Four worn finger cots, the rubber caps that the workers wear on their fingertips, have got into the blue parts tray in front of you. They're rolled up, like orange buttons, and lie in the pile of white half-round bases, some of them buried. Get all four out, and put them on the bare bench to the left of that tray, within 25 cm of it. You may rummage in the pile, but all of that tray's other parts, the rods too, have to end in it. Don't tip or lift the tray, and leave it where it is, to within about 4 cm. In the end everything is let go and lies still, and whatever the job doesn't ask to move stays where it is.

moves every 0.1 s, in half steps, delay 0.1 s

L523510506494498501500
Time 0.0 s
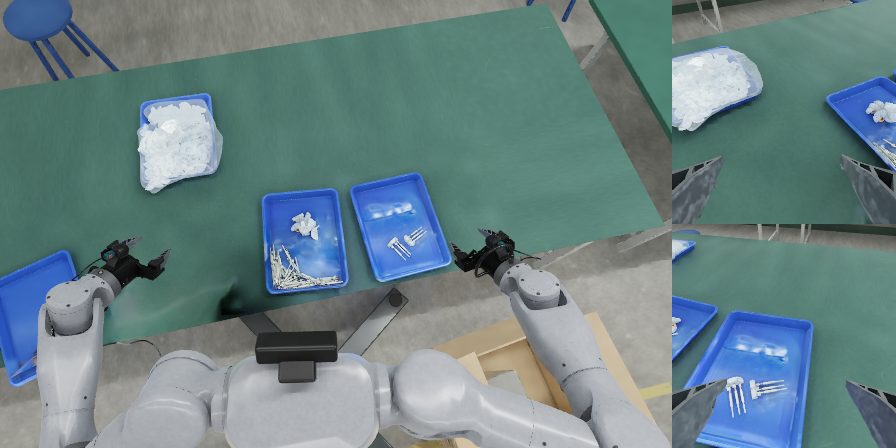C569 R585755339467558574591500541082e605676225 L388756333530559575593498464083e386713210

L546518515490498503500
L569520519488500504500
L571522521486498502500
L574522523486498502500
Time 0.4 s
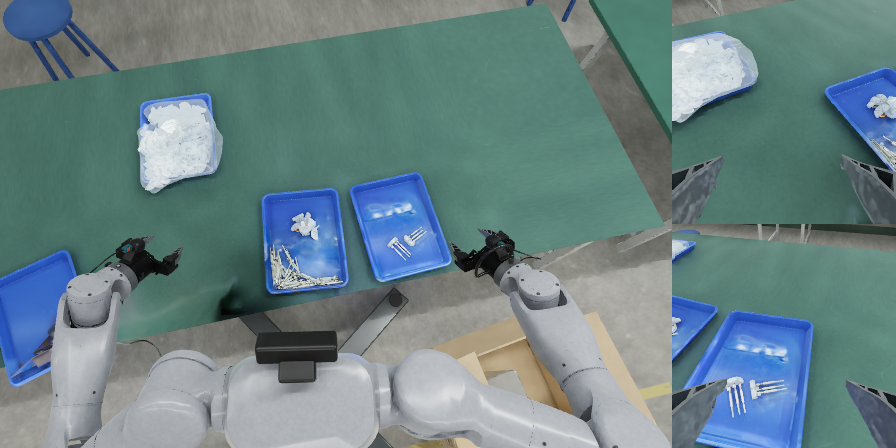C569 R585755339467558574591500541082e605676225 L396761336526565571595497467083e386715213

L548512514493500503500
L550510516493502503500
L556520517488498504500e487508542
L574520523486498502500e486514554
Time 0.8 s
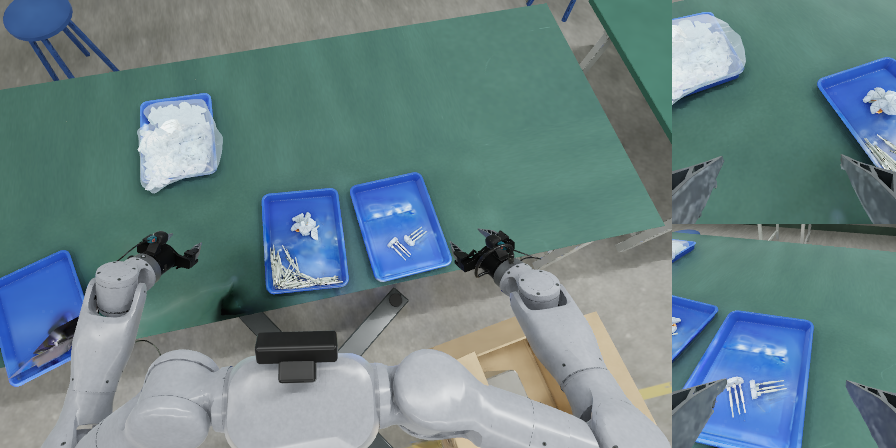C569 R585755339467558574591500541082e605676225 L406765339523572566595497470083e385718219

L547512513492500501500
L548510514493502503460
L556520517488498504460e504524554
L577520522487498501467e501522569
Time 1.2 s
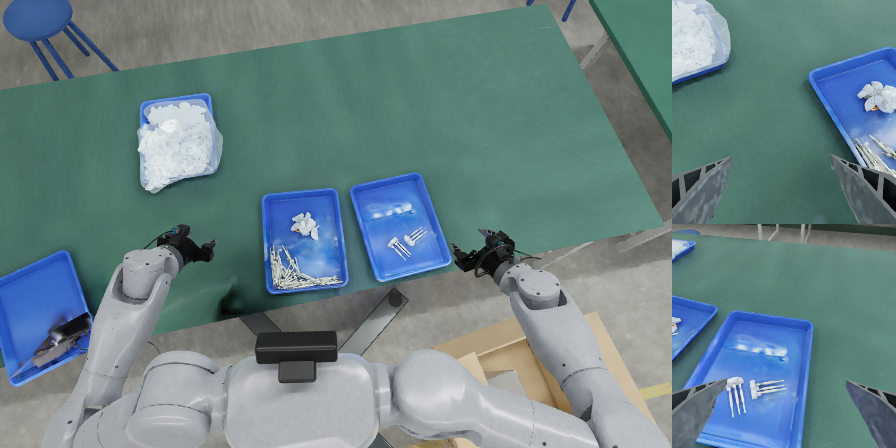C569 R585755339467558574591500541082e605676225 L416769342520578560596497472060e384721227

L547510516493500503486
L545512517493500503500
L553522518488498504500e491496572
L568526521485500504500e497498588
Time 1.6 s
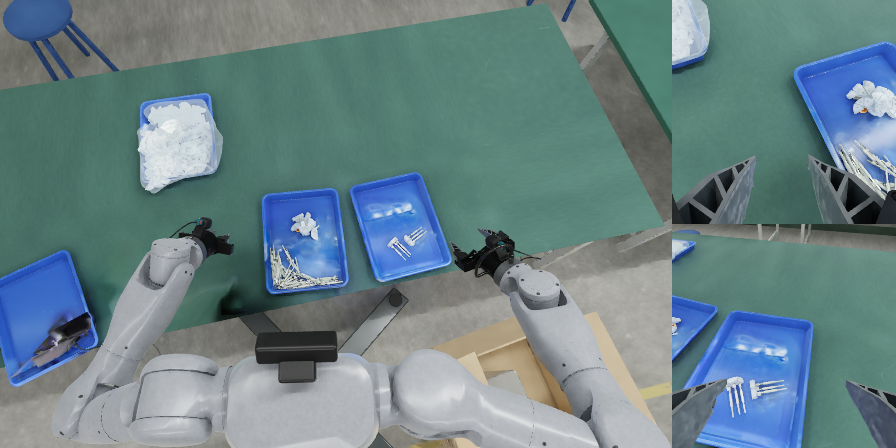C569 R585755339467558574591500541082e605676225 L427773345518582554597496475036e384724239

L537512516492500504500
L545512517493500503500
L555522519488496504500e525516569
L573524522485498504500e535518583
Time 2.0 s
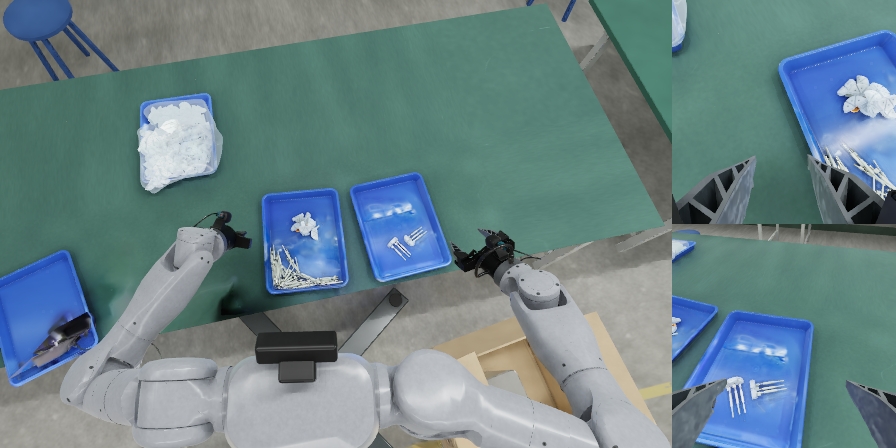C569 R585755339467558574591500541082e605676225 L436777348514587548597497477036e385726251

L543510518493500503500
L547512516492500501500
L553522518488496504500e541514563
L576524521486498502500e551510577
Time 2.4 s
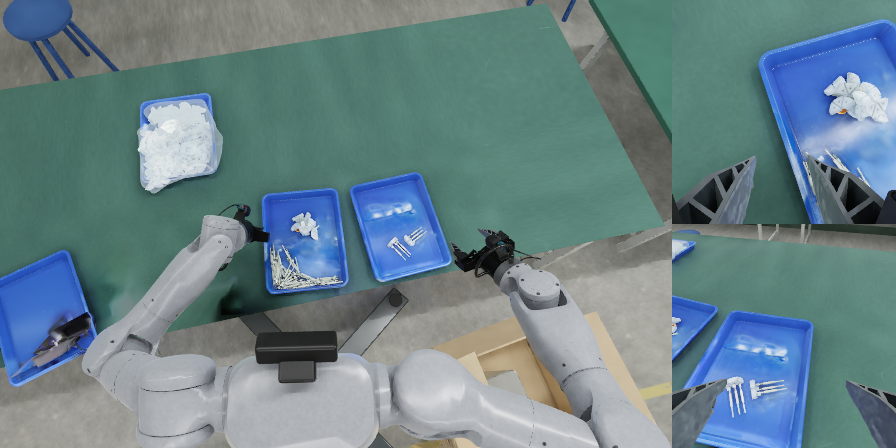C569 R585755339467558574591500541082e605676225 L446781351511591541598498479036e392729263

L545514517493498503500
L546514518492498501500
L553522518487496505500e544496563
L568522518486498502500e547488572
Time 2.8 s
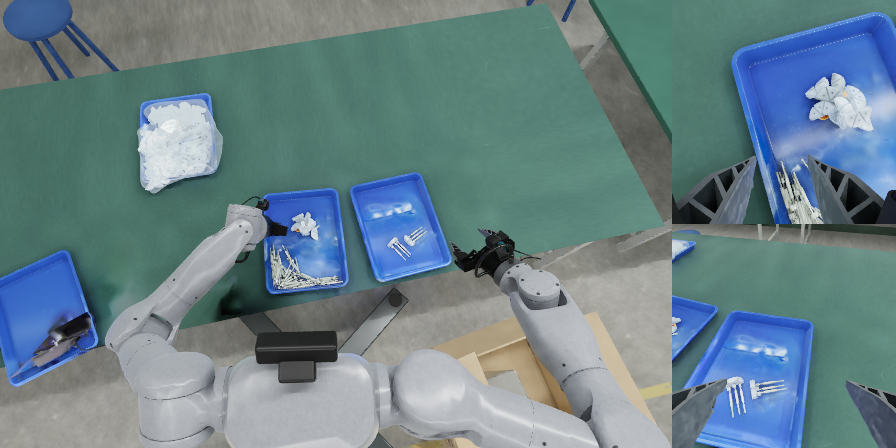C569 R585755339467558574591500541082e605676225 L457785354508594533598498482036e400731274

L542512517492500504500
L531512515493498503500
L534514511493498503500e523482540
L535512510493498503500e519474543
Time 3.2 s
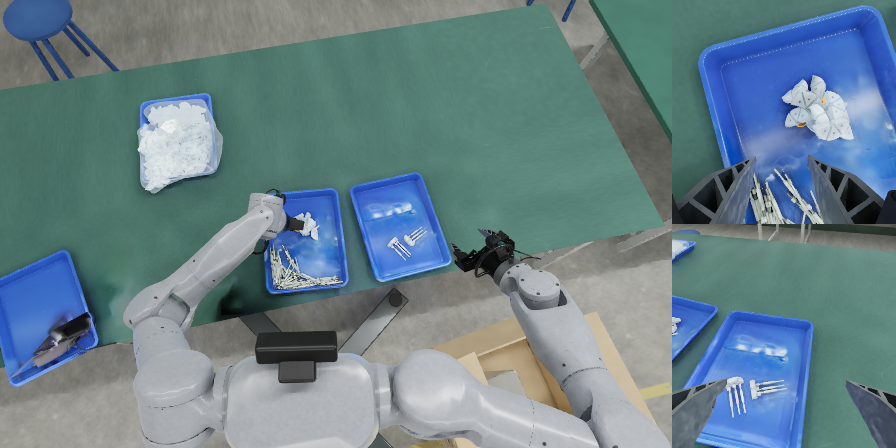C569 R585755339467558574591500541082e605676225 L466788357506596527599499483036e407729284

L524506512495500504500
L519506508
L517508504497500500500
L513506502497500500500e502472528
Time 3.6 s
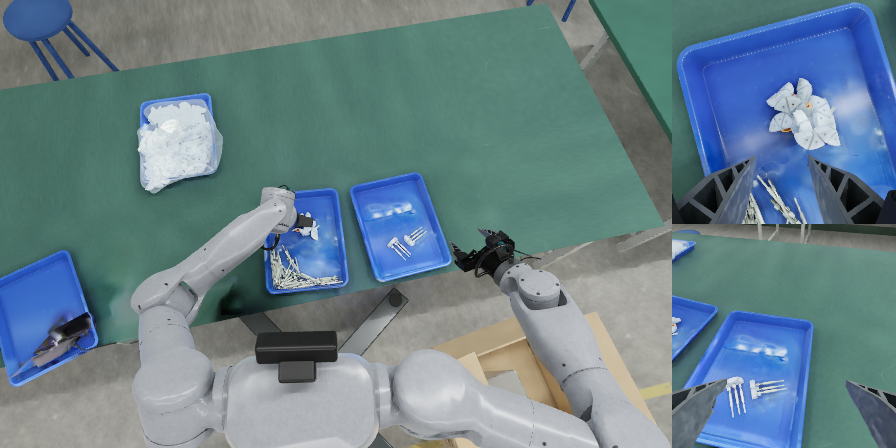C569 R585755339467558574591500541082e605676225 L471790358504597524599499484036e411726290

L512504504497498500500e497464532
L503502510498500503500
L507504507
L512506504497500500500
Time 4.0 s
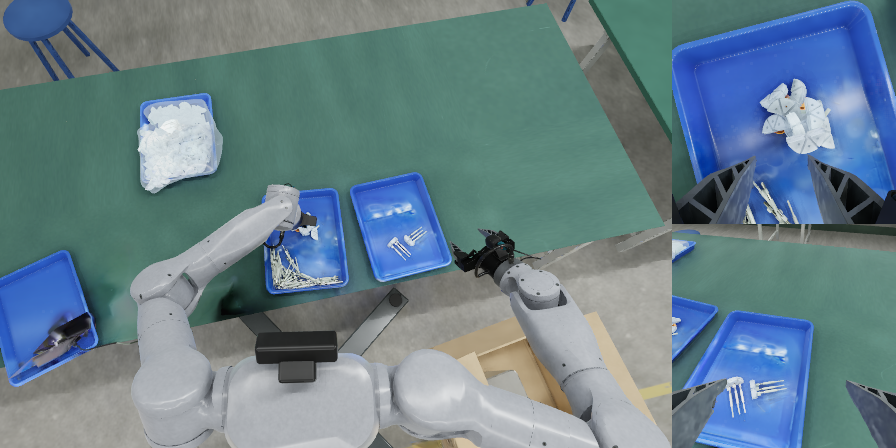C569 R585755339467558574591500541082e605676225 L473791359504597522599499484036e412722294

L507504500e502480518
Le497478515
L495498504
hold
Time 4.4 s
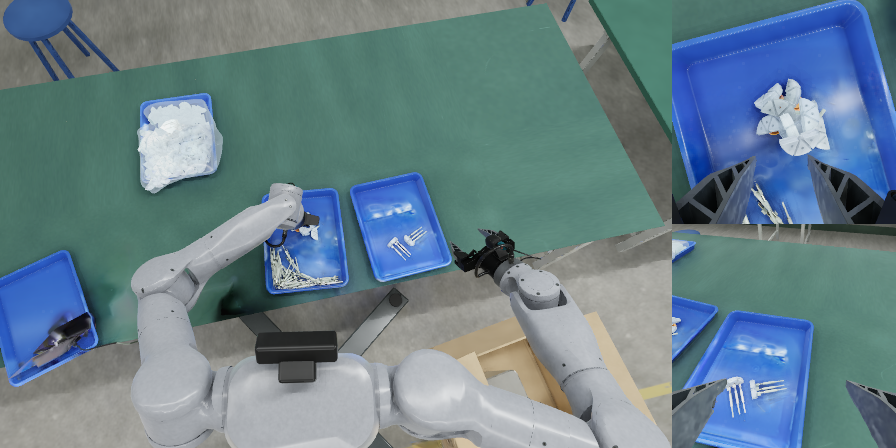C569 R585755339467558574591500541082e605676225 L474791359504598521599500484036e412719296

hold
hold
L491530499500500500464
L483558500500500500464
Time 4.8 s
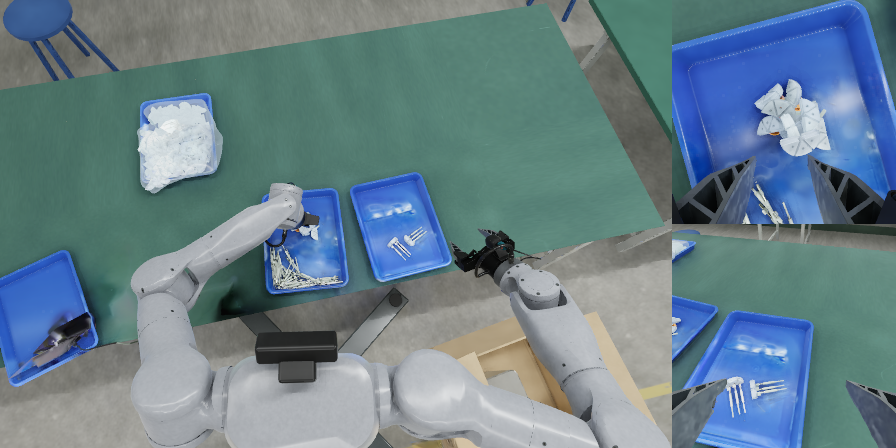C569 R585755339467558574591500541082e605676225 L474792360504598521599499484029e412720296

L476576496498498503479
L477576494
L487560494
L497556498e515504506
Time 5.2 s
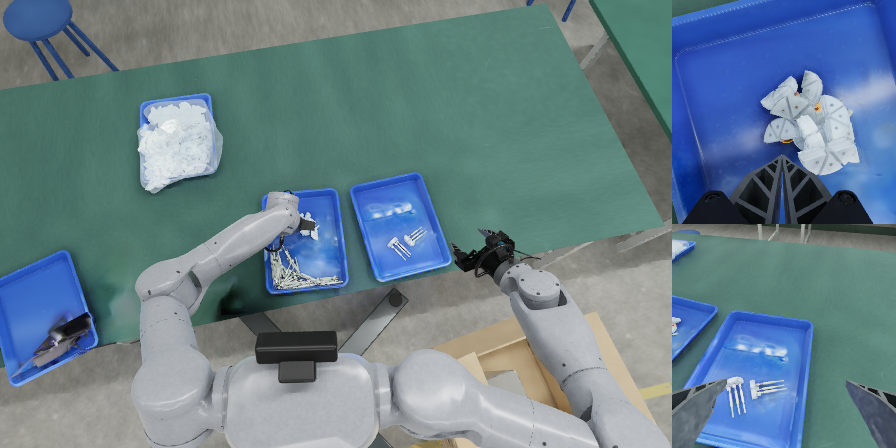C569 R585755339467558574591500541082e605676225 L470805360503598521599500485000e414722295

L508556506e529502511
L525536520
L541512532
L545498544
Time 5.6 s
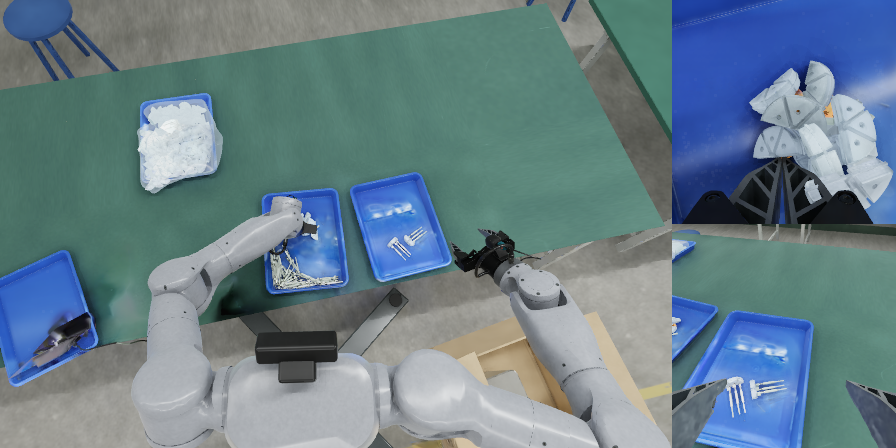C569 R585755339467558574591500541082e605676225 L473814362503598521599500485000e420723297

L535498547
L501498520
L472500490
L479502463
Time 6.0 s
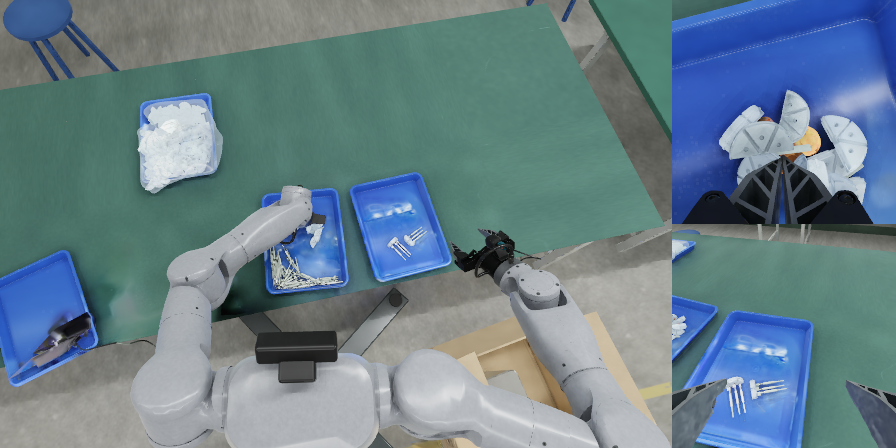C569 R585755339467558574591500541082e605676225 L477813368503598521599500485000e428722300

L507502449
L542500461
L554502482e527502507
L555500512
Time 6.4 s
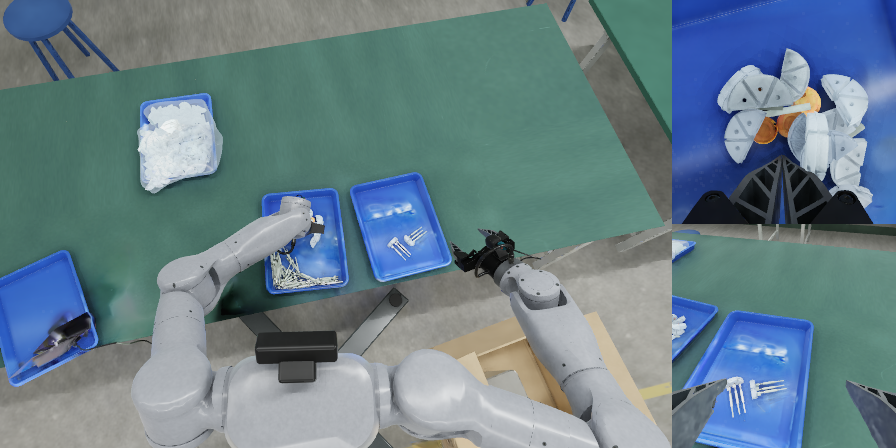C569 R585755339467558574591500541082e605676225 L479814361503598521599500485000e424723298

L544498535
L518496554
L500498559
L469498551
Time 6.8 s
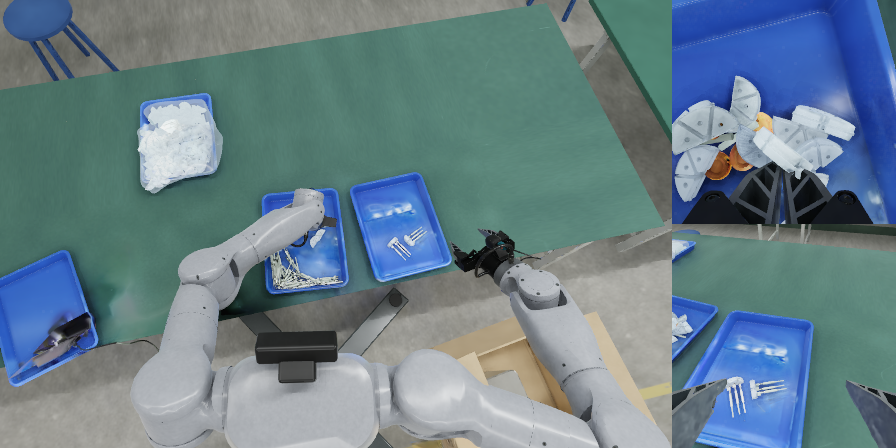C569 R585755339467558574591500541082e605676225 L486814368504598520599499485000e434721301

L455498539
L441500517
L436500501
L444500475
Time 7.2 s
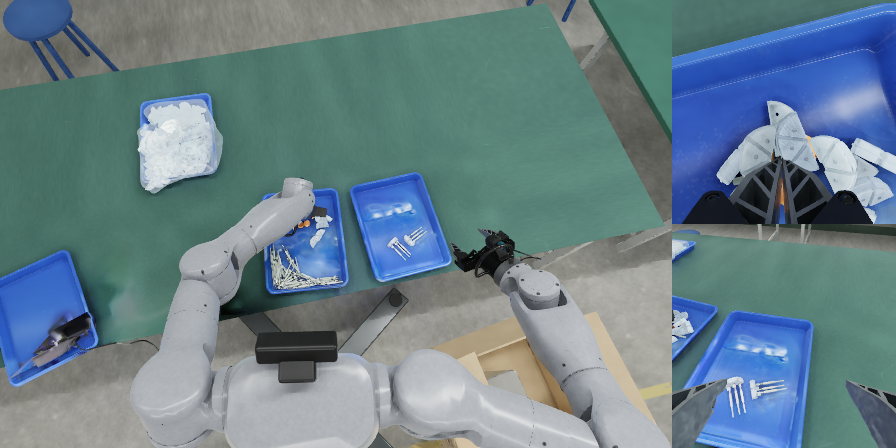C569 R585755339467558574591500541082e605676225 L477813374503598521599500485000e433719303

L457502457
L475490456
L485478462
L509448462500502497536e453484494
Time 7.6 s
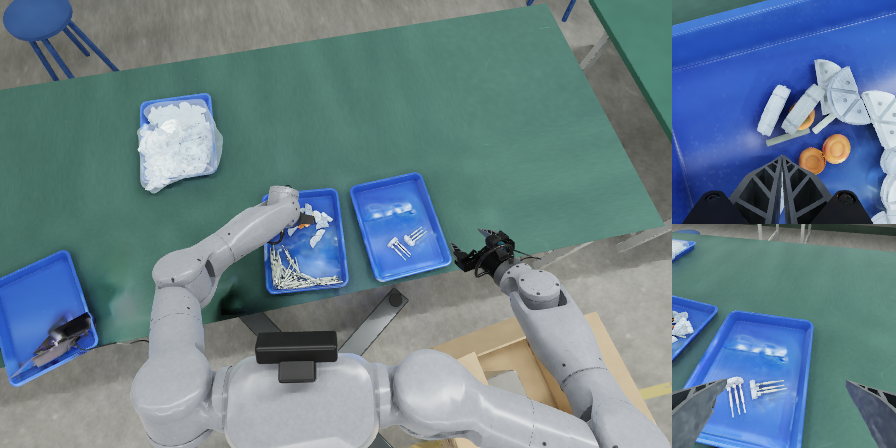C569 R585755339467558574591500541082e605676225 L469812367502598521599501485000e420720300

L524428458500502497536e458480497
L528440463503502500526
L525468468501502498507
L517484468
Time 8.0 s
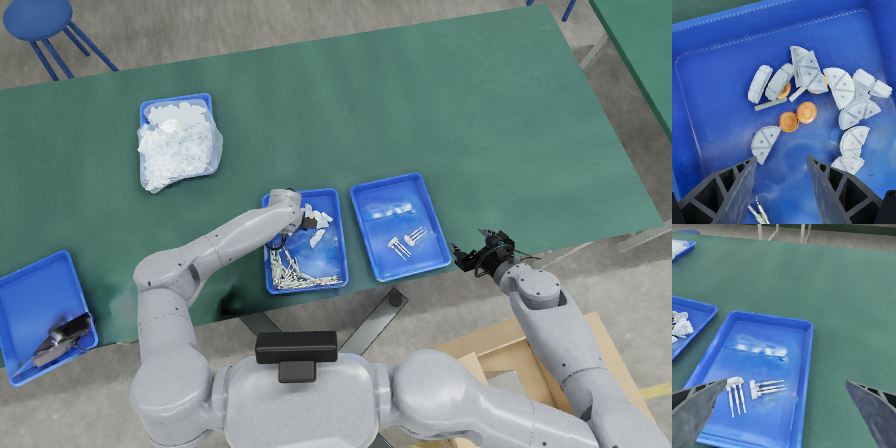C569 R585755339467558574591500541082e605676225 L473801360503598521599500485035e413717298

L513488475
L511490481
L510492482
L508492486
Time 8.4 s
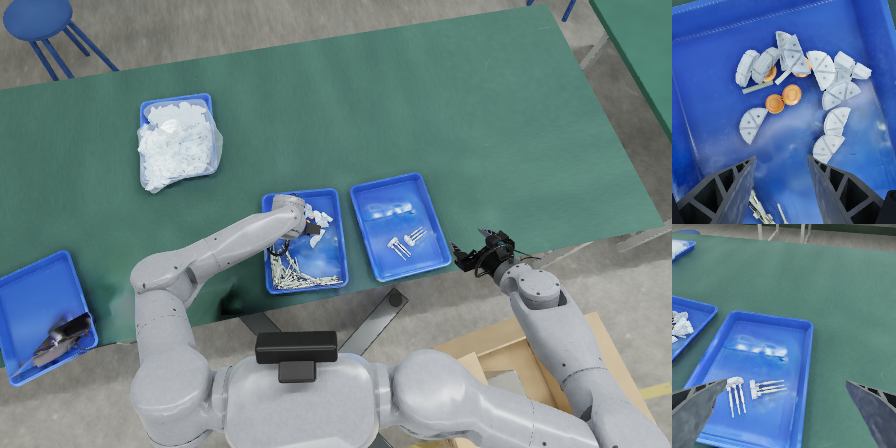C569 R585755339467558574591500541082e605676225 L475799355503598520599500485036e412718297

L508494489
L507494490
L505494489
L505494489
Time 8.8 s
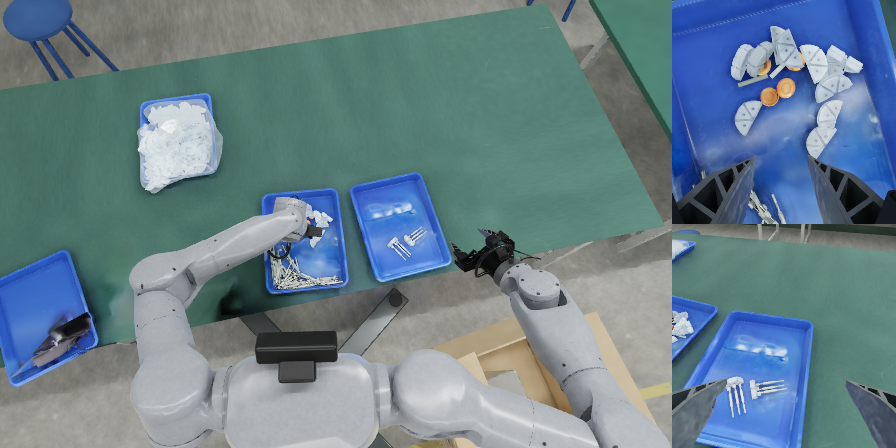C569 R585755339467558574591500541082e605676225 L476798353503598520599500484036e411718297

L505496493
L503498495
hold
hold
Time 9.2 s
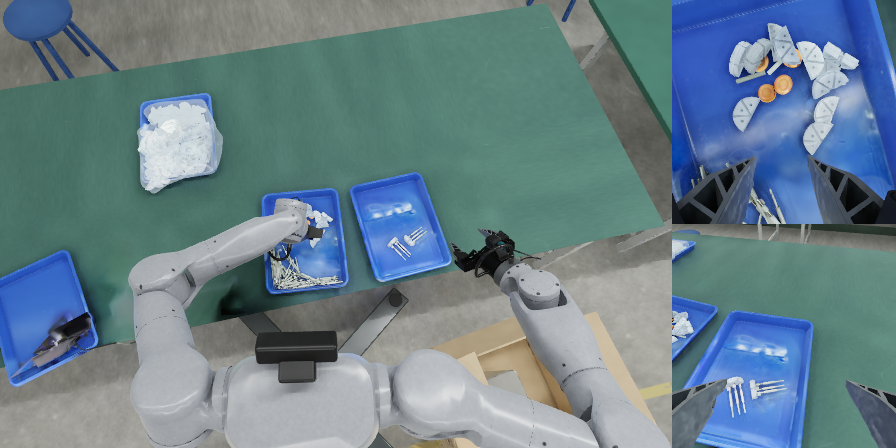C569 R585755339467558574591500541082e605676225 L477797352503598520599500484036e411718297

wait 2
L500508514500512500500
L497514529500524500500
L490518539500528503500
L491518540500528503500
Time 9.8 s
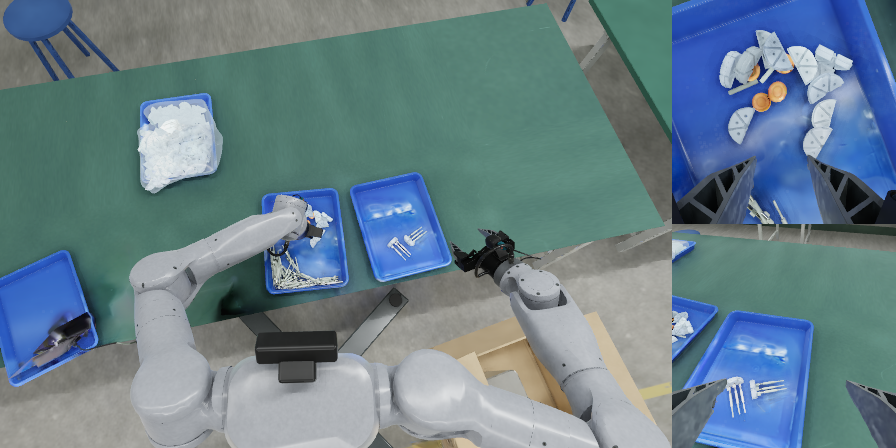C569 R585755339467558574591500541082e605676225 L477799355507598520596499473036e412717298

L494518537502526501500
L493514531502522501500e513468526
L492512526500518503500e513462526
L489504522502510504500
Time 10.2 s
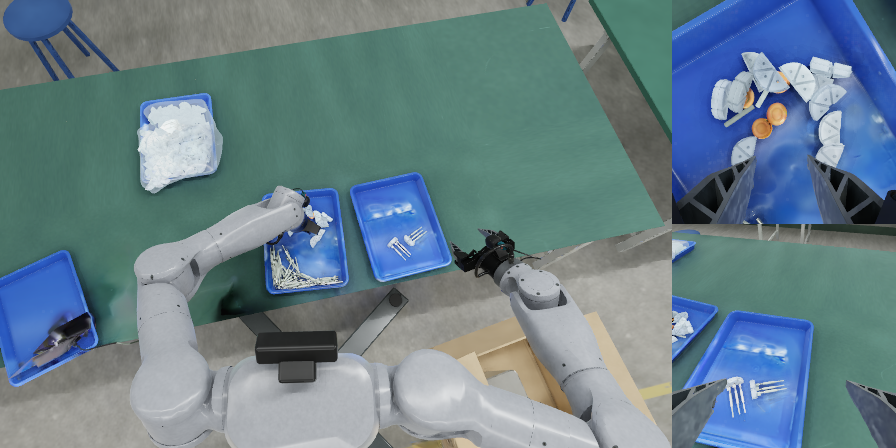C569 R585755339467558574591500541082e605676225 L477803361511598518590498456036e414713301

L492504514500508503500
L496506512499510502500
L495506514500508503500e513472519
L495504514502508501500e512468521
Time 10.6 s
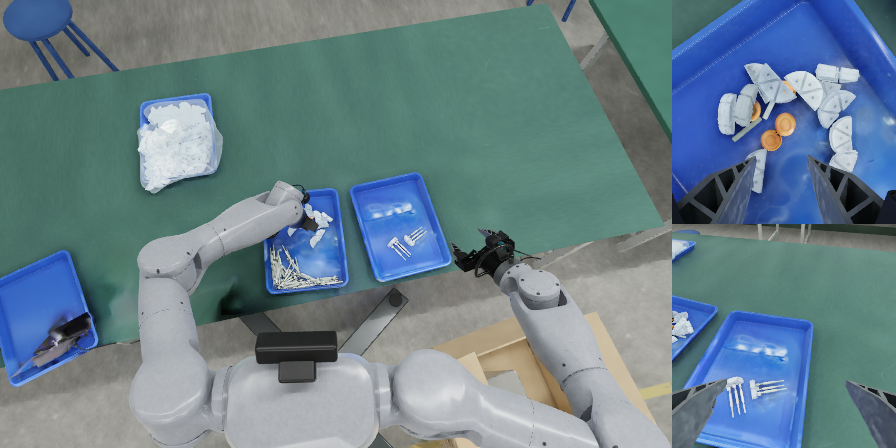C569 R585755339467558574591500541082e605676225 L476804364511598518587499451036e416710304

L491504516502510501500
L493504517500508503500
L496504512500508503500
L498502506e509484509
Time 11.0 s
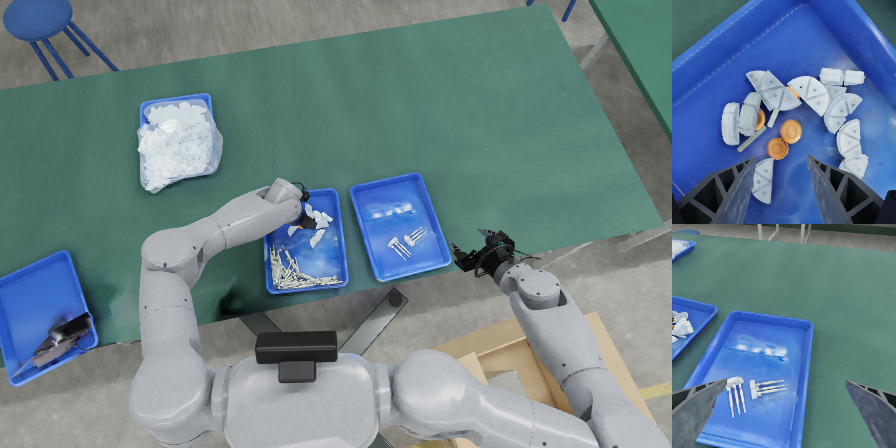C569 R585755339467558574591500541082e605676225 L476805366512598517584499445036e418706307

L495500504e504486508
L495498504
hold
hold
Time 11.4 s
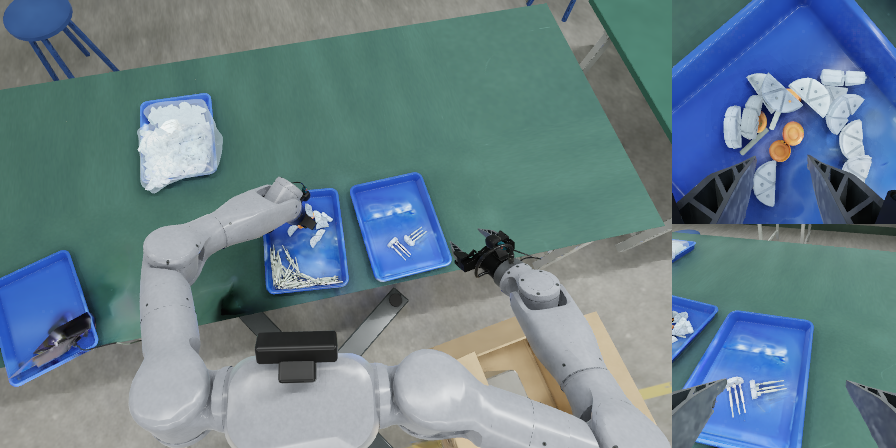C569 R585755339467558574591500541082e605676225 L475805367512598517583500444036e420705308

hold
L502522504500510500495
L504546505500518500495
L499548502499512502494
L497538498
L498524499
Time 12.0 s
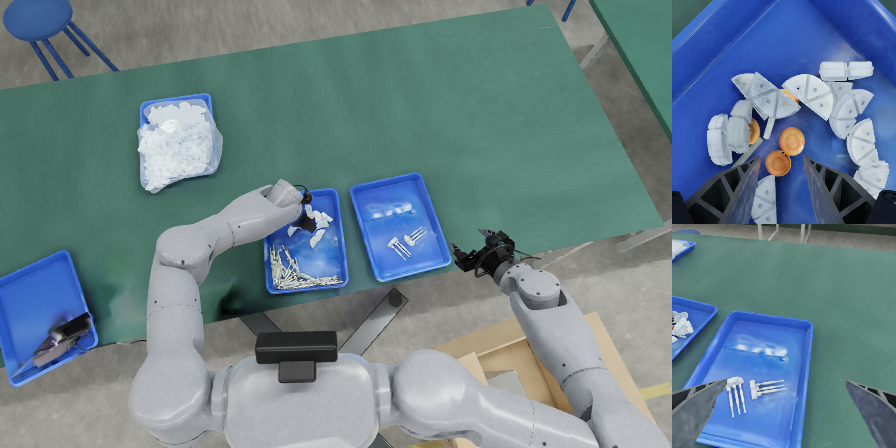C569 R585755339467558574591500541082e605676225 L476812368514598516578499437030e424706308

L497520498
L498512499502500501495
L498510499502500501495e508492506
L501506498500500500494e508490506
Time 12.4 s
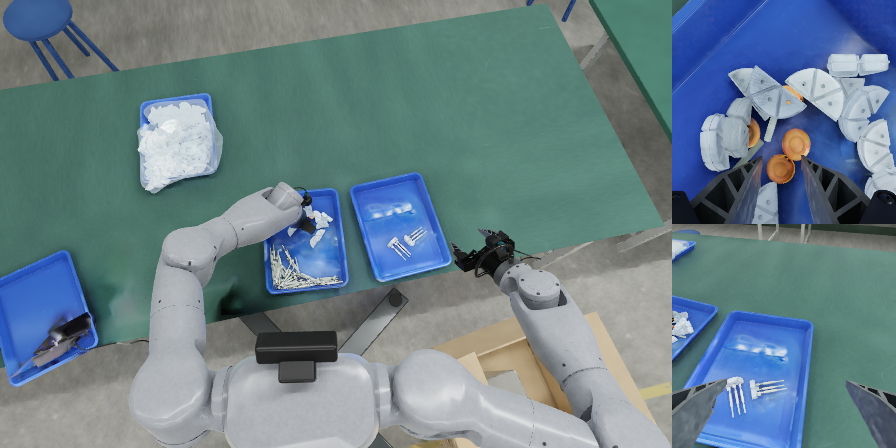C569 R585755339467558574591500541082e605676225 L476815368513598516578500438026e426708308

L498502499499502502494
L501502498500500500494
L502502497500500500494
L503502495500502500494
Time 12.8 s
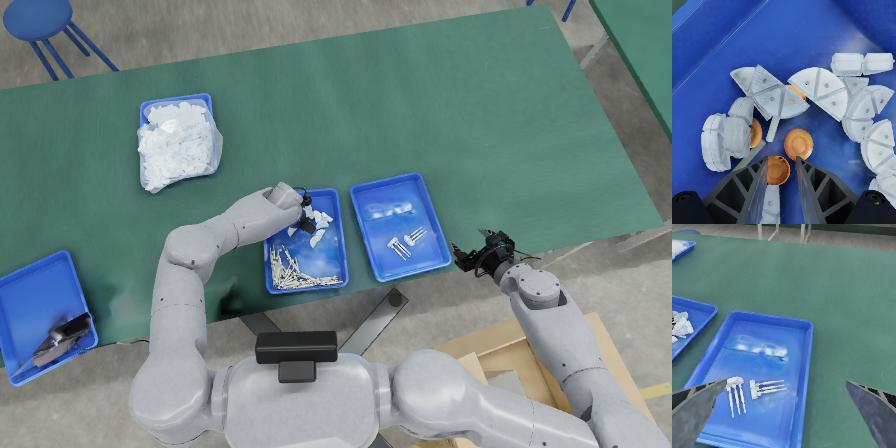C569 R585755339467558574591500541082e605676225 L475815368513598517578500438018e427707309

L503502495498502499494
L502502497500500500495
L502502497500500500495
L502486497500500500507
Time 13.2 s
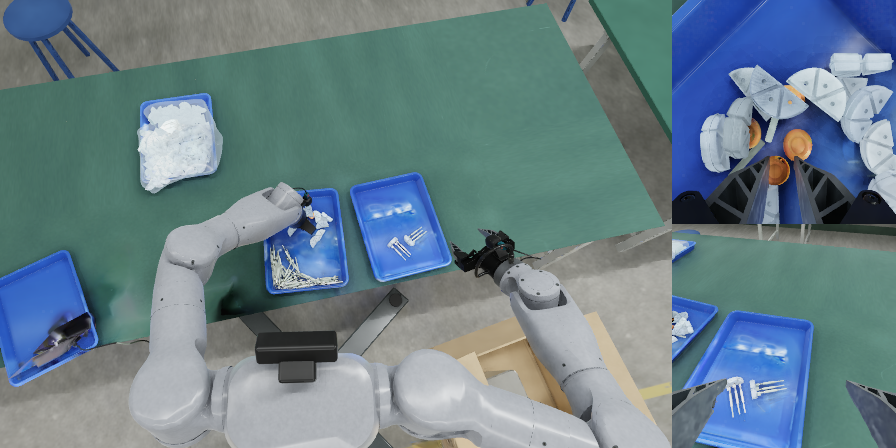C569 R585755339467558574591500541082e605676225 L475815368513598517578500438017e426706309

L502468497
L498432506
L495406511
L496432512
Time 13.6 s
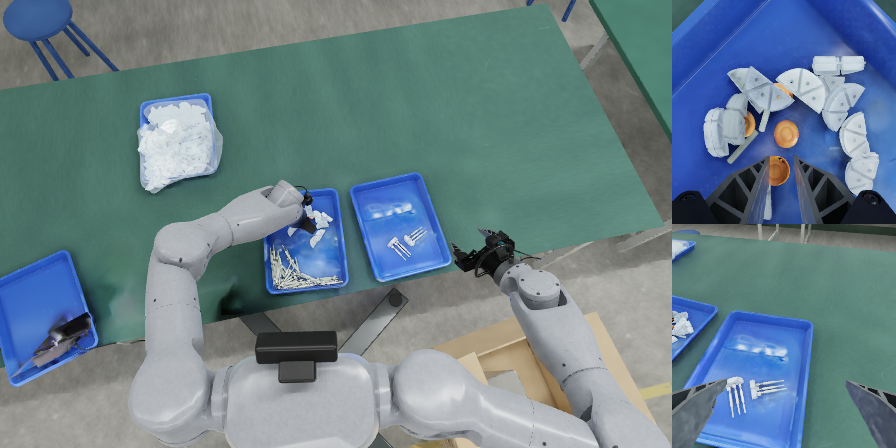C569 R585755339467558574591500541082e605676225 L476807366513598515578500438016e423703309

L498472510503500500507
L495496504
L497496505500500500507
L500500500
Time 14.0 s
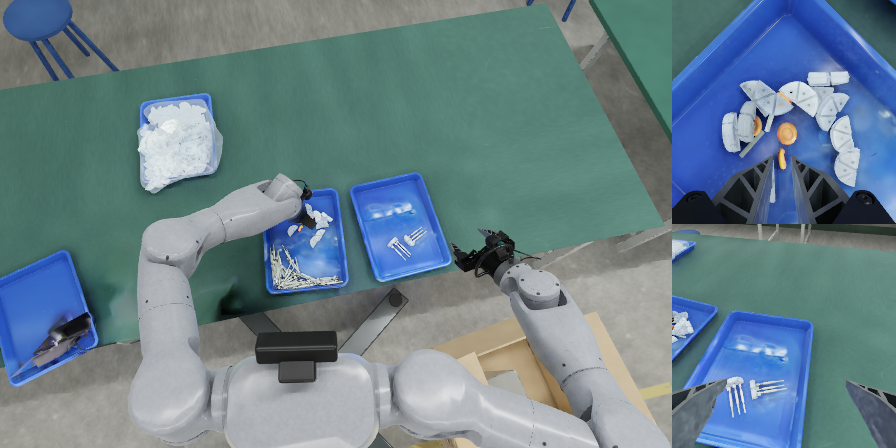C569 R585755339467558574591500541082e605676225 L476802367514598516578499437012e420699309

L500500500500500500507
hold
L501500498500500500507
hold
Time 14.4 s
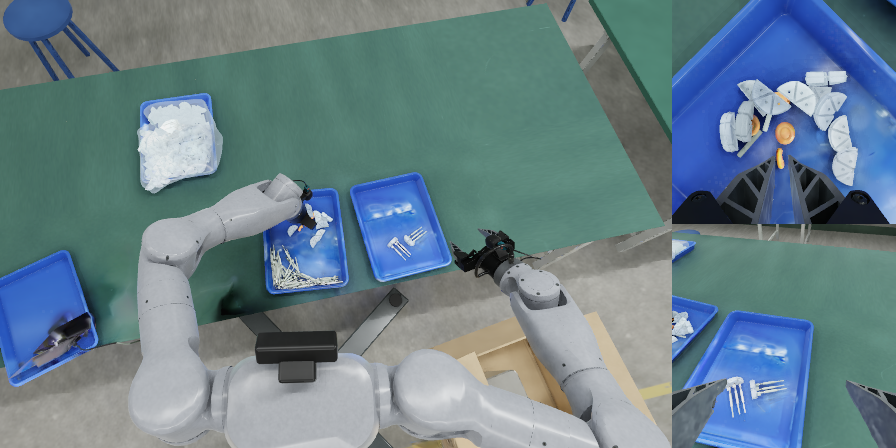C569 R585755339467558574591500541082e605676225 L476802366514598516578499437009e419699309

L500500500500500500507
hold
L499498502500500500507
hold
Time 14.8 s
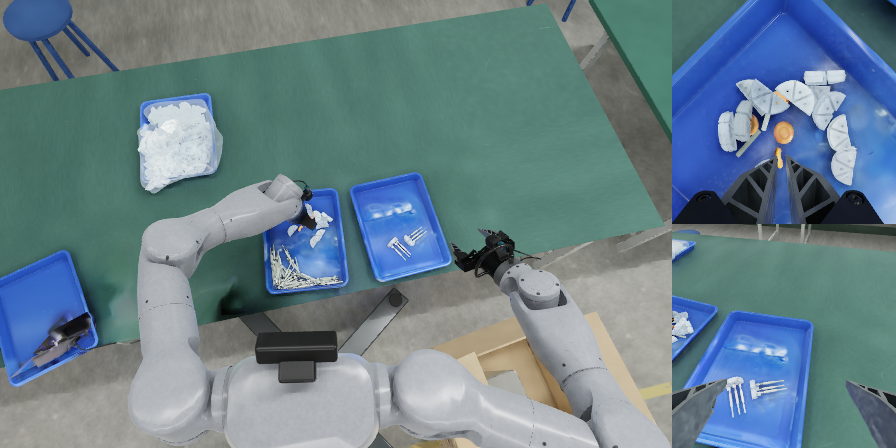C569 R585755339467558574591500541082e605676225 L477802366514598515578499437005e419699309

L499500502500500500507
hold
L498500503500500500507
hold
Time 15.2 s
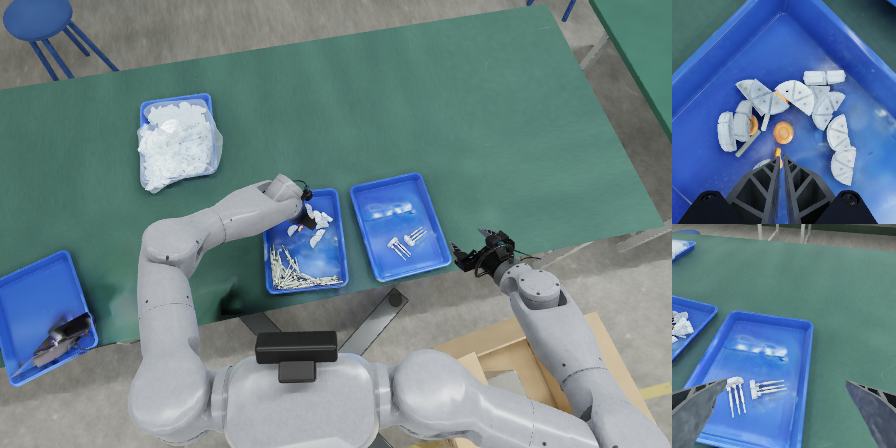C569 R585755339467558574591500541082e605676225 L477802366514598515578499437002e420699309

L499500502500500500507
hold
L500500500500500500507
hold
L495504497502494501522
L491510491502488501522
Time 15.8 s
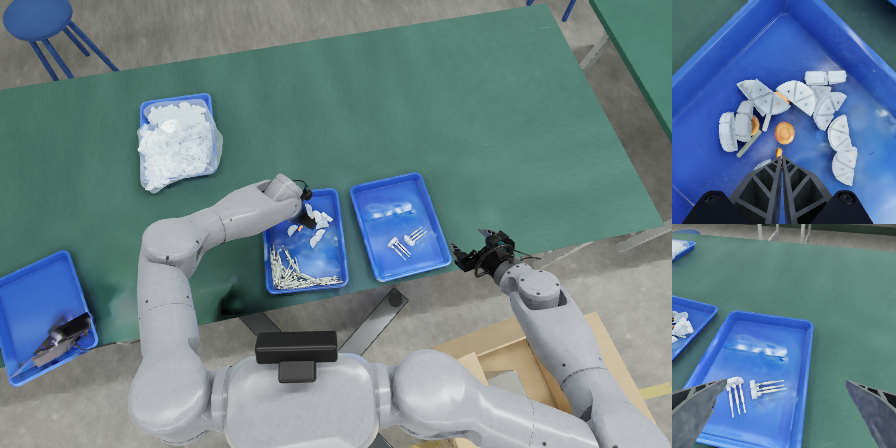C569 R585755339467558574591500541082e605676225 L476802367513598516578499438004e420700309

L498526489500492500514
L503536492
L502536497e522508503
L500534497e519504504
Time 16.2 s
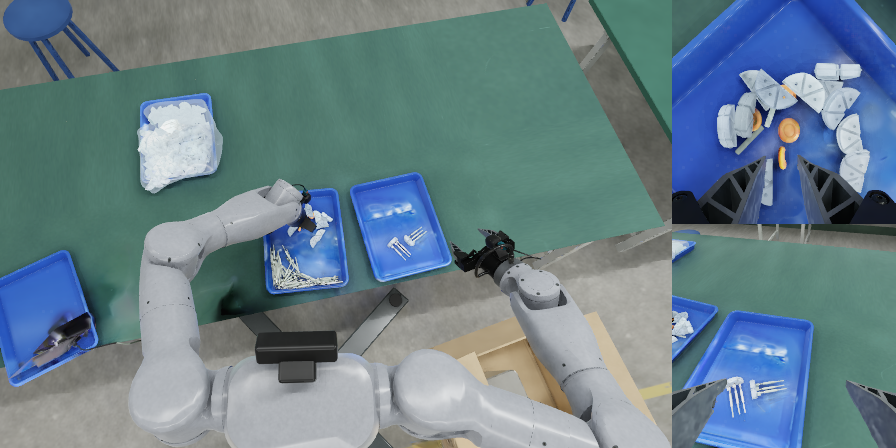C569 R585755339467558574591500541082e605676225 L476807366512598517581500441022e420702309

L497524500
L500516500
L501512498498500499495
L501510498498500499495
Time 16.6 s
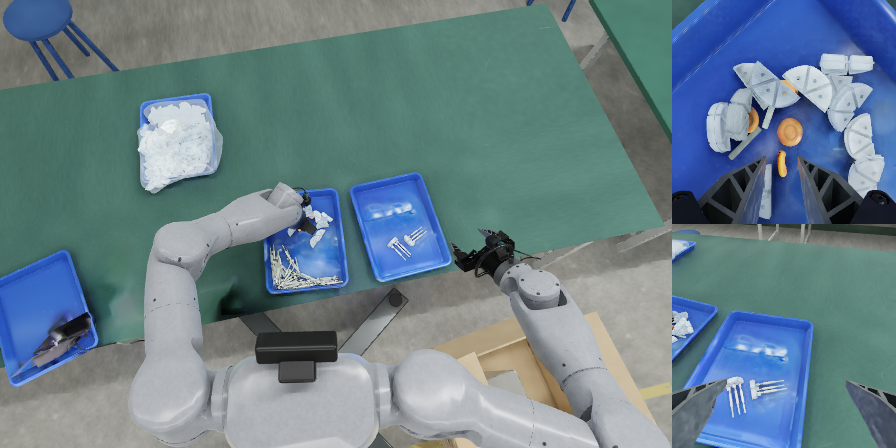C569 R585755339467558574591500541082e605676225 L475811366512598517581500441021e423703309

L500506500500500500494
L502504497500500500494
L501502498500500500494
L501502498500500500495
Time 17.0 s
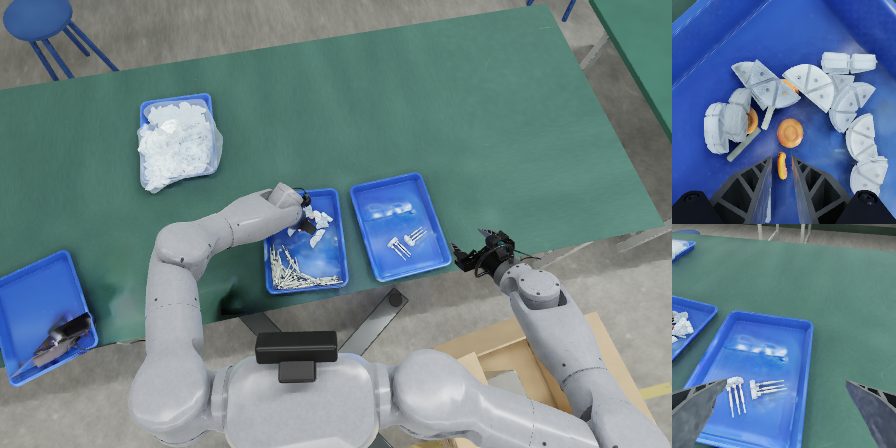C569 R585755339467558574591500541082e605676225 L475812366512598517581500441013e423703309

L502502497501500498495
L501502498501500498495
L500502497500500500495
L500500497500500500495
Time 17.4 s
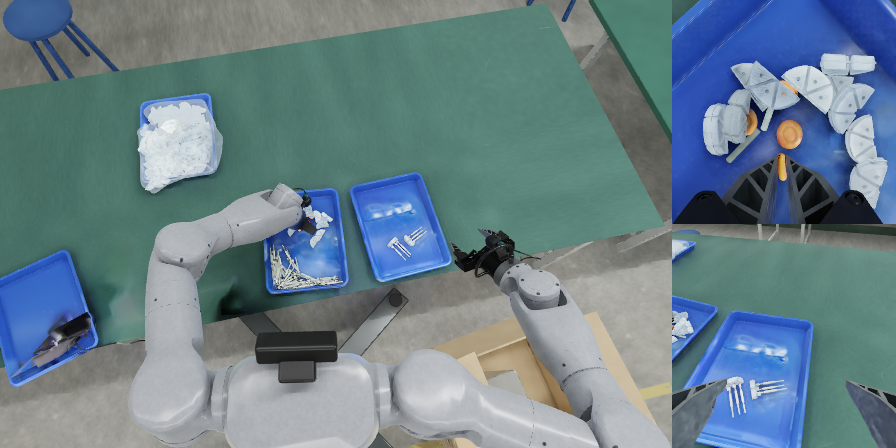C569 R585755339467558574591500541082e605676225 L476812366513598517581500441005e423704309

hold
hold
L501484498500500500507
L501468498
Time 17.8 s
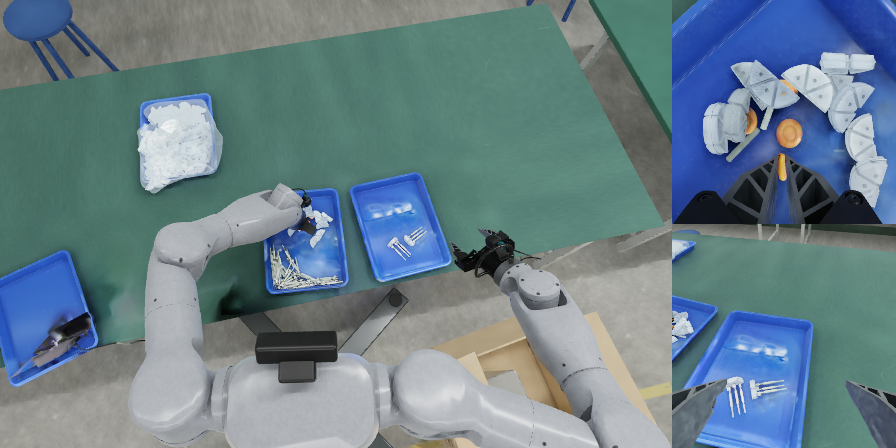C569 R585755339467558574591500541082e605676225 L475812365512598517581500441005e422703309

L501440506
L501424508e475448507
L503446510e487462508
L500478507
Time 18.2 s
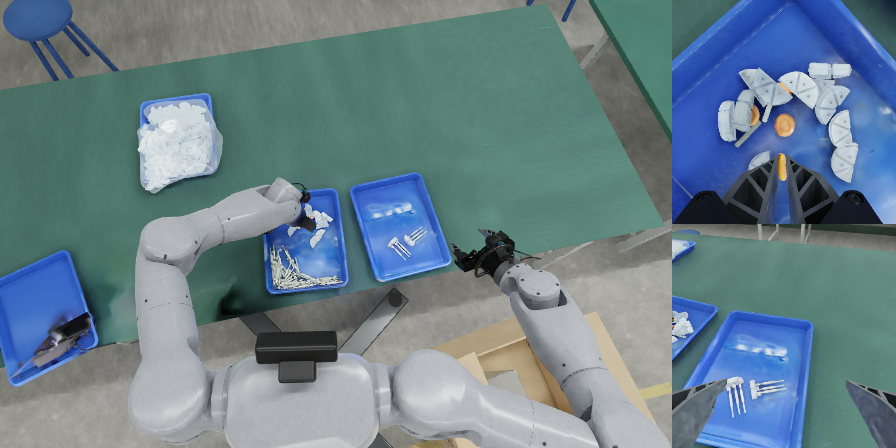C569 R585755339467558574591500541082e605676225 L476801365513598517581499441005e419698310

hold
hold
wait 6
L472502495500494500500
L442502489500490500500
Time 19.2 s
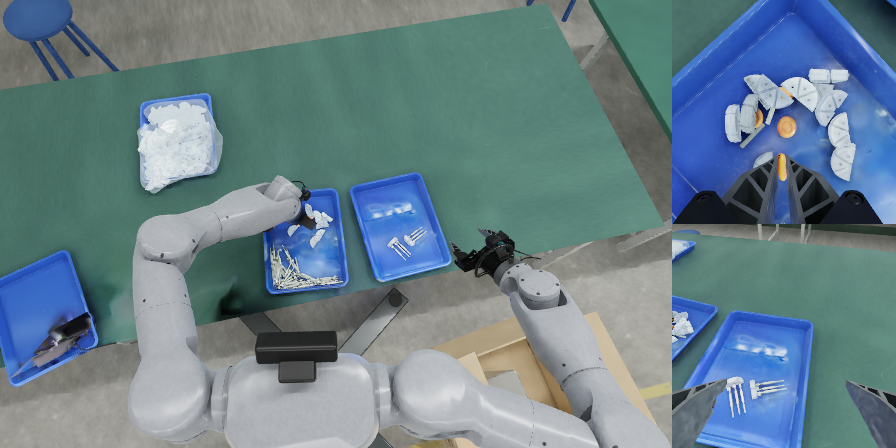C569 R585755339467558574591500541082e605676225 L475800365513598517581500442005e417696309

L425502484499488502500
L427502483498488499500
L428502484498490499500
L446502489500492500500
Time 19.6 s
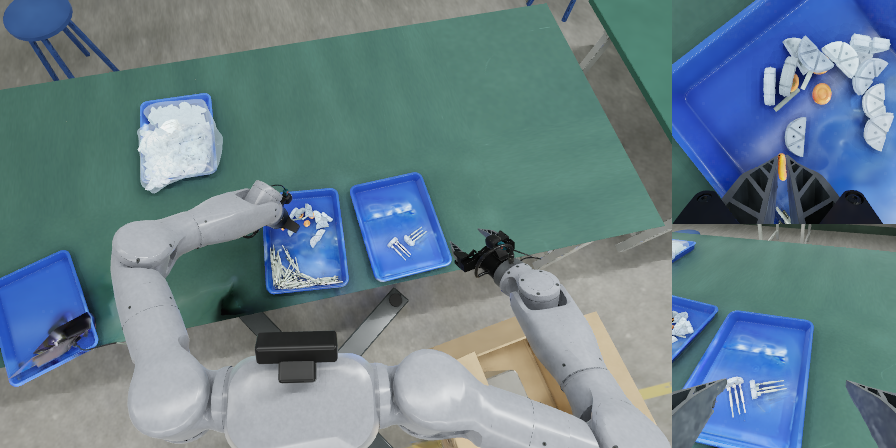C569 R585755339467558574591500541082e605676225 L461801362511598518586499448005e407694306

L451502490500492500500
L440502485500492500500
L425502484500488500500
L449502489500492500500
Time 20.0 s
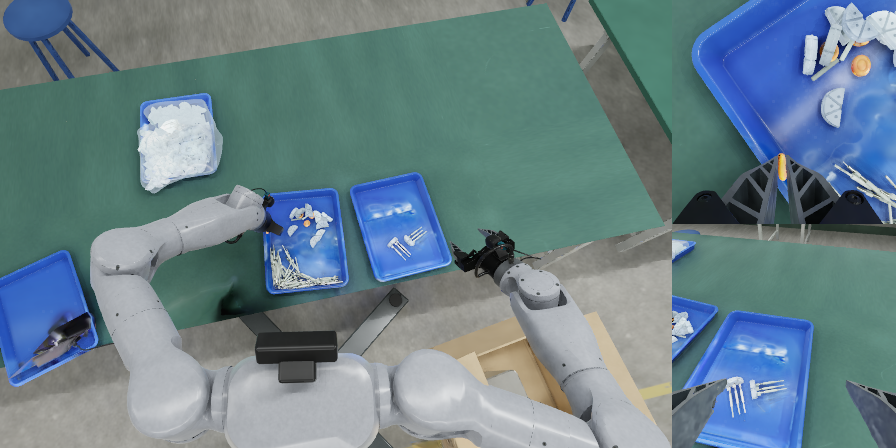C569 R585755339467558574591500541082e605676225 L449801360510598518589499454005e399693301

L452504488500492500500
L444506485500492500500
L434510486499490502500
L451508490500492500500
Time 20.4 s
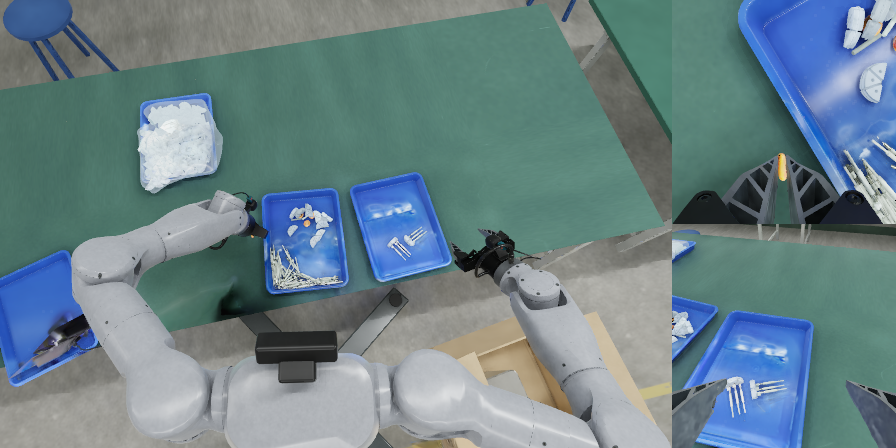C569 R585755339467558574591500541082e605676225 L438802357509598519591500459005e393692297

L476518496
L491530496
L495532497
L495526497
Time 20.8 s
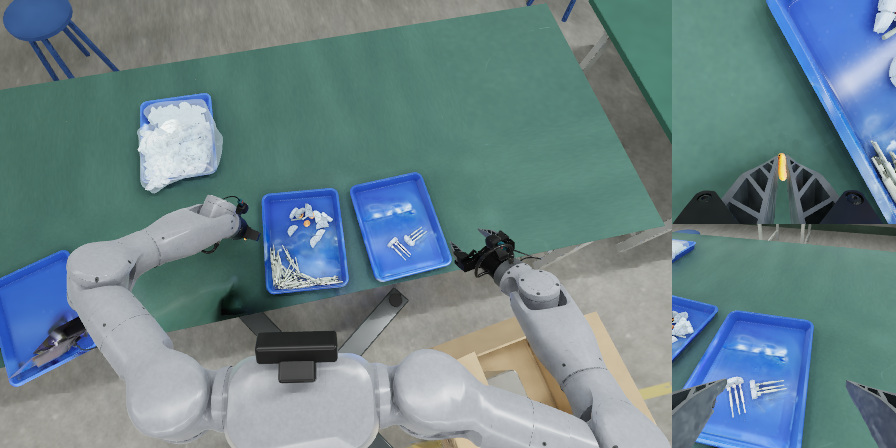C569 R585755339467558574591500541082e605676225 L433806356509598519592499462005e392693295

L497522498
L497518498
L496516499
L497514500
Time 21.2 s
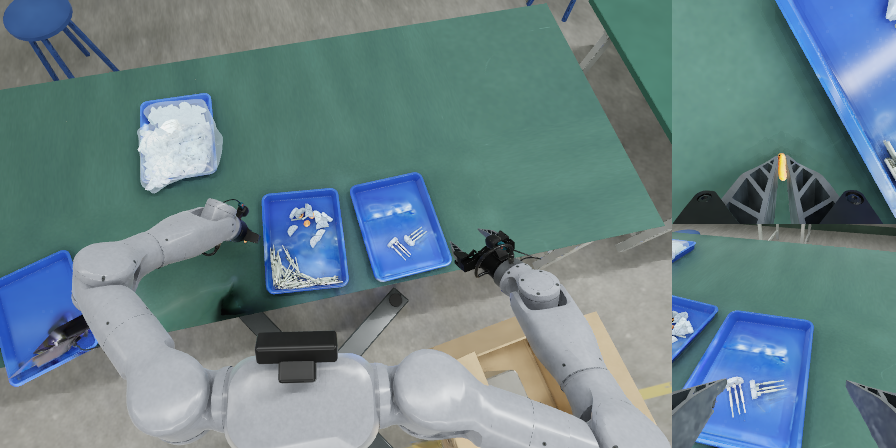C569 R585755339467558574591500541082e605676225 L433809356509598519592499462005e393695296

L497514500
L498514499
L498510499499500502531
L498506499500500500531
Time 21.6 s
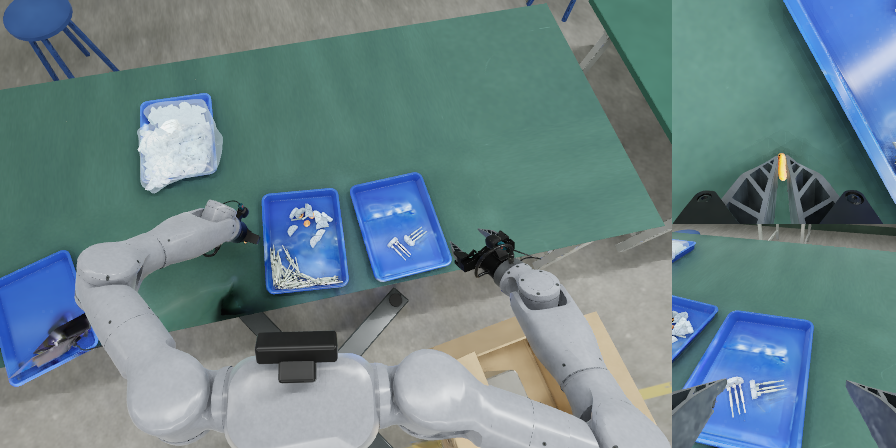C569 R585755339467558574591500541082e605676225 L432812356508598519592499462010e393696296

L500502500500500500520
hold
hold
hold
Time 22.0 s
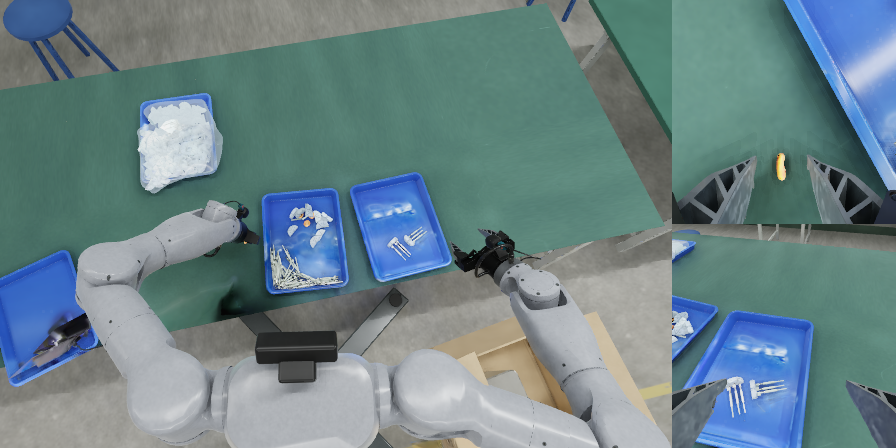C569 R585755339467558574591500541082e605676225 L433812356509598519592499462035e393696296

L500476500
L499450502
L531440515501496498500
L561446521501492498500
L582472523501492498500
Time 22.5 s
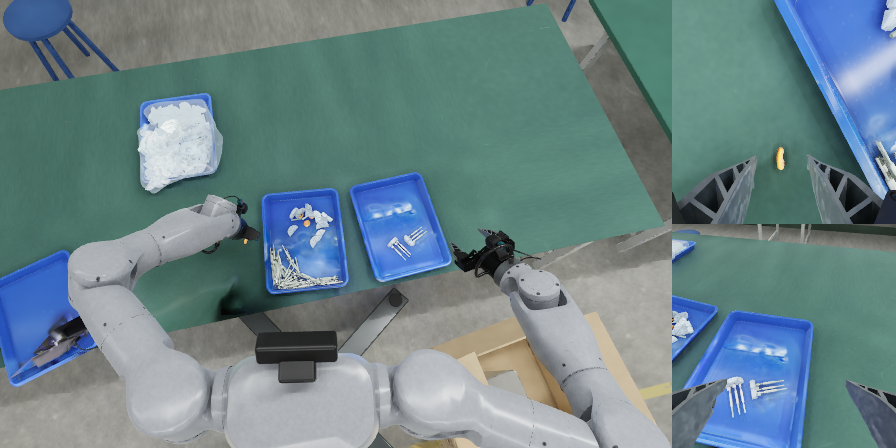C569 R585755339467558574591500541082e605676225 L435804356507598519594500465035e393693296

L582492523501492498500
L571504521501492498500e540530523
L569506519501492498500e542532520
L572506519500490500500
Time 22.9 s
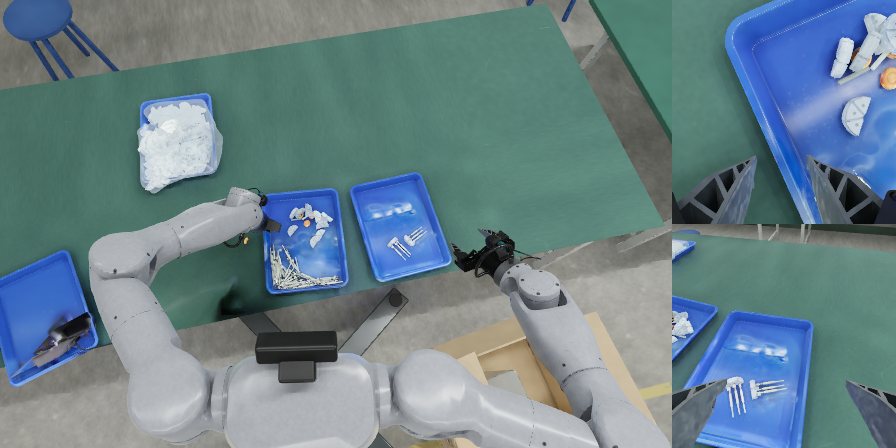C569 R585755339467558574591500541082e605676225 L449802361506598520596500471035e400696301

L572504519500492500500
L573504522501492498500
L570506522501492498500
L568506518501492498500
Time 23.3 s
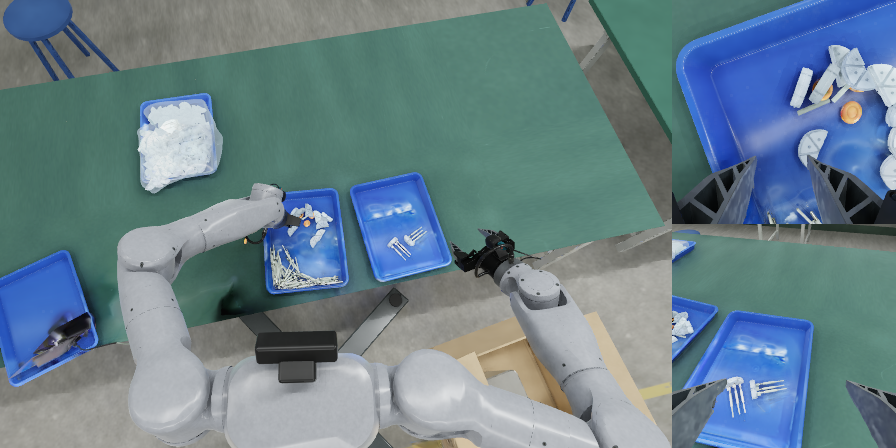C569 R585755339467558574591500541082e605676225 L463803365505598520597500477035e410700305

L544502511e533522506
L533502509500496500500e528520502
L532504510
L536502508498496499500
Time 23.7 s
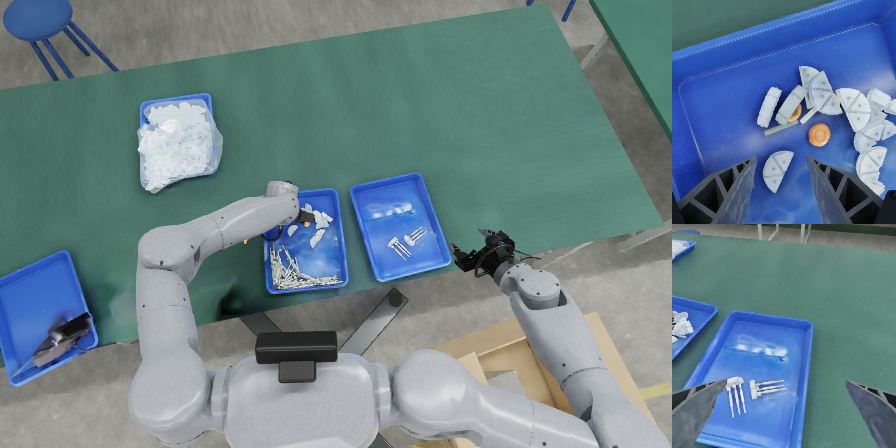C569 R585755339467558574591500541082e605676225 L471804367504598521598500481035e418704307

L527500507
L521500508500496500500
L518502505
L517502504
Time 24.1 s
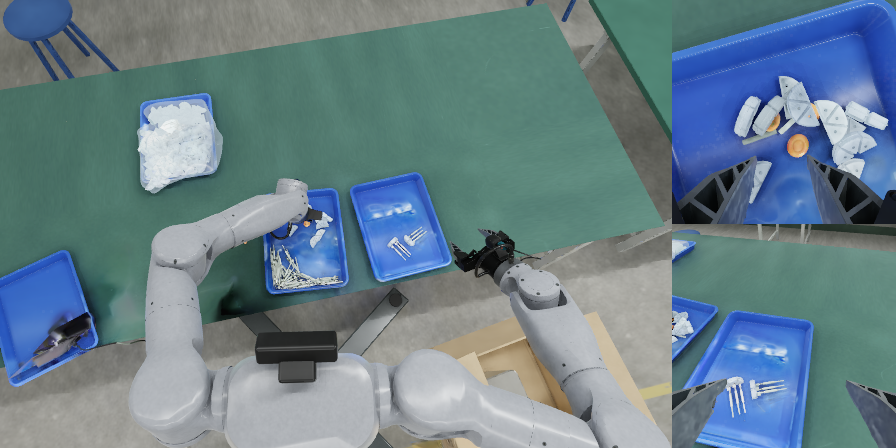C569 R585755339467558574591500541082e605676225 L476804368503598520599500483035e423705308

L514500505
L512500504501498498500
L512500504
L510500502
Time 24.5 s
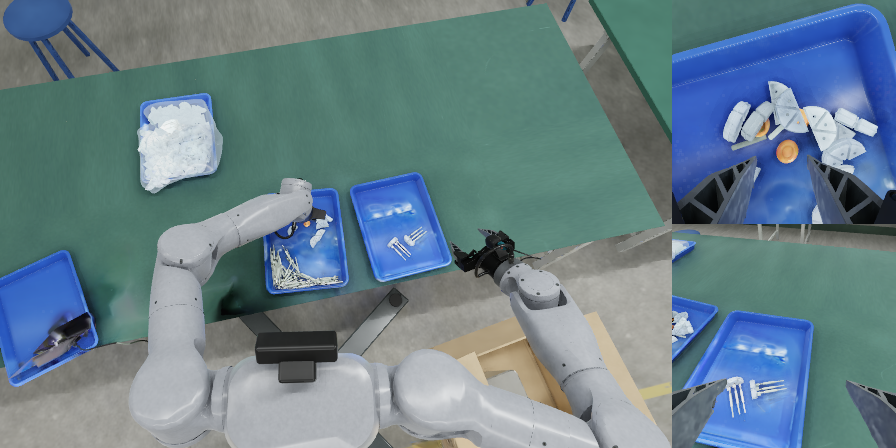C569 R585755339467558574591500541082e605676225 L479805369503598521599500484035e426706309

L509500501
hold
hold
hold
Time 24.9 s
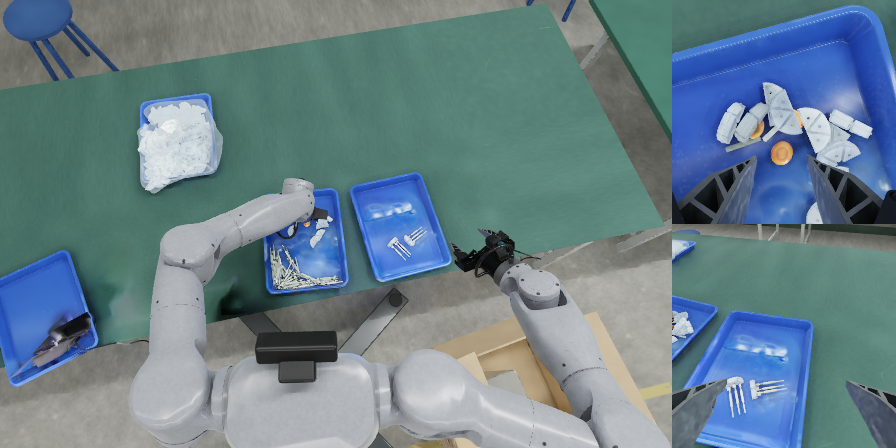C569 R585755339467558574591500541082e605676225 L480805369504598521599500484035e427706309

hold
L500522503500498500495
L500544503500496500495
L500546497
L500536497
L500524500
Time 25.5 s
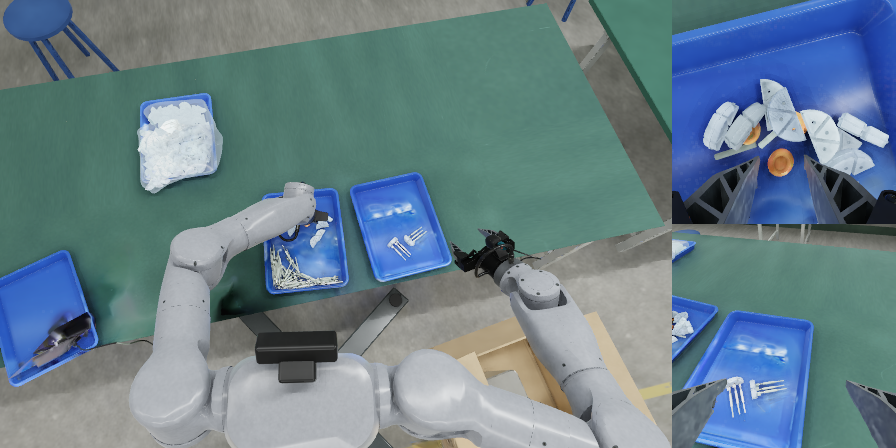C569 R585755339467558574591500541082e605676225 L480812370503598521599500486031e430709308

L498518499
L498512499500502500495
L498508499500502500495
L498504499500500500494
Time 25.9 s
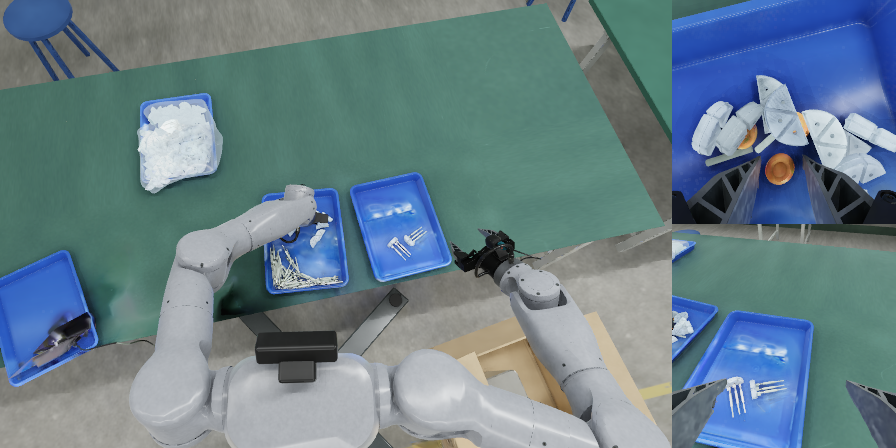C569 R585755339467558574591500541082e605676225 L480815370504598521599499485028e432711307

L498502499500500500494
L500502500500500500494
L500500500500500500494
L500500500500500500494
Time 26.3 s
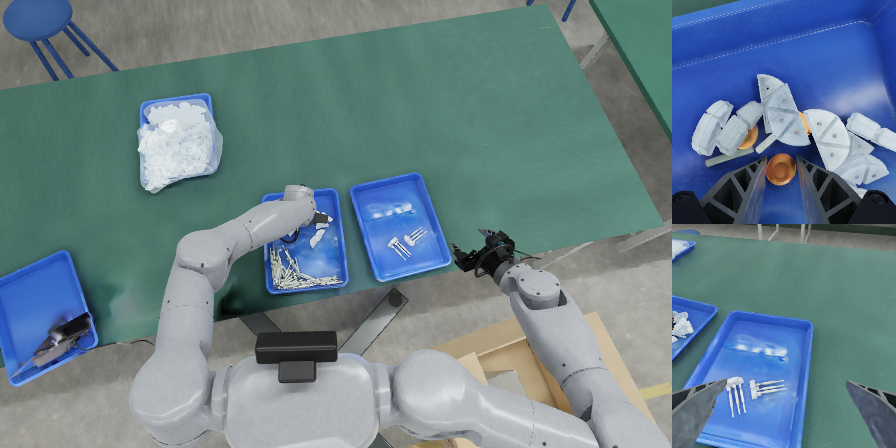C569 R585755339467558574591500541082e605676225 L480815370504598521599499486020e432711307

L500500500500502500494
L500500500500502500494
L500500500500500500495
L500500500500500500495
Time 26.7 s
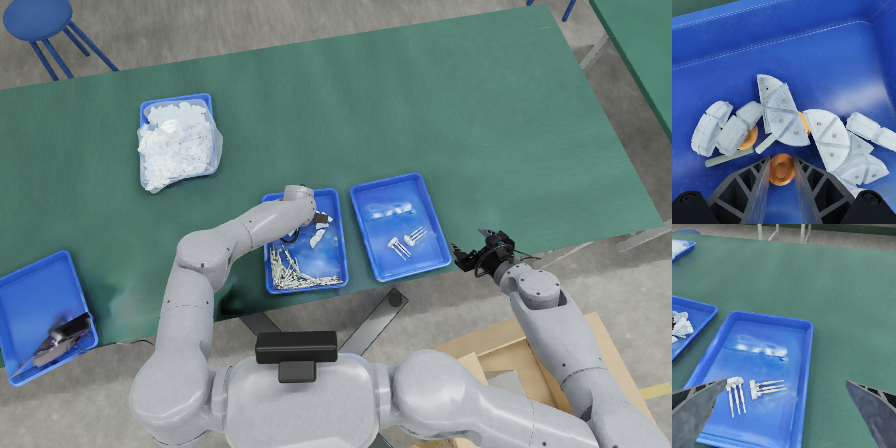C569 R585755339467558574591500541082e605676225 L480815370504598521599499485016e432711307

L500484500500500500507
L500468500
L500434503
L502408504
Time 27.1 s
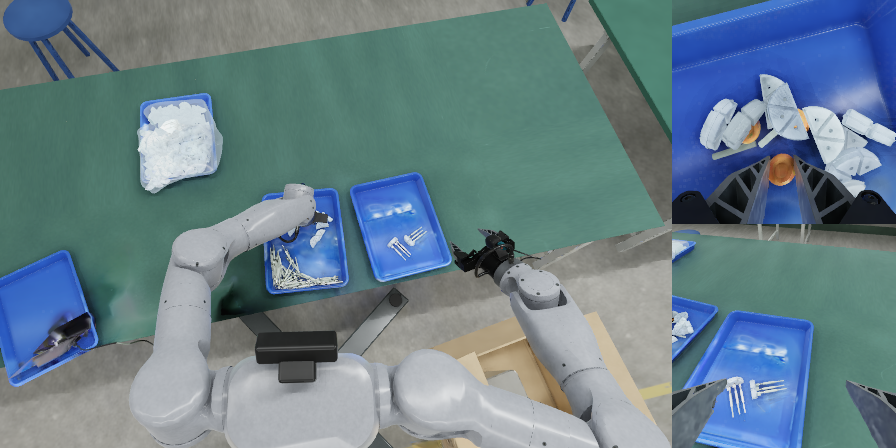C569 R585755339467558574591500541082e605676225 L480811369503598520599500485016e430709308

L504434505e470486501
L504474505e489504495
L502502497
hold
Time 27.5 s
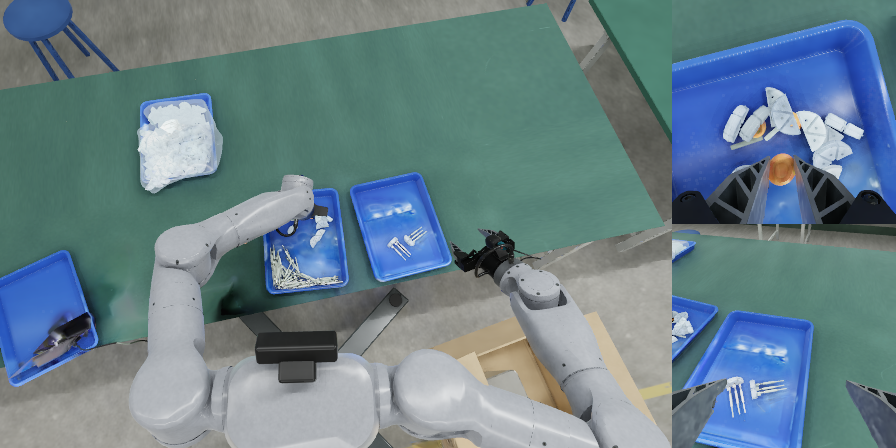C569 R585755339467558574591500541082e605676225 L480801370504598521599499485016e425706308

hold
hold
L474500499
L446502496
L426502497
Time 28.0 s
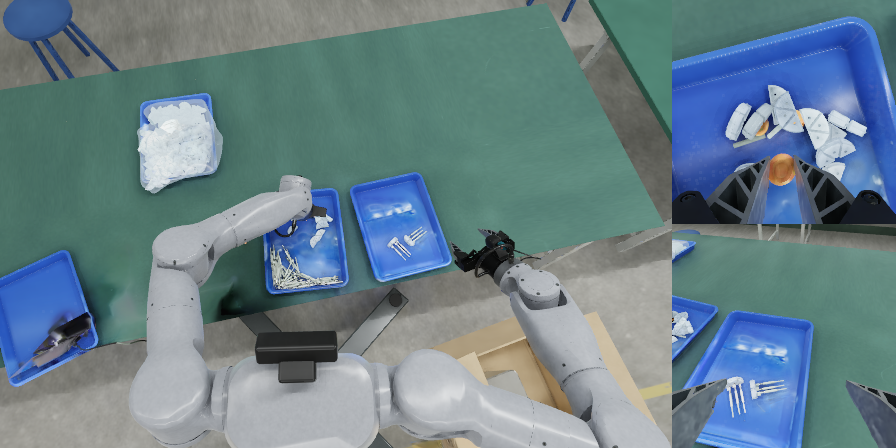C569 R585755339467558574591500541082e605676225 L477801369504598521599499485016e422706308

L425502496
L425502496
L423502495
L423502495
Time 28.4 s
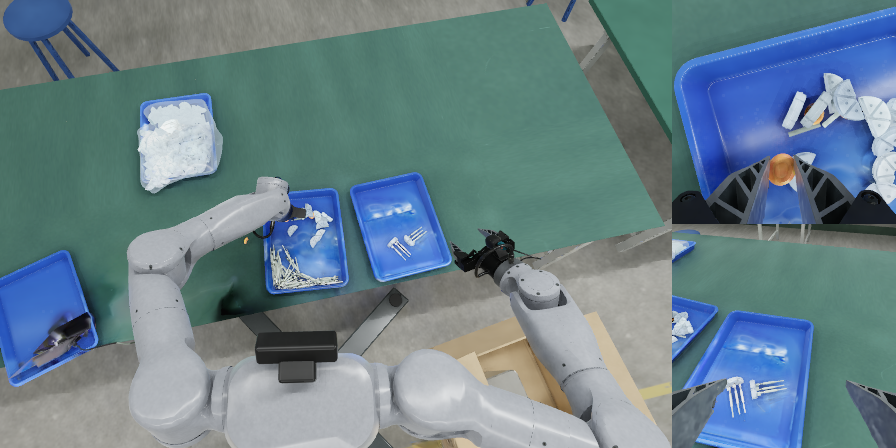C569 R585755339467558574591500541082e605676225 L463802369504598521599499485016e412705304

L423500495e454500475
L423500495e455500473
L427502493
L426504494
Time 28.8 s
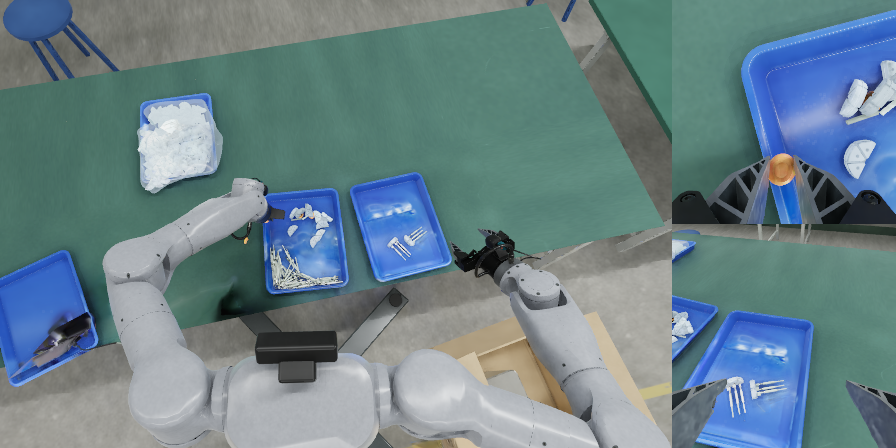C569 R585755339467558574591500541082e605676225 L448802368504598521599499485016e402704300

L426514494
L433522495
L443524494
L465516495
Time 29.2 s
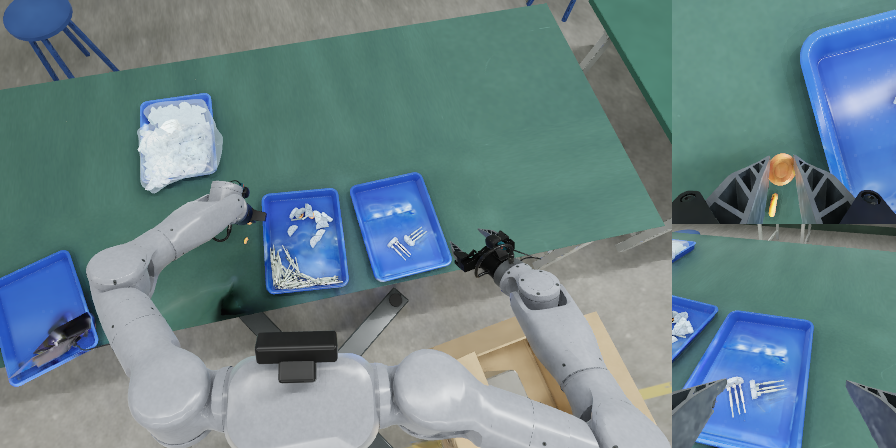C569 R585755339467558574591500541082e605676225 L435804367504598521599499485016e397703296

L482522497
L494530498
L497532498
L500524497
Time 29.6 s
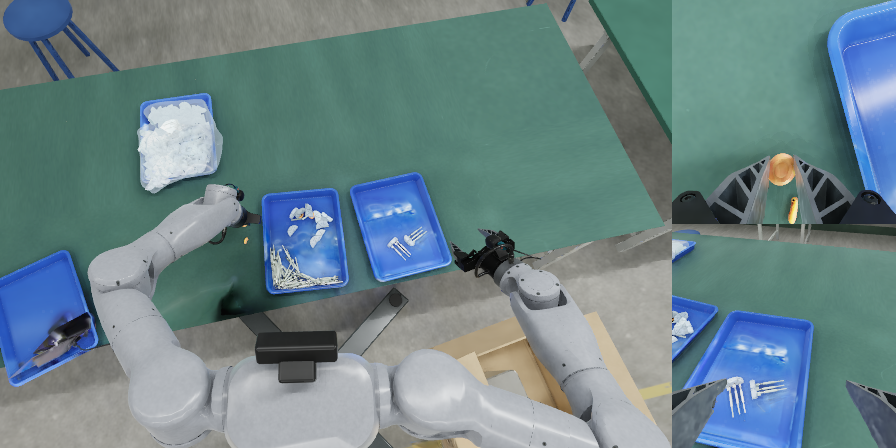C569 R585755339467558574591500541082e605676225 L431809367504598521599499485016e397704296

L498520499
L498518499
L498514499
L498514499
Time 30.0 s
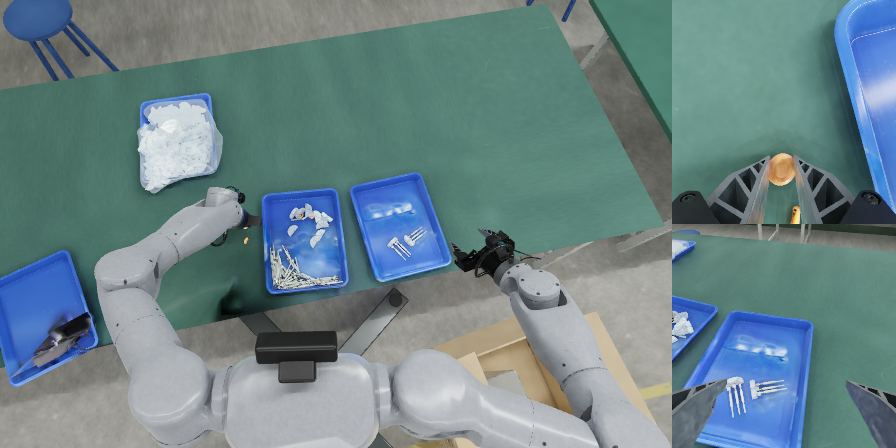C569 R585755339467558574591500541082e605676225 L431813367504598521599499485016e398706296

L498514499
L498514499
L498508499499500502520
L498504499499500502520e504494508
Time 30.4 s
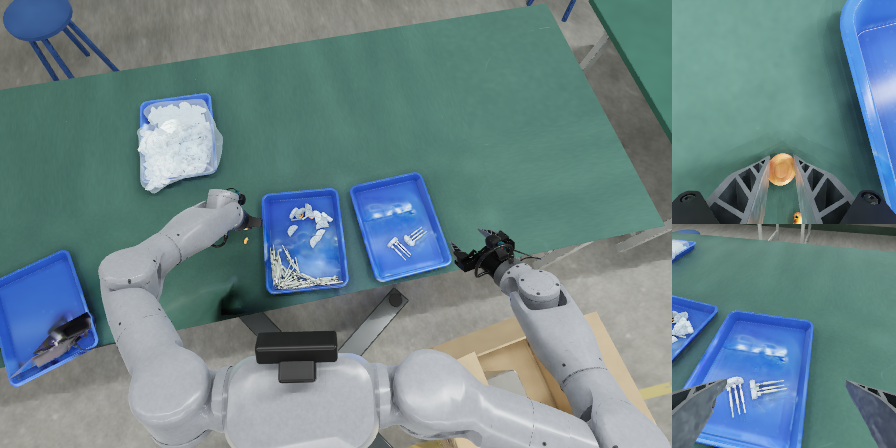C569 R585755339467558574591500541082e605676225 L431815367504598521599499485020e399707296

L500502500500500500512
hold
hold
hold
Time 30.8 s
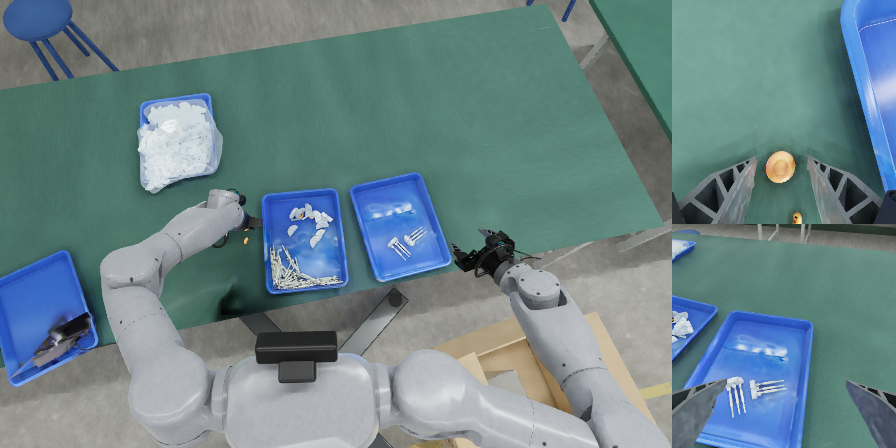C569 R585755339467558574591500541082e605676225 L431815366504598520599499485035e400706297

L499470502
L499440502
L530424506503502500500
L560424508506502499500
L583454504507504497465
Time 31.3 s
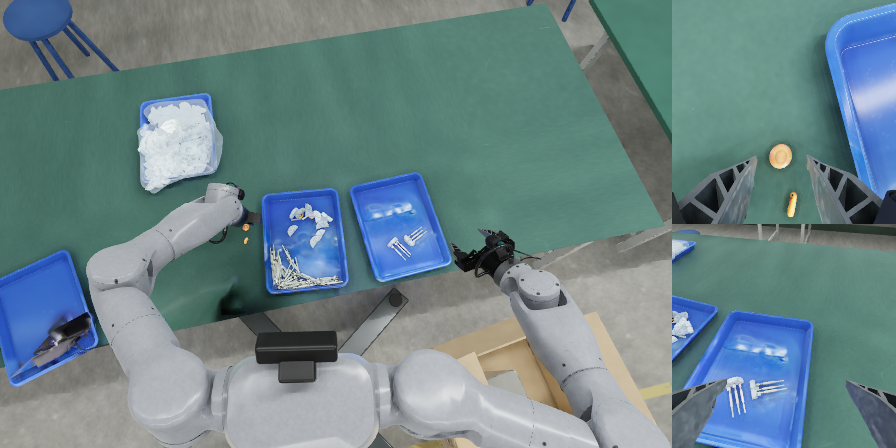C569 R585755339467558574591500541082e605676225 L434805367502598521599501485035e397702297

L581482506508502496465
L582500501507502497479
L554502499
L556502497502504497500
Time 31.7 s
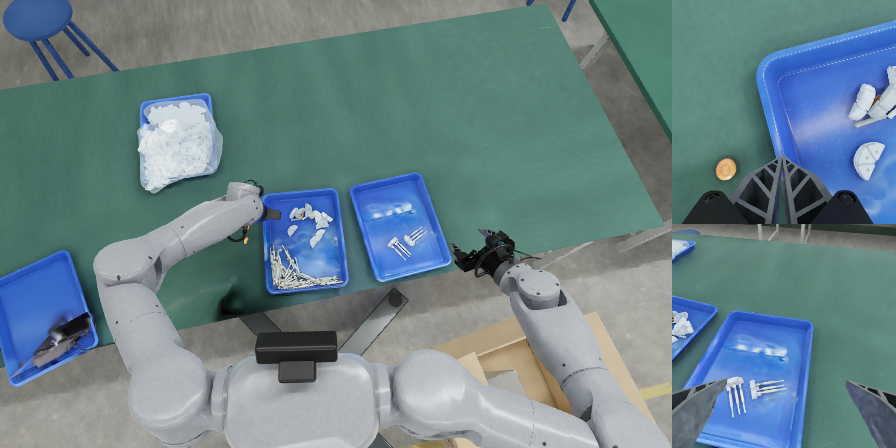C569 R585755339467558574591500541082e605676225 L448800368504596526599501484000e400702299

L564500503504502498500
L581500503506502499500e538530509
L553500501e525526503
L556504497502502497500
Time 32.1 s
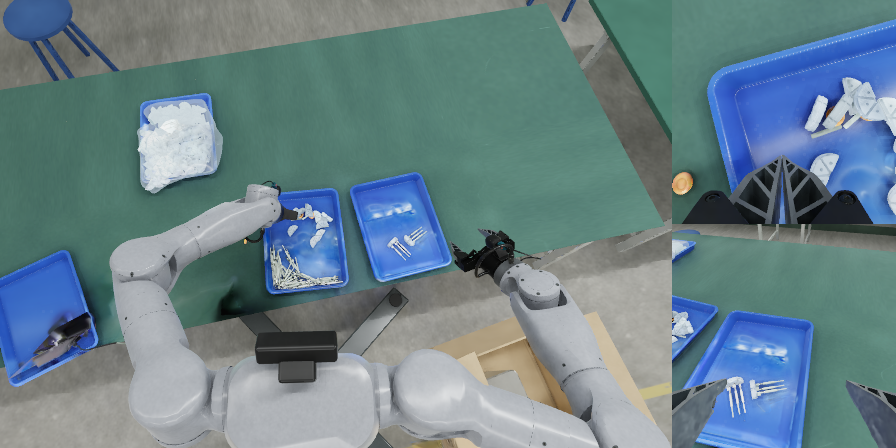C569 R585755339467558574591500541082e605676225 L460800369504596529599501483000e406705301

L562502502506502499500
L579500502507502497500
L553502501
L550508501503502500500
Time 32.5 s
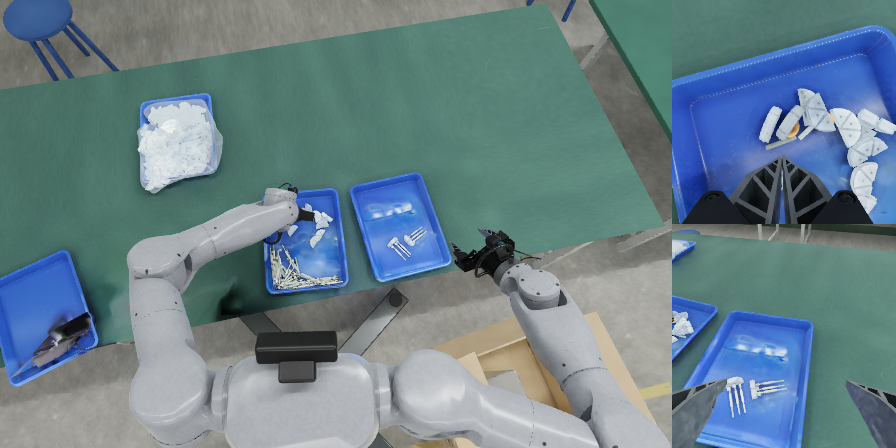C569 R585755339467558574591500541082e605676225 L472800369506594532598500482000e413709303

L558514504506502499500
L563514500e543528501
L534538497e536534494
L517560497
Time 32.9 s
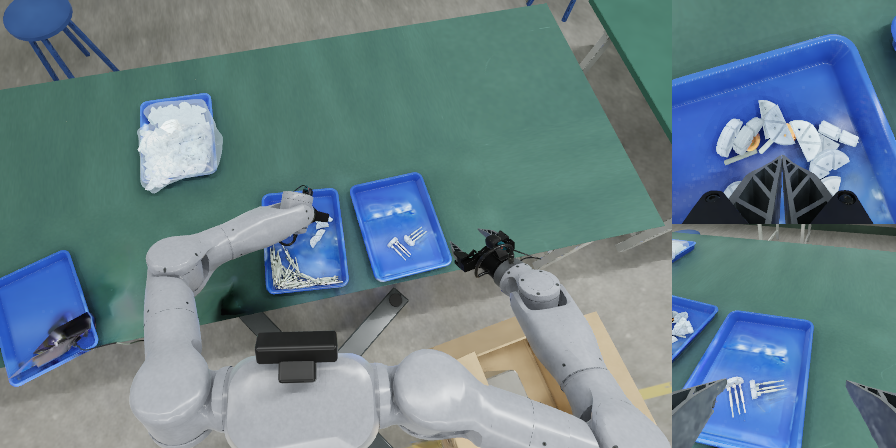C569 R585755339467558574591500541082e605676225 L482803371507593535598500481000e420712304

L505554506
L504536515
L502514528
L503506531
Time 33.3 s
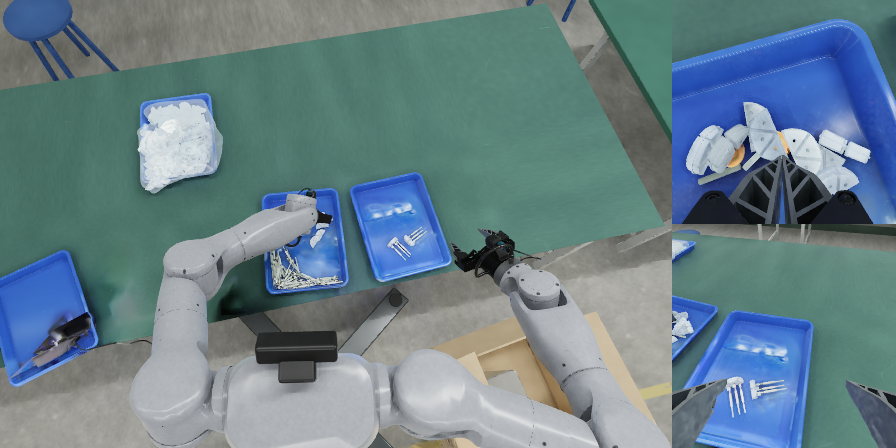C569 R585755339467558574591500541082e605676225 L484811373507593535598500481000e427716304

L504500537
L504500537
L514500515
L523500494
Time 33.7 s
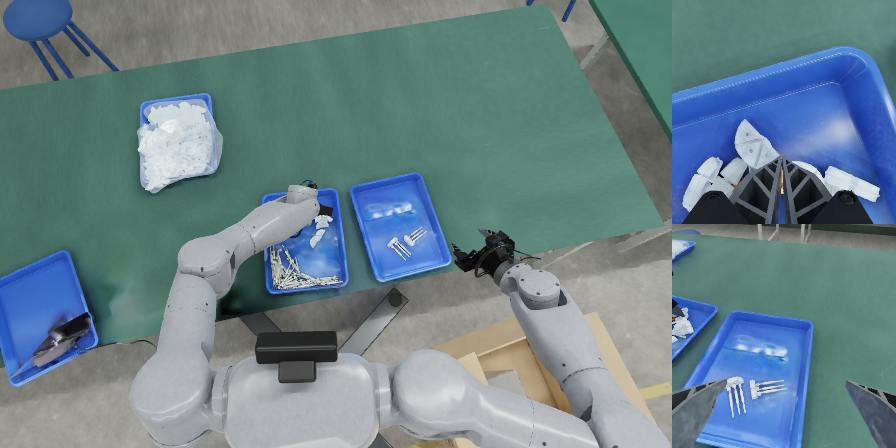C569 R585755339467558574591500541082e605676225 L485812379507594535598500481000e433715305

L519500477
L512500465
L494502467
L483504471e462514485
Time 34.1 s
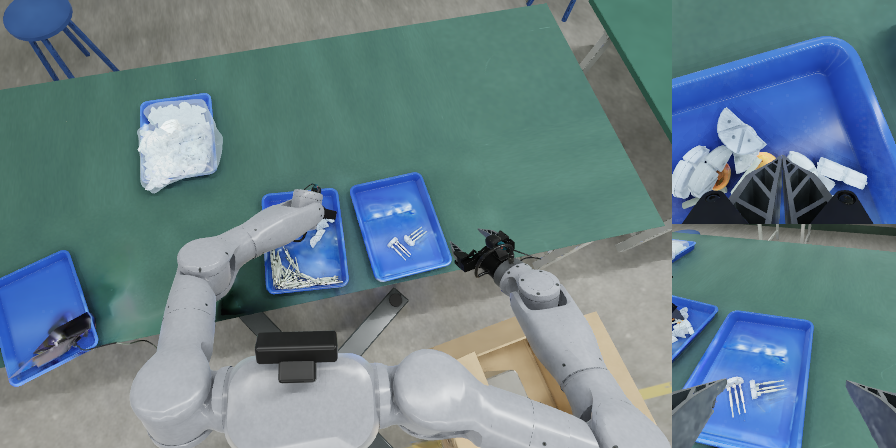C569 R585755339467558574591500541082e605676225 L487811375506593535598500481000e432716305

L472504480e462514485
L469506485
L471506504
L475508514
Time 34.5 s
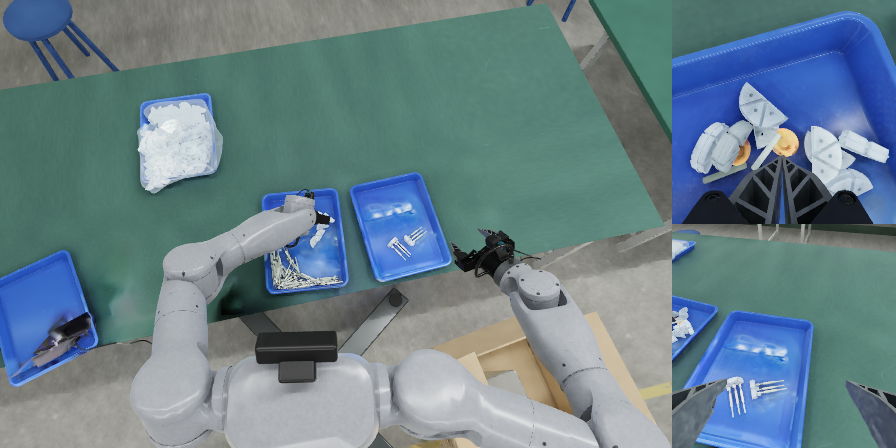C569 R585755339467558574591500541082e605676225 L482812373507593535598500481000e426718303

L483504527
L491502533
L489498529
L479500519
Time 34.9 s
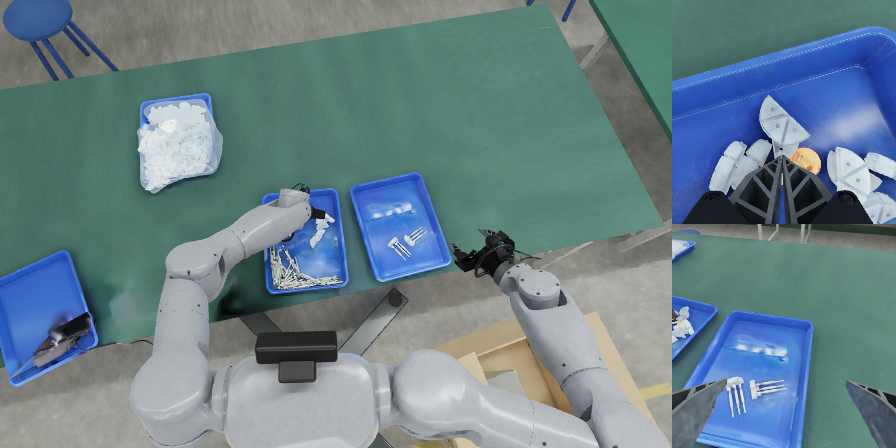C569 R585755339467558574591500541082e605676225 L479813378507594535598499481000e427717303

L469500510
L462500502
L462496498
L466494496
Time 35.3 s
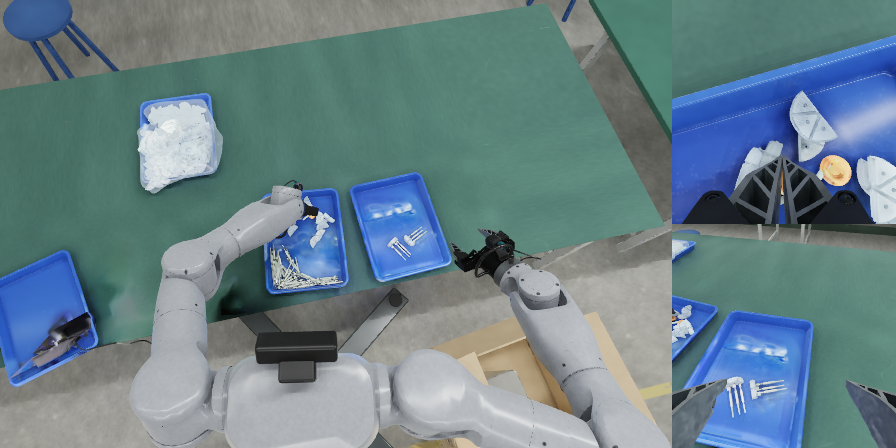C569 R585755339467558574591500541082e605676225 L473813379507593535598500481000e425716303

L489466495502500501536
L510438492502500501536
L542420468501502496526e464498489
L549420444500502497507e461506482
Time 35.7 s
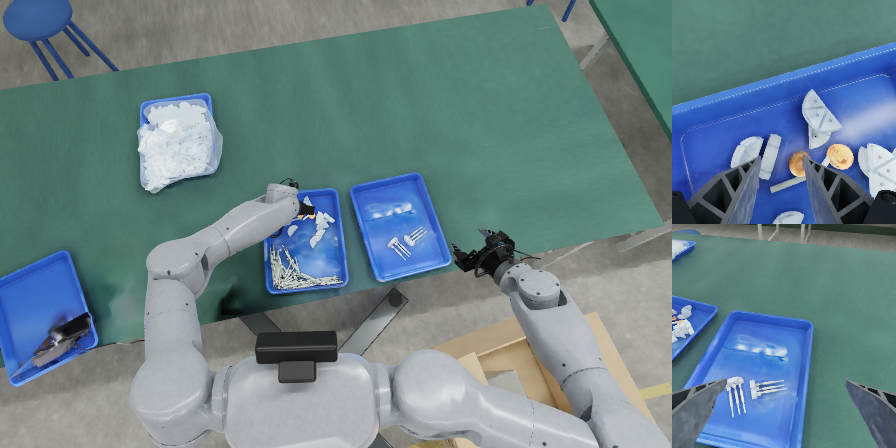C569 R585755339467558574591500541082e605676225 L471805377505593535598502482032e419714303

L538456453
L519486484
hold
hold
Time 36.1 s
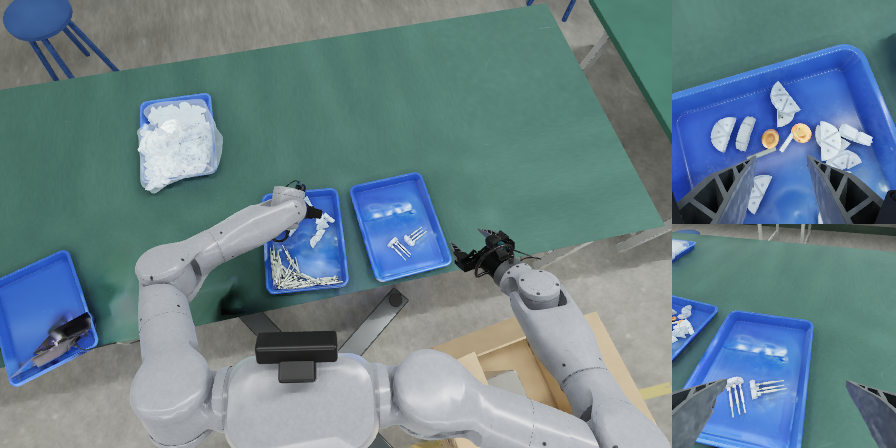C569 R585755339467558574591500541082e605676225 L477797371507593535598500481036e415715301

hold
L498508503498486499500
L494516508496472499500
L498520510493468500500
L499520512491468499500
L501512506496482499500
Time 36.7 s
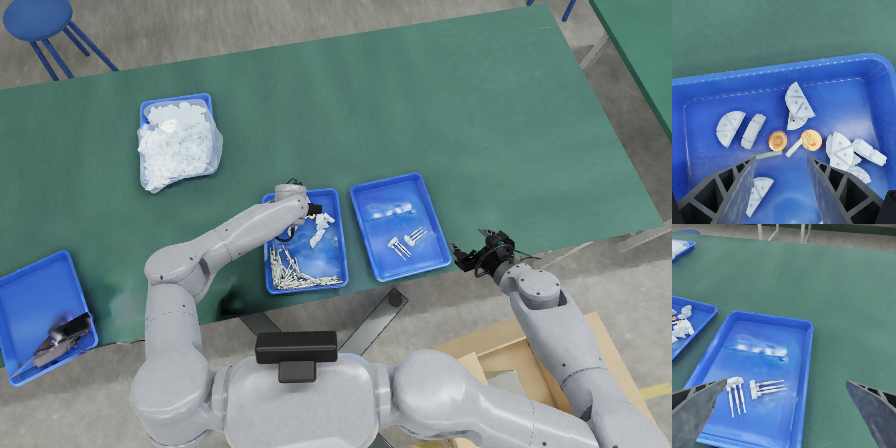C569 R585755339467558574591500541082e605676225 L475800373500595532600500500036e419716301

L501510506497484500500
L498512506496480499500
L500512507496480499500
L499506504497490500500
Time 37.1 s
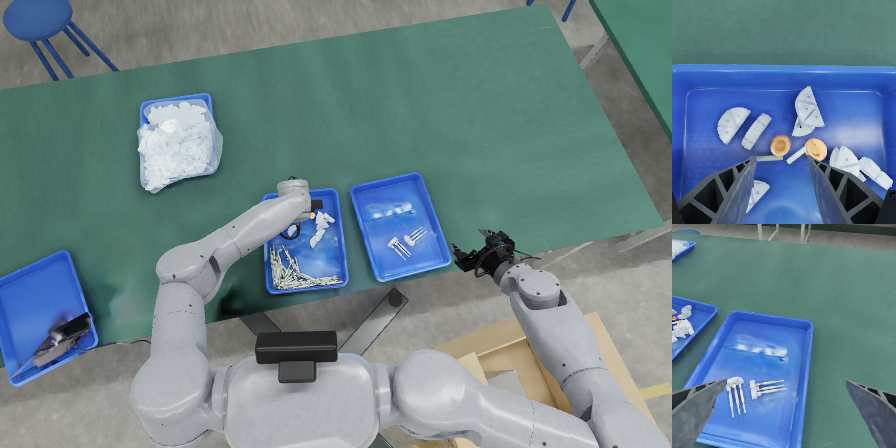C569 R585755339467558574591500541082e605676225 L475802374496596529599500514036e424718302

L503506502497490498500
L499508504497486498500
L498510506496484499500
L499510504496484499500
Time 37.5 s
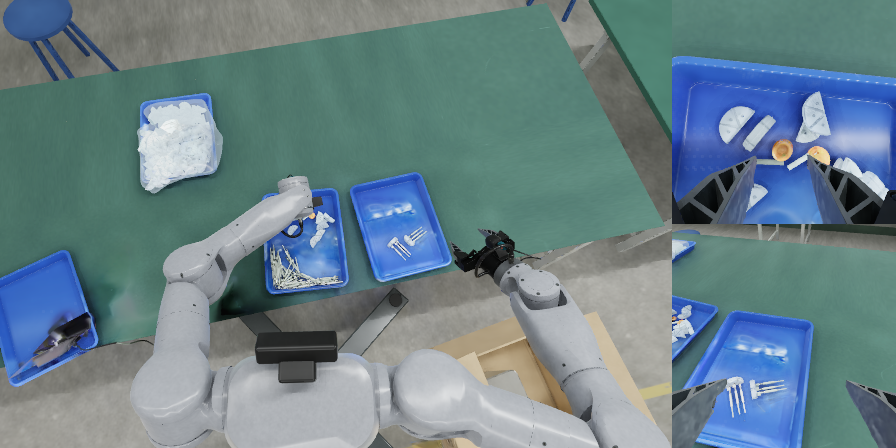C569 R585755339467558574591500541082e605676225 L474804375494596527597499523036e428718303

L500504503497490500500
hold
hold
hold
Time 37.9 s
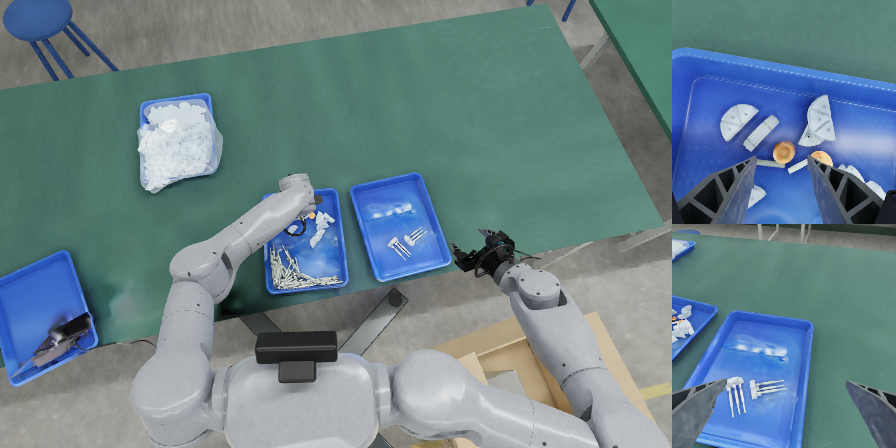C569 R585755339467558574591500541082e605676225 L474805376493597525596500528036e431718303

hold
L503522502503500500495
L503544502504502501495
L499548494503502502494
L499538494500500503495
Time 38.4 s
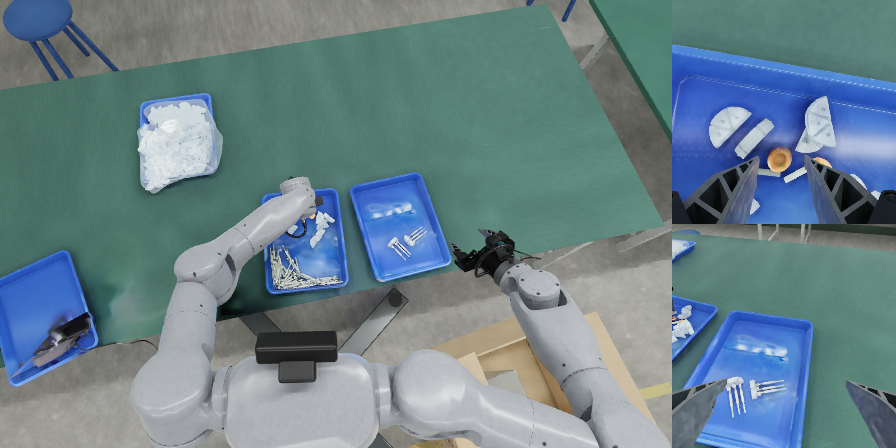C569 R585755339467558574591500541082e605676225 L475809377493596527596499528031e433719303

L499522502
L499512504
L498510503
L499508502
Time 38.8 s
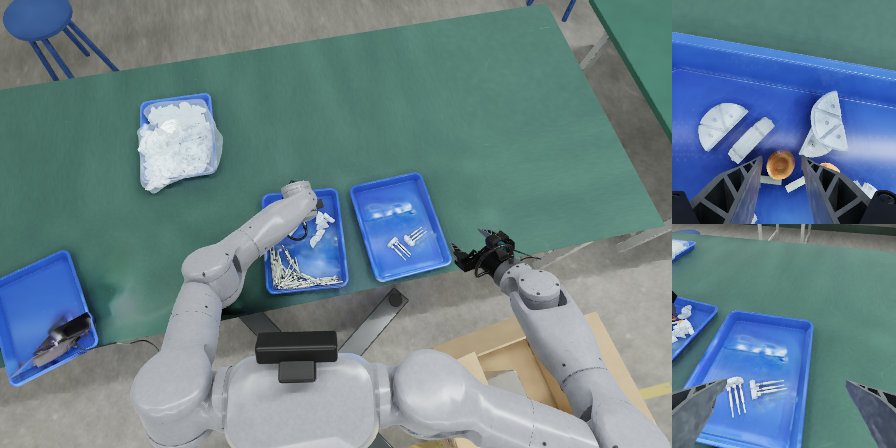C569 R585755339467558574591500541082e605676225 L475814377492596527596500528027e436720302

L500508500500502500495
L500508500500502500495
L498506499500500500494
L500504497500500500494
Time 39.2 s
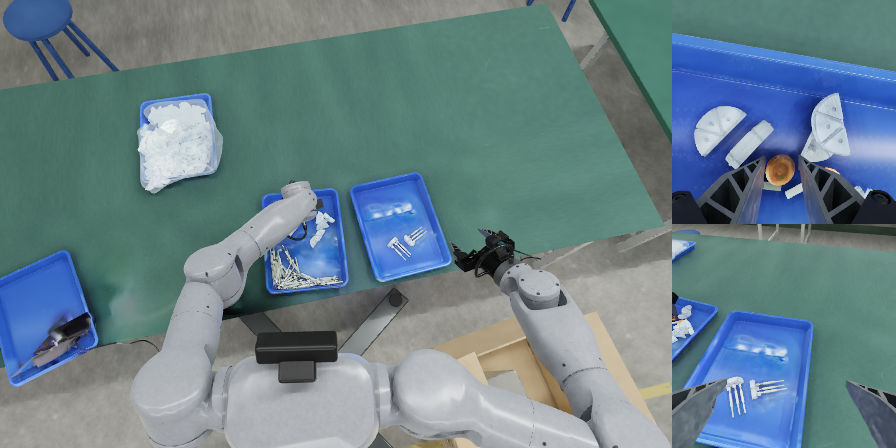C569 R585755339467558574591500541082e605676225 L474815377493596527596500528022e437720302

L501502498500500500494
L500500500500500500494
L500500500500500500494
L500500500500500500495
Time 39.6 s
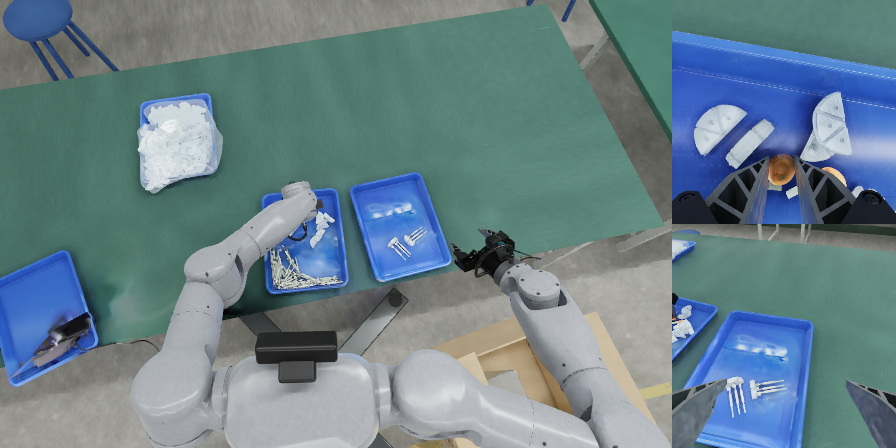C569 R585755339467558574591500541082e605676225 L474815377493596527596500528017e437721302

L500500500500500500495
L500484500500500500507
L500468500
L500434503
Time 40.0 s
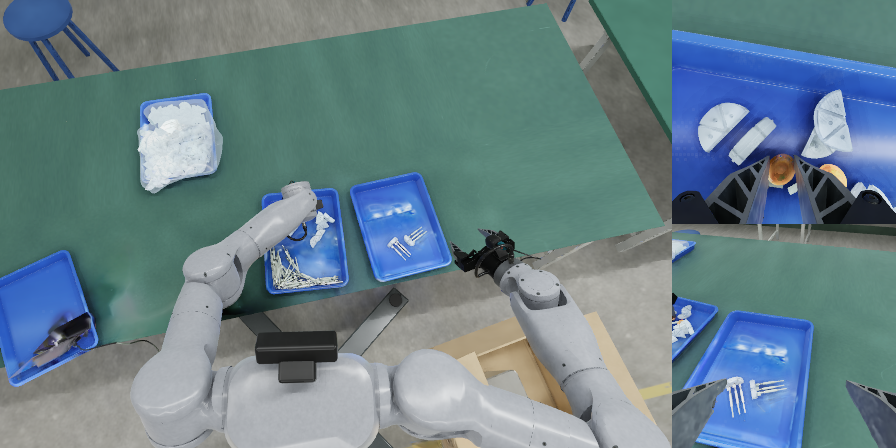C569 R585755339467558574591500541082e605676225 L474813377492596527596500528017e435720302

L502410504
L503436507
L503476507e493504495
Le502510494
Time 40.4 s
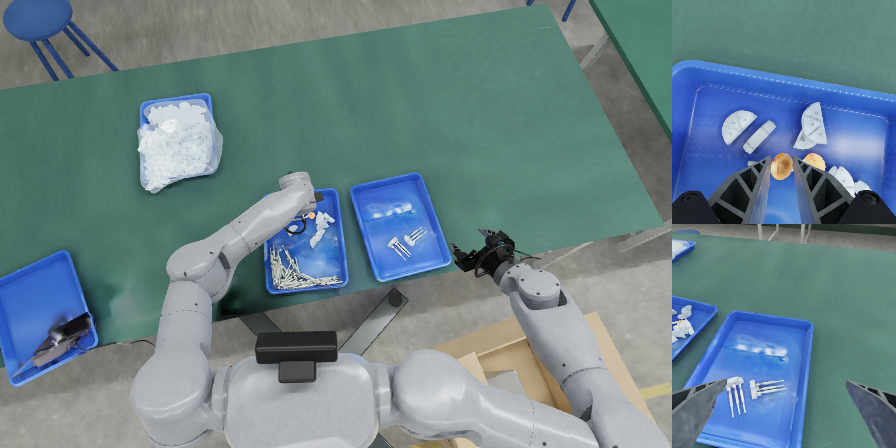C569 R585755339467558574591500541082e605676225 L474801377492596527596500528015e429718303

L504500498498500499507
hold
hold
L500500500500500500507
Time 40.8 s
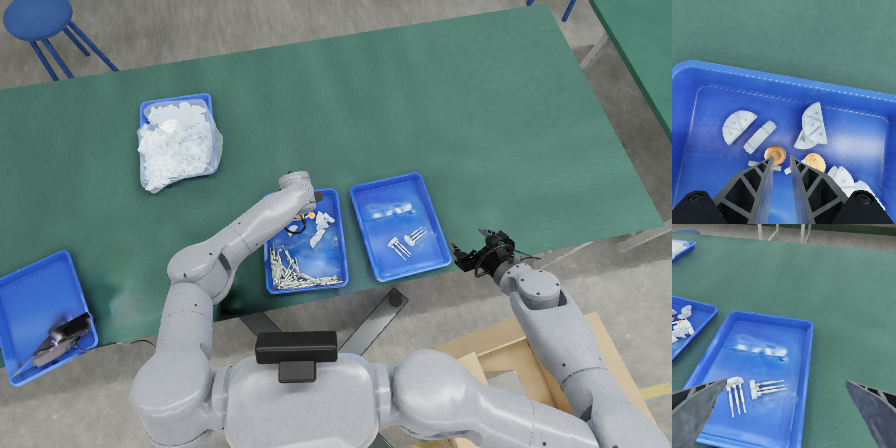C569 R585755339467558574591500541082e605676225 L474801377493596527596500528011e430719303

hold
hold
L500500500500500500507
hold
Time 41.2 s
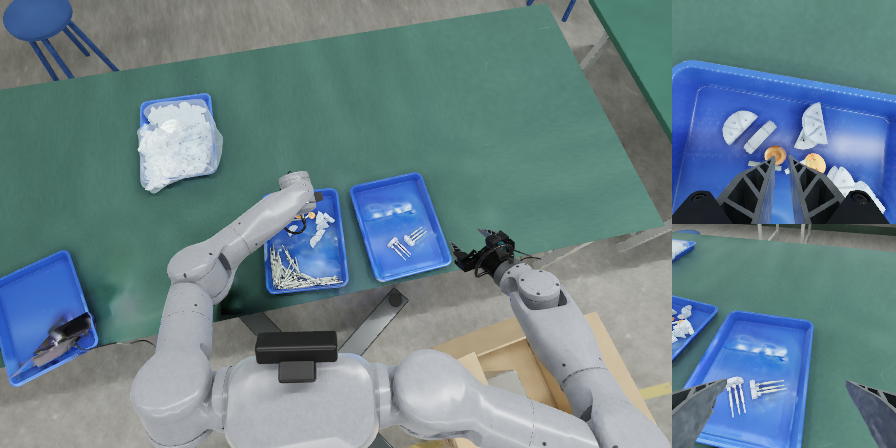C569 R585755339467558574591500541082e605676225 L474801377493596527596500528009e430719303

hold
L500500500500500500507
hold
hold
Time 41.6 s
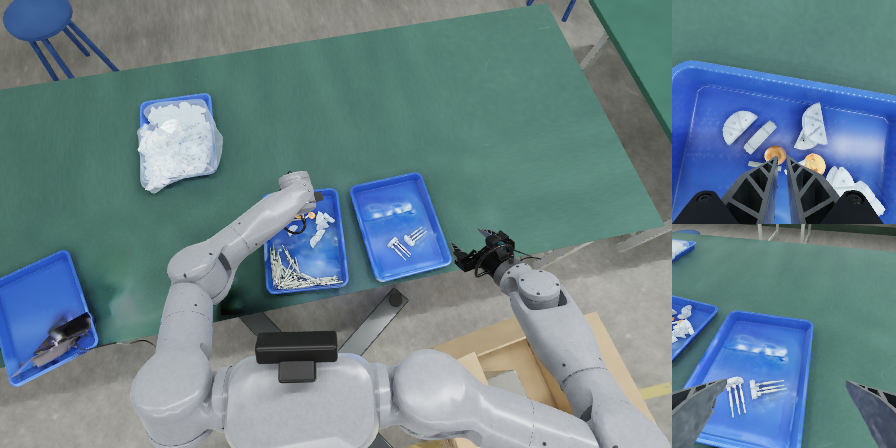C569 R585755339467558574591500541082e605676225 L474801377493596527596500528005e430719303

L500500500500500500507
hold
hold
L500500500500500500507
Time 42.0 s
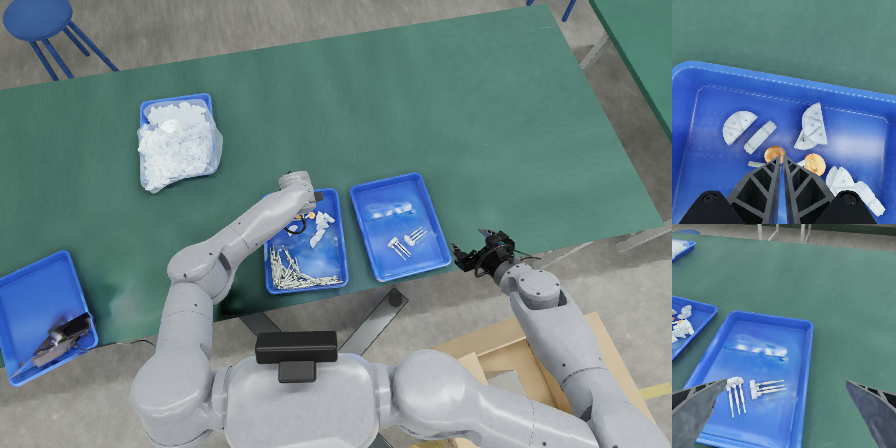C569 R585755339467558574591500541082e605676225 L474801377493596527596500528002e430719303

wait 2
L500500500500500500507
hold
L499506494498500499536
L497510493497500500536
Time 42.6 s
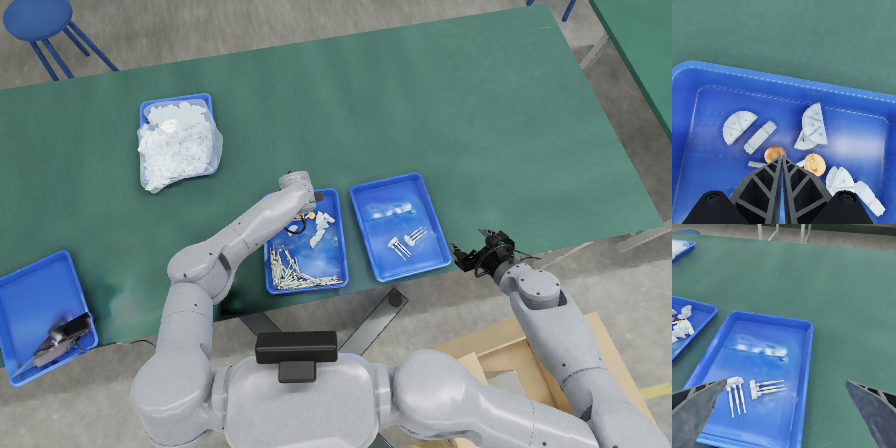C569 R585755339467558574591500541082e605676225 L474801377493596527596500528006e430719302

L496512492496500499524
L497512493497500498505
L499512492
L496510492498500499500
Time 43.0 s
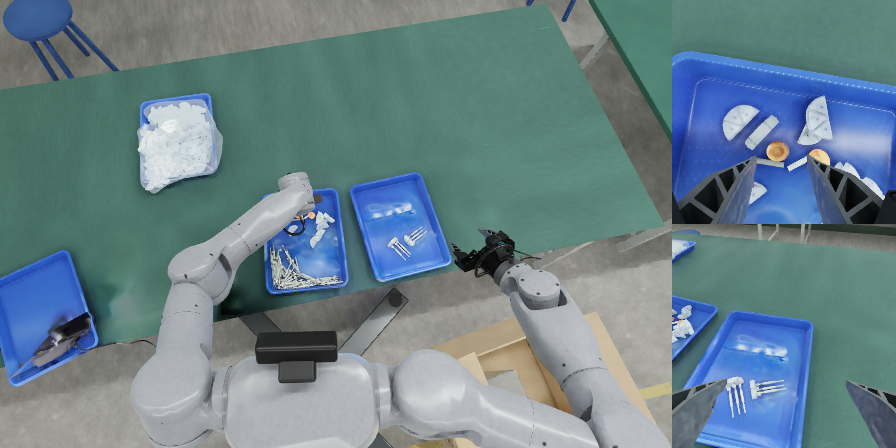C569 R585755339467558574591500541082e605676225 L474803376493597525596500528035e430719302

L499508494
L501504496
hold
hold
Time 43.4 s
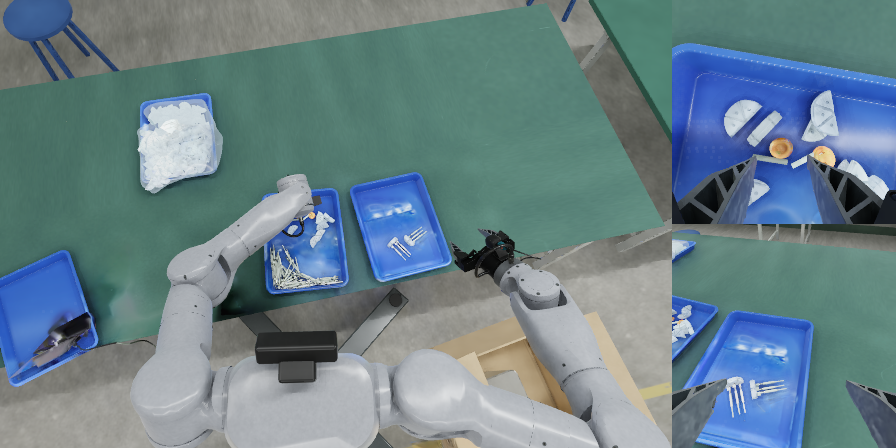C569 R585755339467558574591500541082e605676225 L474804375494597524596499528035e429720302

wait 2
L500518503497502500495
L501532506497504500495
L499532504499502502495
L499520502
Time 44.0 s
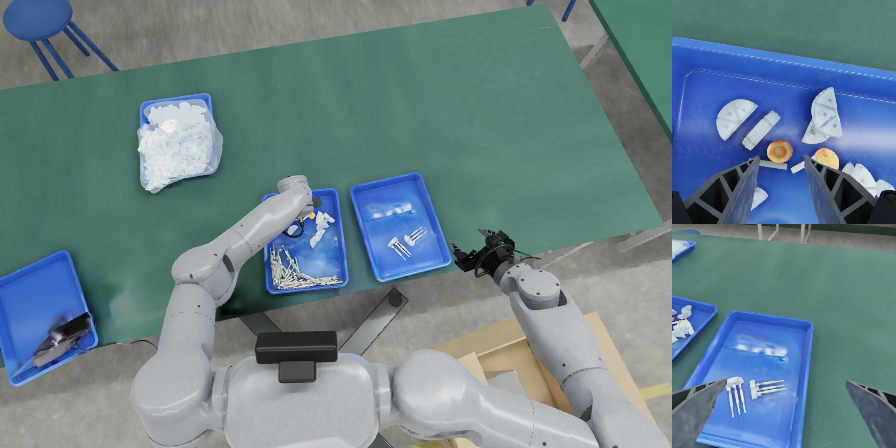C569 R585755339467558574591500541082e605676225 L474808375494597523596500526031e432720302

L500518500
L499518502
L498518499
L498512499
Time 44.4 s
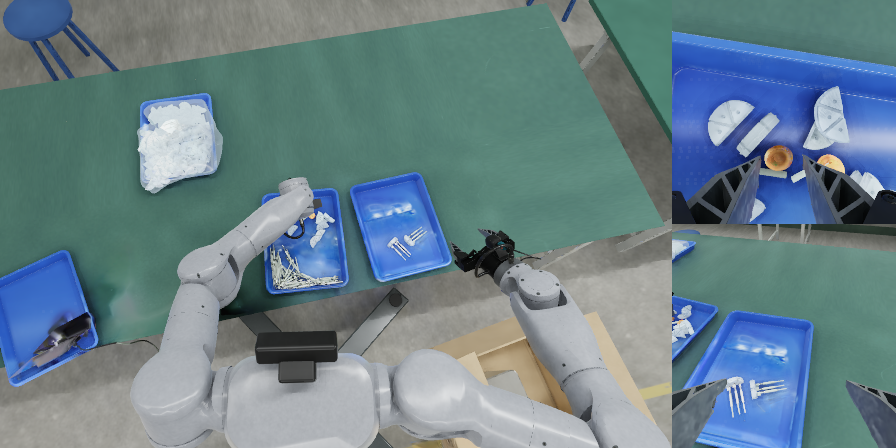C569 R585755339467558574591500541082e605676225 L474812375494597523597500526029e434721302

L499508502
L498506506
L499508504
L498508503
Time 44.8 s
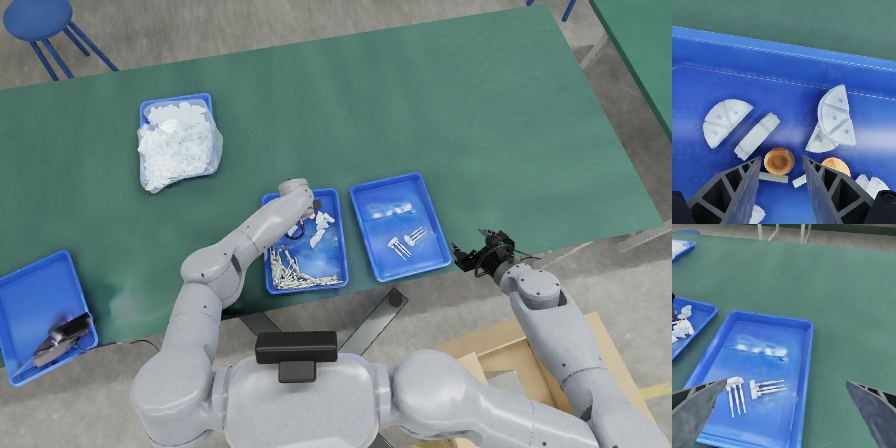C569 R585755339467558574591500541082e605676225 L474814376494597523596500526029e436721302

L499506502500500500495
L499506502500500500495
L500504500500502500495
L500502500500502500495
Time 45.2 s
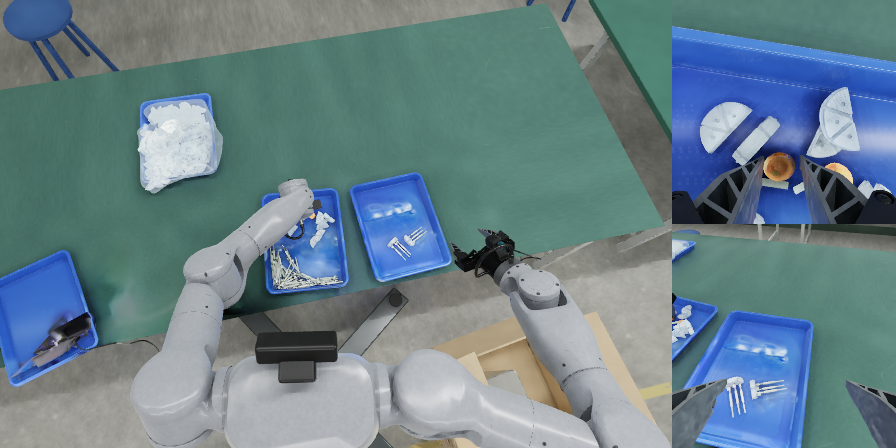C569 R585755339467558574591500541082e605676225 L473815376494597523597500526024e437721302

L500500500500500500495
L500500500500500500495
L502500501500500500495
L503500500500500500495
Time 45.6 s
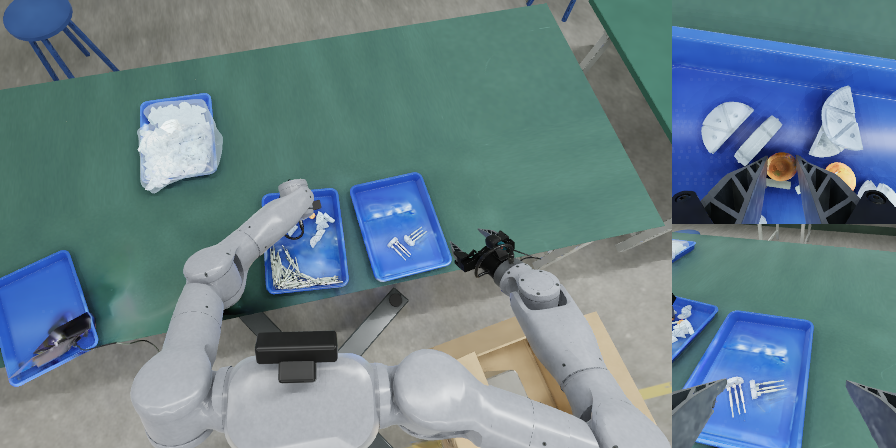C569 R585755339467558574591500541082e605676225 L473815376494597523597500526019e437721302

L504500501501500498495
L504500501501500498495
L500500500500500500495
L500500500500500500508
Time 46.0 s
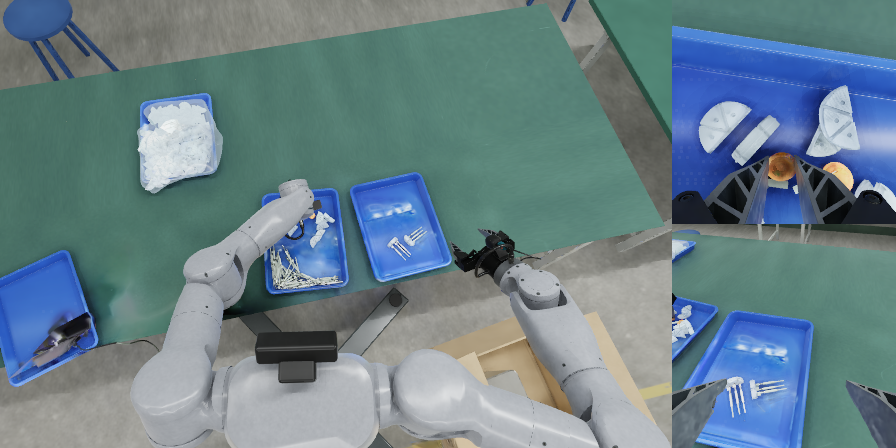C569 R585755339467558574591500541082e605676225 L474815376494597523597500526017e437721302

hold
hold
hold
L500494500
L500490500
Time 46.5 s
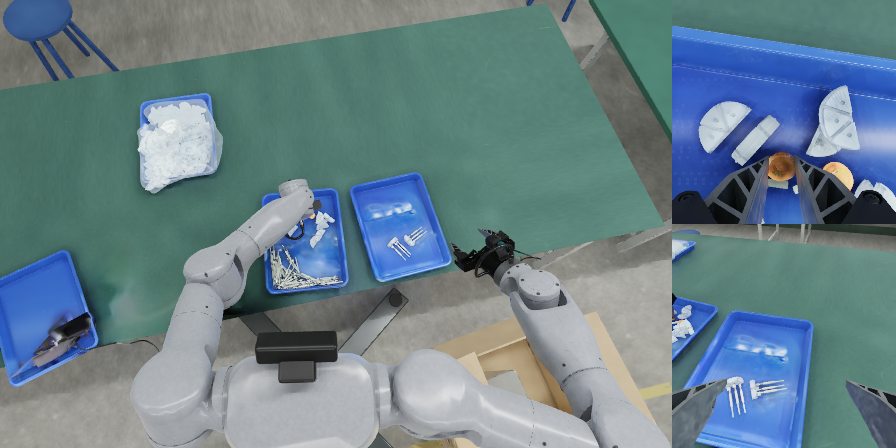C569 R585755339467558574591500541082e605676225 L473815376494597523597500526017e436721302

L500472500
L500454503
L503434507
L503424507
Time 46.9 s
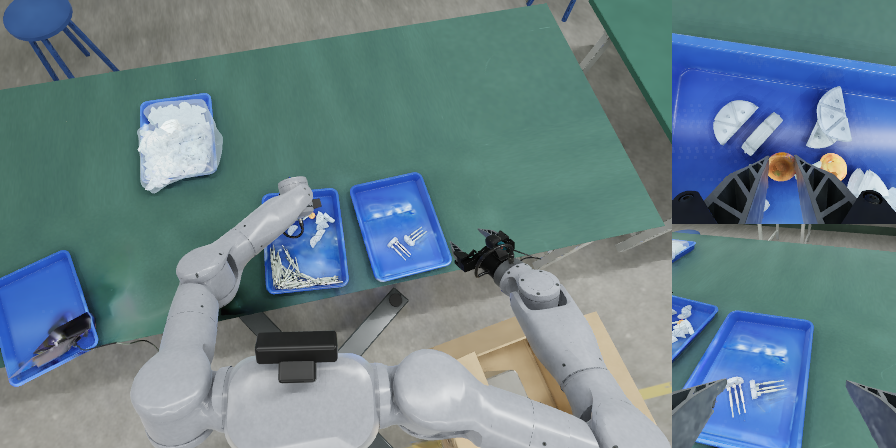C569 R585755339467558574591500541082e605676225 L473809375493597523597501526017e433720302

L503450507
L501480506
hold
hold
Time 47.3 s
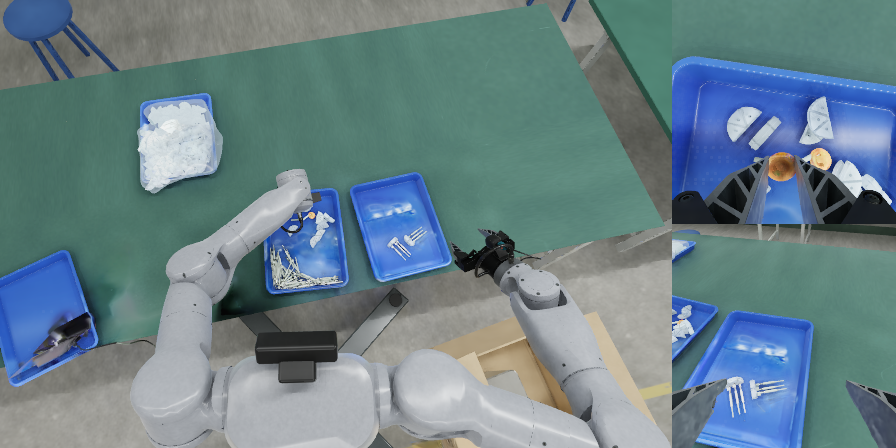C569 R585755339467558574591500541082e605676225 L473801376494597523597500526017e429718303

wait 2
L477500501500506500500
L454500502498514499500
L430502502499518502500
L423502505499520502500
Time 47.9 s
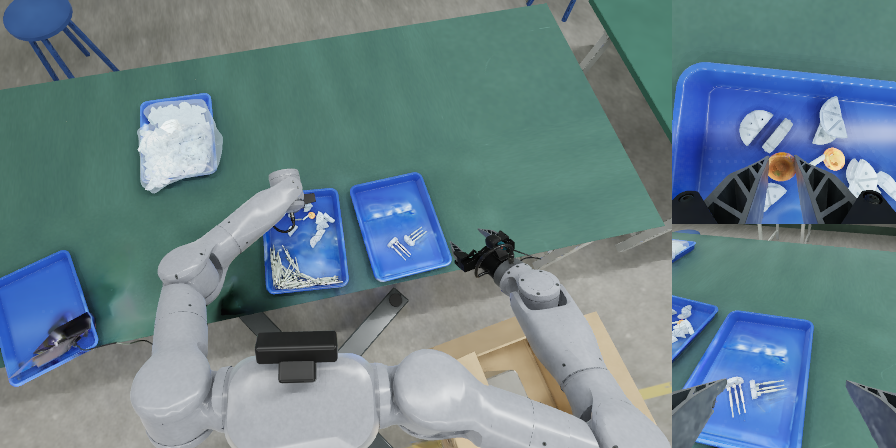C569 R585755339467558574591500541082e605676225 L468802376496597523598499519017e424718302

L432502503499518502500
L429500504499516502500
L429500504500520500500
L426500504499518502500
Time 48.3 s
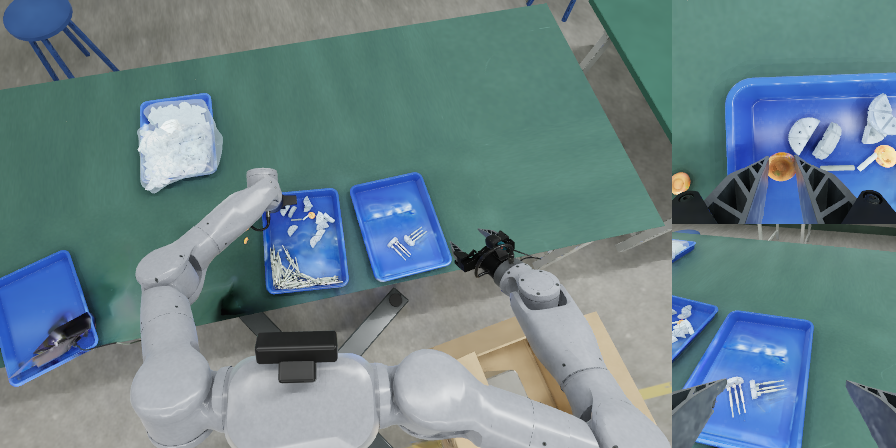C569 R585755339467558574591500541082e605676225 L455802376500598522600499505017e414715300

L427502503499518502500
L426502504499520502500
L423502502498516503500
L430514502499514502500
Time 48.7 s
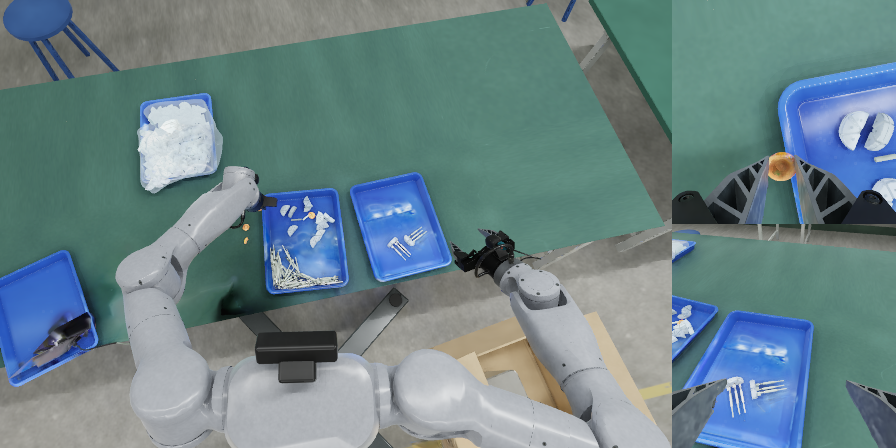C569 R585755339467558574591500541082e605676225 L441802377503598521600499490017e407712298

L442524503499514502500
L444528500498512503500e496480509
L468516500499506502500e498478510
L479518502
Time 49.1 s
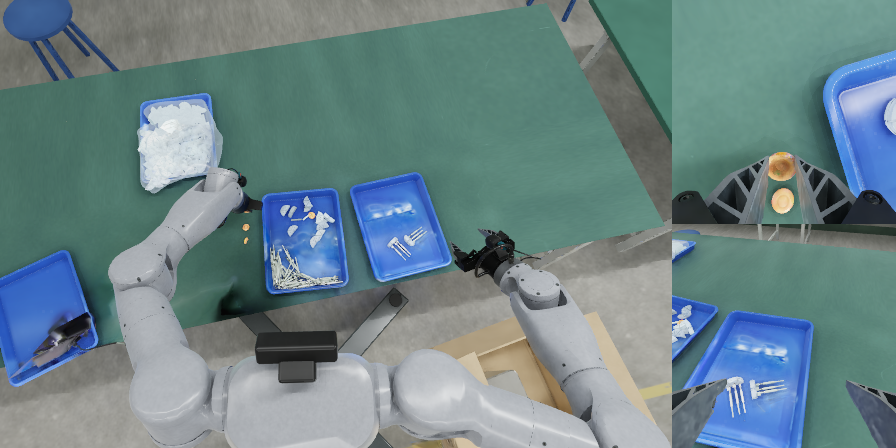C569 R585755339467558574591500541082e605676225 L432807377505598520598499481017e405709299

L493522503
L497526500
L498524499
L498520499
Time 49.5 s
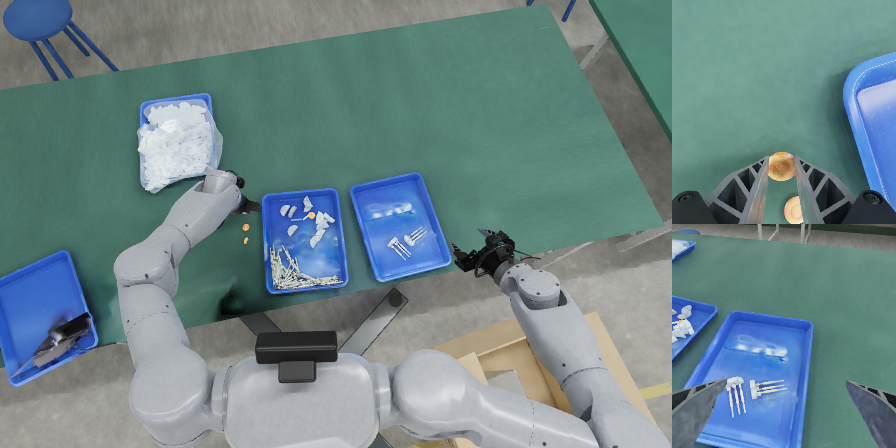C569 R585755339467558574591500541082e605676225 L430810378505598520598499481017e406709300

L498516499
L498514499
L498514499e509494509
L497514498e509492509
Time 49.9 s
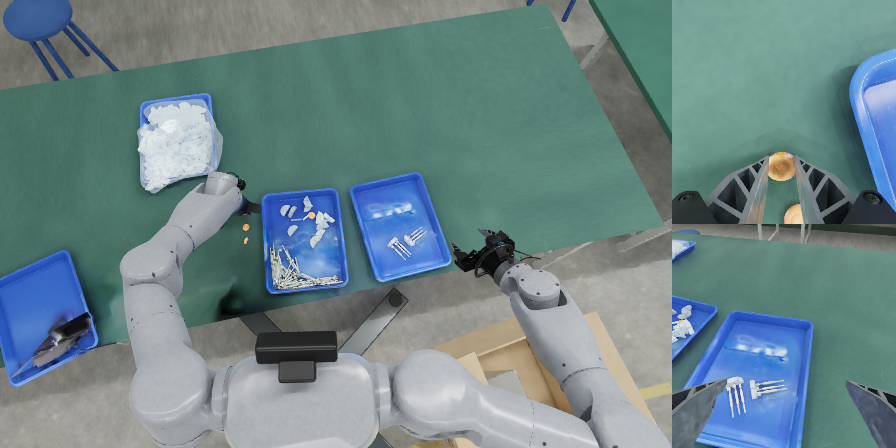C569 R585755339467558574591500541082e605676225 L430813377505598520598499481017e408710300

L494508501
L496504502502500501519
L499502502500500500519
L498502499499500502512
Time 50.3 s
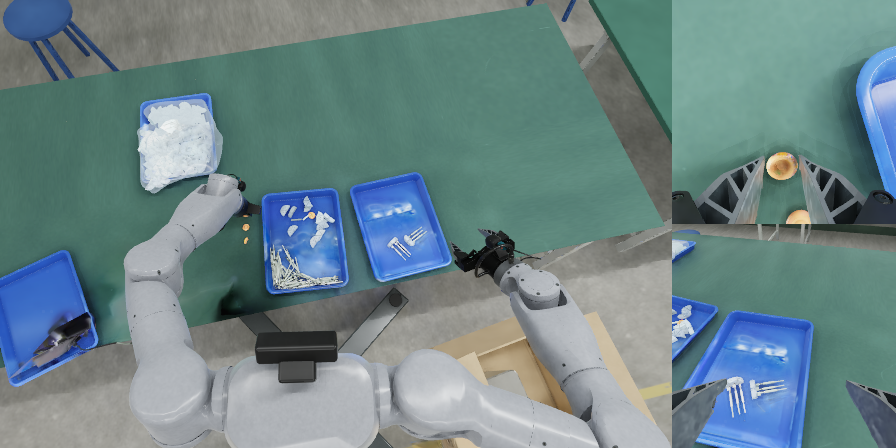C569 R585755339467558574591500541082e605676225 L430815378505598521598499481029e410710301

hold
hold
hold
hold
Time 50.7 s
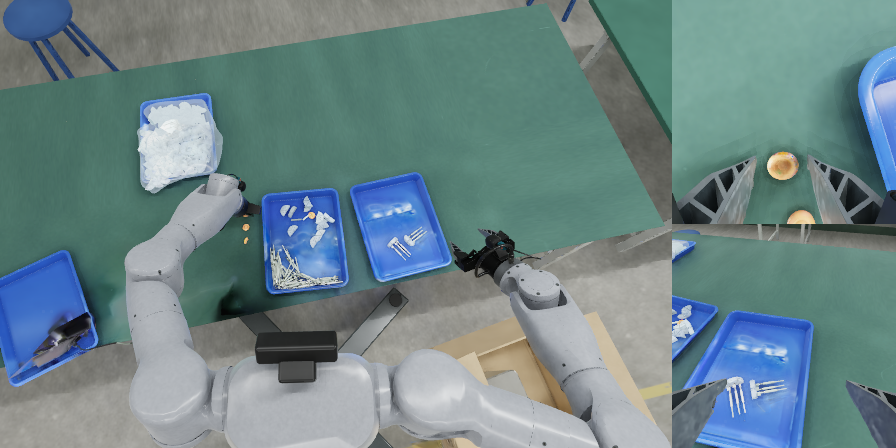C569 R585755339467558574591500541082e605676225 L430815377504598520598500481036e409709301

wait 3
L500472500
L500444500
L528424505504508498500
L554424504505514496500
L576456500503518495500
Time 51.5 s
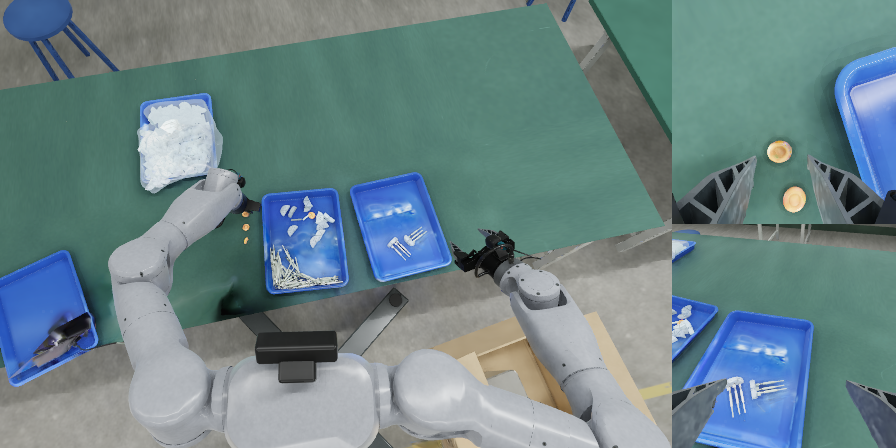C569 R585755339467558574591500541082e605676225 L432805377504598520598501478036e405706301

L576486500505520496500
L578502496504522498500
L551502497501514498500e518488515
L550502498501512498500e522486518
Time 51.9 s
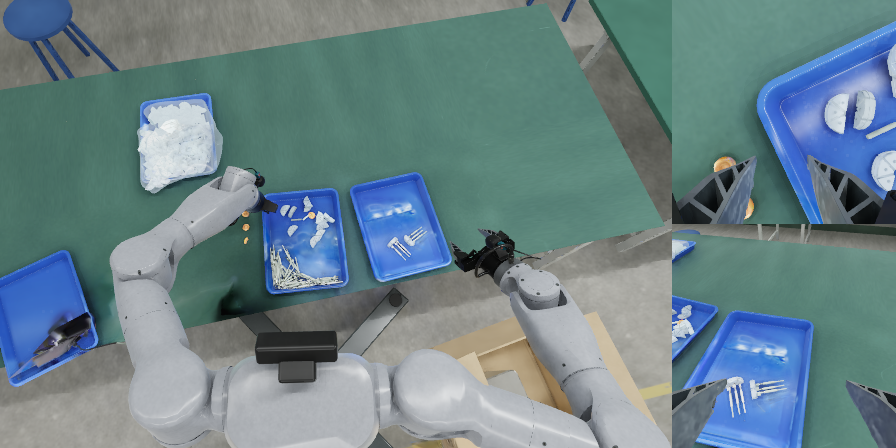C569 R585755339467558574591500541082e605676225 L447802376509597521594499466036e407704302

L559500500504516501500
L577502498506520499500
L551502497504514498500
L551502497501514498500
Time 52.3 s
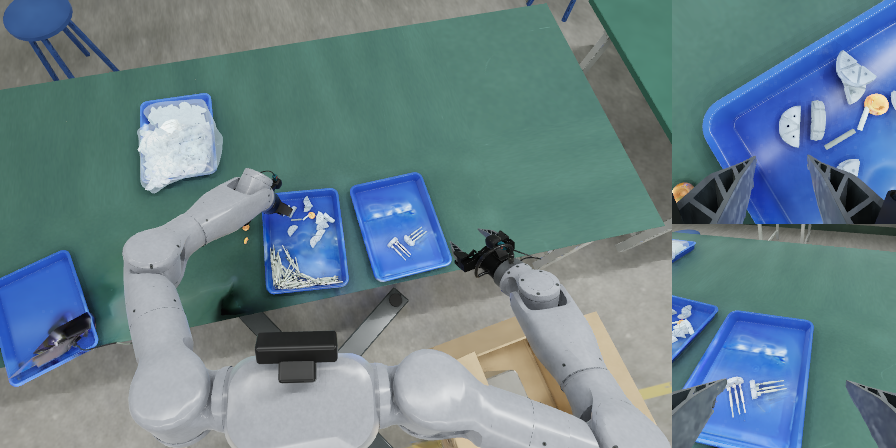C569 R585755339467558574591500541082e605676225 L458803376511597522590499456036e412703305

L561504496503516500500
L574502496504518498500
L547502499502512497500
L536502501501510498500
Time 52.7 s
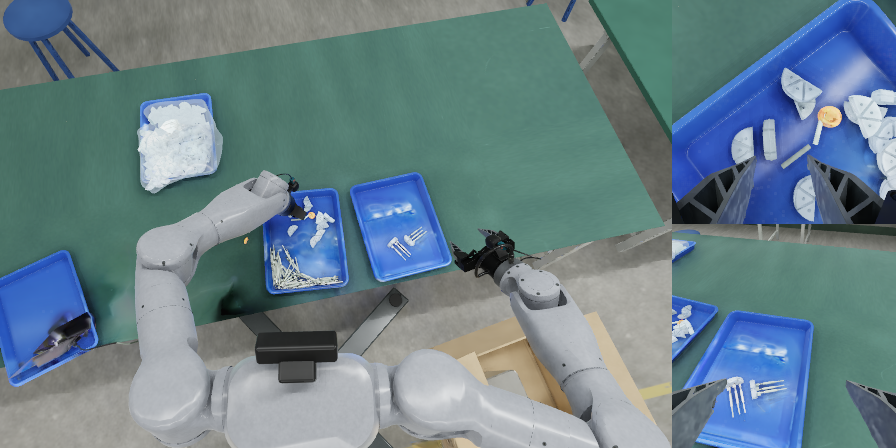C569 R585755339467558574591500541082e605676225 L470804375515596523585499447036e417704307

L533502501503510500500e526490511
L538502498503510500500e526488511
L526500501502508501500
L523498502500506500500
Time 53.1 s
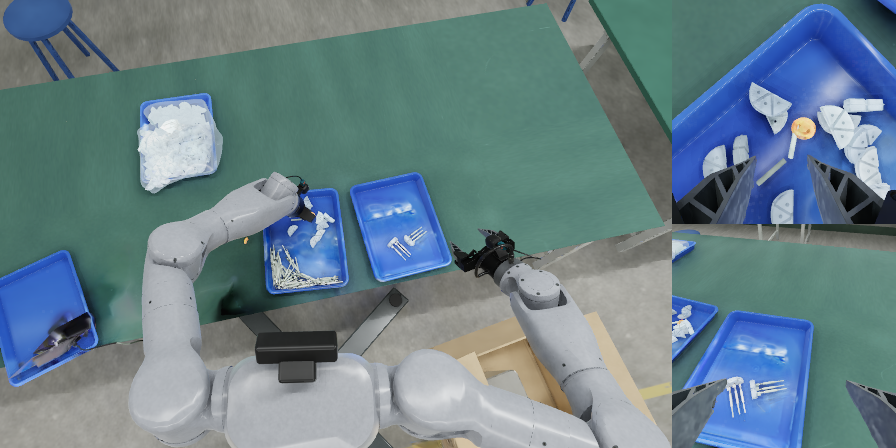C569 R585755339467558574591500541082e605676225 L476805374517596522581499442036e421703309

L518498503503504500500
L515500503503504500500
L514500500
L516500499500504500500
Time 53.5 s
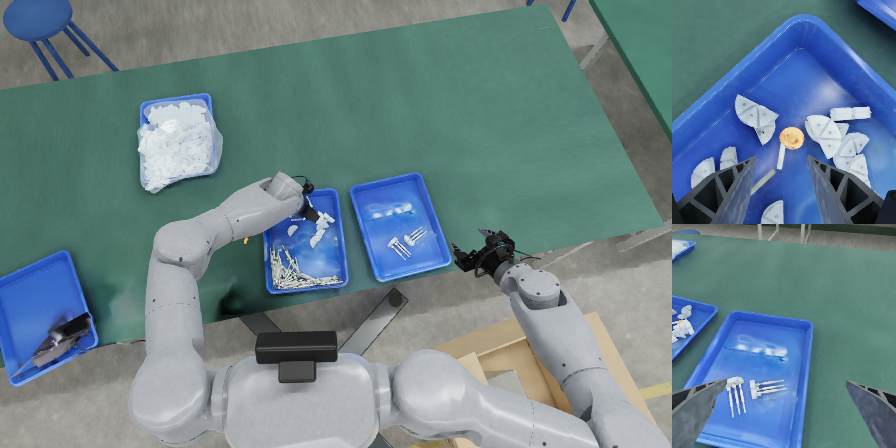C569 R585755339467558574591500541082e605676225 L480804374518596523579500439036e424703309

L513500499
L510500500500504500500
L507500500e508490506
Le505490503
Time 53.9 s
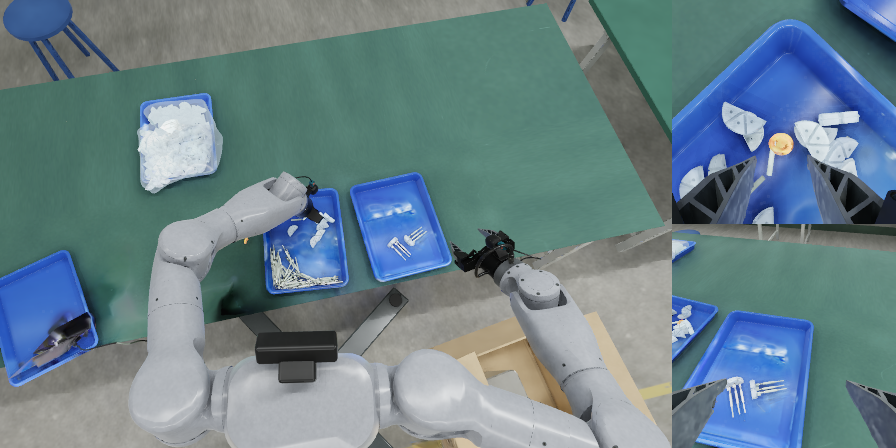C569 R585755339467558574591500541082e605676225 L482805374519596522578499437036e426703310

L499498504
hold
hold
hold
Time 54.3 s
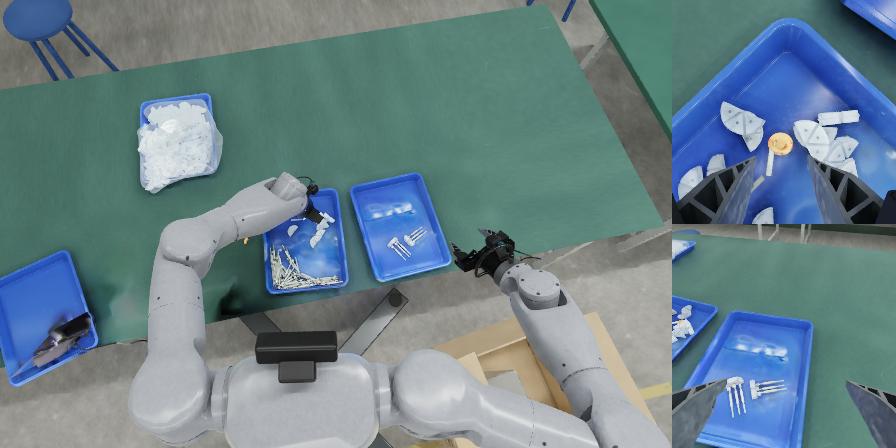C569 R585755339467558574591500541082e605676225 L482805374518596522578499437036e427702310

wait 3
L498522499504510498495
L494538498505518496495
L489538492500512500495
L493530495
L501528498
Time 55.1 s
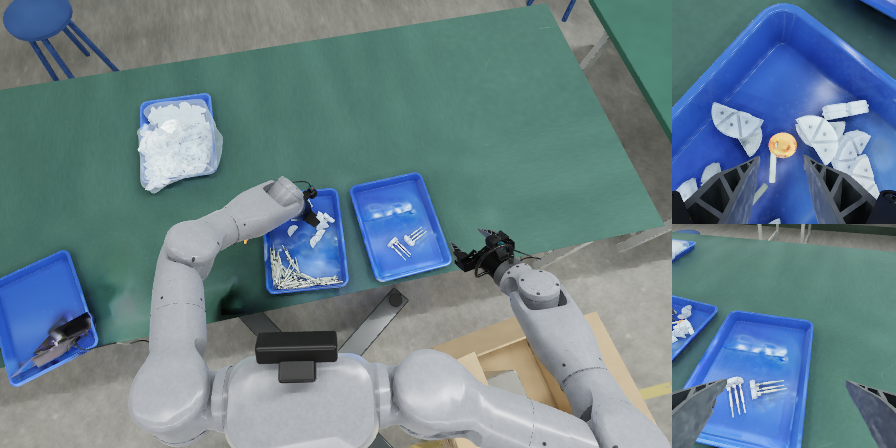C569 R585755339467558574591500541082e605676225 L481810374522595522572500431030e428704310

L500520497
L498514496
L500512497
L503510502
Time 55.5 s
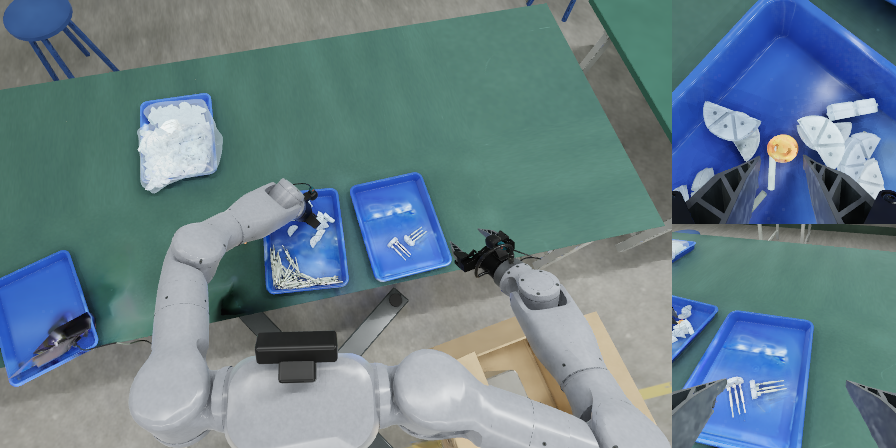C569 R585755339467558574591500541082e605676225 L481813374522595522572500431030e430706309

L508504506
L508502506
L507504505
L504504505
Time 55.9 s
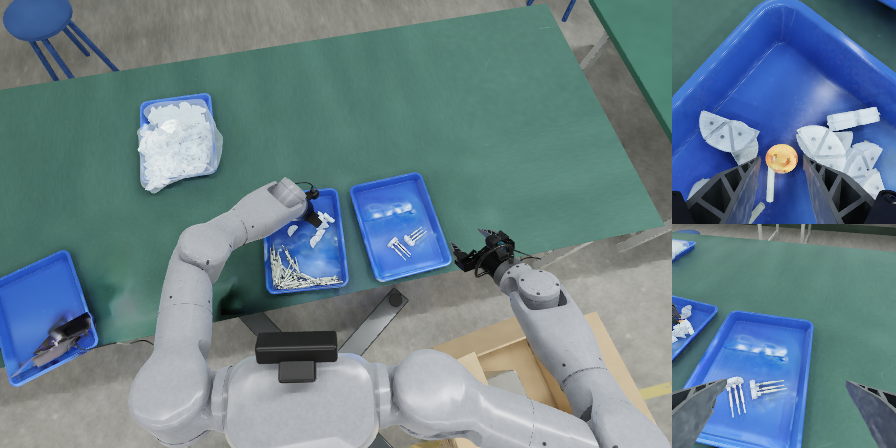C569 R585755339467558574591500541082e605676225 L483814376522595523572500431030e433707309

L507502505
L503506502500500500495
L501510498500500500495
L498508496500500500495
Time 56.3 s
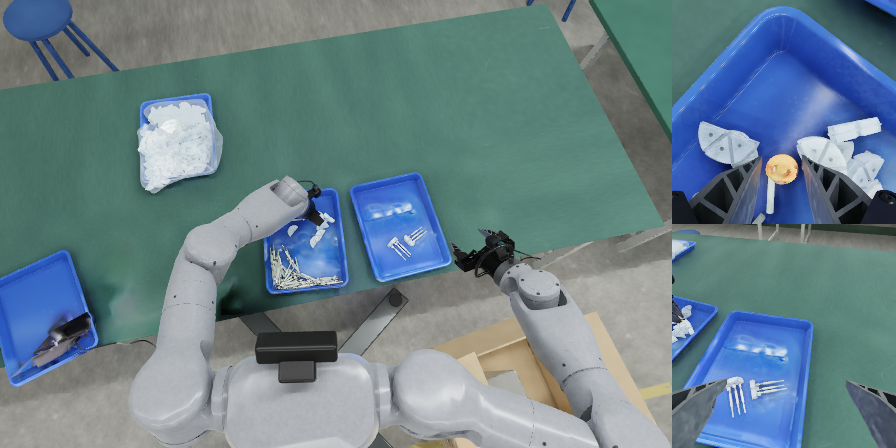C569 R585755339467558574591500541082e605676225 L484814377522595523572500431027e435707309

L498504496500500500495
L500502497500500500495
L500502497499500502495
L500502497499500502495
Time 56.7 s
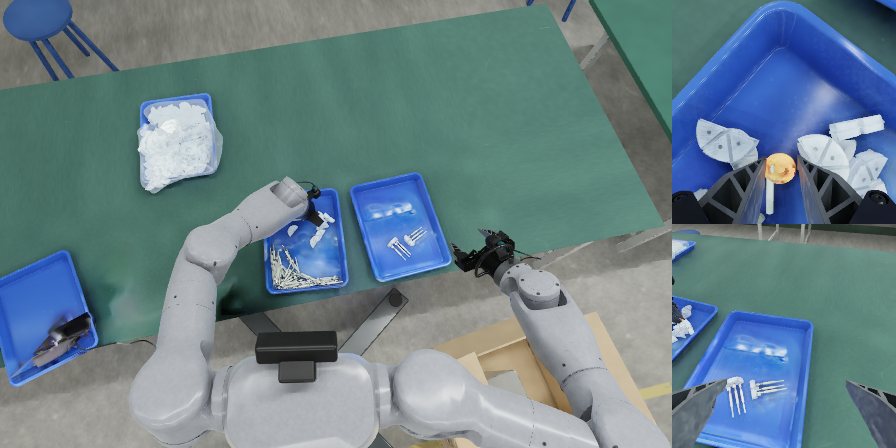C569 R585755339467558574591500541082e605676225 L484815377522595523572500431021e435708309

L500502500500500500495
L498502499500500500495
L498502499500500500508
hold
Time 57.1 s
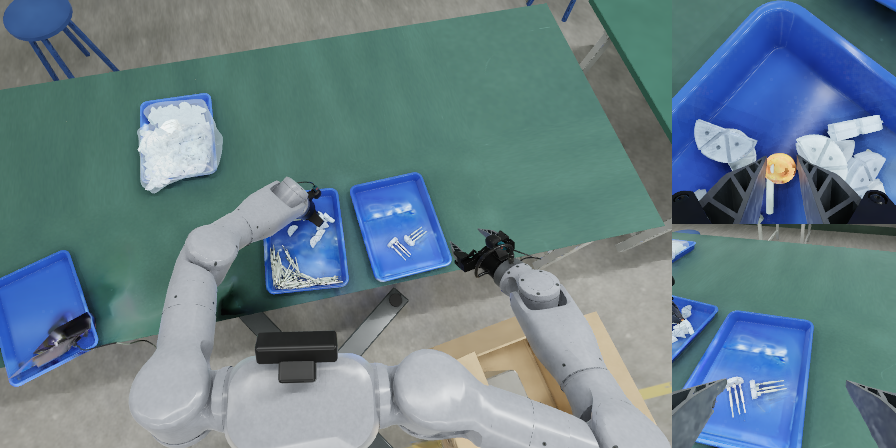C569 R585755339467558574591500541082e605676225 L484815377522595523572500431021e435708309

hold
hold
L498496499
L498492499
L500472500
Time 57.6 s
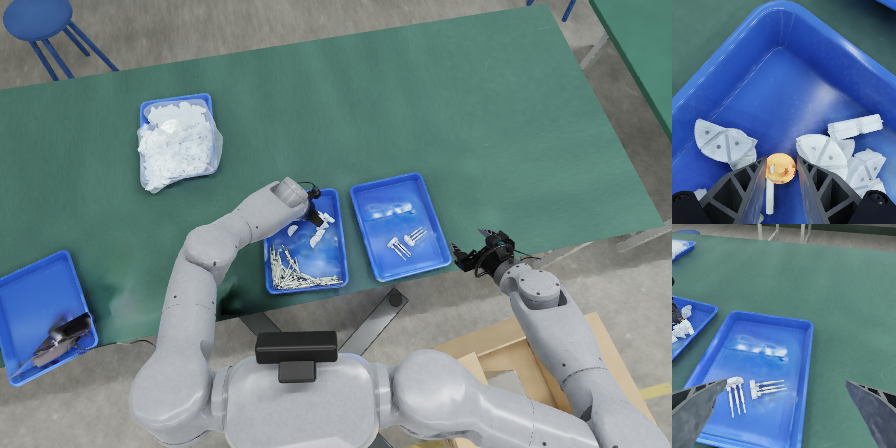C569 R585755339467558574591500541082e605676225 L484815376522595523572500430021e434707309

L503452502
L504432505
L505424503
L505448503
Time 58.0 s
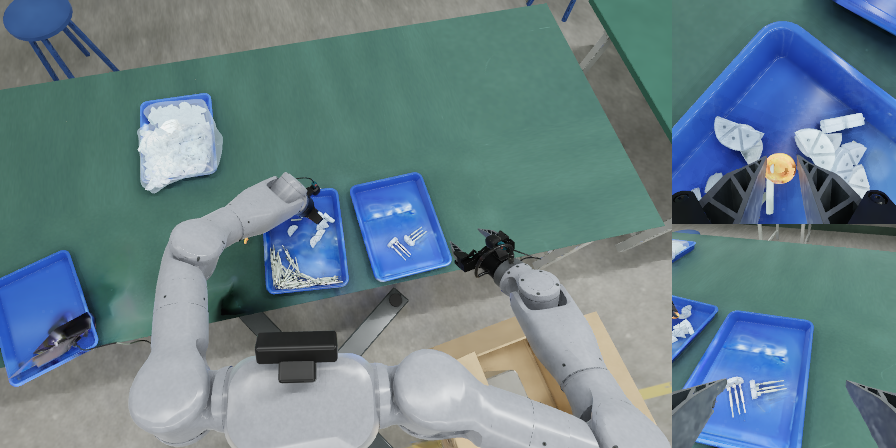C569 R585755339467558574591500541082e605676225 L483806376521595522572500431021e429702311

L505478503
L503496500
L503496500
L503496500
L503498500
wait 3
L499504494497486500500
L496512488494472501500
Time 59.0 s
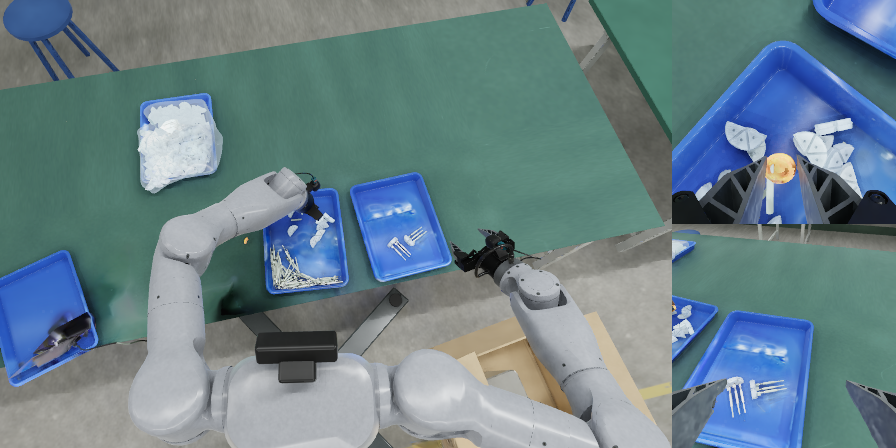C569 R585755339467558574591500541082e605676225 L483801377521595523573500432021e427700311

L496520478493466503500
L496522478493466503500
L498520479494468501500
L495520479494466501500
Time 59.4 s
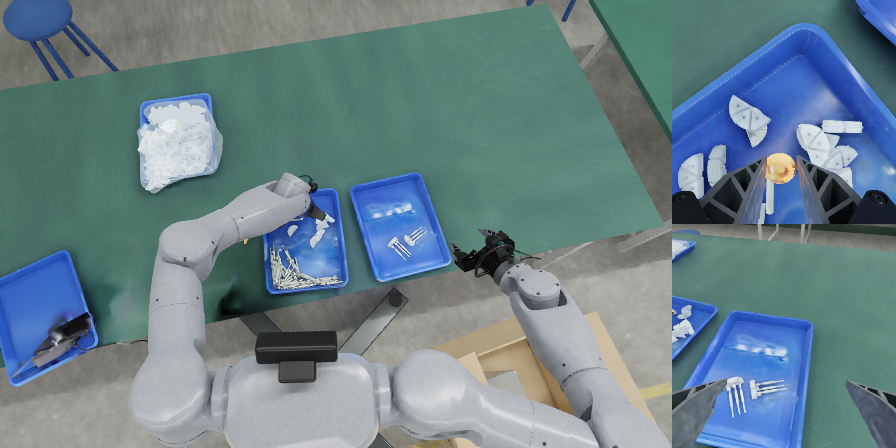C569 R585755339467558574591500541082e605676225 L482804374513596524588500452021e426704309

L496520478493466503500
L497520480493466503500
L500520483494468501500
L495522487494470501500
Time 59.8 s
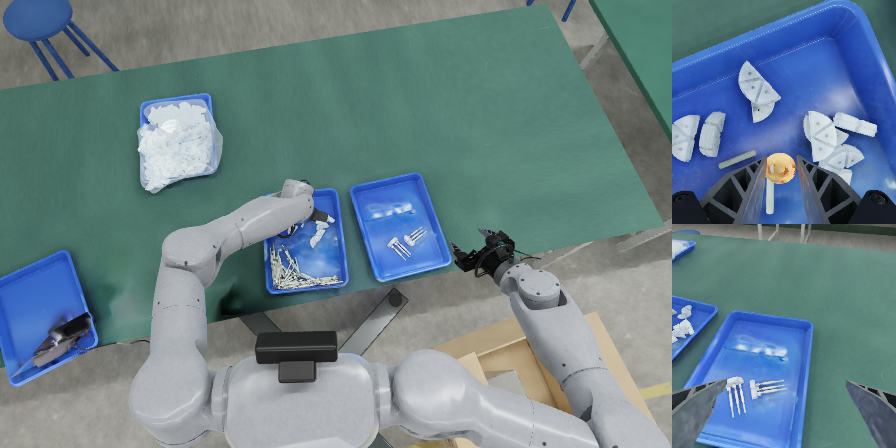C569 R585755339467558574591500541082e605676225 L481808370506597522597500475021e427709308

L497534490497484500500
L499542494
L496530495499500502514
L495514497499500502510
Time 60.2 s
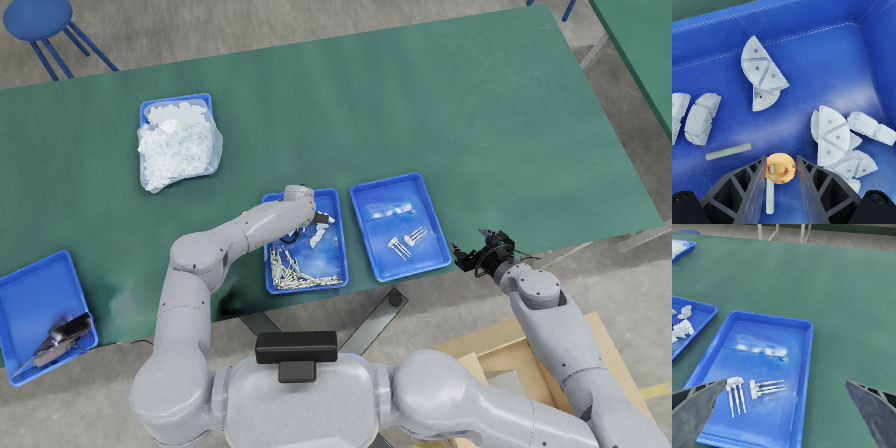C569 R585755339467558574591500541082e605676225 L481813369504598521599499484023e430712306

L497500500500500500505
L497496500
L498492499500514500500
L500488500500530500500
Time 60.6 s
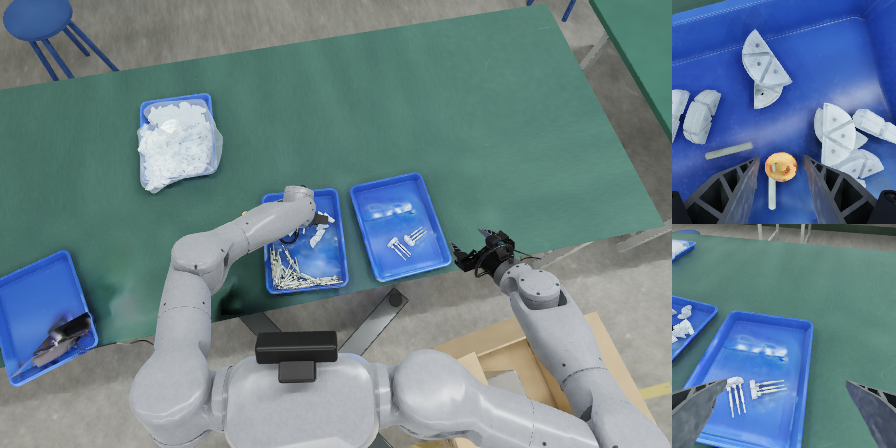C569 R585755339467558574591500541082e605676225 L481814368505598520598499482031e430712307

L494488501500536503500
L493490503500536503500
L496490502502536501500
L493490503502534501500
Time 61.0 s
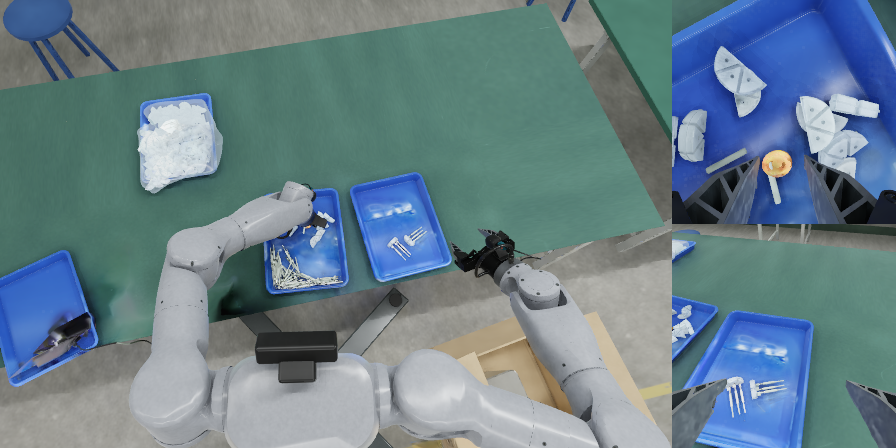C569 R585755339467558574591500541082e605676225 L481811368510598518591499458031e428708308

L493490500500534503506
L494490501500536503506
L494488501502536501500
L493488503502536501500
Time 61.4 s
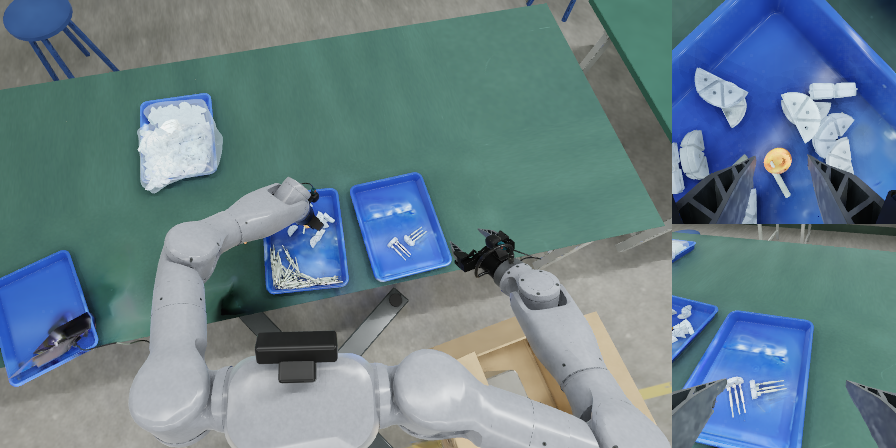C569 R585755339467558574591500541082e605676225 L481809368514598515577499436036e428704310

L493490503502536501500
L495490504500534503500
L494490505500534503500
L495488507503536502500
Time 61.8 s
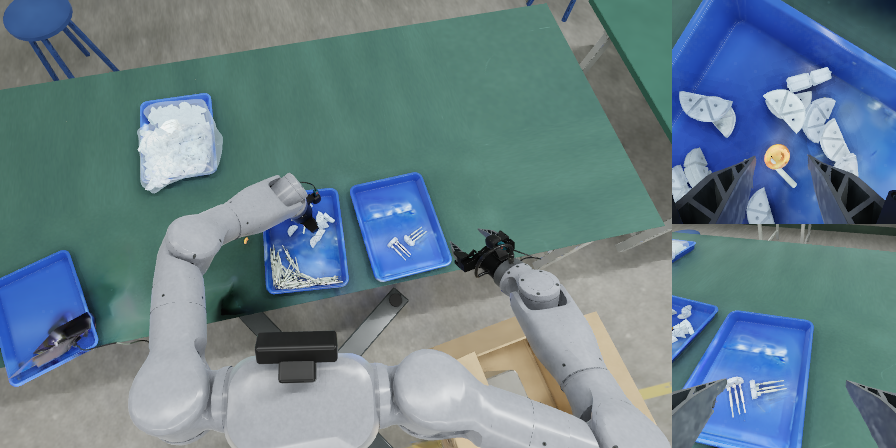C569 R585755339467558574591500541082e605676225 L481807367518598511558498419037e429699312

L494488505503536502500
L495488504502536501500
L494494505502520501500
L494500505
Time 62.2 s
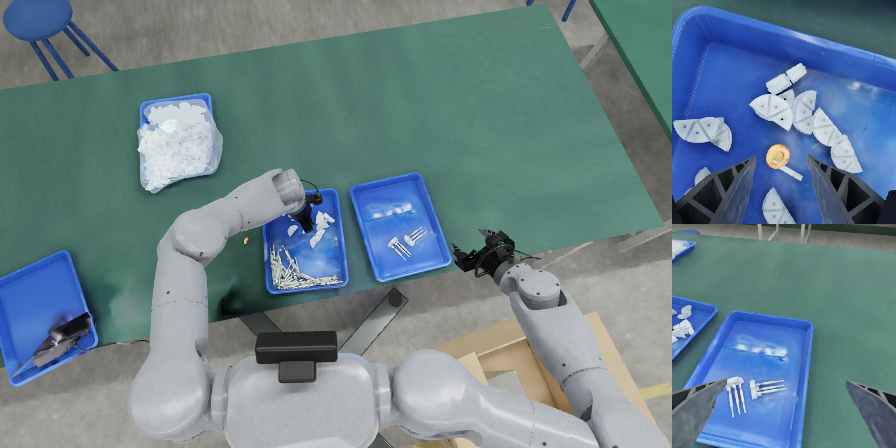C569 R585755339467558574591500541082e605676225 L481805368520598507537499407037e431695313

L496502502
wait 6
L501518498499508502495
L503530500499514502495
L503534495499512502495
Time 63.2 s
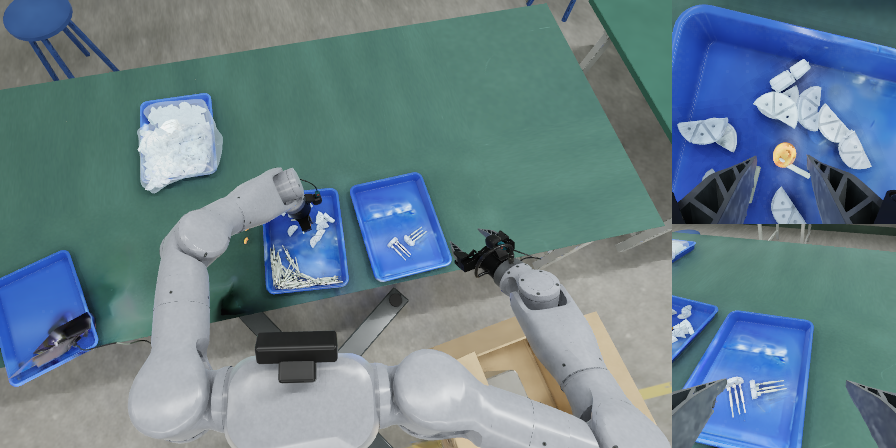C569 R585755339467558574591500541082e605676225 L480806369520598506532500405034e433696313

L502526497500508500500
L502520497
L500518497
L500516497
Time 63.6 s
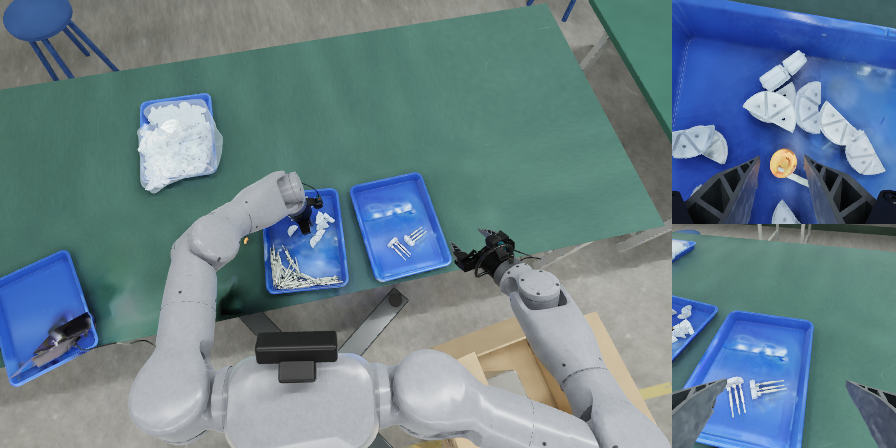C569 R585755339467558574591500541082e605676225 L481811368520598506528500404031e437700312

L500514497
L502512497
L502512497
L502510497
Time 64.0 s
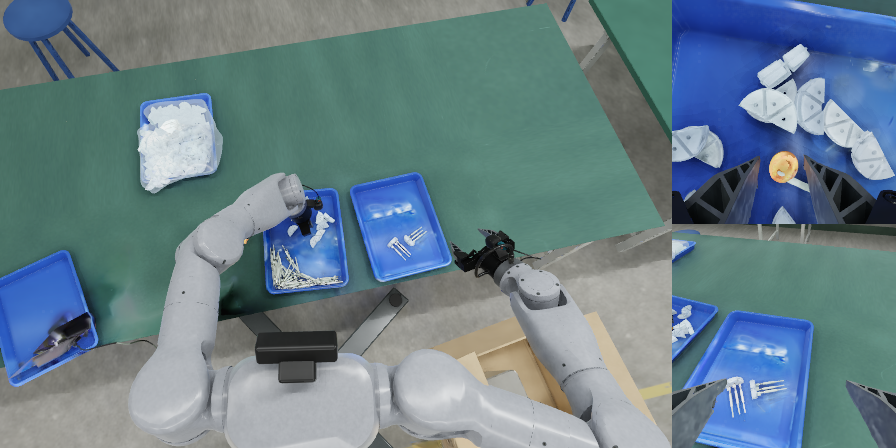C569 R585755339467558574591500541082e605676225 L481814368520598506528500404031e438702311

L500508497500500500495
L500506497500500500495
L501504498500500500495
L501502498500500500495
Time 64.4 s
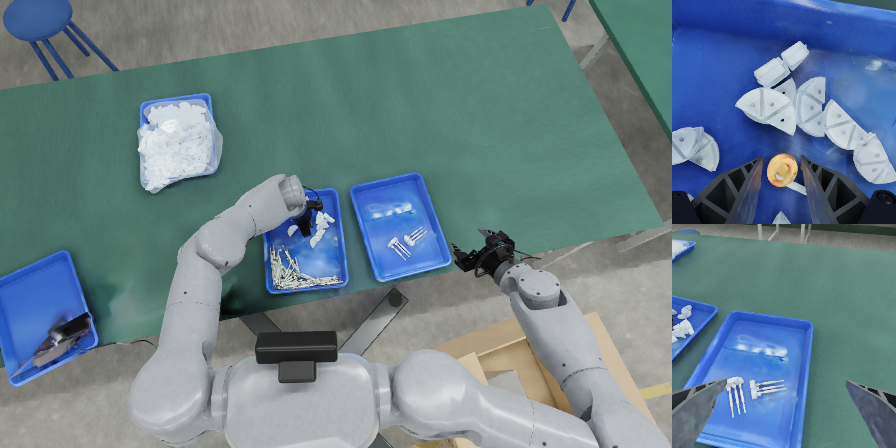C569 R585755339467558574591500541082e605676225 L481815368520598506528500404026e439703311

L501500498500500500495
L501500498500500500495
L501500498500500500495
L501500498500500500495
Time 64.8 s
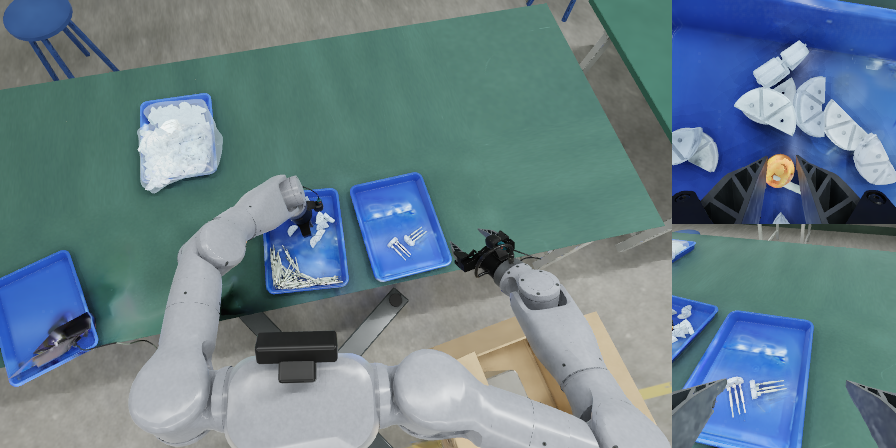C569 R585755339467558574591500541082e605676225 L481815368520598506528500404019e439704311

L500500497499500502495
L500500500497500500495
L500500500500500500495
L499502502502500501508
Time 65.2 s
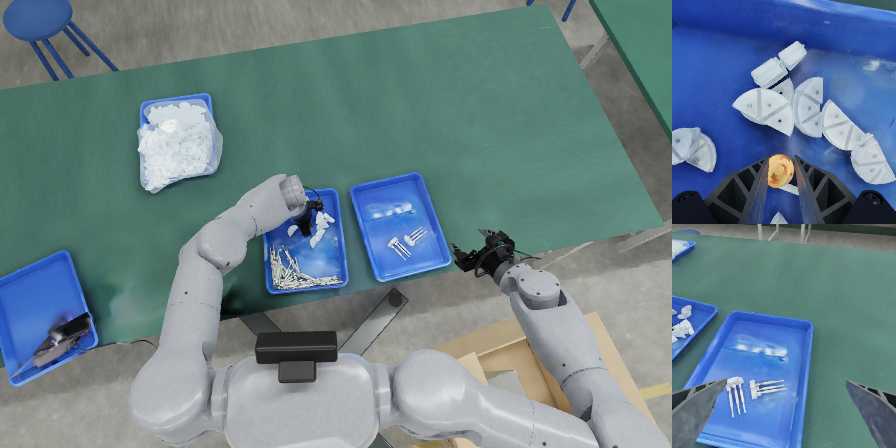C569 R585755339467558574591500541082e605676225 L481815368520598506528500404018e439704311

hold
hold
hold
hold
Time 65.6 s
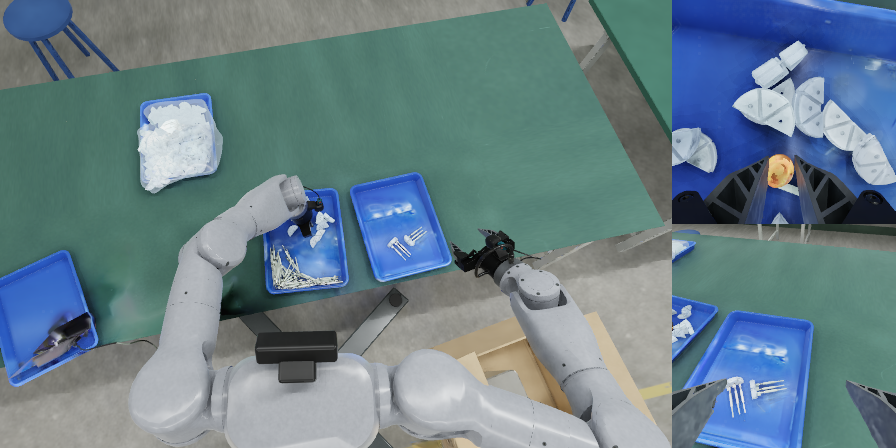C569 R585755339467558574591500541082e605676225 L481815368520598506528500404018e439704311

hold
L500494500
L500490500
L500472500
L500454503
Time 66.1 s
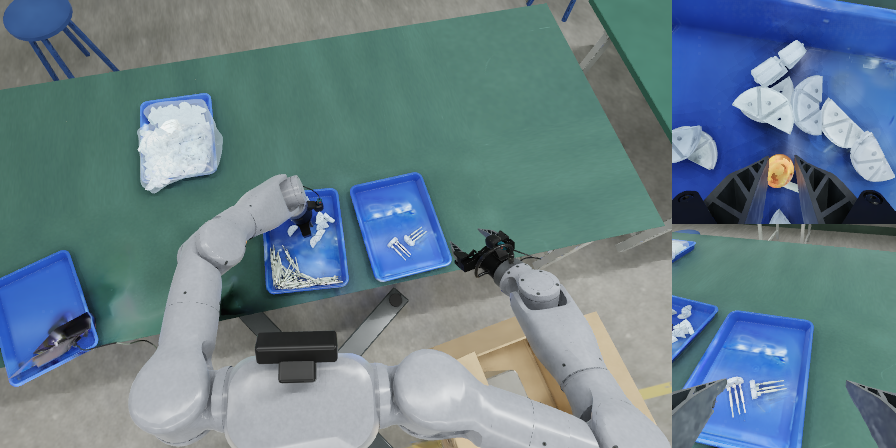C569 R585755339467558574591500541082e605676225 L481814368519598505527500404018e438702311

L502434504
L502426504
L505450503
L505480503
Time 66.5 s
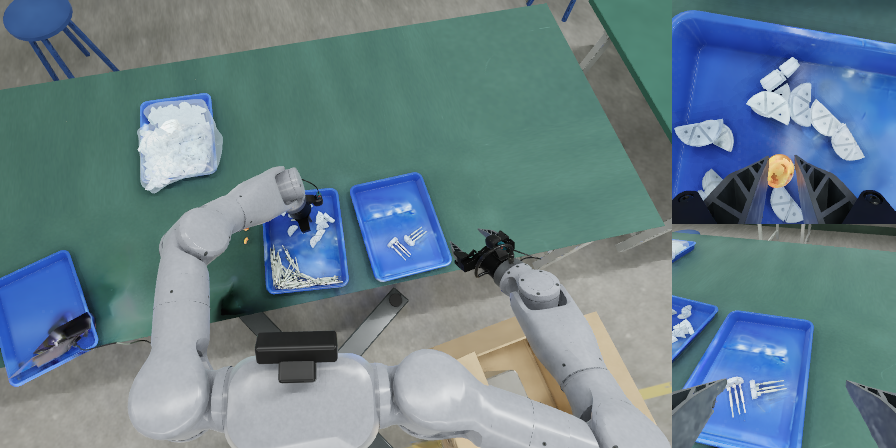C569 R585755339467558574591500541082e605676225 L480803368519598506528500404018e433694313

L503498500
hold
hold
L475498497500494497500
L448500498500486497500
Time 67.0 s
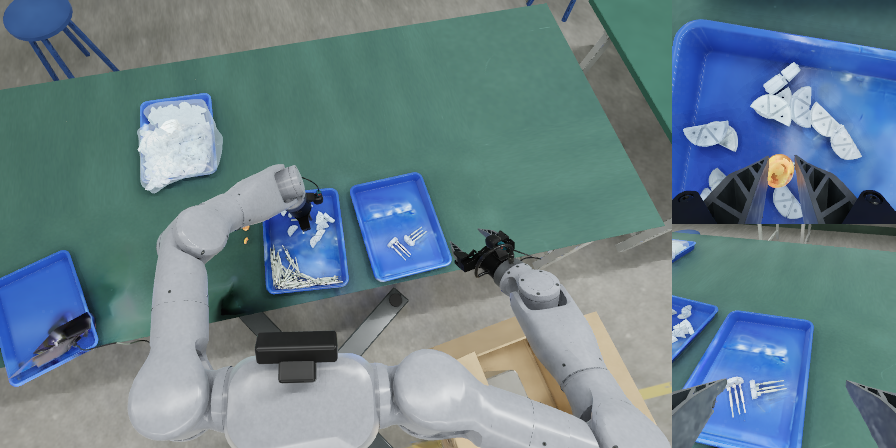C569 R585755339467558574591500541082e605676225 L480802368519598506528500404018e431692313

L428500498500482500500
L426500497500482500500
L427500495500484500500
L425500496500482500500
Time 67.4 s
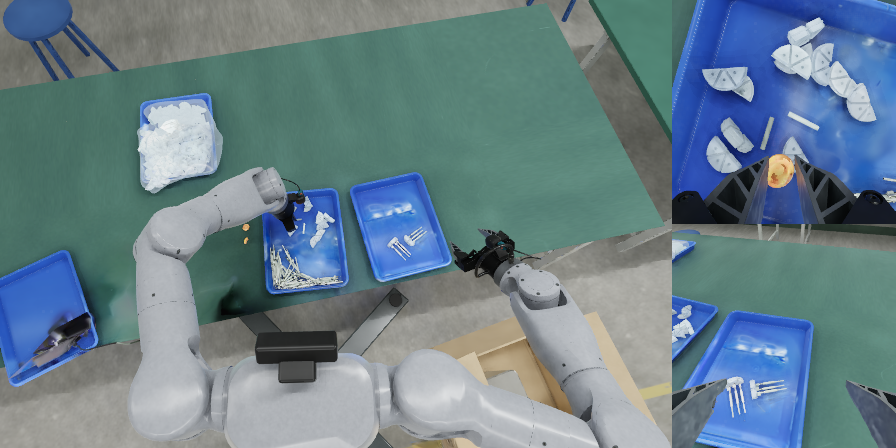C569 R585755339467558574591500541082e605676225 L467802367519598508539500408018e421690312

L426500497500482500500e438504476
L425500496500482500500e440508475
L456500496500488497500
L455502495498488499500
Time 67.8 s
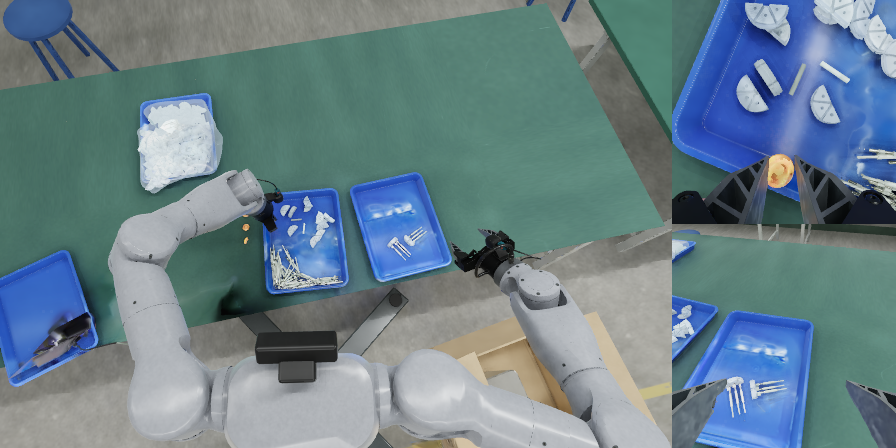C569 R585755339467558574591500541082e605676225 L452802367518598511550500413018e410690308

L445502495500486500500
L425502496500482500500
L455502495500490500500
L453502497500490500500
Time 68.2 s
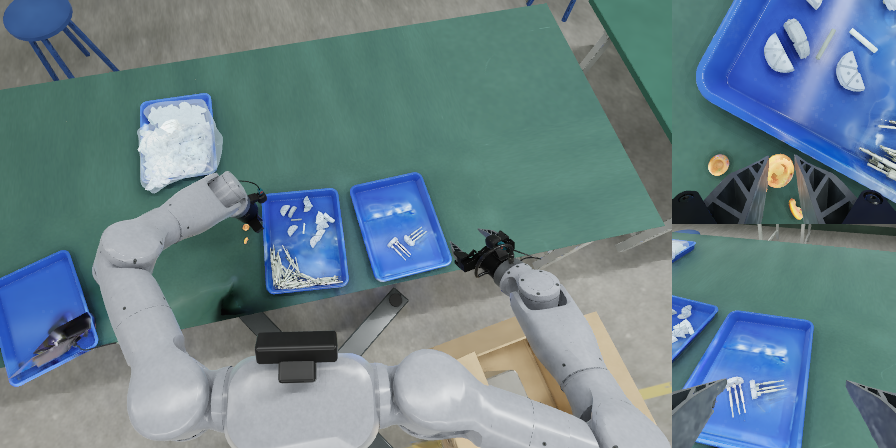C569 R585755339467558574591500541082e605676225 L441802366517598512558500419018e403690304

L442500496500486500500
L422500496500480500500
L453502497500488500500e473510479
L456512496500490500500e479518481
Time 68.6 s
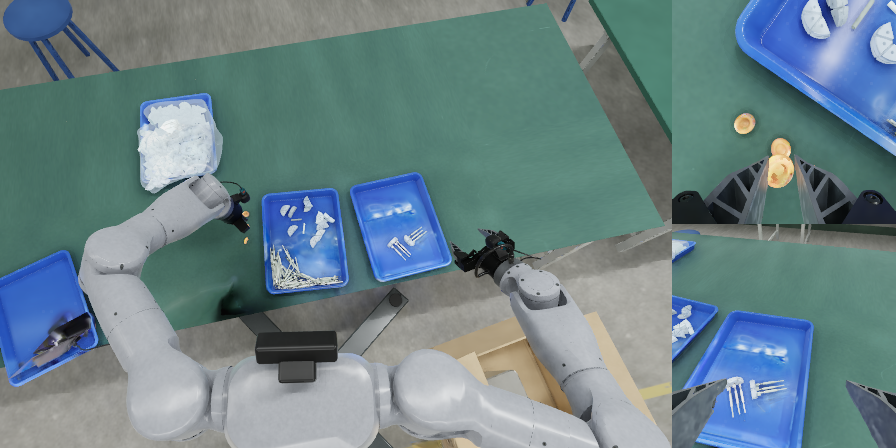C569 R585755339467558574591500541082e605676225 L430802366516598514566500425018e398690301

L453520497500488497500
L439524496500486500500
L462514498500490500500
L486522500
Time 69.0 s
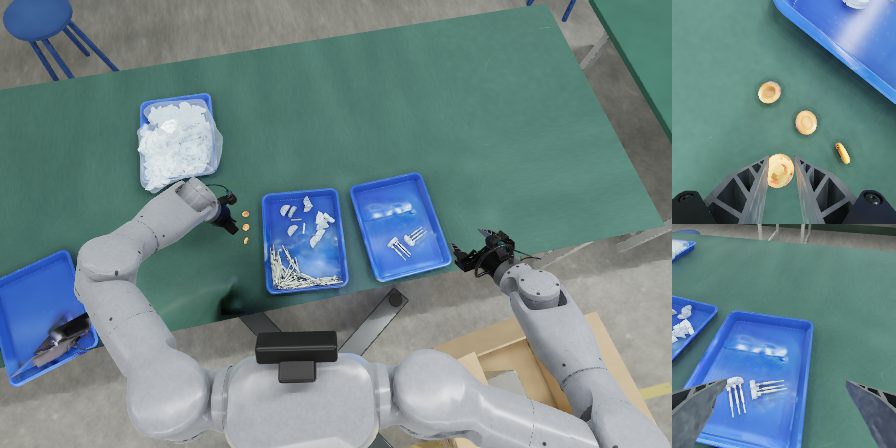C569 R585755339467558574591500541082e605676225 L421805365515598515571499430018e395693298

L496528502
L498530499
L500524500
L500520500
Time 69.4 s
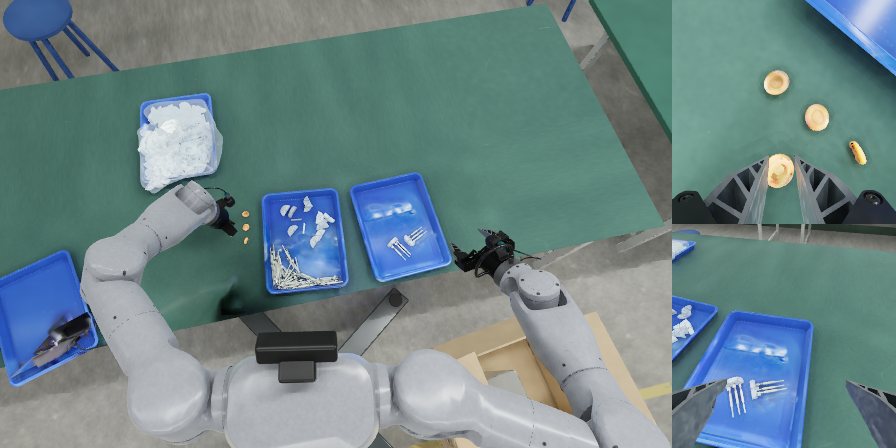C569 R585755339467558574591500541082e605676225 L420810365515598515572500431018e396696298

L501516498
L500514497
L500514500
L500514500
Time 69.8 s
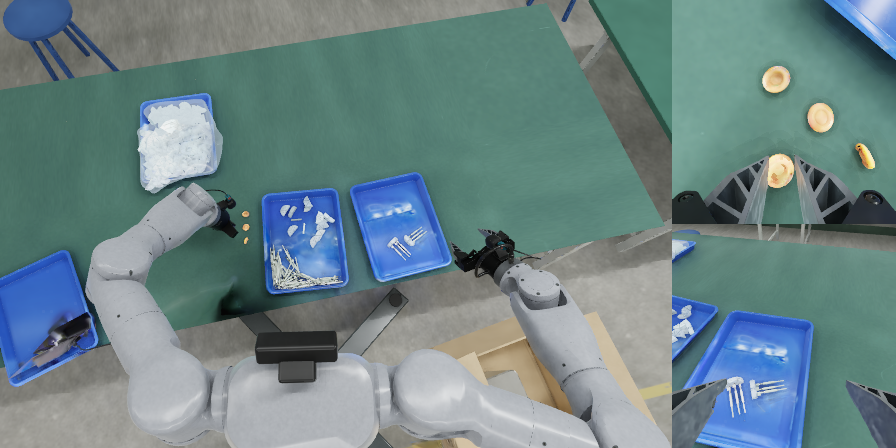C569 R585755339467558574591500541082e605676225 L420813365515598515572500431018e398698299

L500512500
L498508499500500500519
L500504500500500500519
L500502500500500500511
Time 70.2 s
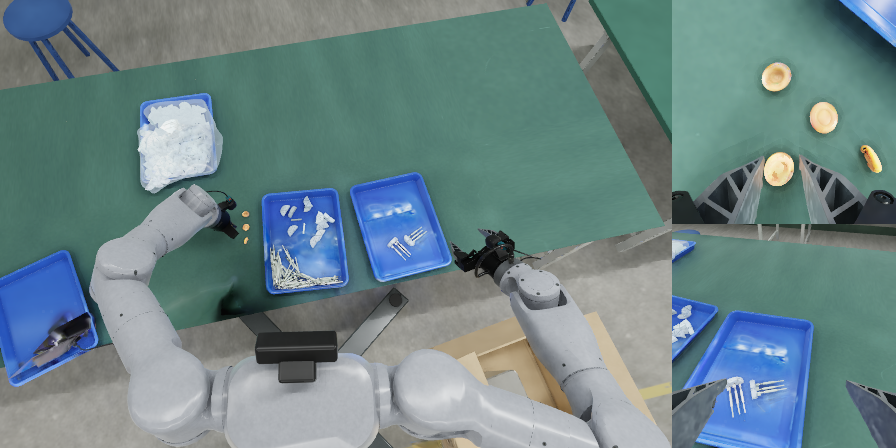C569 R585755339467558574591500541082e605676225 L420815365515598515572499431030e399699299

hold
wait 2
L500480500
L501458498
L499430487
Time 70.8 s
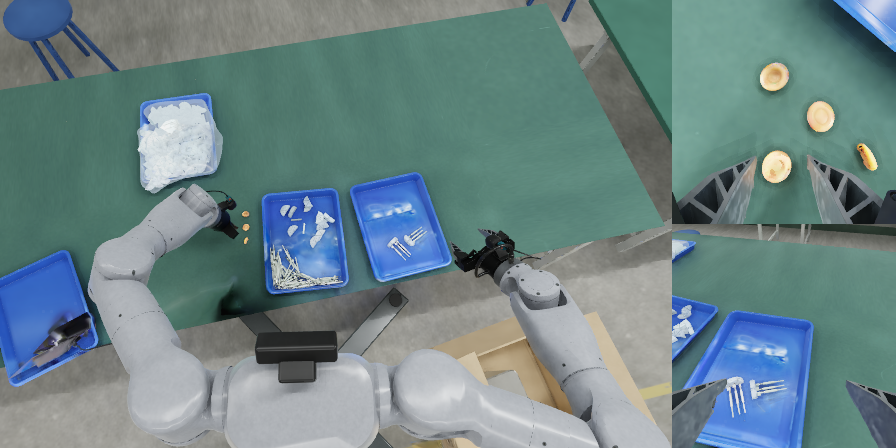C569 R585755339467558574591500541082e605676225 L420813365515598515572499431035e397697298

L500418476
L502414462
L503414453
L504416449
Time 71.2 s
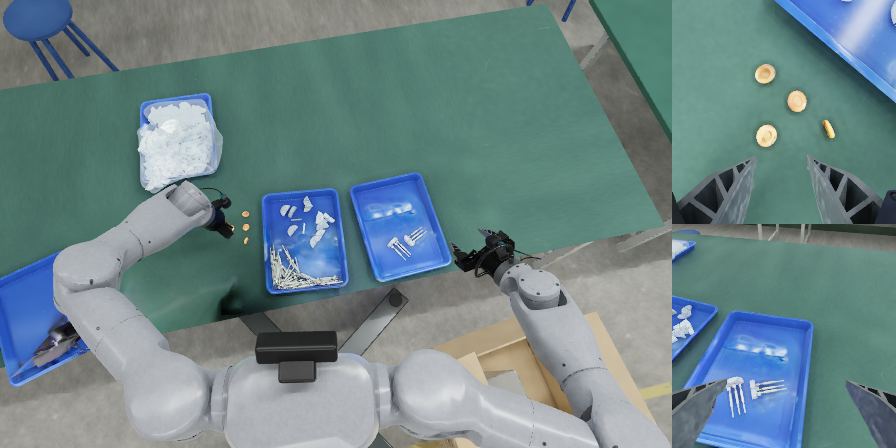C569 R585755339467558574591500541082e605676225 L419798358515598515572500431035e387688292

L503416451e448470434
L502448472e468486458
L503478495
L502496501
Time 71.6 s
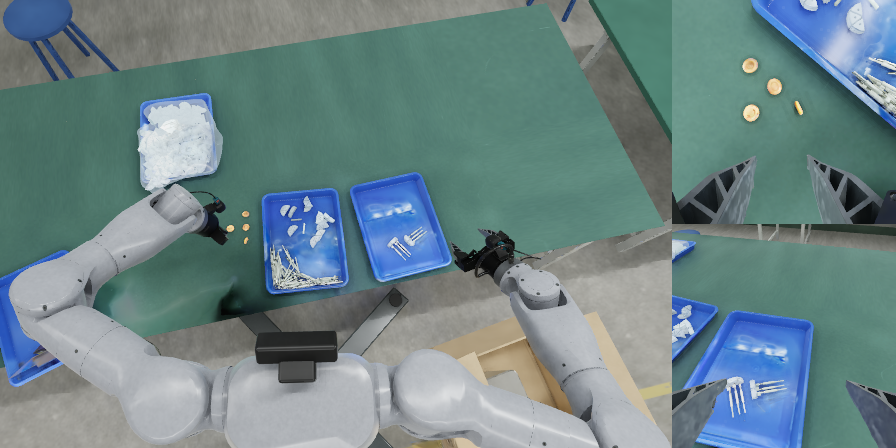C569 R585755339467558574591500541082e605676225 L420786351515598515572499431035e379682282

hold
hold
hold
hold
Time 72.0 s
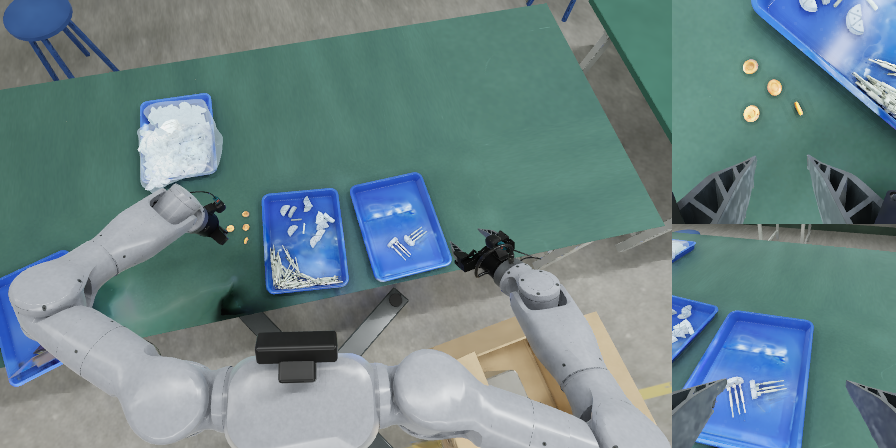C569 R585755339467558574591500541082e605676225 L420785351515598515572499431035e379682282

hold
hold
hold
hold
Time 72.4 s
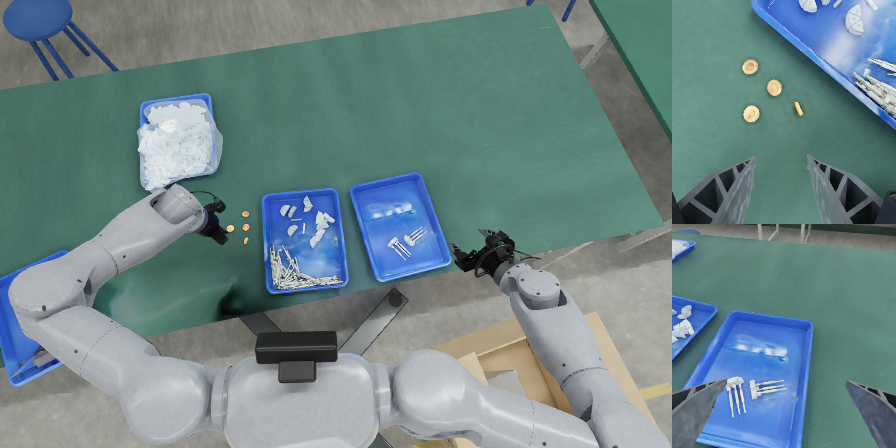C569 R585755339467558574591500541082e605676225 L420785351515598515572499431035e379682282

hold
hold
hold
hold
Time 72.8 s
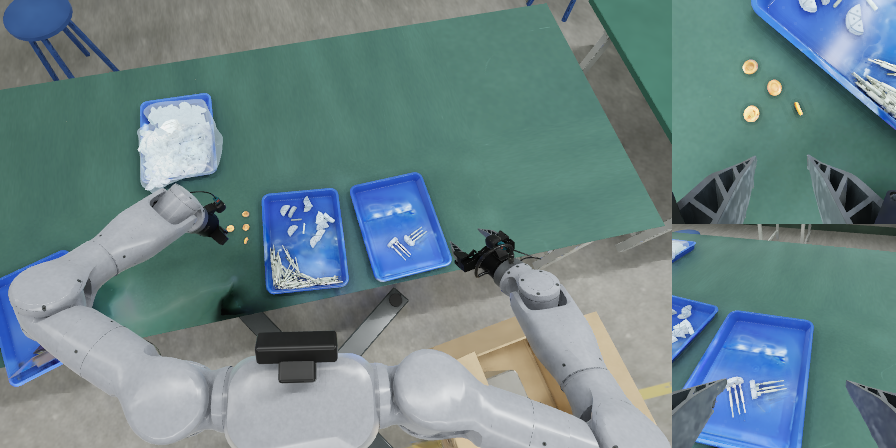C569 R585755339467558574591500541082e605676225 L420785351515598515572499431035e379682282

done
